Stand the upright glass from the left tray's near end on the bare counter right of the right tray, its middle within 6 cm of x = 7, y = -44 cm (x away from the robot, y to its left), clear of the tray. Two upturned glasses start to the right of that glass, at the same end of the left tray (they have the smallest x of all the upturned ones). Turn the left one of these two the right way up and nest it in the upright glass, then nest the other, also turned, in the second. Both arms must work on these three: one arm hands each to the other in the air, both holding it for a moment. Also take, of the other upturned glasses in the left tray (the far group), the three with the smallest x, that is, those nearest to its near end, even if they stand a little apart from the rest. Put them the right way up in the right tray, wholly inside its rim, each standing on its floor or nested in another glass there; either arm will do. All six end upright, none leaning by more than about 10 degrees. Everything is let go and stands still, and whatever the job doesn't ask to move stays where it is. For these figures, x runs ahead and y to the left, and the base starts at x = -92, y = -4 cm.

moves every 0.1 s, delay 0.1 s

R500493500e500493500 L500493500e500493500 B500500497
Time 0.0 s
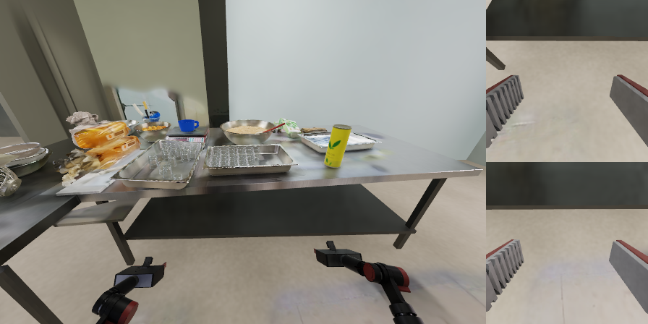C526 R594682379498569572600500503071e602639255 L400689366499566575600499503070e397642238 E500526

R503486500e502486500 L499485501e500486501
R503482500e502482500 L499481502e500482501
R502483500e501482500 L500481501e500482501
R502483500e501482500 L500481501e500482500
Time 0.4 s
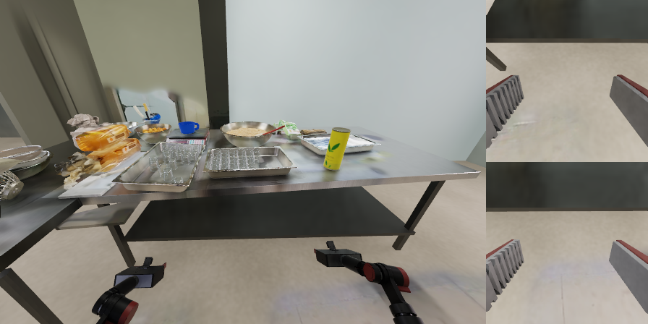C527 R596683378498569572600500502071e603641254 L401690365499566575600499502070e398644238 E500526

R501482500e501482500 L500482501e500483500
R501482500e501482500 L499481501e500483500
R502483500e500482500 L499481501e500483500
R502483500e500482500 L500481501e501482500
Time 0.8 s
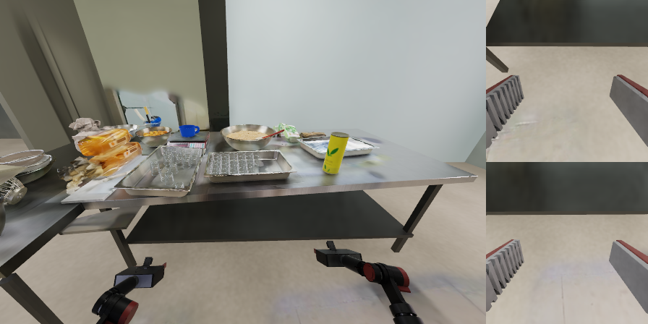C526 R596680382498569572600500502071e603639257 L402688369499566575600499502070e398641242 E500526

R501483500e501482500 L500482501e501482500
R502482500e501482501 L500482501e500483500
R502482500e501483501 L499481501e500483500
R502483500e501482500 L499481500e500483500
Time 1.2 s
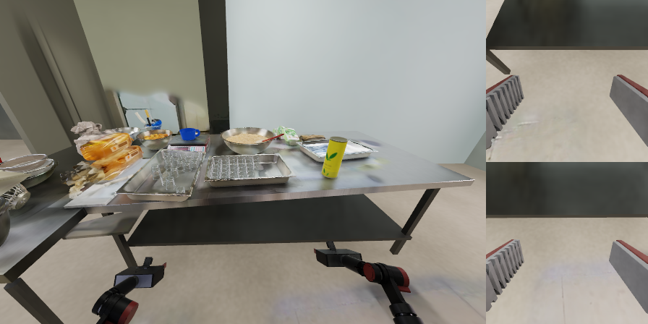C527 R600680381498569572600500502071e606639257 L405688369499566575600499502070e402641241 E500526

R502483500e501482500 L500482500e500482500
R501483500e501482500 L500482501e500482500
R501483500e501482500 L499481501e500482501
R502482500e501482500 L499481501e500482500
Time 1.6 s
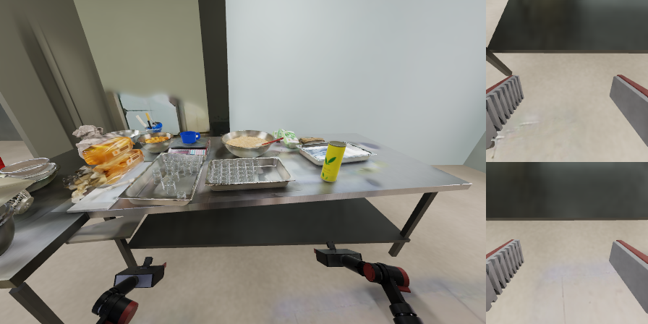C526 R597679379498569572600500503071e604638255 L402687366499566575600499503070e400640238 E500526

R502482500e501482500 L500482501e500483501
R502483500e501483500 L500482501e500483500
R502483500e501482500 L500481501e500483500
R501482500e501482500 L500481501e500482500
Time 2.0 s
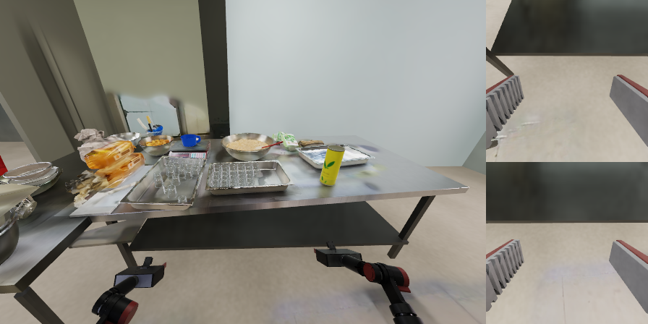C527 R600684375498569573600500503071e607643250 L405692361499566575600499503070e402645234 E500526

R500482500e500482500 L499481501e500482500
R501483500e500482500 L499482501e500483500
R501483500e501482500 L500482501e500483500
R501482500e501482500 L500482501e501483500
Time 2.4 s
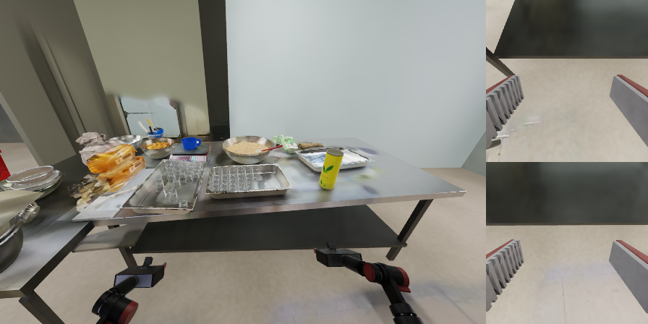C526 R596680380498569573600500502071e603639255 L402688367499566575600499502070e398641240 E500526

R501482500e500482500 L499481501e500482500
R500483500e500482500 L499481501e500482500
R500483500e500482500 L500481501e500483500
R501482500e500483500 L500481500e500483500
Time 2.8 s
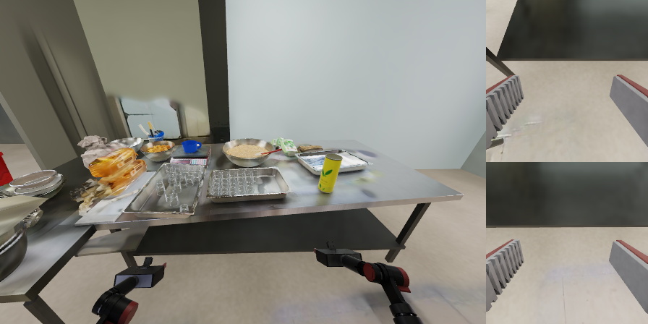C526 R596680379498569572600500502071e603638254 L401687366499566575600499502070e398641239 E500526

R501482500e501482500 L500482500e500483500
R501482500e501482500 L499482501e500482500
R501482500e500482500 L499481501e500482501
R500483500e500482500 L500481501e501482501
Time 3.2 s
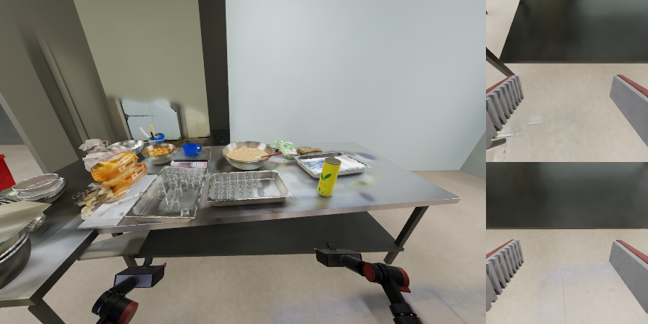C526 R596681380498569572600500502071e603640256 L402688368499566575600499502070e398642241 E500526

R500483500e500482500 L500482501e501483501
R501482500e500483500 L500482501e500483501
R501482500e501482500 L500481501e500483501
R500483500e501482500 L499481501e500482501
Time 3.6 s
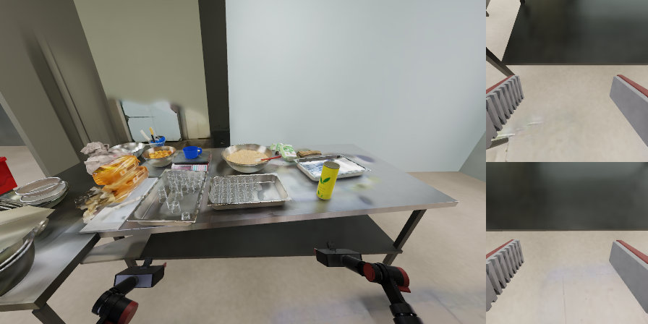C526 R598681379498569572600500502071e604640254 L403688366499566575600499502070e399642239 E500526

R501483500e500482500 L499481501e500482500
R501483500e500483500 L500482501e500483501
R500490500e501490500 L500489501e500490500
R500496500e501496500 L500496501e500497500
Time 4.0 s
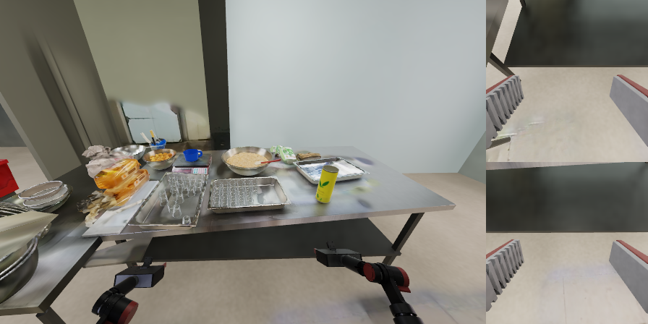C526 R597682377499569572600500502071e603641252 L403690365500566575600499502070e398643238 E500526

Re500499500 Le500499500
Re500499500 Le500499500
Re500499500 L499498501e500499500
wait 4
E500618
E500618
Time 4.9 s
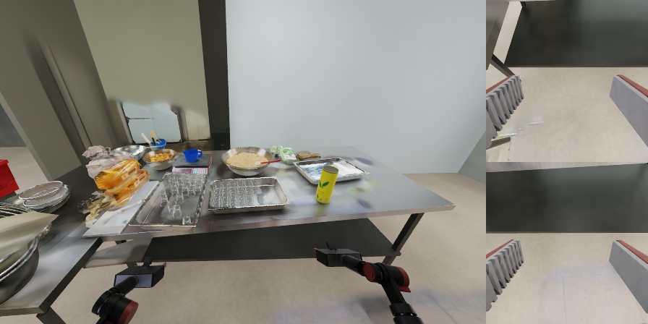C526 R597682377499569573600500502071e603641252 L403690365500566575600499502070e398644238 E500532

E500573
E500519
hold
hold
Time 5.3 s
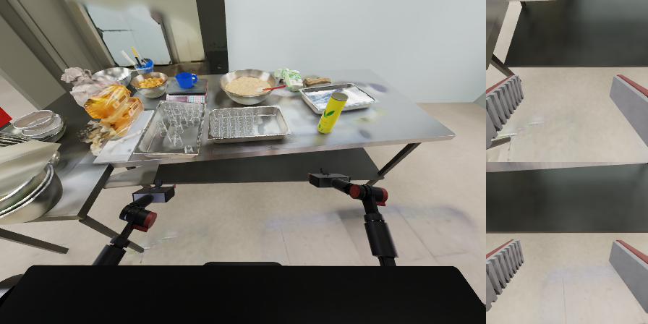C550 R596677375498569572600500503071e603636250 L401685361499566575600499503070e399638234 E500550

R499493497 L502491498498500500500
R497485494499500500500 L504482495496500500500
R493469488497501500500 L507463490492501500500
R490454482496501500500 L510448486489501500500
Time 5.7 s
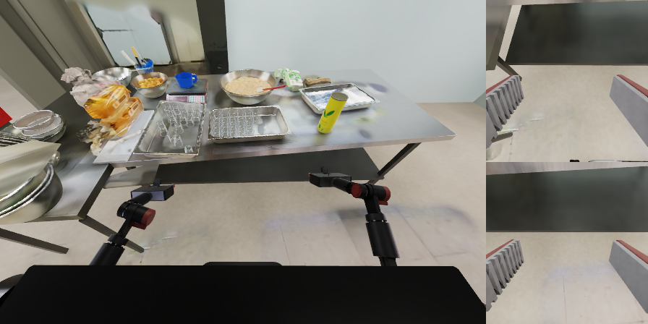C550 R595670371499571571600500502071e603636251 L403676358499571570600499503070e398638239 E500550

R488446479495500500500 L512438485488501500500
R487442477494500500500 L513436483486501500500
R487439477495501500500 L513433484486501500500
R487441477495501500500 L513433483486501500500
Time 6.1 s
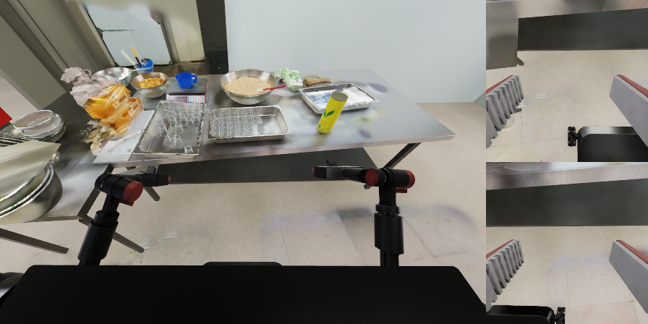C550 R589646361499576564600500502071e600633260 L408650351499584554600500502070e400632259 E500550

R488445479495501499500 L512435486488501500500
R489447481495501499500 L512437489489501500500
R493463487497501500500 L509455491492500500500
R495477493 L507470495496500500500
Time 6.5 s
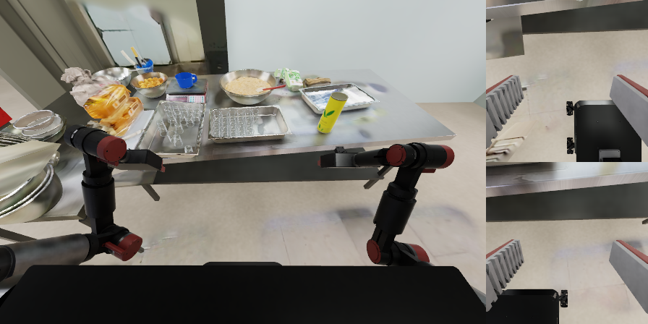C550 R585624354500580560600500500071e597627275 L413625345500592540600500499070e406621283 E500550

R498490496 L503487498
R499497499 L500497500
hold
hold
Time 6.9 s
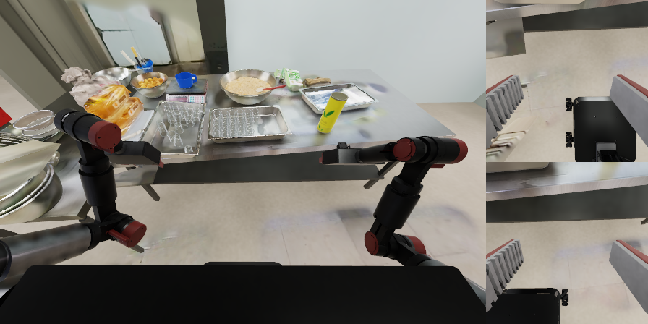C550 R585622353500580560600500499071e596624279 L414622345500593538600500500070e408616289 E500550

B505501500
B510502500
B515503500
B518504500
B518505500
B518505500
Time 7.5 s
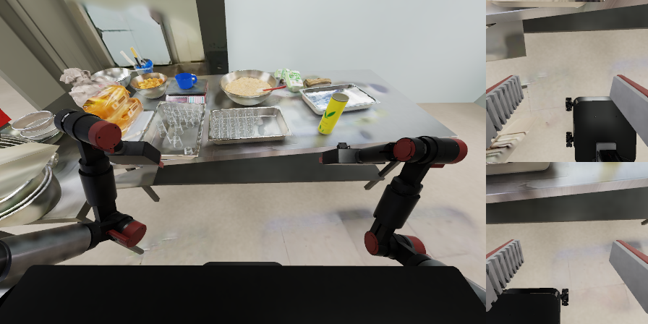C549 R588625353501580560600500498071e598627279 L417625347501593538600500499070e411619291 E500550

B518505500
B518505500
B519505500
B519505500
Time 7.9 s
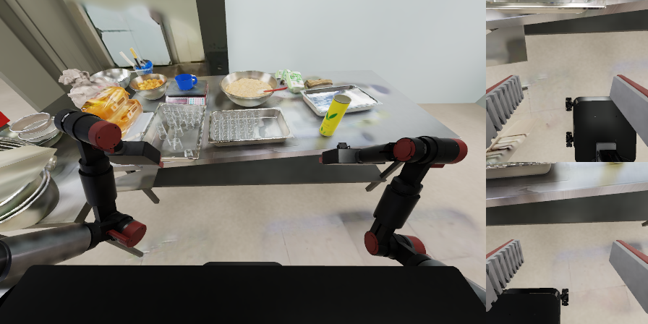C550 R589624359500580560600500500071e601627284 L419624350500593538600500500070e413618294 E500550

B519505500
B518505500
B518505500
B518505500
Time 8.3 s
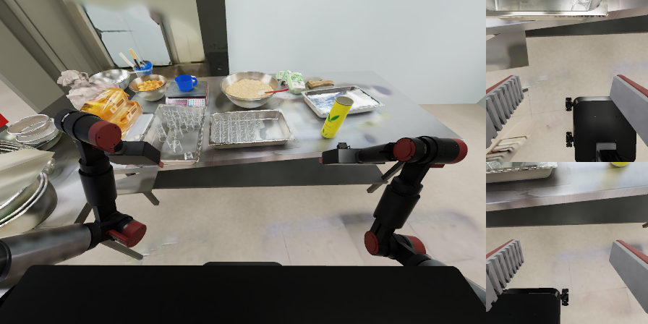C550 R583622356501580560600500499071e594624282 L412622349500593538600500499070e406616293 E500550

B518505500
B518505500
B518505500
B519505500
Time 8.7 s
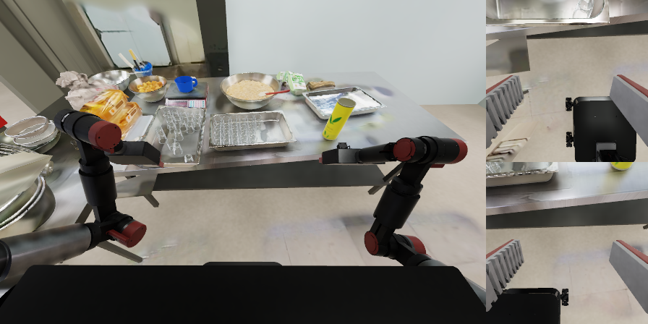C549 R585621357501580560600500498071e595624283 L414621351501593538600500498070e408615295 E500550

B519505500
B519505500
B519505500
B518505500
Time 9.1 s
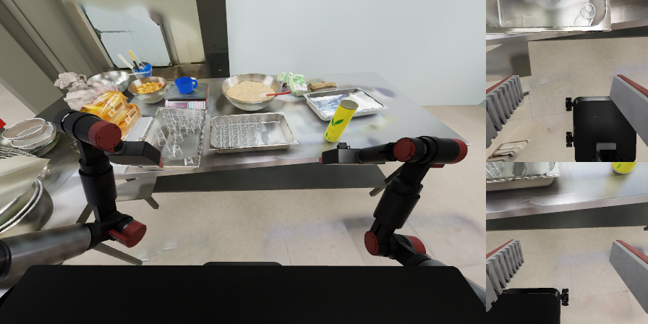C550 R585621355501580560600500499071e595624280 L414621349501593538600500499070e408615292 E500550

B518505500
B518505500
B518505500
B518505500
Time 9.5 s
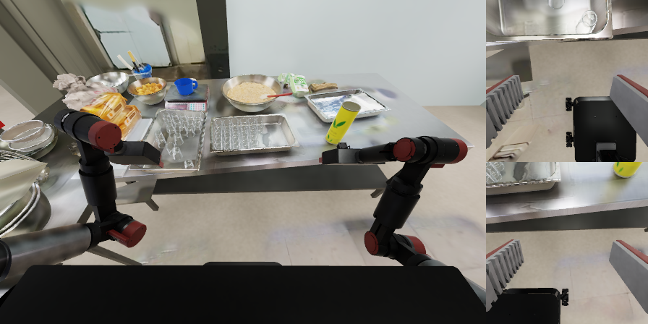C550 R583625357501580560600500498071e593627282 L412625351501593538600500498070e406619295 E500550

B518505500
B519505500
B519505500
B519505500
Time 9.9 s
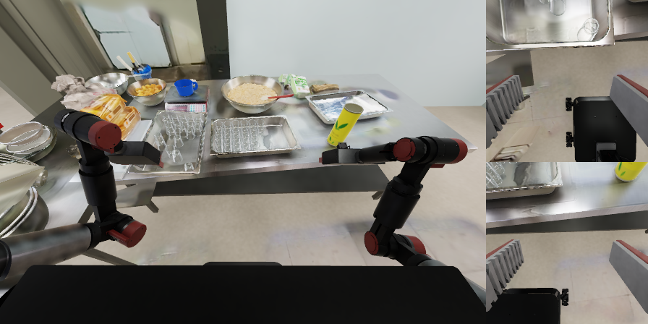C550 R585623354501580560600500499071e595626279 L414623347500593538600500499070e408618291 E500550

B518505500
B518505500
B518505500
B518505500
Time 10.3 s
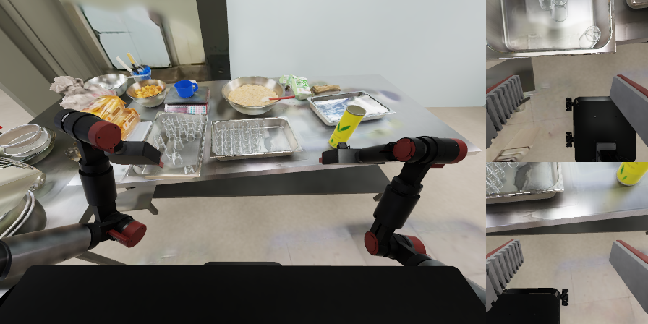C551 R583626356499580560600500502071e596628281 L412625343499593538600500502070e408620287 E500550

B519505500
B519505500
B519505500
B518505500
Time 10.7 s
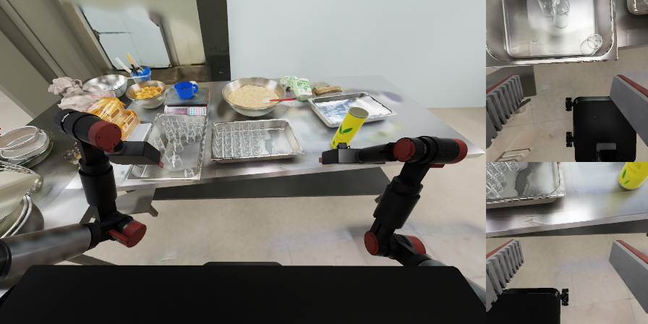C550 R586622358500580560600500500071e598624283 L416622349500593538600500500070e410616293 E500550

B518505500
B518505500
B518505500
B519505500
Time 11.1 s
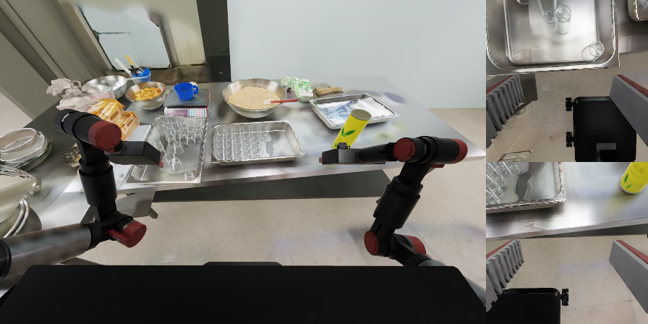C550 R585621356501580560600500499071e596623281 L414621348500593538600500499070e408615292 E500550

B519505500
B519505500
B518505500
B518505500
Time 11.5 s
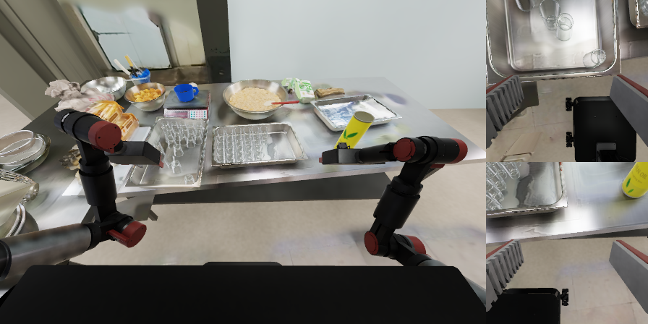C550 R585621356500580560600500499071e596623281 L414621348500593538600500500070e409615292 E500550

B518505500
B518505500
B518505499
B518505499
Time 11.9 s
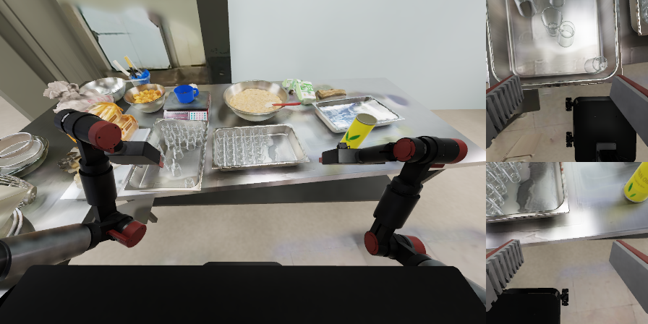C549 R584617356501580560600500498071e594619281 L413617350501593538600500498070e407611294 E500550

B518505500
B519505500
B519505500
B519505500
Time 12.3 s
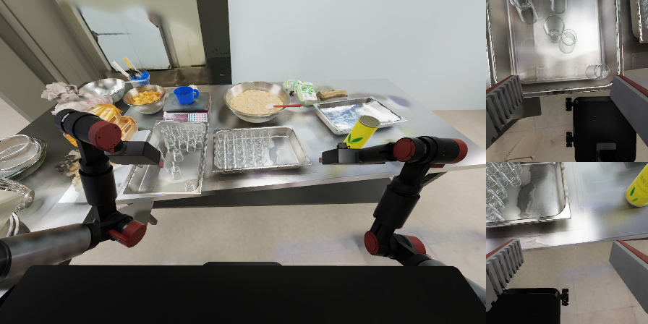C550 R583621356501580560600500498071e593623281 L412620350501593538600500499070e406615294 E500550

B518505500
B518505500
B518505500
B518505500
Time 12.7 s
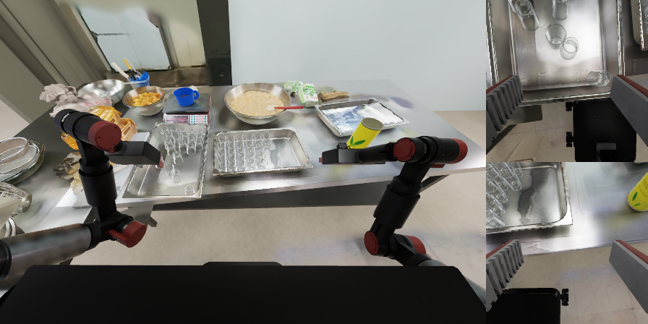C550 R586620354501580560600500498071e596623279 L415620348501593538600500498070e409614292 E500550

B519505500
B519505500
B519505500
B518505500
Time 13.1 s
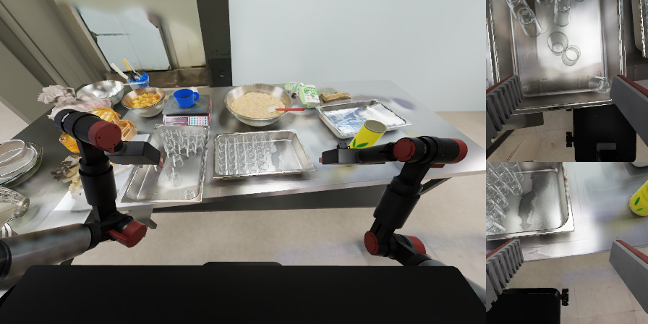C549 R584624357500580560600500500071e596626282 L414624347500593538600500500070e409618291 E500550

B518505500
B518505500
B518505500
B518505500
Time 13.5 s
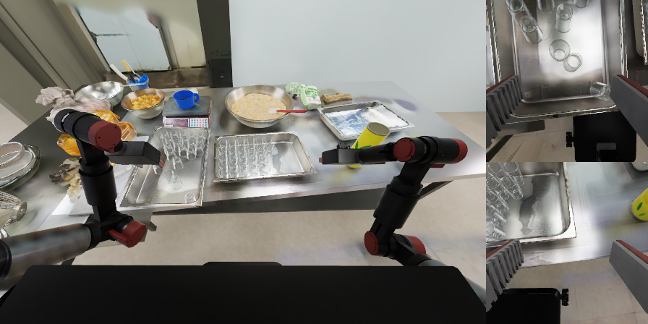C550 R584621356500580560600500500071e595623282 L413621348500593538600500500070e408615292 E500550

B518505500
B519505500
B519505500
B519505500
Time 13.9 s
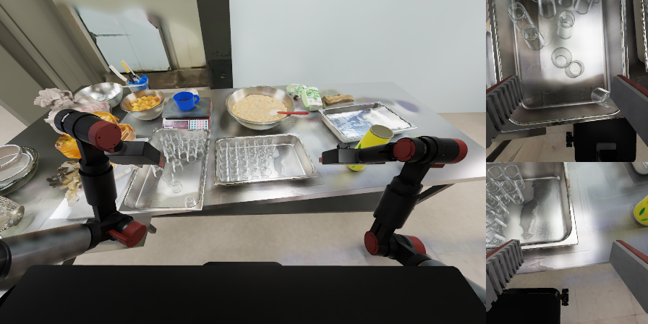C550 R587622352501580560600500498071e597624278 L416622346501593538600500499070e410616290 E500550

B519505500
B518505500
B518505500
B518505500
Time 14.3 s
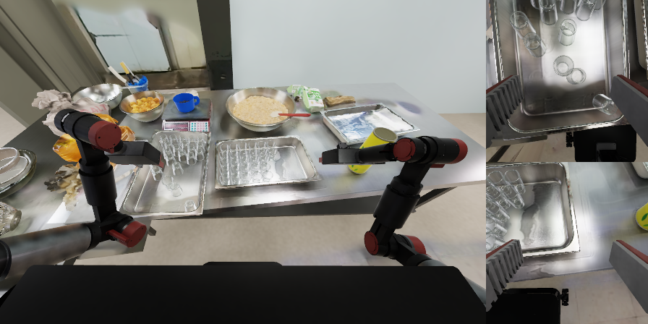C550 R587620354500580560600500500071e598622280 L416620346500593538600500500070e411614290 E500550

B518505500
B518505500
B518505500
B518505500
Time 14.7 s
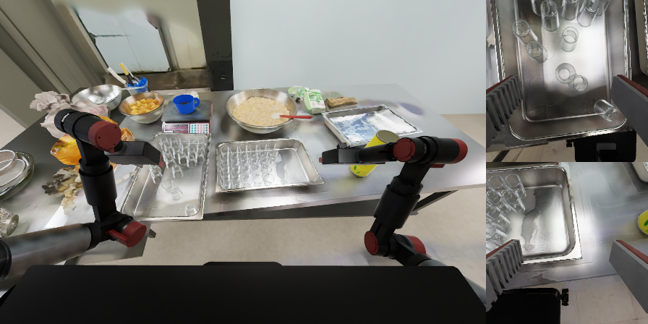C550 R590623355501580560600500498071e600625280 L419623349501593538600500498070e413617293 E500550

B519505500
B519505500
B519505500
B518505500
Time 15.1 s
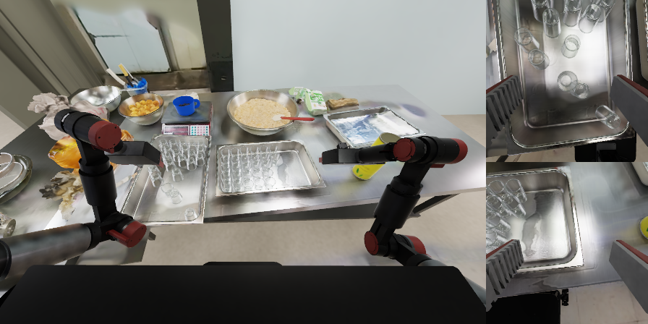C550 R585621356501580560600500498071e595623281 L414621350501593538600500498070e408615294 E500550

B518505500
B518505500
B518505500
B514504500
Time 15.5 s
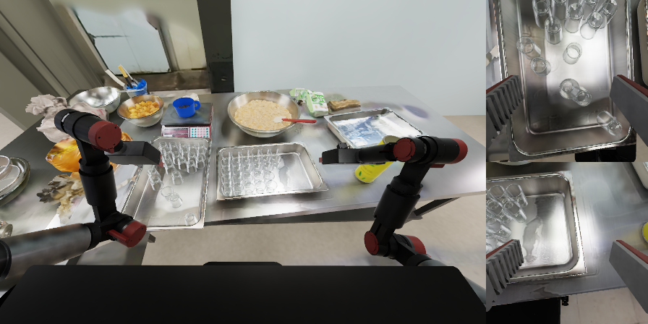C550 R585622355501580560600500499071e595625280 L414622349501593538600500499070e408616292 E500550

B509503500
hold
hold
hold
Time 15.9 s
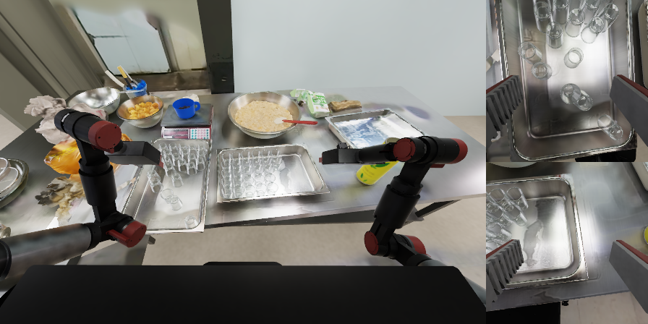C550 R585622355500580560600500499071e596624280 L414622347500593538600500499070e409616291 E500550

hold
L501505498498497500500
L502510496496494500500
L503523492491487500500
L504534489487480500500
L505538487485478500500
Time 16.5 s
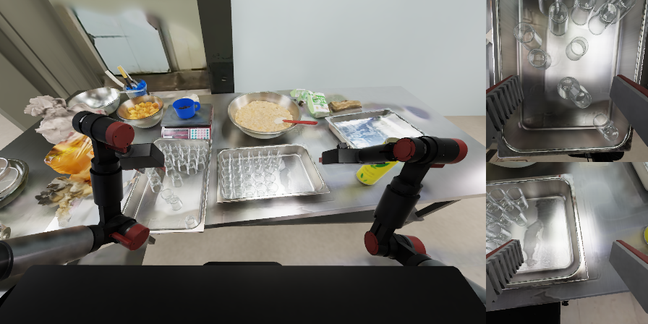C550 R585622355500580560600500499071e596624280 L415631344494597525598501519070e413617289 E500550

L506539486484476499500
L505538488486480499500
L504536490488484500500
L501528495494492500500
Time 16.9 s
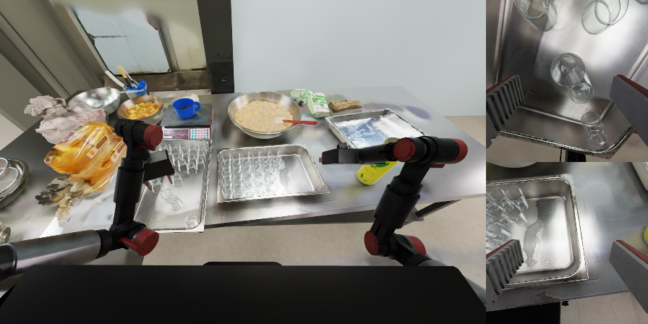C550 R585622355500580560600500499071e596624280 L417648339491600501587508548070e419619286 E500550

L499522499
L499512499
L500503499
hold
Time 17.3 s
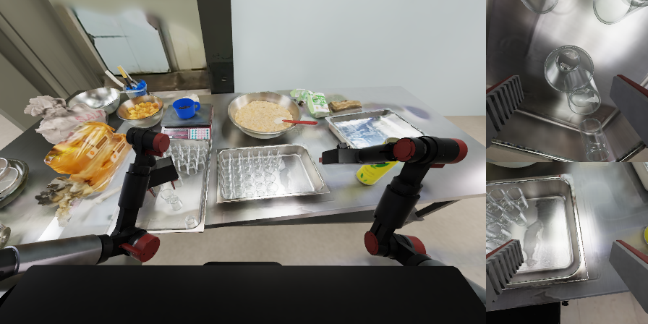C550 R585622355500580560600500499071e595624280 L417654338491600500587508549070e420621283 E500550

hold
R492500498500498500500 L499505501
R483501496501496500500 L499511502
R465502493504491499500 L499518502
R449502490506488499500 L498523502500499500500
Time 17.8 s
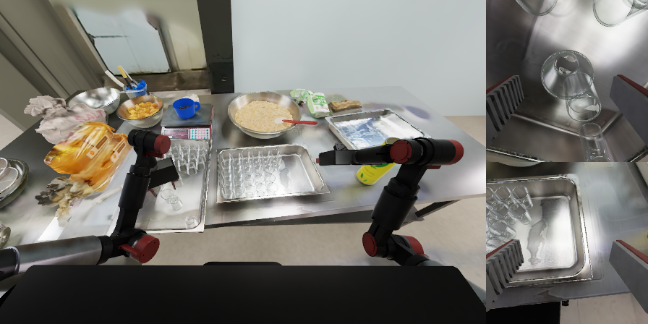C550 R579622354498579561600499504071e593625279 L417657339491600500587508549070e419622282 E500550

R440503487507486499500 L498518501
R436503486507485499500 L499512500
R434504485507485499500 L500506500500500500470
R434503485508485499500 L500501499500500500470
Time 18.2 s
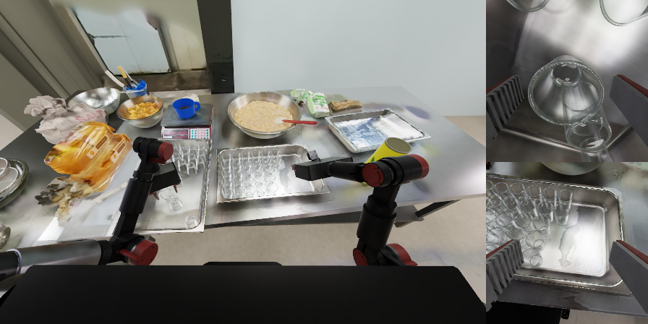C550 R553623349486572567597496525071e586630271 L416663339491600500587508550066e418624279 E500550

R433503485508485499500 L500500500500500500480
R435504485507485499500 L500500500500500500490
R435503485507485499500 L500500500500500500490
R433503485507485499500 L500500500500500500490
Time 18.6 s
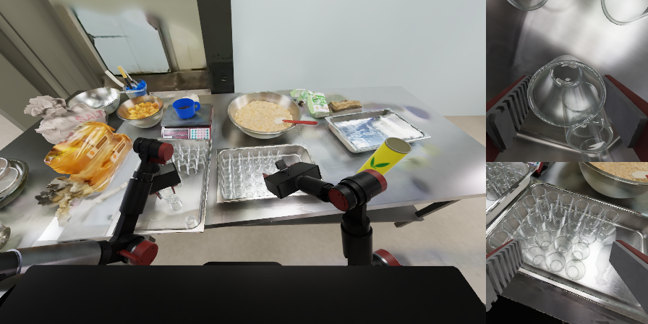C550 R520624342469563571587490548071e579632263 L416664339491600500587508550051e418624279 E500550

R434503485508485499500 L501491500
R435502485508485499500 L501483500
R439503486507485499500 L503465500
R442502487507486499500 L506448500
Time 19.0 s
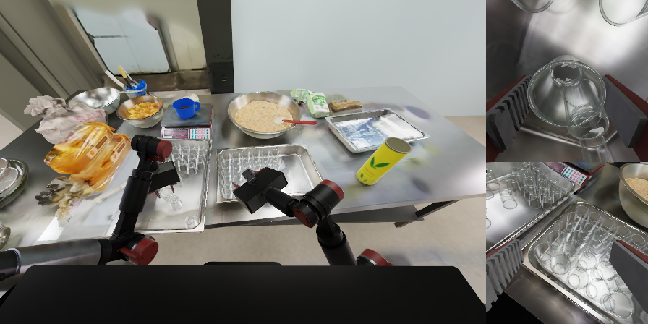C550 R493626335454556569574482564071e573632260 L416656339491600499586508550051e421621283 E500550

R460502492504491499500 L524449501500499496490
R475500494503494500500 L542453502500499492490
R489499497 L555469501500499489490
R497500499 L564481501500498487490
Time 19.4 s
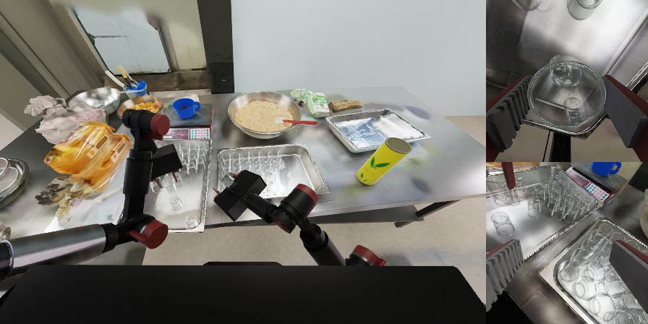C550 R480627332448553567568478570071e570631261 L432637339501600500586499551051e431612289 E500550

L568484500500498485490
L567485500500498485490
L563486499500499487490
L557487500500499488490
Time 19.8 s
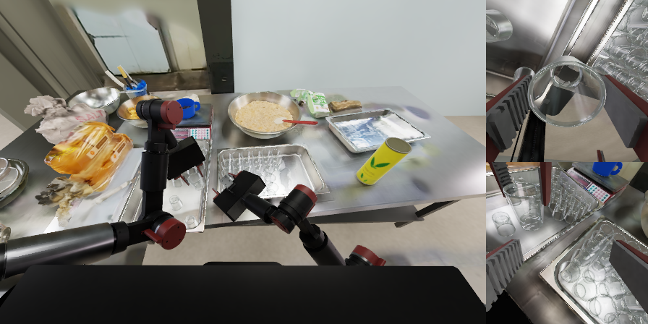C550 R480627332448553567568478570071e570631260 L460632339522598499582482554051e445605288 E500550

L540491500500499491490e508495498
L524494500500500495490e497501502
L511498500
L503499500
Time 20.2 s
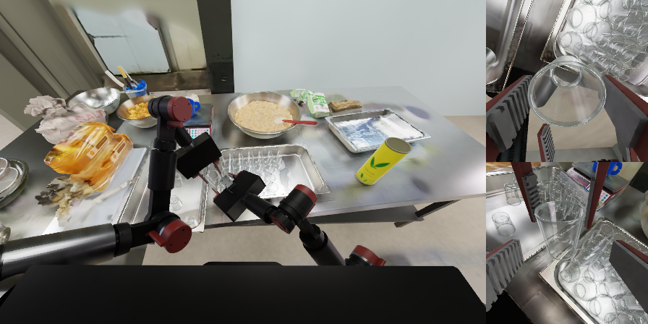C550 R480627332448553567568478570071e570631261 L472629339531595499579475555051e449603287 E500550

hold
hold
R496504505
R493509510500501499500
R489514514
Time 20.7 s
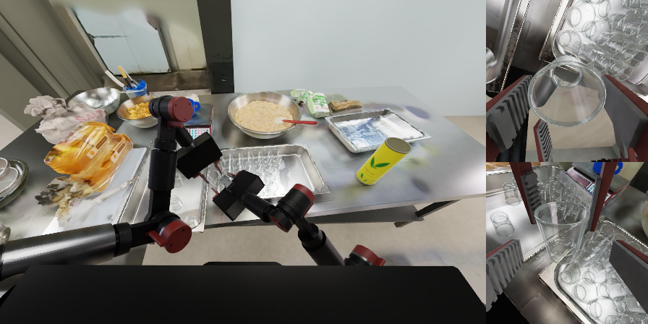C550 R479628334448553567567478570071e570631261 L472629339531595499579475555051e449603287 E500550

R486516516
R488514514
R490512511
R495505506499500499468
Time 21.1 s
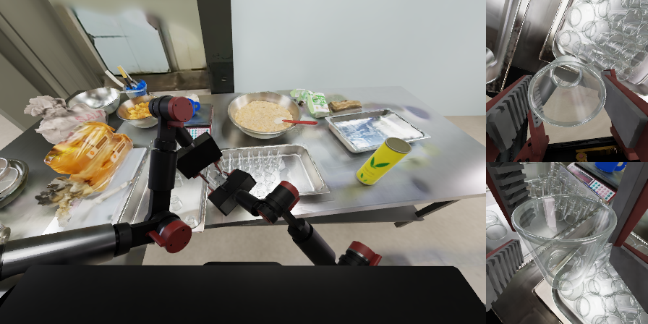C550 R473635340448554567568478570071e568630263 L472629339531595499579475555051e449603287 E500550

R499501501499500499468
R500499500500500500477
R500500500500500500489
R500500500500500500493
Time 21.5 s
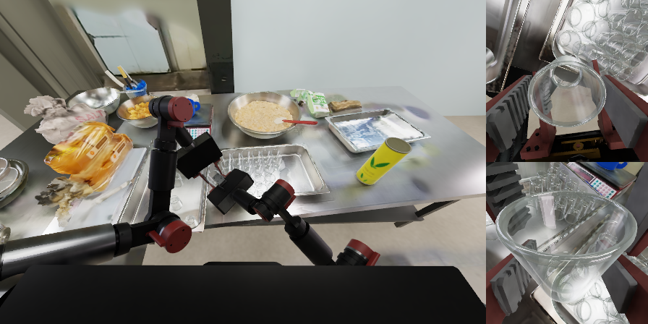C550 R473635341449554567567477570046e567629264 L472629339531595499579475555051e449603287 E500550

R500500500500500500493
R500500500500500500493
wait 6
L500500500500500500517
L500500500500500500517
L500500500500500500511
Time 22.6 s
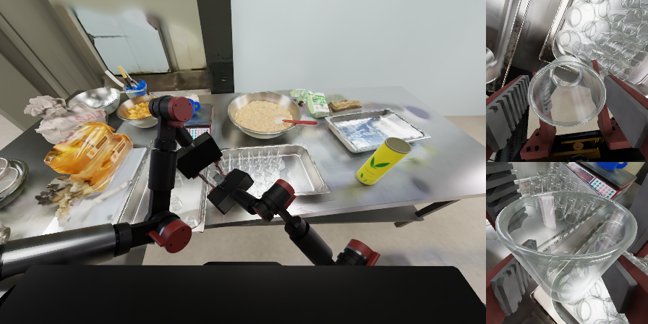C550 R473635341449554567567477570046e567629264 L473629339531595499579475555062e449603287 E500550

hold
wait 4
R505506500 L496491500
R510512501 L493482500
R530510507500502502490 L474494497503507506492
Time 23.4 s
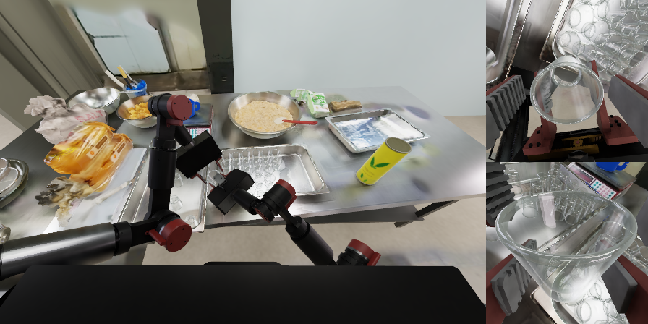C550 R475637341449554567568477570046e572631263 L471625339531595500580475555067e446604288 E500550

R549506512501503504490 L455509494506515512492e466520508
R560505514501504504504 L444524491508519515500e453533501
R566505515501504504500 L438534490509522517500
R566505515501504504490 L438538488509522518500
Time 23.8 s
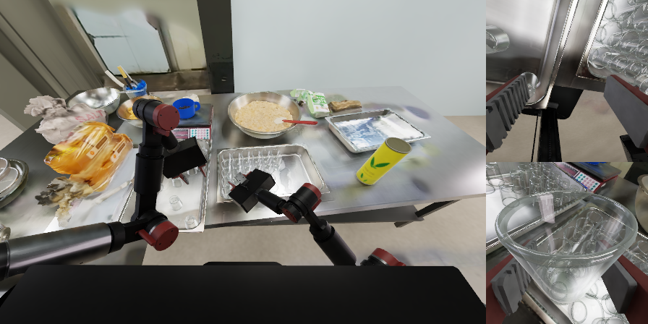C550 R498639346448550570572481567046e589634259 L449633336511599506595488528061e431612288 E500550

R567506516500504503490 L438537489509522518500
R567506516500503504504 L451539491507517514500
R567505515501503504500 L461542493505512511500
R566504515501504504490 L478534496502506506500
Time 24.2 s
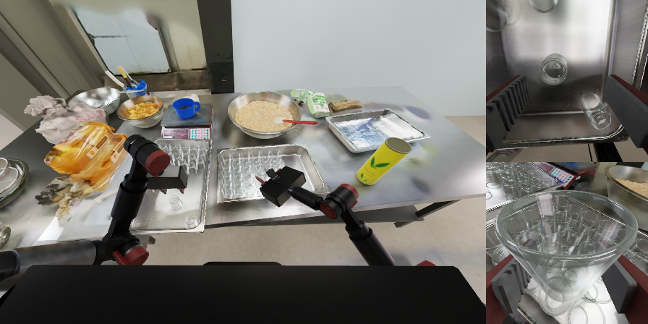C550 R526641353449546573576485563046e613633254 L427650332492598516600508501060e412625280 E500550

R567505515500504504490 L493524498
R565504515500504504504 L498512499
R566505515501504504500 L499503499
R567505515501504504490
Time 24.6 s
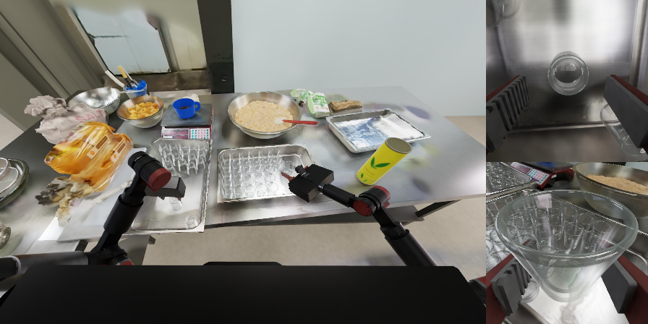C550 R554642360450541576580489559045e634626249 L426657332491598516600509500060e406629274 E500550

R566504515500504504490
R566503515500504504504
R566503515500504505500
R567503516501504505490
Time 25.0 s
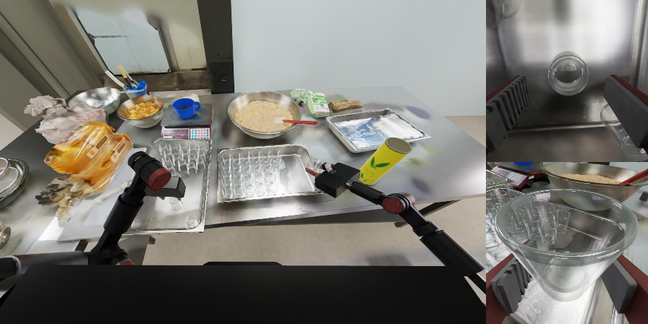C550 R582644366451538579583494555045e649616244 L425657332491598516600509500060e406629274 E500550

R565504515500504506490
R561517514499505506504
R554531512500504506500
R529543506500502504490
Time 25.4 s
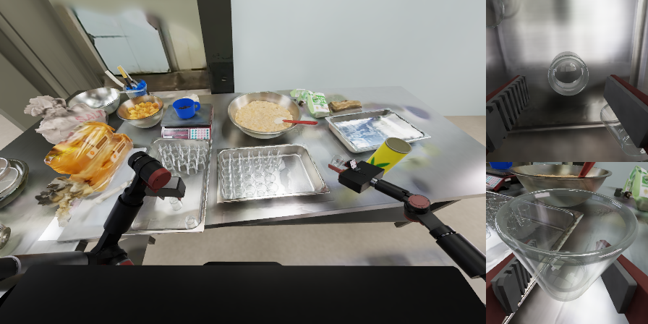C550 R610652373454534582587497550045e649616242 L426657332491598516600509500060e406629274 E500550

R509556501
R501540500499500501504
R498523500
R499510501500500500490
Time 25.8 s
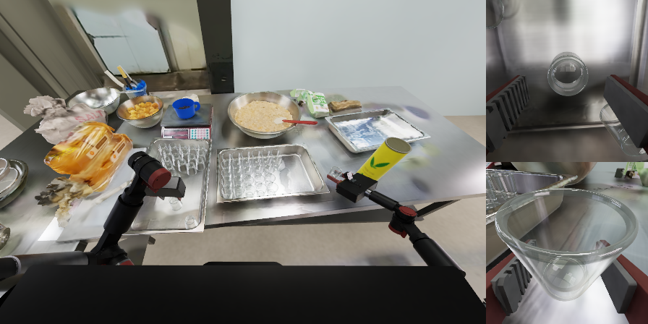C550 R612669373454534582587499549045e639624244 L426657332491598516600509500060e406629274 E500550

R499502500
R500499500500500500504
hold
R500500500501500500490
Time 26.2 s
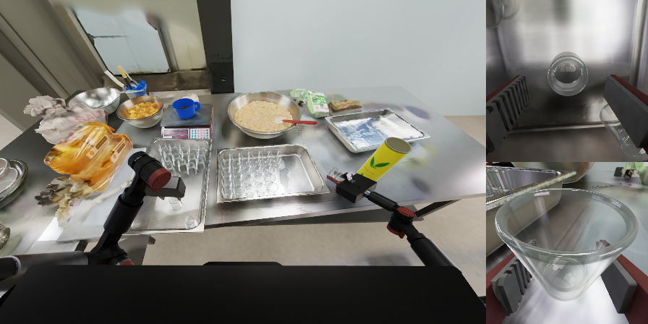C550 R612670373454535582587499549045e638624245 L426657332491598516600509500060e406629274 E500550

hold
R499500500500500501504
hold
R500500500500500500490
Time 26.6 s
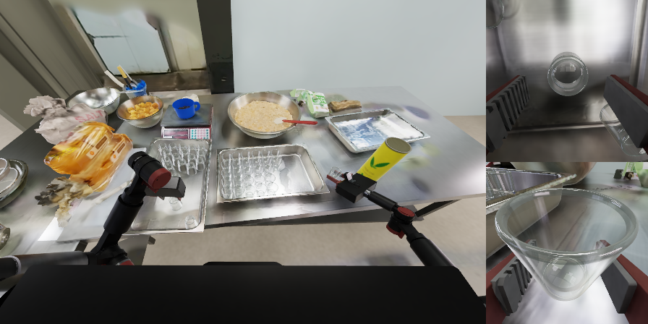C550 R612670373454534582587499550045e638625245 L426657332491598516600509500060e406629274 E500550

hold
R500500500500500500504
R500507499 L500506501
R500515499501499498490 L499512502
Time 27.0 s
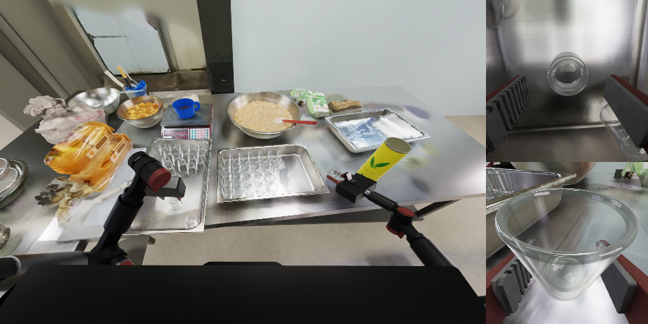C550 R612671373454534582587499549045e637625245 L426657332491598517600509500060e405629273 E500550

R499514500 L498519503
R500511500500500501504 L499523504
R500505500500500501518 L499518502
R499501500500500500517 L498513500
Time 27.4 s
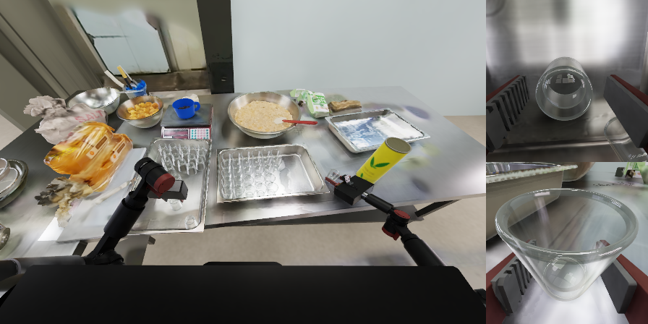C550 R612674374453532582587498550052e634627247 L426665333491598517600509500060e403631271 E500550

R500500500500500500510 L499506500500501500472
L500501499500501500472
L500500500500500500482
L500500500500500500491
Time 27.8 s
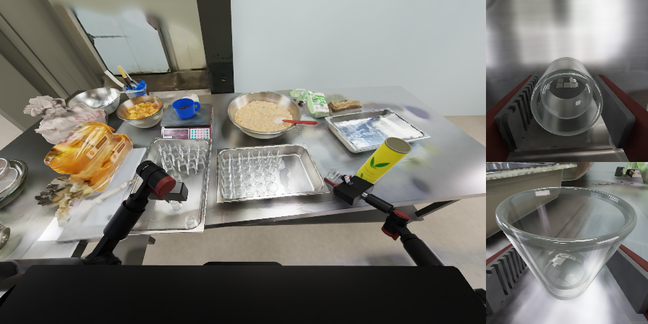C550 R612675374454533582587498550062e635626246 L425667333491598517600509499042e403631269 E500550

L500500500500500500491
L500500500500500500491
R502493496
R504486492
R507469486
R511455481
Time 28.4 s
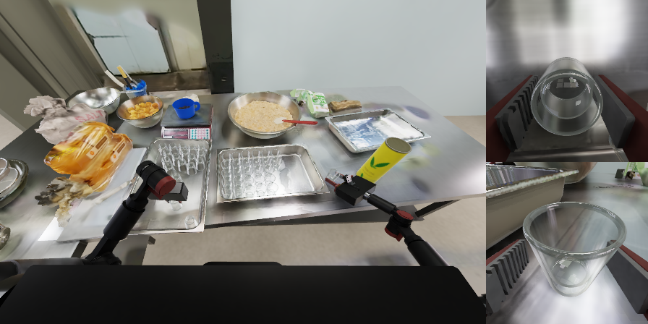C550 R612668370453533582586499550062e639623242 L425667333491598517600509499042e403631270 E500550

R509445485 L501492500
R504439490 L501483500
R484450491495498505500 L503465500
R466464490490495512500 L506450500
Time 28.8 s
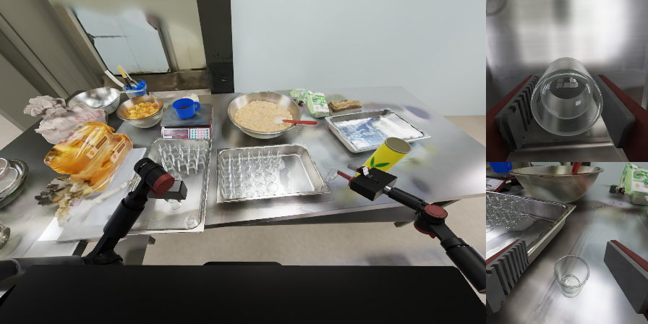C550 R613644365452533581587504550062e651614235 L425660333491598517600509500042e405629273 E500550

R452478490487493517508 L517453504501500493490
R439487490485492520508 L528459506501500487490
R436490490484492521500 L537473506500500479490
R435490489484492521500 L543485508500500473490
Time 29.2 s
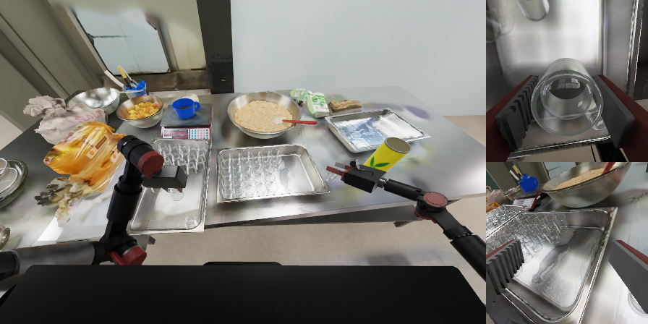C550 R592637360435534568576536554070e653612240 L434644335505598517600495499042e413624281 E500550

R435490489484492521500 L545490508500500472490
R434490489484492522500 L548491508500500471490
R435490489484492522500 L547491508499500471490
R434491488484492522500 L547490507499500471490
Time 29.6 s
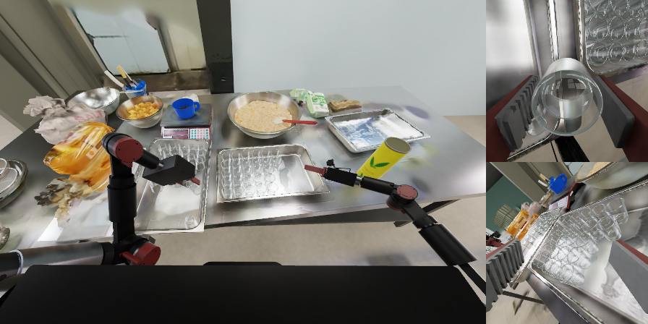C550 R560633355416523550548574547070e642620250 L456638339550585517586449500042e423625277 E500550

R435490489484492522500 L546490507500500472490
R435490489484492523500 L546491508500500472490
R439490489485493521500 L546490507499500471490
R443491489486493519500 L547490507499499471490
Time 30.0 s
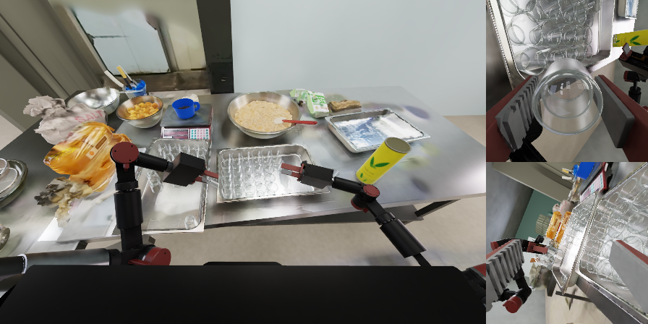C550 R535630351408506538519593533070e629628256 L474635342578560517561421499042e430625271 E500550

R461493493491495513500 L546490507499500472490
R475495496494497509500 L545489507499500471490
R488498498497499504500 L542491507499500474490
R498500500 L538491507500500476490e503500495
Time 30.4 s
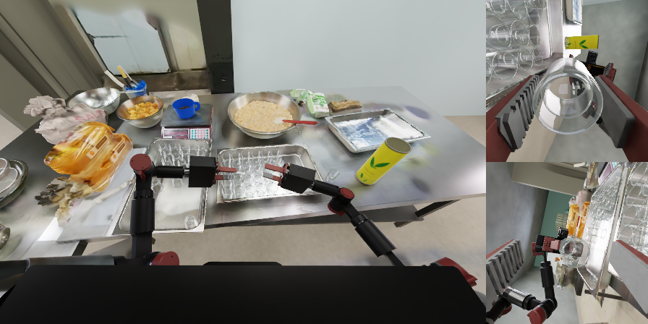C550 R519628347405494531500598520070e616632258 L496630345597518517518402500042e438625265 E500550

L527493505500500483490e498502497
L515497502499500490490
L507498501500500495490
hold
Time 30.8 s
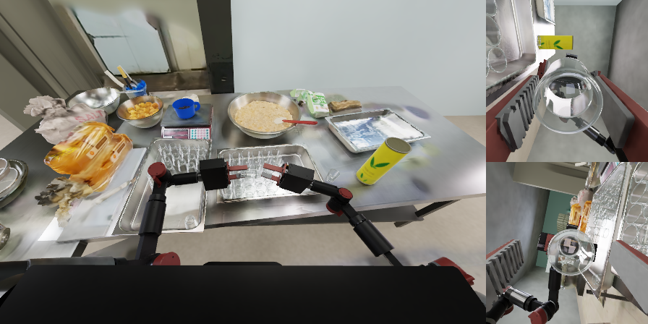C550 R519627347405494531500598520070e616632258 L504629346599500516500400501042e438625265 E500550

hold
hold
R490501499
R480502499
R477502499
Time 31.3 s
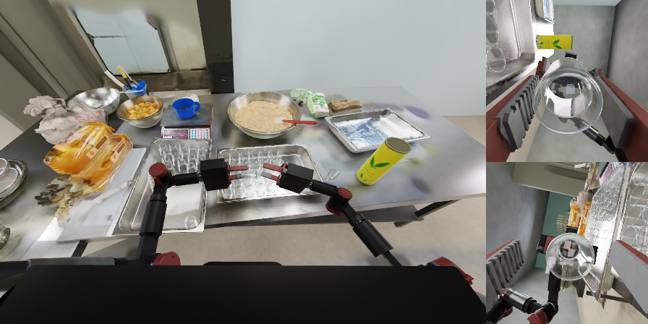C550 R516628348405493532500598520070e614633258 L504629346599500516500400501042e438625265 E500550

R477502498
R487500499500499500471
R497499499500499500471
R500500500500500500481
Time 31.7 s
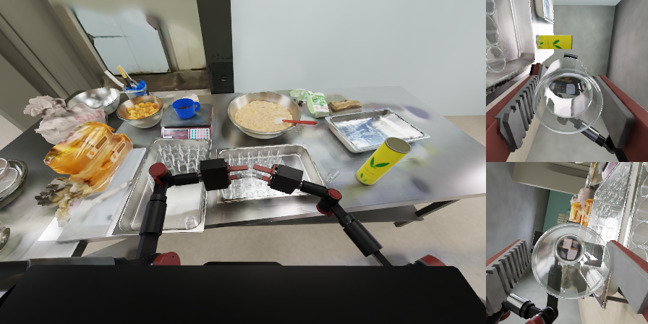C550 R510628347405494531500598520049e610633259 L504629346599500516500400501042e438625265 E500550

R500500500500500500492
R500500500500500500493
R500500500500500500493
hold
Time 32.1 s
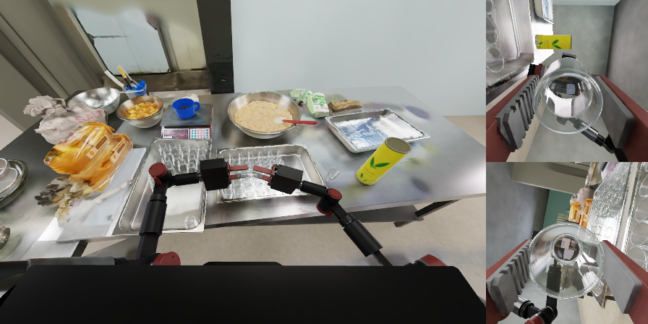C550 R510628347405494531500598520049e610633259 L504629346599500516500400501042e438625265 E500550

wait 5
L500499500500500500519
L500499500500500500519
L500500500500500500512
hold
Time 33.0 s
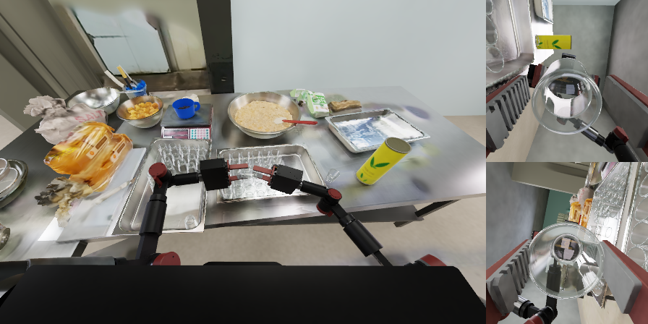C550 R510629347405494531500598520049e610633259 L504629346599500516500400501060e438625265 E500550

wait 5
R508500500 L492500500
R517500500 L484499500
R534502504499501492490 L475503495498497507500
R549505509498502484490 L469507490495495514500
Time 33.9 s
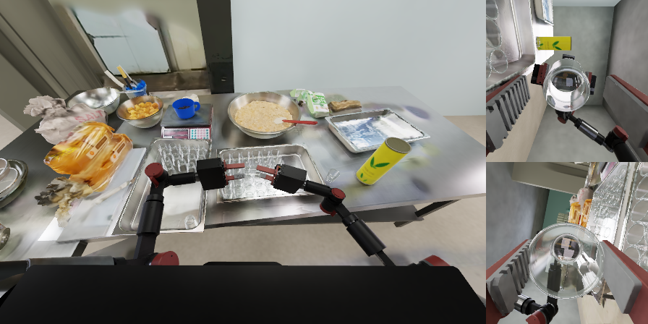C550 R517630347405499530505598518049e617630260 L497628347598504519503400501060e437627263 E500550

R559509515498503477490 L470510484494493520492e495510478
R562510517497503472490 L472512481493491525492e497509478
R563509517498503471490 L472513480493491526500
R563507519499503471490 L472512480493491526500
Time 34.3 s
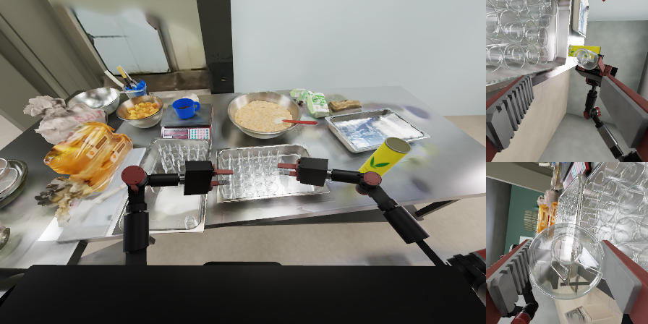C550 R540632353411530534536592514049e635621264 L486633340590535527532406513053e436629256 E500550

R565508519498503470490 L473511479493491526500
R564507518497503470490 L472512479492491526500e497502500
R563507518497503471490 L472513479492492526500e493503506
R563506518498503471490 L470512479493492527500
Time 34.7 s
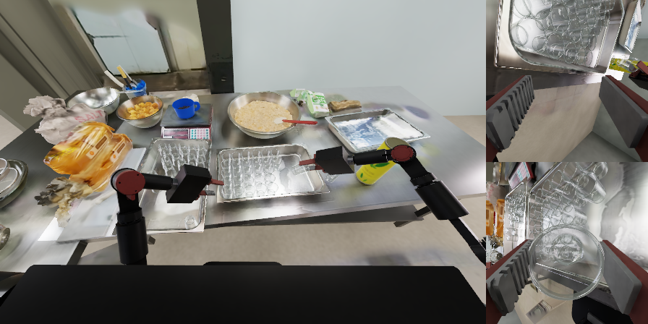C550 R569637360438571534577564507049e647605275 L473639330561573530566432532053e437630255 E500550

R562505517497503472490 L471511479492491527500
R563506518497503472490 L471511480492491526500
R562505517497503471490e487490523 L471510480493491526500
R561506516497503471490e482495522 L471510479493491526500
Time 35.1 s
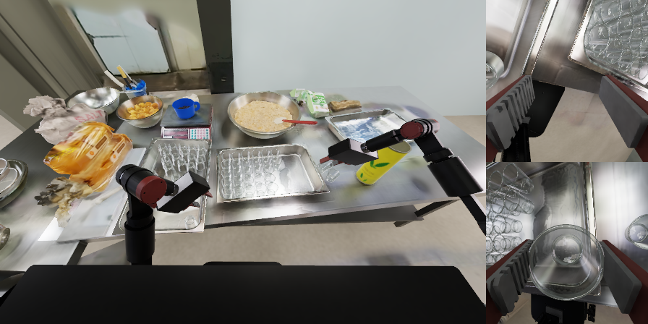C550 R598640368477592533597524501049e647596284 L461644320523594526581467548053e437629259 E500550

R548514513497503478490 L474510480492492526500
R535521510498502484490 L474511482492491527500
R517521505499501492490 L478518486495493519500
R504519501e489519495 L481526488496496512500
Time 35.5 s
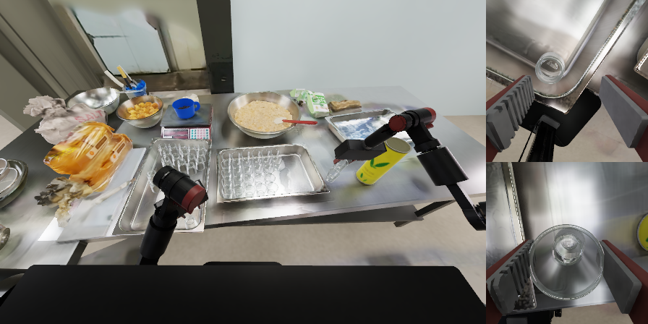C550 R614648372501595530600500497049e642596289 L450650313486598516580502560053e436629261 E500550

R500511500e488519496 L488526492497498506500
R499504499 L496520498
L499511499
L500503499e503500494
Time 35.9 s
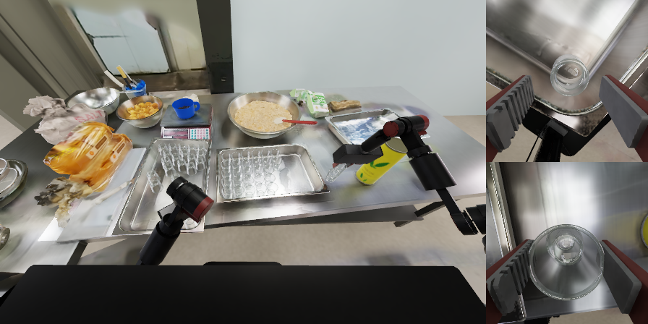C550 R614652372501596529600500497049e639600288 L446658311480597514579507561053e433631257 E500550

Le504500496
hold
hold
hold
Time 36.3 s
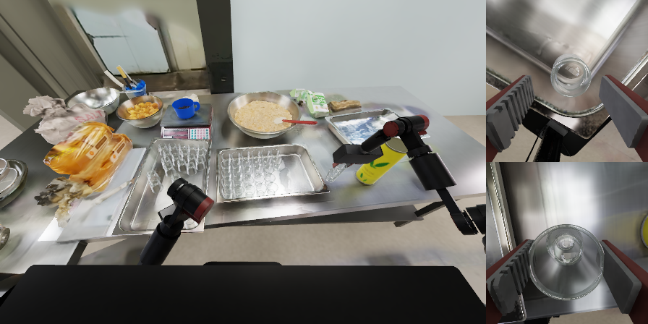C550 R614651372501596529600500497049e639600288 L446658310480597513578507562053e433632255 E500550

R498503502501499500506 L499506501
R496505504502498501500 L499513502
R498509502 L499520503
R499512500e491512497 L499525503500501500500
R500513500e489513498 L498520502
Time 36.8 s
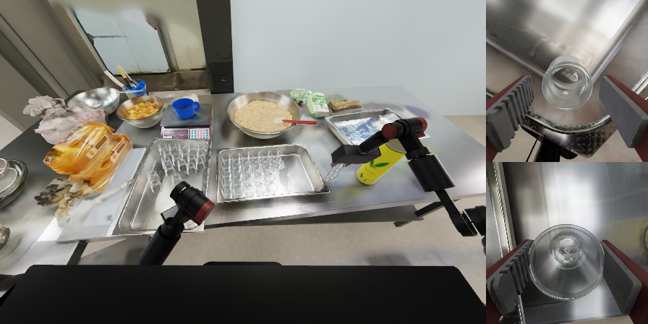C550 R613654374500595532600501499049e639602287 L446666312481597514579507561053e431633253 E500550

R499514500 L498514500
R500512499 L500506500500500500480
R500510499 L500501499500500500480
R500506500 L500500500500500500489
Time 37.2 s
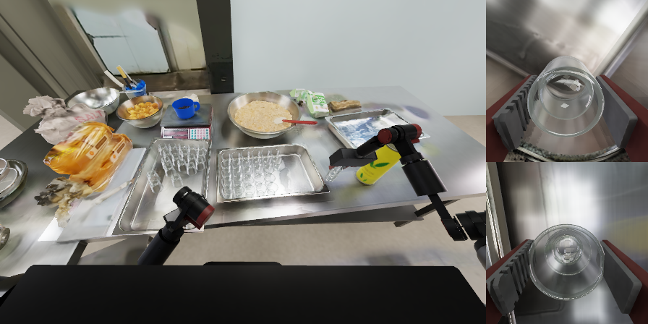C550 R612659374499595532600501499049e636605286 L446670312480597514579507561042e429634251 E500550

Re495504501 L500500500500500500492
Re495503501 L500500500500500500492
L500500500500500500492
hold
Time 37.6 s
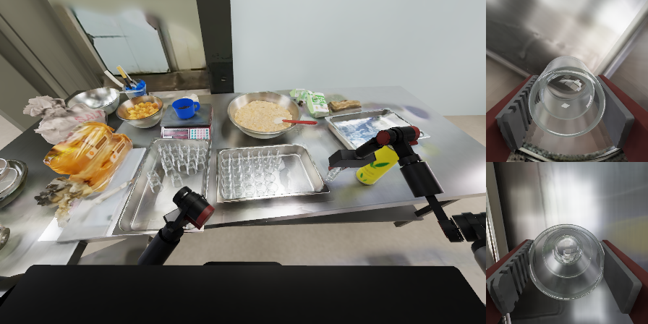C550 R612659374500595532600501499049e635606286 L446670312480597514579507561042e430634252 E500550

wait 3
R500502500499501500500 L501491500
R500505500 L502482500
R500505500 L504463500
R500506500 L506447501
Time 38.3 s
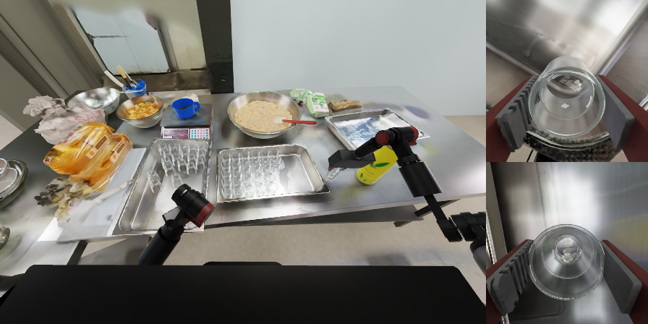C550 R612661374500595531600501498049e634607286 L446662311480597513579508561042e433632255 E500550

R500504500500500499514 L515452508503502493490
R500501500500500499514e493505500 L523461514505505485490
R500499500500500500507e493505500 L528475517507507479490
L531485519508508474490
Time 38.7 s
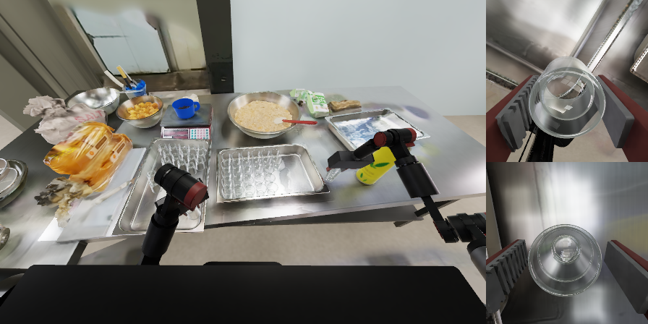C550 R613662374500595531600500498062e633608286 L455645317501598521582487556042e439627261 E500550

R500492500 L532489520508509473490
R500484500 L533490520508509474490
R493470499500500502500 L534490520508509474490
R487458497500500505500 L534489521508509473490
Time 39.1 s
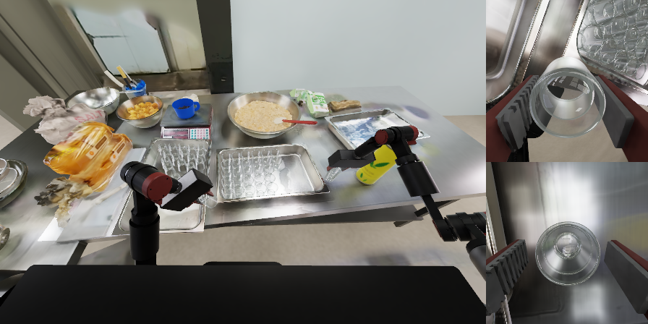C550 R611656373500595530600501499062e633608286 L470640326542586529576449540042e439628258 E500550

R467466492502499516508e494506498 L533489520508509472490
R450481487504498525508e491520486 L533489520508509473490e487507493
R444487484503497528500 L533489519507509473490e483507497
R443490483502496527500 L533487520508509473490
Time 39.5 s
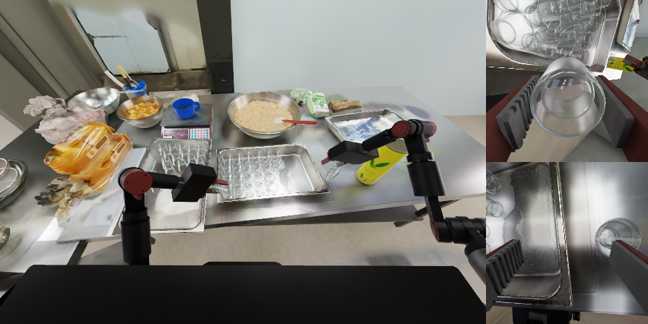C550 R593645368469589533595532502070e631611283 L485636335577557529552418522041e437630255 E500550

R442489483503497528500 L531489520507509473490
R442488484503498528500 L532489520507509473490
R442488484503497528500 L529488519507508475490
R443489483503497528500 L527489517506508477490
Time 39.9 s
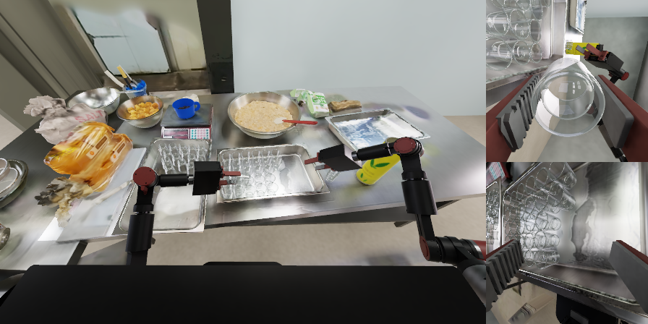C550 R567639362434566535573568508070e624621273 L499631343596518522517402506041e433630258 E500550

R443489483503497528500 L519492512504505484490
R443488483503497528500 L512494508502503490490
R443487483502498528500 L505497504501502495490
R444487484502498528500 L501498501
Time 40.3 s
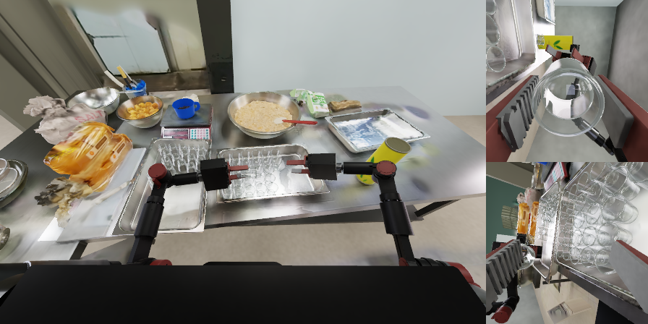C550 R542632354411531534538591516070e610631263 L504629347599500516500400502041e432628264 E500550

R447488485502498526500
R452489486502498524500
R467492490501498517500e463503490
R480495494501499510500e475501495
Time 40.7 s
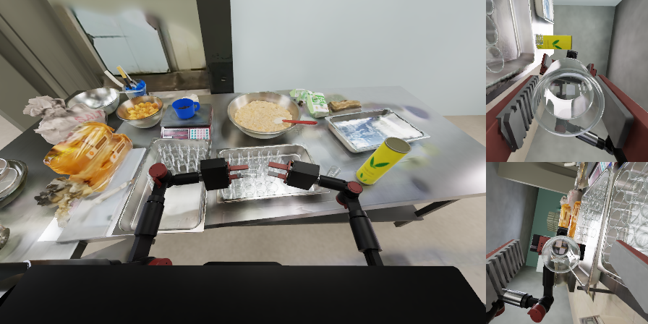C550 R522628348405498530504598518070e594635256 L504629347599500517500400502041e432628264 E500550

R492498498501500505500
hold
hold
hold
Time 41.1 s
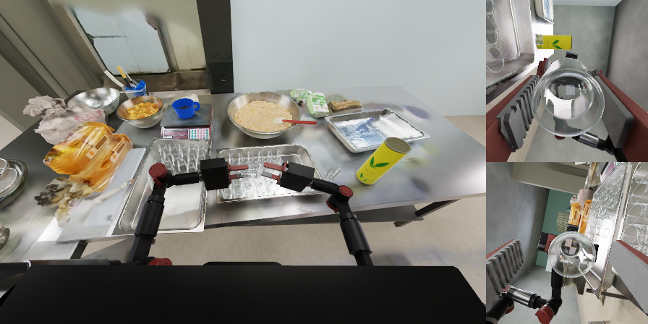C550 R519627348405494530500598520070e589635255 L504629347599500517500400502041e432628264 E500550

hold
hold
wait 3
R495501500
R489501499500501500500
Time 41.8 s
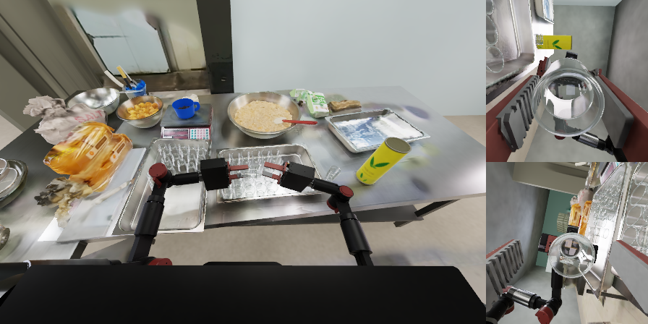C550 R520627348405494530500598520070e588635255 L504629347599500517500400502041e432628264 E500550

R483501498
R479502498500502501500
R481502498
R486501498
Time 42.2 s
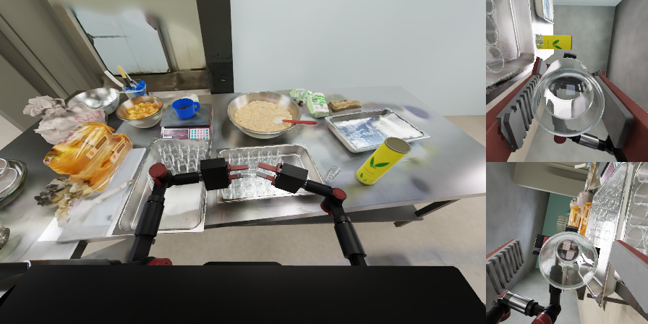C550 R512628347406493533500598520070e585635253 L504629347599500517500400502041e432628264 E500550

R493500499500500500471
R498500500500500500471
R500500500500501500480
R500500500500501500492
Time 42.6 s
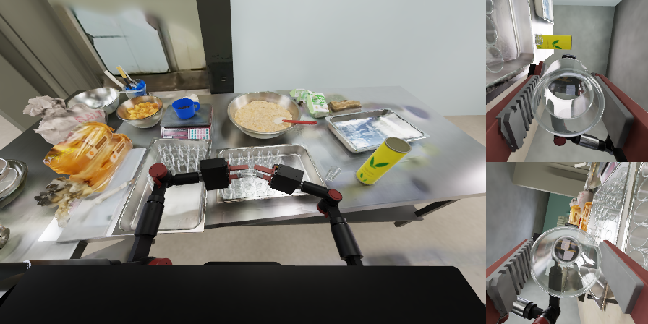C550 R510628347406493533500598520050e583635252 L504629347599500516500400502041e432628264 E500550

R500500500500500500492
R500500500500500500492
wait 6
L499500500500500500519
L499500500500500500519
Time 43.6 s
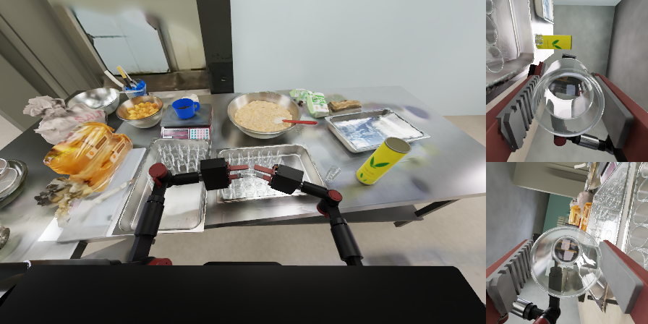C550 R510628347406493534500598520050e583636252 L504629347599500516500400501047e432628264 E500550

L500500500500500500512
hold
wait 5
R508499500 L491500500
R517500500 L482500501
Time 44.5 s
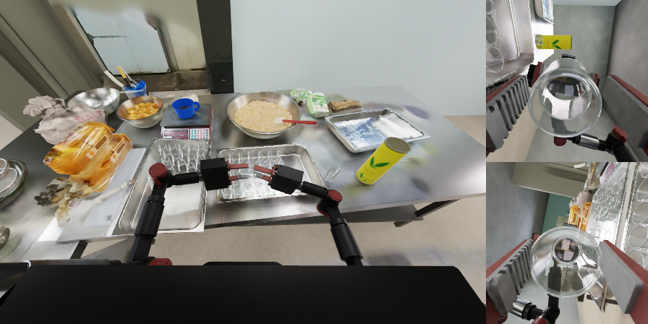C550 R510628347406493533500598520050e585636252 L503629347599500517500400501059e430629265 E500550

R533502504499500492490 L465504502500500509500
R548503509499500484490 L450506503501500518500
R558505514500500477490 L442508504501500525500
R561505517499501472490 L439511504500500529500
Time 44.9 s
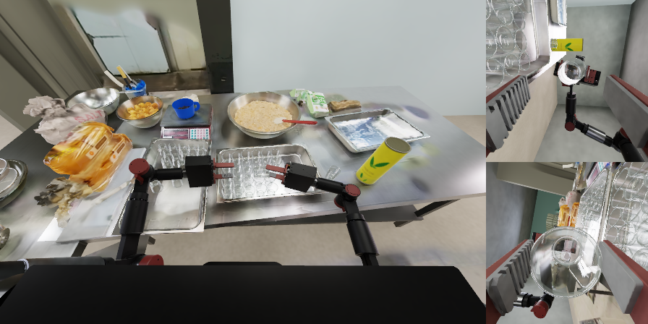C550 R529630350406514533520596518050e598634257 L483631348596522517523403501059e420629268 E500550

R562505518499501471490 L437511505502500531500
R562505518499501471490 L437511505502500531500
R563503518499501471490 L437510506501500530500
R563504518499500470490 L437510505500500530500
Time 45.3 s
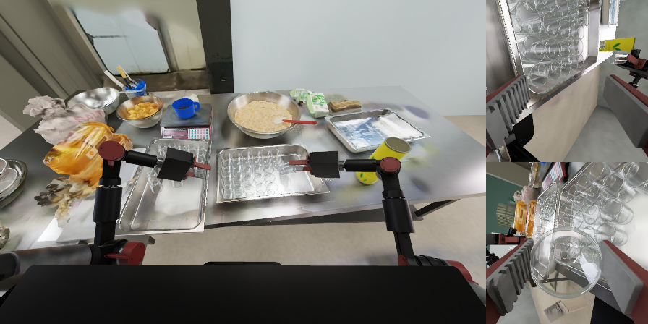C550 R556632358422552533559579515050e618625270 L457636350576563516564423500059e404626278 E500550

R563503518499500471490 L437509505501500531500
R562502518499501471490 L437509505501500531500
R563503518499502471490 L437509505501499530500
R563501519499501471490 L437509504500500530500
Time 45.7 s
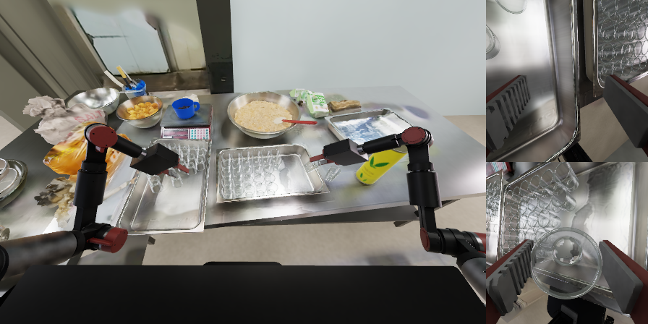C550 R583634365452582533588546514050e629612283 L429641351540590517592460499059e391618286 E500550

R563502518499501471490 L437508505500500530500
R563502518499501471490e501477520 L436508505501500531500
R549511514499501478490e496490512 L450517503501500524500
R536520510499501484490 L462526502500500517500
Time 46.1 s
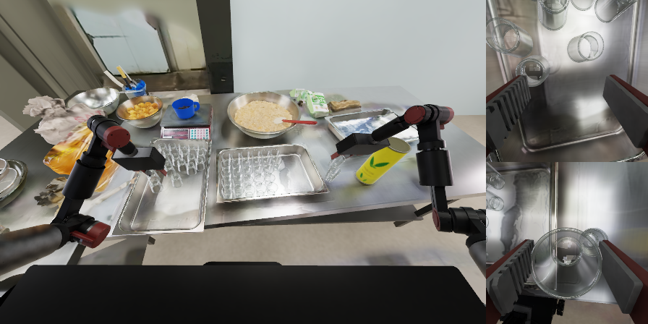C550 R608636373489594533599508512050e632604290 L404645353499598518600501500059e382613288 E500550

R518521505499500492490 L479525501500500508500
R504518501 L493521500
R500511500 L498512499
R500503500e496504499 L500503499
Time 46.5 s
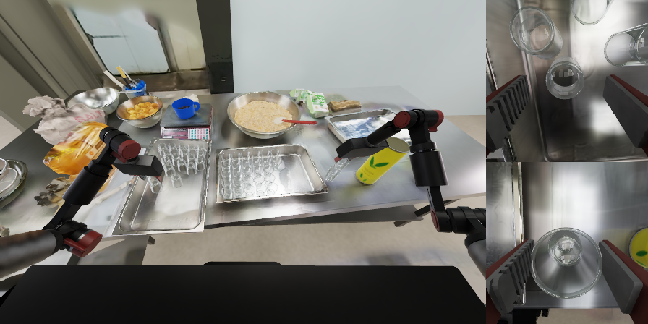C550 R613645373496595531599500512050e631604290 L398654353492598517600509500059e378615285 E500550

hold
hold
hold
hold
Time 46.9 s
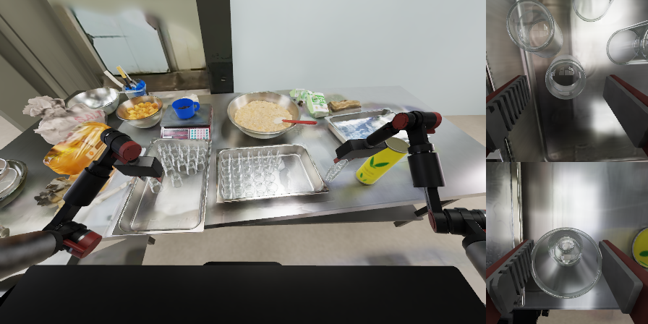C550 R613645374496595531599501512050e630605290 L398654353491598517600509500059e378615285 E500550

R499504500500500499506 L499506501
R497508500 L498512501
R497510500 L497518501499499500500
R499512500 L497523502
R500513500 L498518501
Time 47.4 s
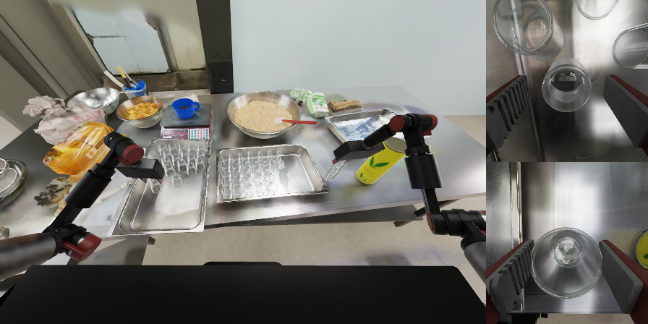C550 R612647374496595531599500512050e630606289 L397660354491598517600509500059e378616283 E500550

R500513500 L499512500
R500511500e493508496 L499506500500500500473
R500511500e492508497 L500502499500500500473
R500506499 L500500500500500500483
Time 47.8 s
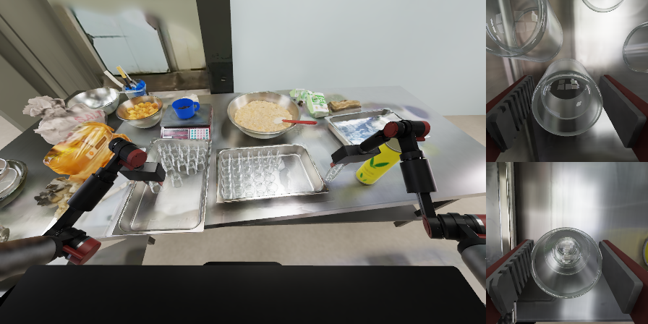C550 R612654374497595531599500512050e628609287 L397665354492598517600508501044e378618282 E500550

R500501499 L500500500500500500489
L500500500500500500489
L500500500500500500490
hold
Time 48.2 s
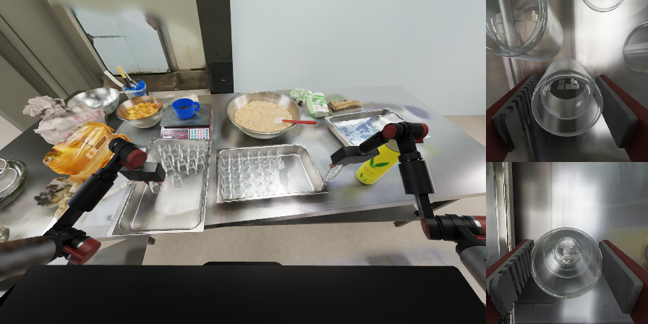C550 R612654374497595531599500512050e628610287 L397665354492598517600509501044e378618282 E500550

hold
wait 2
R500503501 L501491500
R500506501 L502483500
R500506500 L504466499
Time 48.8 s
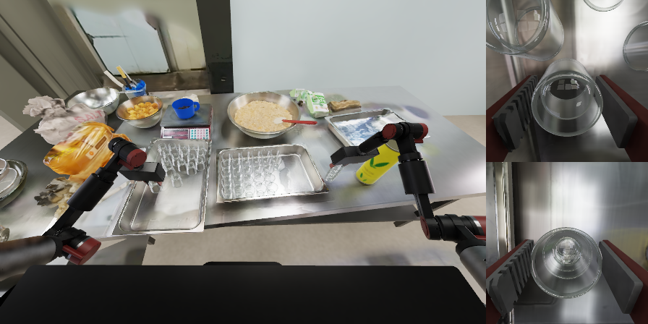C550 R612655374497595531599500512050e628610287 L397662354491598517600509500044e379616284 E500550

R500506500 L505451499
R500504500500500500514 L520452500500500494490
R500501500500500500513 L534458499500500487490
R500500500500500500507 L550473497500501479490
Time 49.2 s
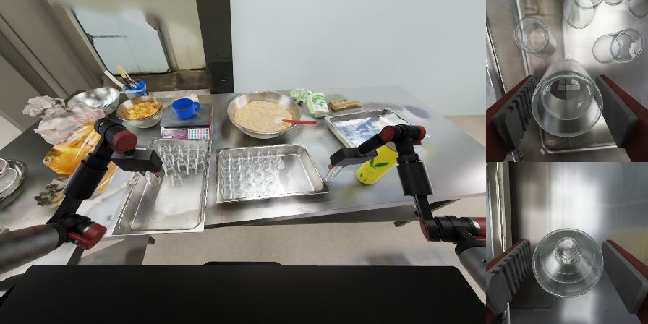C550 R612656374496595531599500512063e627611286 L405643353500599516600500500044e383613289 E500550

L560487496500500473490
R500492500 L564493495500500471490
R500484500 L563493496500500471490
R493470498500501502500 L564493495500500472490
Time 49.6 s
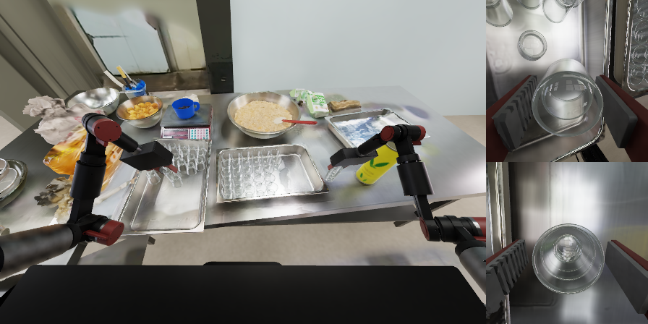C550 R612655374497595530599500512063e627610287 L432638352540590517591459500044e394617288 E500550

R487458497500501504500e493491512 L564493494500500472490
R468469492500501515508e488501505 L564493494499501471490
R450484486499501526507 L562492495499501472490
R444490484498501528500 L562492494499500472490
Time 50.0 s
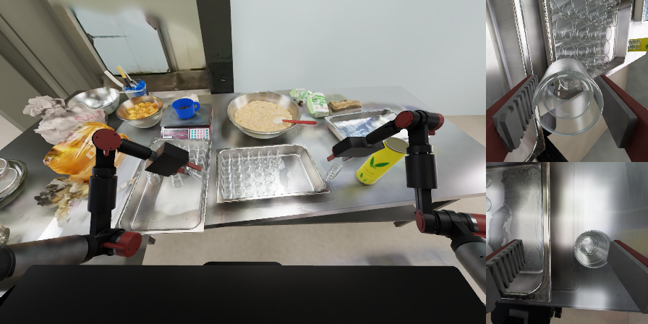C550 R599641371477592531597521510070e623610289 L459634350574565516566425500044e408624279 E500550

R441492483498501528500 L563492494499500471490
R441491482499501528500 L563492494500500472490
R442491482498502528500 L562492494500500472490
R441491482498502529500 L558492495499500473490
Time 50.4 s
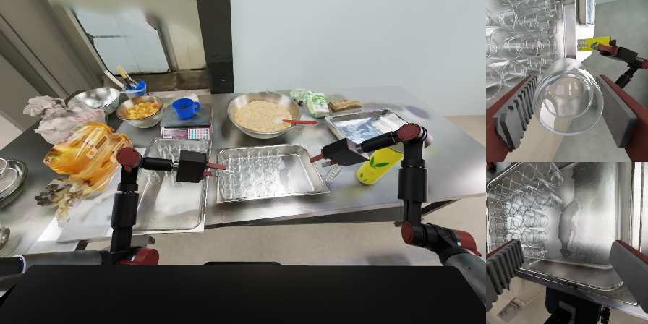C550 R574637363441575529580560507070e616619282 L487631348595528516528404499044e422628269 E500550

R442491483499501528500 L552493495498500476490
R441491483498501528500 L537494497499500482490
R441491482498502529500 L523496498499500489490
R442491482498502528500 L510498499499500495490
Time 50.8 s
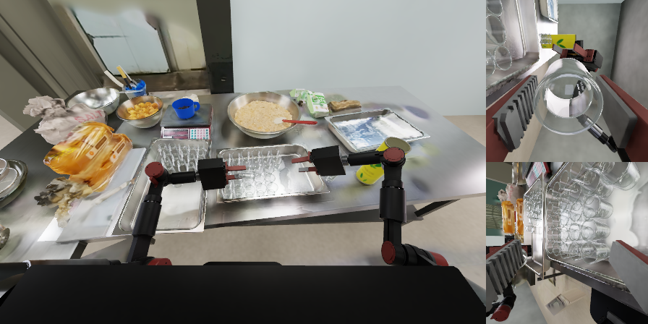C550 R548633356415544530547588504070e602628271 L503629346599501516501400501044e432628264 E500550

R441491481498501528500 L502499500
R447491483498501526500
R450491485498501525500
R465494489498501517500
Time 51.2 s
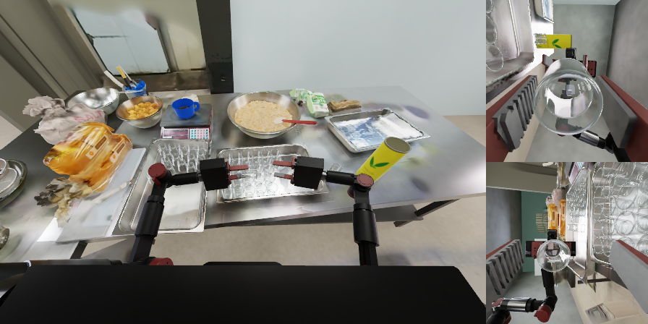C550 R525628349405509531510600502070e586633259 L504628346599500516500400501044e433628264 E500550

R479495493499501510500
R491497498500500505500
R498500499
hold
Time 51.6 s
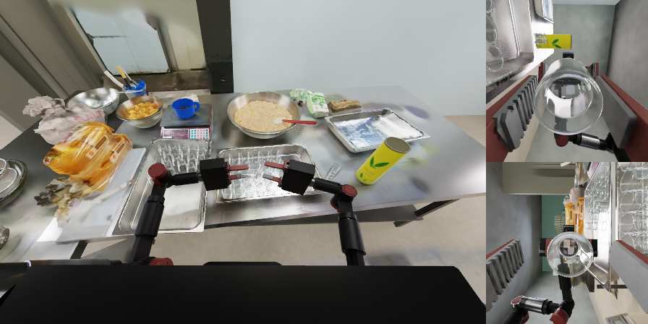C550 R520628347405500531500600500070e579634255 L504628346599500516500400501044e433628264 E500550

hold
hold
R494499500
R489500499
R483500498
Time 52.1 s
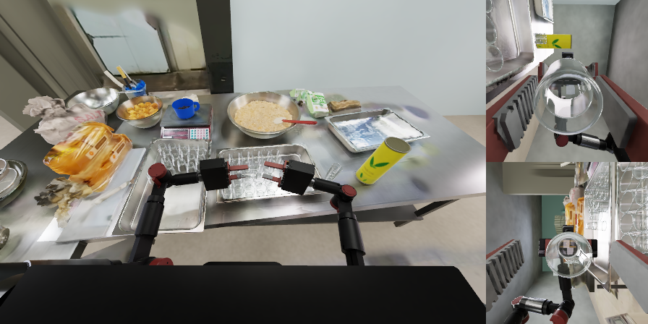C550 R519627348405500532500600500070e577634255 L504628346599500516500400501044e433628264 E500550

R479500498
R482500498
R486500498500501500500
R493500499500501500471
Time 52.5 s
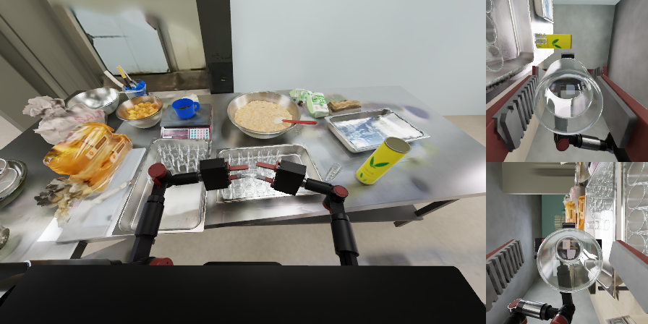C550 R512628347405500532500600500070e574633254 L504628346599500516500400501044e433628264 E500550

R499500499500500500471
R500500500500500500481
R500500500500500500490
R500500500500500500491
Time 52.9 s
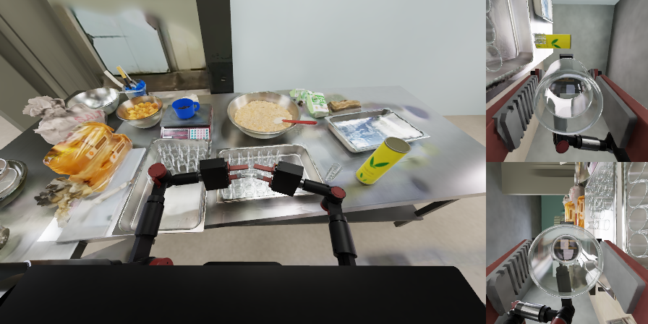C550 R510628346405500532500600500051e573633253 L504628346599500516499400501044e433628264 E500550

R500500500500500500491
hold
hold
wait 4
L500500500500500500517
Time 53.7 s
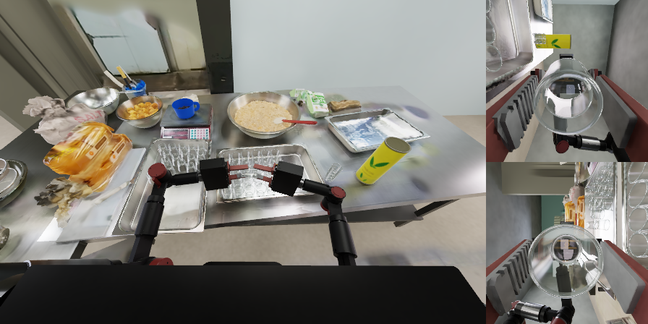C550 R510628346405500532500600500051e573633253 L504628346599500516499400501044e433628264 E500550

L500500500500500500517
L500500500500500500510
hold
hold
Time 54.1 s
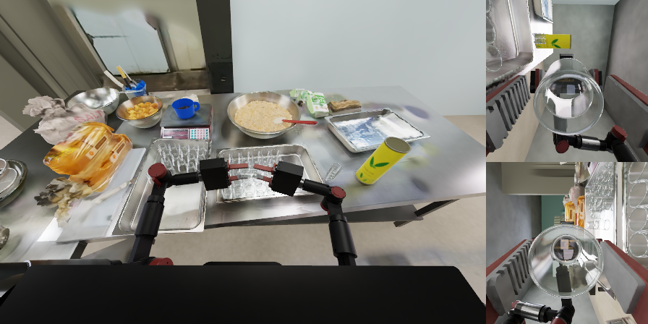C550 R510628346405500532500600500051e574633253 L504628346599500516499400501060e432628264 E500550

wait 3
R508499500 L491500500
R517499500 L482500500
R526502502500500493490 L469503503500500510500
R532505504500499485490 L458507506501500518500
R533507507501499477490 L454511509502500525500
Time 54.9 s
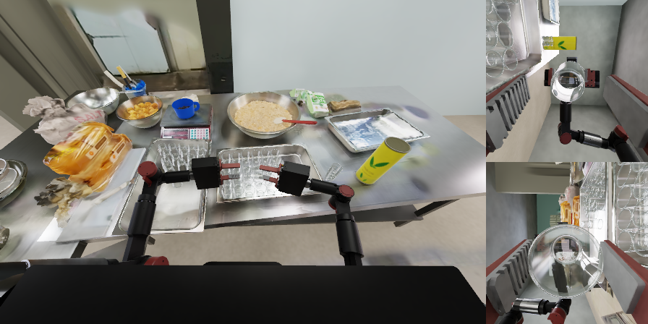C550 R520629347406511532511599500051e580634256 L491630348598512517512401500060e426629267 E500550

R533508509502499472490 L452512510501500530500
R533507509502498471490 L452511511501499530500
R534508509502498471490 L452512511501500530500
R533507510502498471490 L451511511501500531500
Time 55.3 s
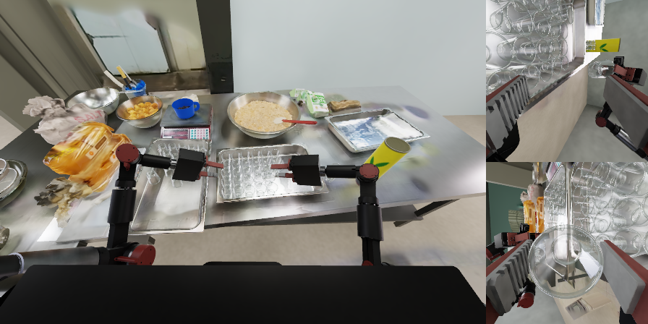C550 R534633350417548530551586503051e593631267 L471636351583554516555416500060e413626276 E500550

R533507510501499471490 L451511511501500531500
R533507509501499471490 L451510511501500530500
R534506510502498471490 L450510511500499530500
R534506510502498471490 L450510512500499531500
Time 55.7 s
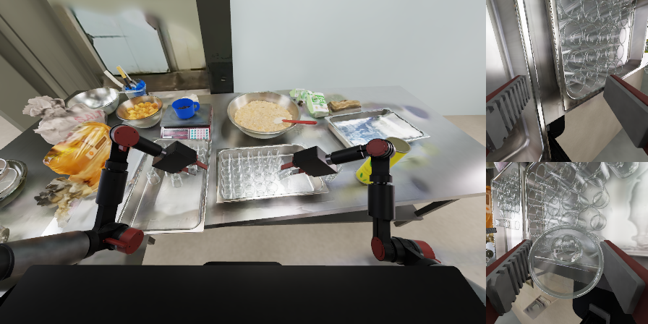C550 R548636354445578529583556506051e601624280 L450641356550585517586450499060e404619288 E500550

R533505510502499472490 L451509511501500530500
R531505510502499472490 L452509510501501530500
R530506509501499471490 L453510510501500530500
R526511507501499477490 L460517509501499524500
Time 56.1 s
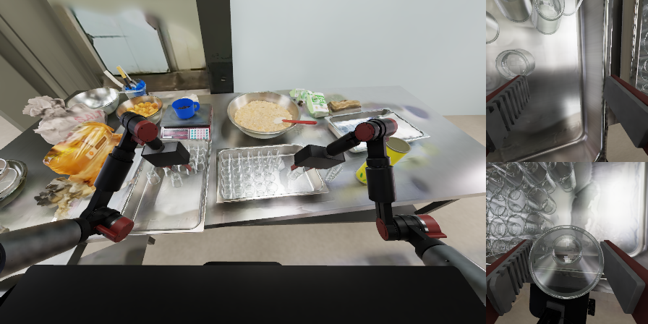C550 R560639357477593530597521508051e604617289 L432645359512598517599488498060e399613294 E500550

R522517506501499483490 L469525507500500517500
R512519503500499491490 L483525503500500509500
R504519501 L494522500
R500511500e497507493 L499512500
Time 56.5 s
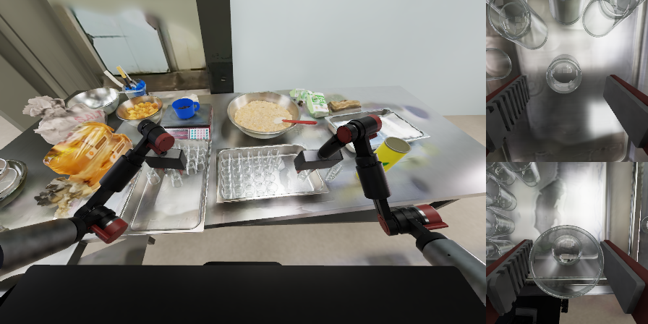C550 R567646359497595531599500510051e605615292 L421655362491598517600509500060e396612295 E500550

R500503500e496504497 L500503500
hold
hold
hold
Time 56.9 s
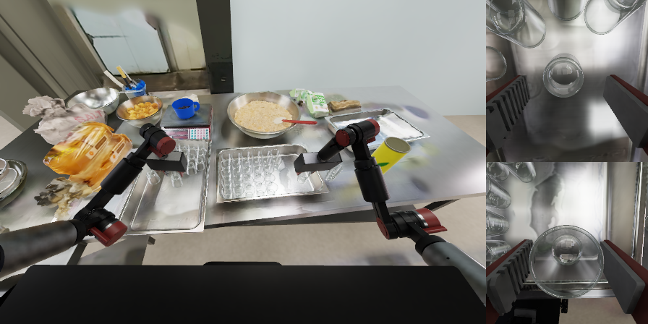C550 R567648359497595530600500510051e604617289 L420656361491598517600510500060e396613293 E500550

R500508500 L498506501
R500516500 L497512502
R499528500 L496518502500500499500
R499537500 L495522502
R500533499 L496519501
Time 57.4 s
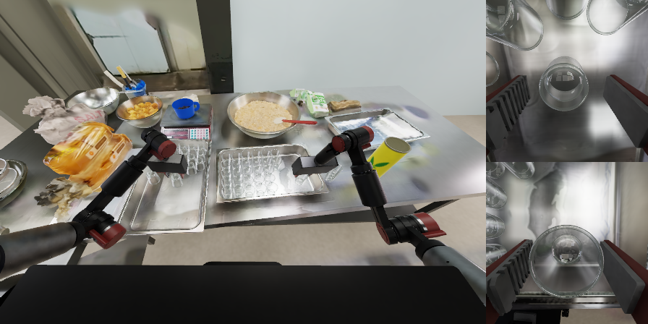C550 R566658360496595531600501510051e604620286 L419663363492598518600509499060e395614292 E500550

R500526499 L499512500
R500517500 L500505500499500500473
R500510500 L500501500499500500473
R500505499500500500514 L500501499500500500482
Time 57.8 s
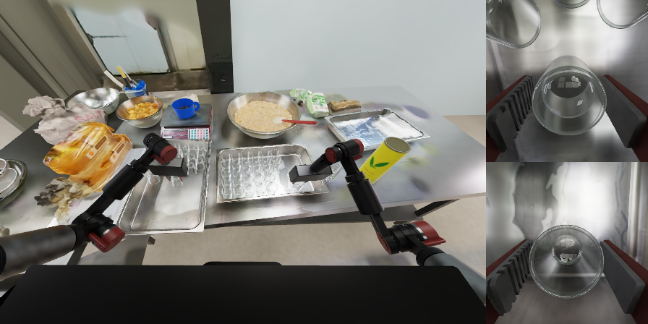C550 R566667359496595530600501510051e604623282 L418667362491598516600509500043e394615291 E500550

R500501499500500500510 L500500500500500500490
L500500500500500500490
L500500500500500500490
hold
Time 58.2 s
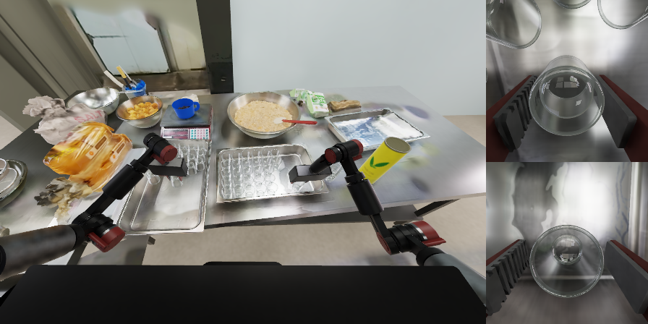C550 R566667360496595531600501510061e604623283 L418667362491598517600509500043e394615291 E500550

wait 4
R500491501 L500492500
R500483501 L501483500
R499464500 L503465500
R498447499 L506451500
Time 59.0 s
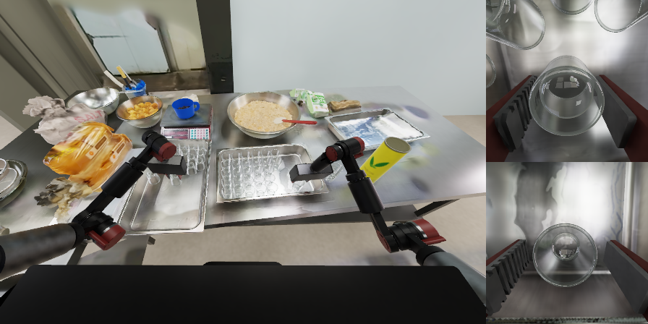C550 R567659359498595530599499510061e604621285 L419659362491598516600509499043e395613293 E500550

R488455498500501511509 L518453499501500493490
R478470495499501521509 L529459496500500486490
R472481493499501526500 L539474493500500479490
R470487492499502529500 L547485491500500473490
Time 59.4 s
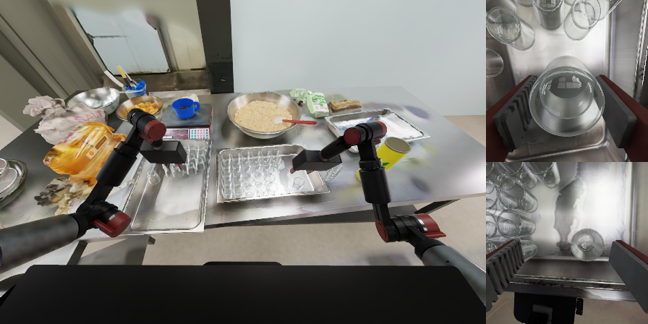C550 R558644357473592530596525509070e603620286 L430642361510598518599490499043e400611296 E500550

R469489491498502530500 L550491489499500471490
R469488491498502530500e486518475 L550492490500500472490
R468488491499501530500e483518473 L550492490500500472490
R469489491499501530500 L550492489499500472490
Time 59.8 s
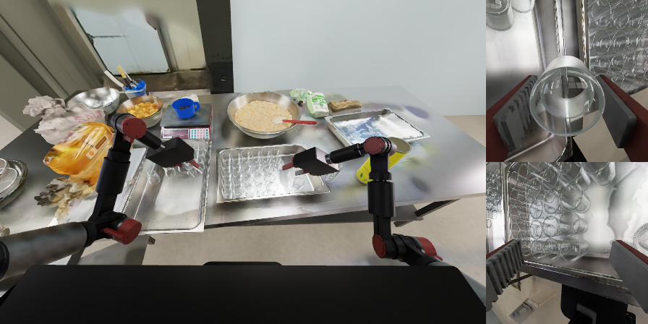C550 R545638354436571529576565506070e599626276 L452638357550585517586449500043e406617289 E500550

R469488491498502529500 L551492489499500472490
R469488491498502529500 L550492489499500472490
R469488491499501530500 L550492489499500471490
R469487491498502530500 L551491489500500471490
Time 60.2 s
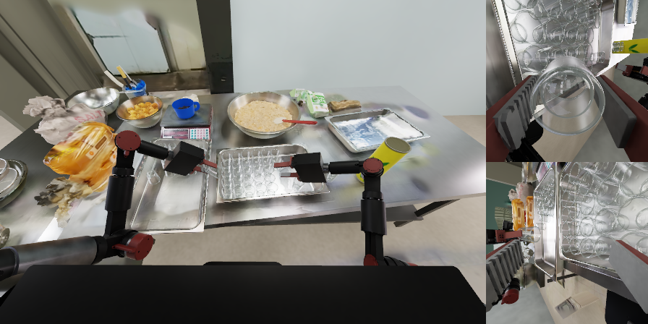C550 R532633351412537530540592503070e590632264 L474634353581556517556417500043e416624278 E500550

R471487491498502527500 L549491489499500472490
R473488492499501526500 L549491489499500471490
R482491495499501519500 L545492490499500474490
R488494497499501512500 L542492491499500476490
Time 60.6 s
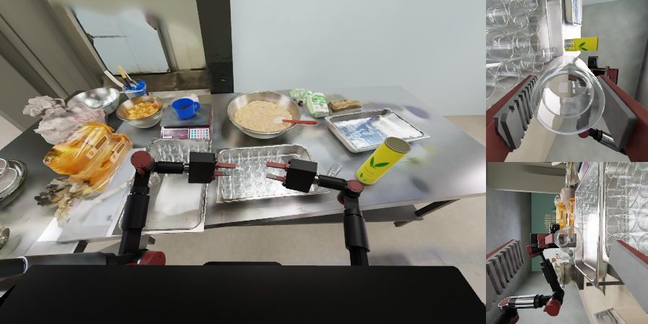C550 R521629347405504531504600500070e580634256 L495630348597518516518402500043e427628268 E500550

R494497499500500505500 L529493494499500482490
L517496496499500489490
L509498498500500495490
L502499499
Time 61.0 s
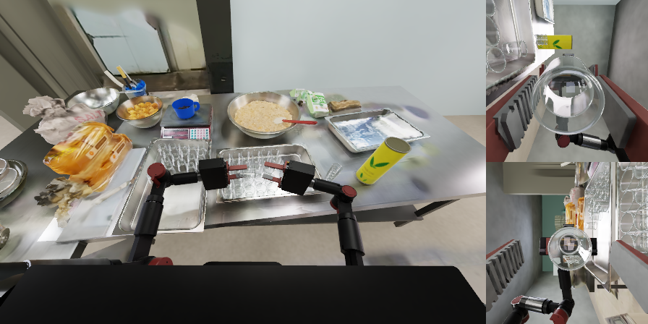C550 R520628347405500531500600500070e577633255 L504628346599500516500400500043e432628264 E500550

hold
hold
R495500500
R489500500
R482500499
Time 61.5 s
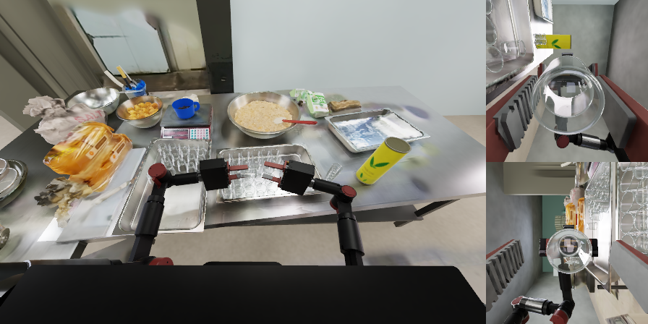C550 R518628347405500532500600500070e576633255 L504628346599499516499400500043e433628264 E500550

R478501499500500499500
R481501499
R485500499
R493500500500499500471
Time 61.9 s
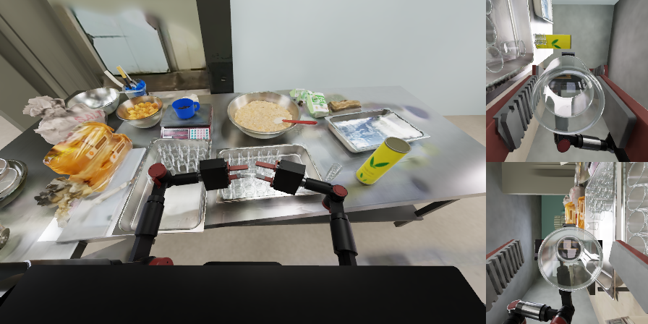C550 R510627347405500532500600501070e573633254 L504628346599499516499400500043e433628264 E500550

R498500500500499500471
R500499500500500500481
R500499500500500500492
R500500500500500500492
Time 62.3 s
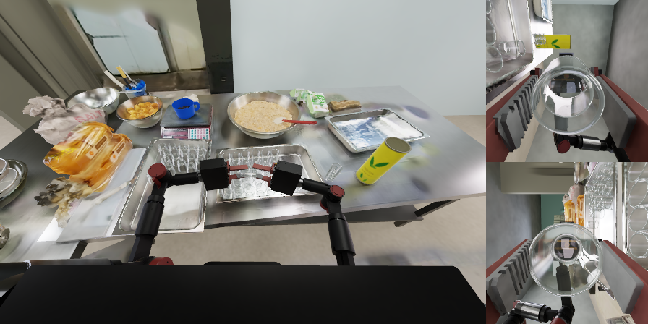C550 R510628347405501531501600500050e572632254 L504628346599499516499400500043e433628264 E500550

R500500500500500500492
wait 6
L500500501500500500517
L500500500500500500517
L500499500500500500511
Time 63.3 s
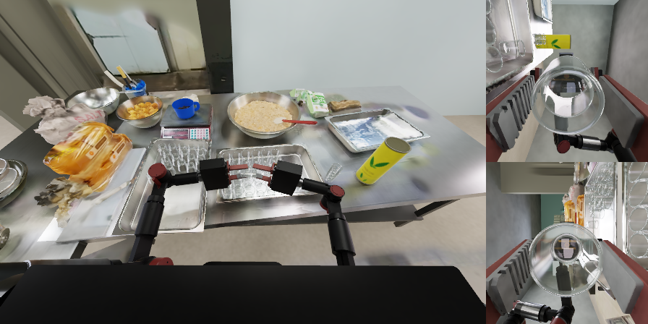C550 R510628347405501531501600500050e572632254 L504628346599499516499400500059e433628264 E500550

hold
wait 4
R508499500 L492500500
R516499500 L483501500
R526502505500500492490 L466503503502502507500
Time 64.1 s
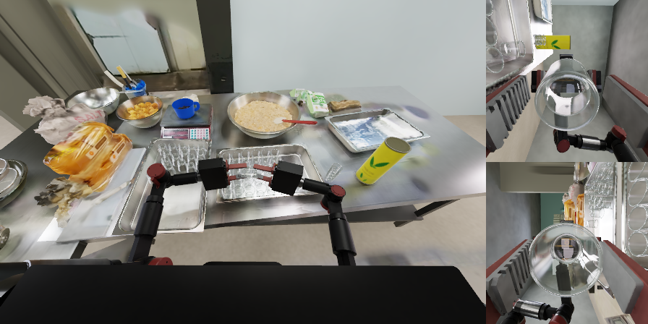C550 R512628346405501531501600500050e575633256 L501629346599499517499400500059e429628266 E500550

R532504509500499485490 L453505506505505514500
R533506514502499478490 L446507509508508521500
R533508518502499472490 L443509511510510525500
R532508519502499471490 L440509512511510526500
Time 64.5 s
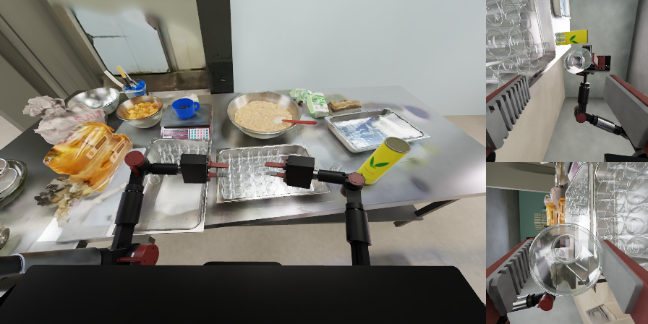C550 R526631352409530530531595501050e585631264 L479631350596526507526404488059e414626276 E500550

R532508519502499471490 L440507512510510525500
R532508518501498471490 L440508512510510525500
R532506519501498472490 L441508512510510526500
R532505519502498472490 L439508512510510526500
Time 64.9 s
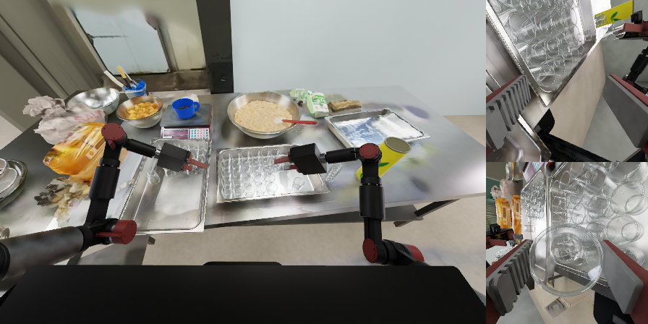C550 R539634360429565528568573505050e595624280 L453636354580560499557424468059e396616289 E500550

R533505519502499471490 L440507512510510525500
R533506519502499471490 L441507512510510525500
R533506519502499472490 L440507512510510525500
R531505518501499472490 L440507512510509526500
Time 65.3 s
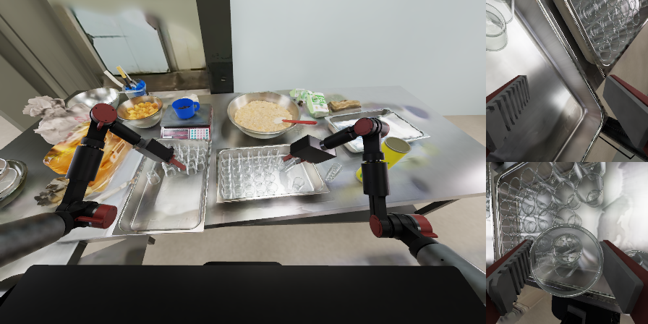C550 R553637368463588529593537507050e599614293 L427639359551586500573456448059e384606296 E500550

R530505518501498471490 L440507512509509526500
R526512515501498477490 L441508511509510525500
R521518512501499483490 L442508510510510525500
R511519507501500492490e492505496 L454517508507507519500
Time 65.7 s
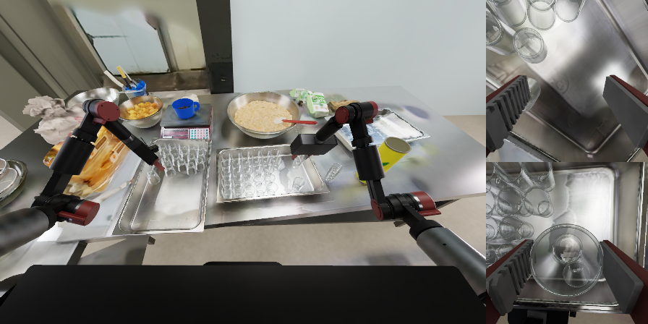C550 R565643374495595530600502509050e599608299 L401643363515599508574495433059e375601296 E500550

R503518502e492510492 L466526506505505513500
R500510499 L482525503502503506500
R500503499 L494521500
L499511500
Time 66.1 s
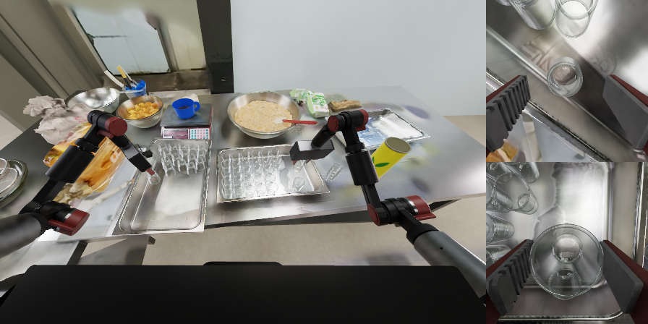C550 R566648374497595530600501510050e597610297 L392653365504599512571506430059e371602293 E500550

L500503499
hold
hold
R500508501 L500500501500504500500
R500516501 L500501501500508500500
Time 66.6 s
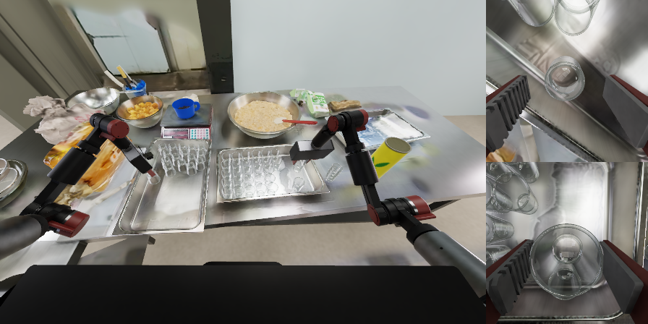C550 R566648375496595531600501510050e597611296 L392654365504599512569506428059e371602293 E500550

R499527501 L500503500499515500500
R499537500 L499505500498520501500
R499533499 L498515501499512501500
R500527499 L497525501499504500500
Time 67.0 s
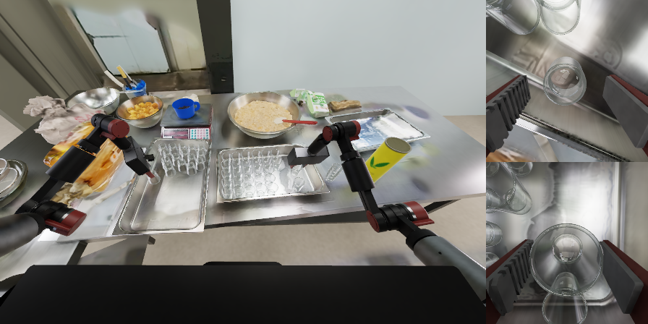C550 R565662375496595530600501509050e597614293 L392657366506599509551505414059e370602293 E500550

R500518500 L498522500
R500510500 L498515500
R500504500500500500514e495503497 L500508500500500500473
R500500500500500500511e495502498 L500502500500500500473
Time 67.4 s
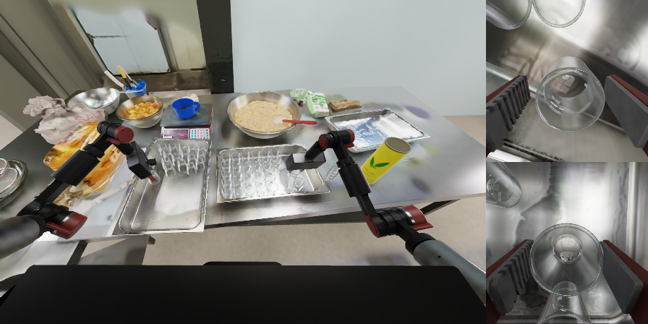C550 R565667376497595531600500510055e597616291 L390664365506600508550504414051e370603292 E500550

R500500500500500500505 L500500500500500500482
L500500500500500500489
L500500500501500500489
L500500500500500500489
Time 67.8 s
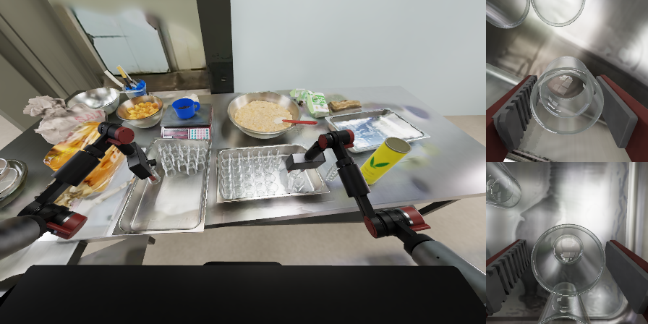C550 R565667376496595531600501510061e596616291 L391664365506599508550504414044e370603292 E500550

hold
hold
R500491500
R500483500
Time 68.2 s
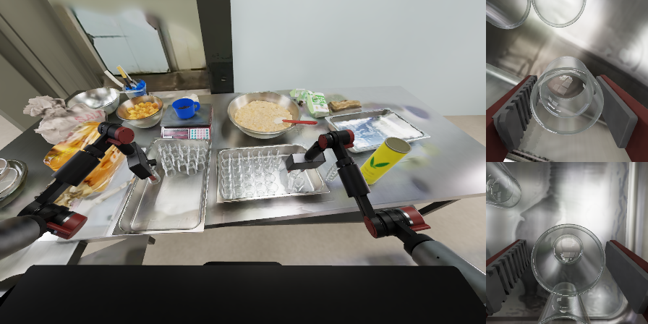C550 R565667375497595530600501510061e596616292 L390664366506599508551504414044e370603292 E500550

R499464499 L501492500
R498447499 L501484500
R488455495500501511510 L503466500
R479471489499501521510 L506450500
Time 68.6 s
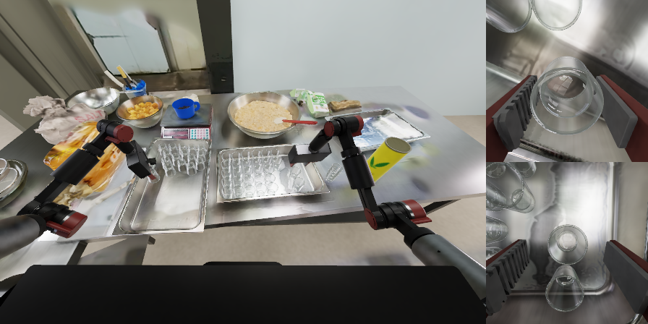C550 R562647375490594531599508510066e596613294 L391657365506600508550504413044e371601294 E500550

R474481484499501526500 L519452498498497494490
R471487482499502529500 L533459495495494489490
R470489482499502529500e492520476 L547475493491491483490
R470490481498501529500e488520474 L556488492489488479490
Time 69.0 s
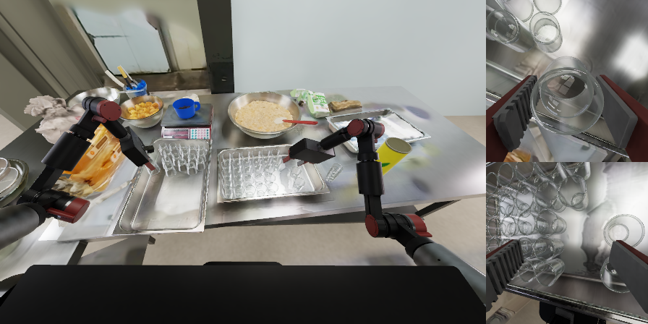C550 R552641367453583530588547506070e595619288 L404640364521598502557490418044e375596299 E500550

R468488481498501530500 L560492490488487477490
R469488481498502529500 L559493490488488477490
R470488482499502529500 L559493490489488478490
R469489481499501529500 L560493489489488478490
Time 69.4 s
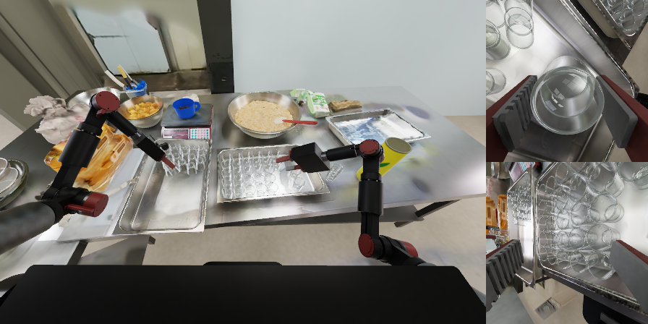C550 R538636359422556530559581504070e589626276 L430637359552585492563456436044e385601300 E500550

R470487481498501529500 L560494489488488477490
R470487481498501529500 L559494490488487477490
R472488482498501528500 L559493490488487478490
R474489484498502526500 L559493489488488478490
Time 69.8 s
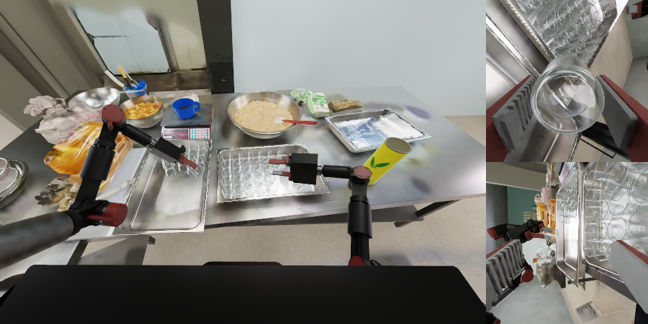C550 R525630351406518530520598502070e579631263 L456634355579560493553426458044e397612294 E500550

R482492489499501518500 L559493489488488477490
R489495493499500511500 L560494489488488477490
R495498497500501505500 L560494489488488477490
L559493489487487477490
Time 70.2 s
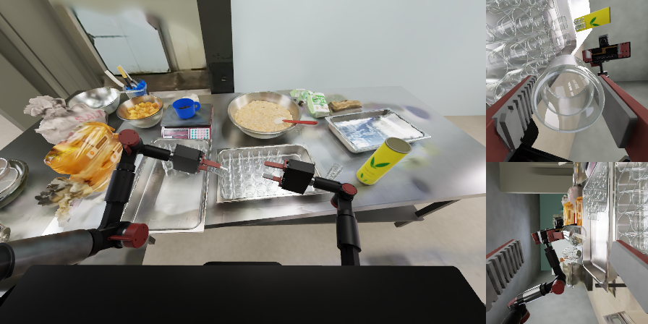C550 R520627348405500531500600501070e573632257 L481631351596529502529406481044e414622281 E500550

L555494490488488479490
L550495490489489481490
L534497493492492486490
L522497496495496491490
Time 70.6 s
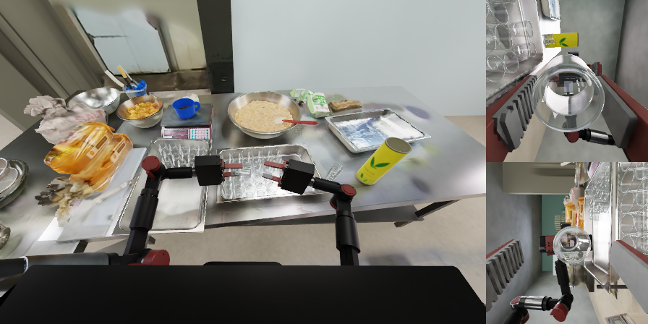C550 R520628348405500531500600501070e572632257 L502629347599504515504400500044e430627268 E500550

L510498499498498496490
L503499499
hold
hold
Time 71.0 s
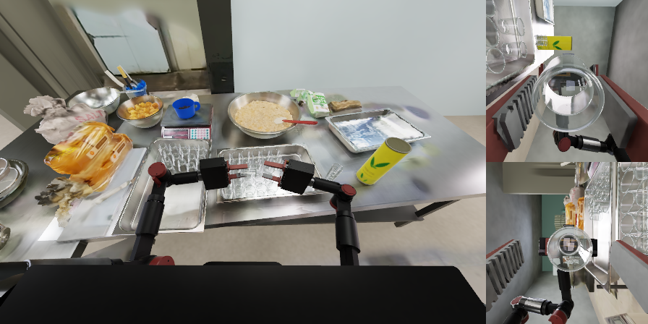C550 R520628348405500531500600501070e572632257 L504628347599500517500400501044e434627264 E500550

hold
R495500500
R489500500500499500500
R483501500
R478501501
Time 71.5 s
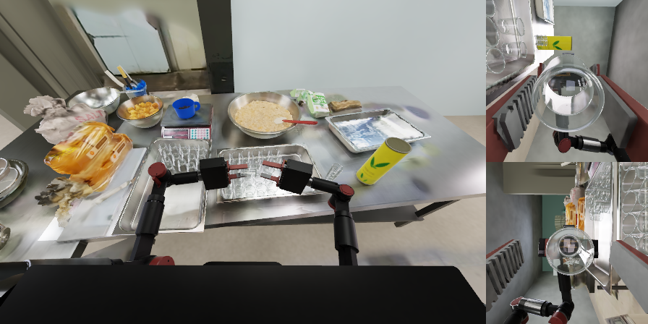C550 R516628348405500531500600500070e571631257 L504628347599500517500400502044e434627264 E500550

R481500500
R486500500499499500500
R492500500499499500471
R498499500500500500471
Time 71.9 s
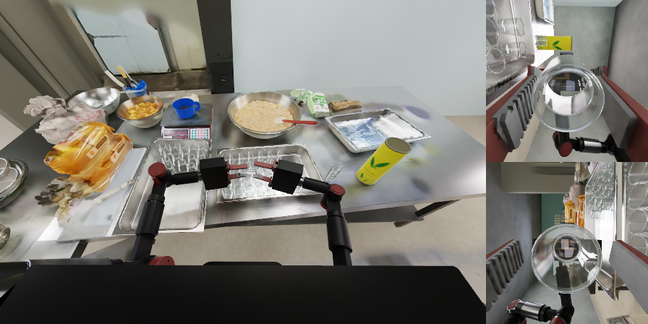C550 R510628348405500531500600500061e568630256 L504628347599500517500400501044e434627264 E500550

R500500500500500500480
R500500500500500500491
R500500500500500500491
R500500500500500500491
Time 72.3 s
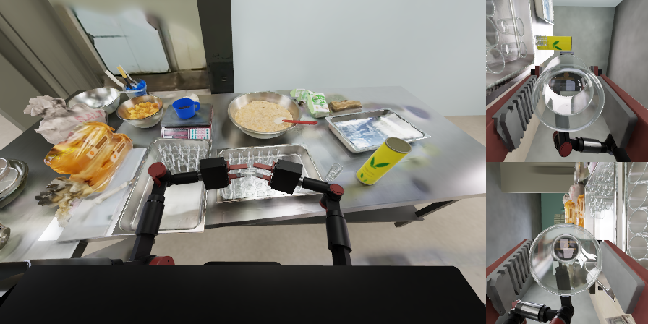C550 R510628348405500531500600500051e568630256 L504628347599500517500400502044e434627264 E500550

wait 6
L500500500500500500517
L500500500500500500517
L500500500500500500510
hold
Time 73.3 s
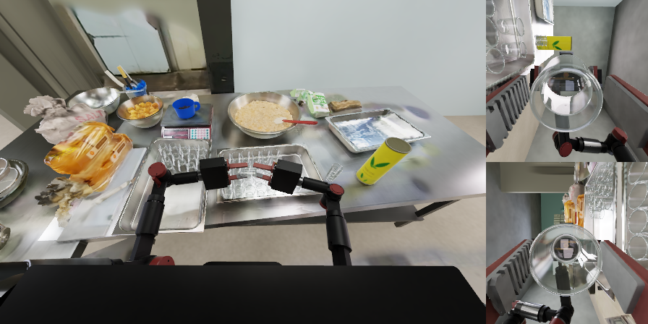C550 R510629348405500531500600500051e568630256 L504628347599500517500400501060e433627264 E500550

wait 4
R508500500 L492500500
R517500500 L484500500
R525502506501499492490 L467499498500500504500
R532504514501499485490 L452497497500500508500
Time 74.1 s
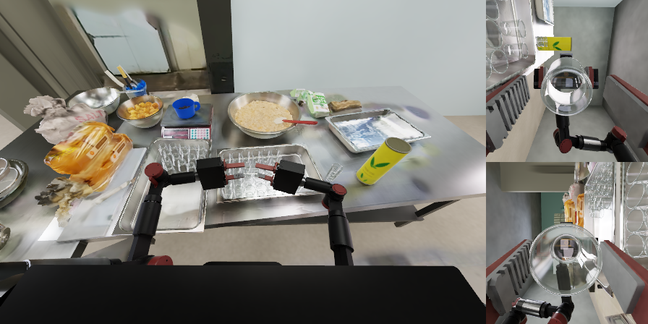C550 R515629349404505529505600500051e572630260 L497628347599502517502400501060e429629265 E500550

R533506522501499478490 L445496492500500518500
R533508527502499472490 L442495487501500526500
R532506529503499470490 L444494488502500526500
R532507528502499471490 L448495489500500524500
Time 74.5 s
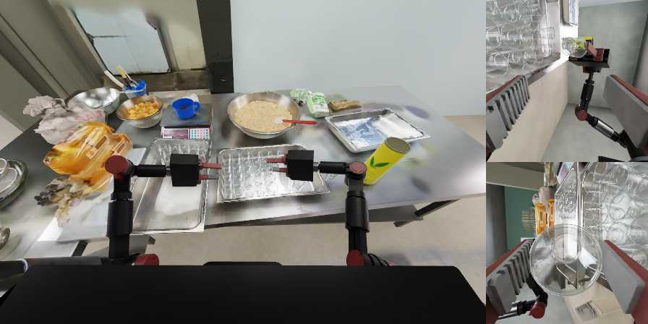C550 R529632359413539529542591502051e583627273 L472626342593533517533406501060e417630267 E500550

R532506528502499471490 L464496493500500517500
R533505529502499471490 L479497496501500510500
R533506529501499471490 L490498498500500505500
R533504530502499471490 L497500500
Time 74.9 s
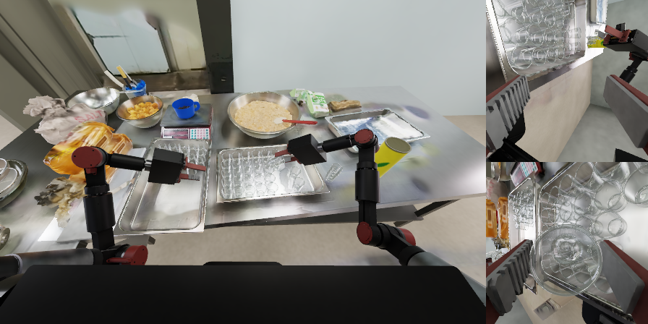C550 R543635371437572528576564506051e591617289 L461624340585549517550413500060e409629272 E500550

R532504529502498472490
R533505528501499472490
R532505527502499471490
R531504526502498471490
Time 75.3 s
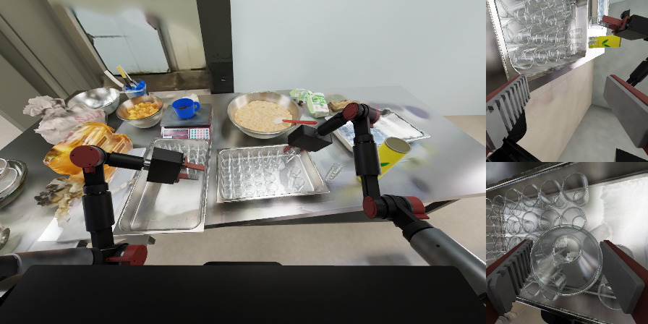C550 R557638383473592529596526508051e593604301 L461624340585549517550413500060e409629272 E500550

R525511522501499477490
R520517519501500483490
R510518510501500492490
R502518502e492507495
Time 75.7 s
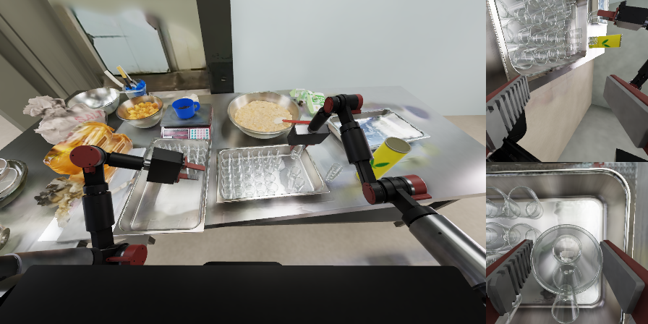C550 R565644391497595530600501509051e590597306 L461624340585549517550413500060e409629272 E500550

R500511499e492506496
R500503499
hold
hold
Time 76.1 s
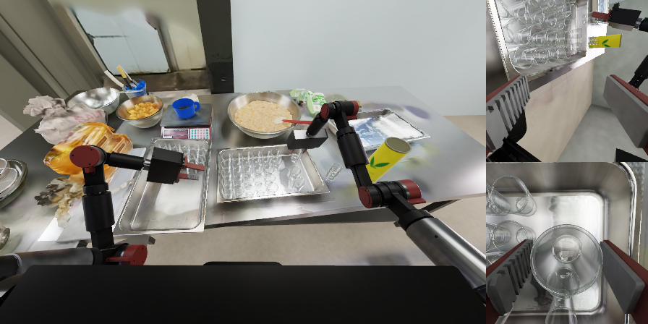C550 R566648390498595530600500509051e589600304 L461624340585549517550413501060e409629272 E500550

hold
R500508501
R499516501
R499528500
R499537500
R499533499500499500490
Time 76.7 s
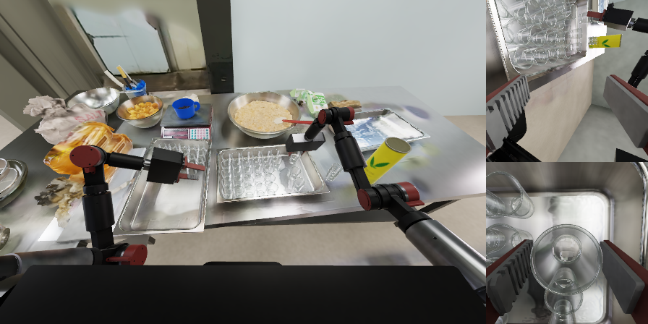C550 R565655392497595531600500509051e588601303 L461624340585549517550413501060e409629272 E500550

R499526499
R500517500
R500510500e494504496
R500504500e494503497
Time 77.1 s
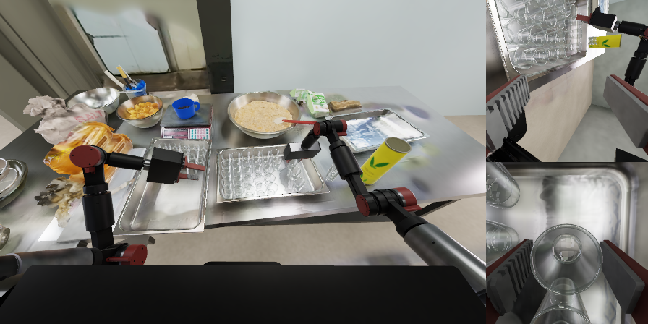C550 R565666392497595531599500510051e588604301 L461624340585549517550413501060e409629272 E500550

hold
hold
hold
R500500500500500500514
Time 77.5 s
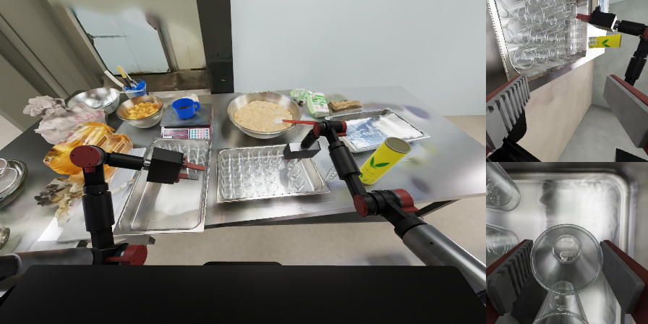C550 R565666392497595531599500510051e586605301 L461624340585549517550413501060e409629272 E500550

R500500500501500500510
hold
hold
hold
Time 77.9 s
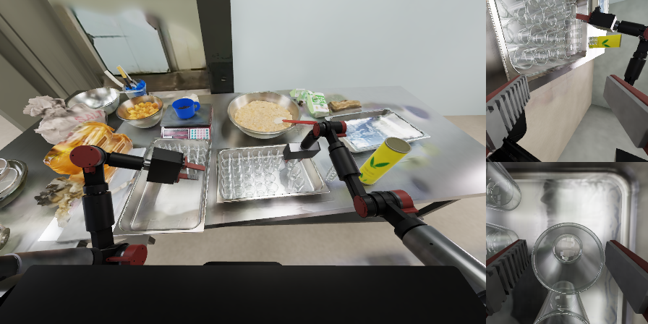C550 R565666392497595532599500510061e586605300 L461624340585549517550413501060e409629272 E500550

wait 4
R500491500
R500481499
R501461498
R502444496
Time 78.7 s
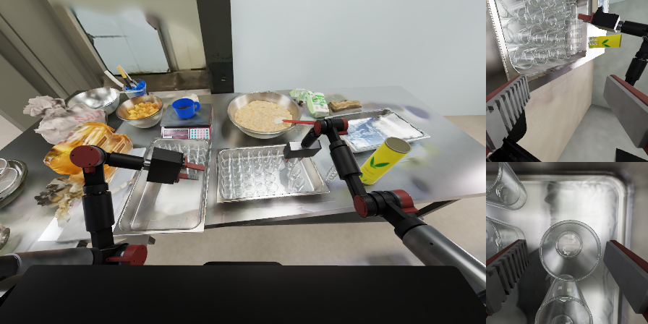C550 R564658390497595531599500511061e587605300 L461624340585549517550413501060e409629272 E500550

R510446476
R519454456
R521464451e510519485
R521469450e508516487
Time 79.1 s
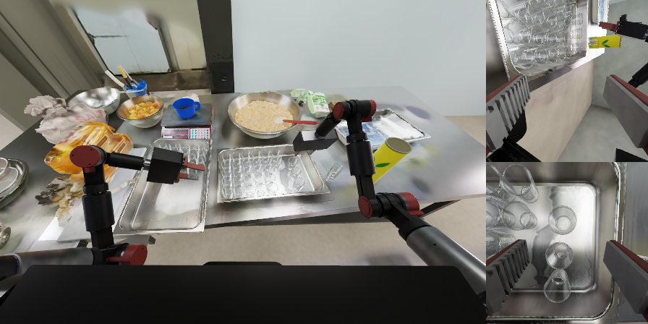C550 R571636376497595532599500511061e591607299 L461624340585549517550413501060e409629272 E500550

R515479464
R510487479
R504494491
R501499498
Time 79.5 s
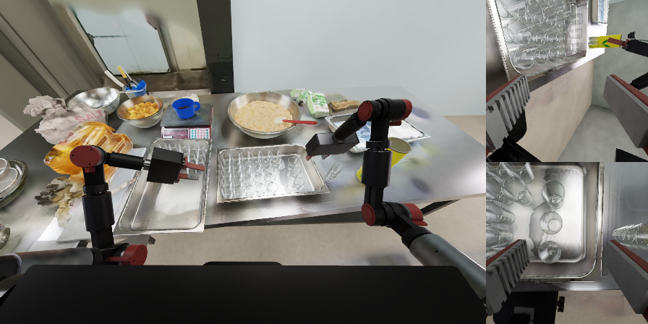C550 R576630365497595532599500510061e593611296 L461624340585549517550413501060e409629272 E500550

hold
hold
hold
hold
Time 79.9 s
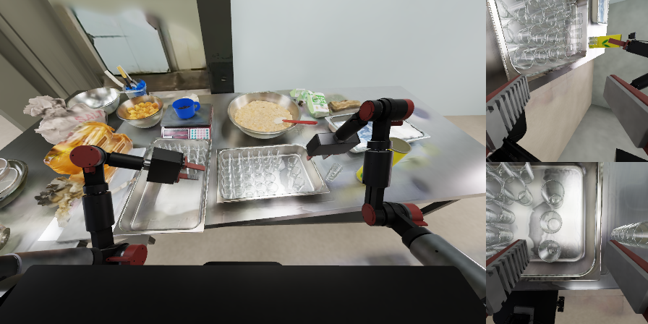C550 R576630365497595532599500510061e593611296 L461624340585549517550413501060e409629272 E500550

hold
hold
hold
hold
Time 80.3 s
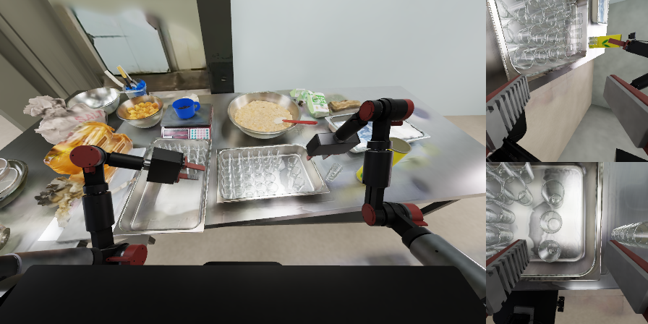C550 R576630365497595532599500510061e593611296 L461624340585549517550413501060e409629272 E500550

hold
hold
hold
hold
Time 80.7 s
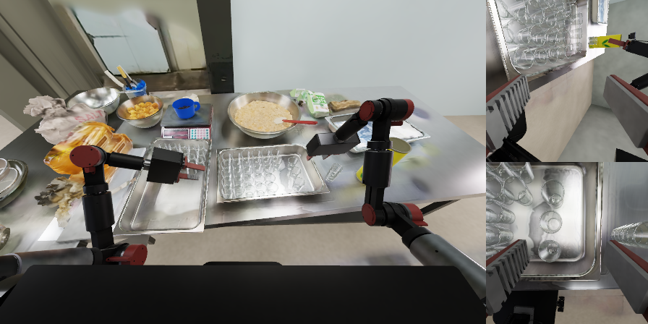C550 R576630365497595532599500510061e593611296 L461624340585549517550413501060e409629272 E500550

done
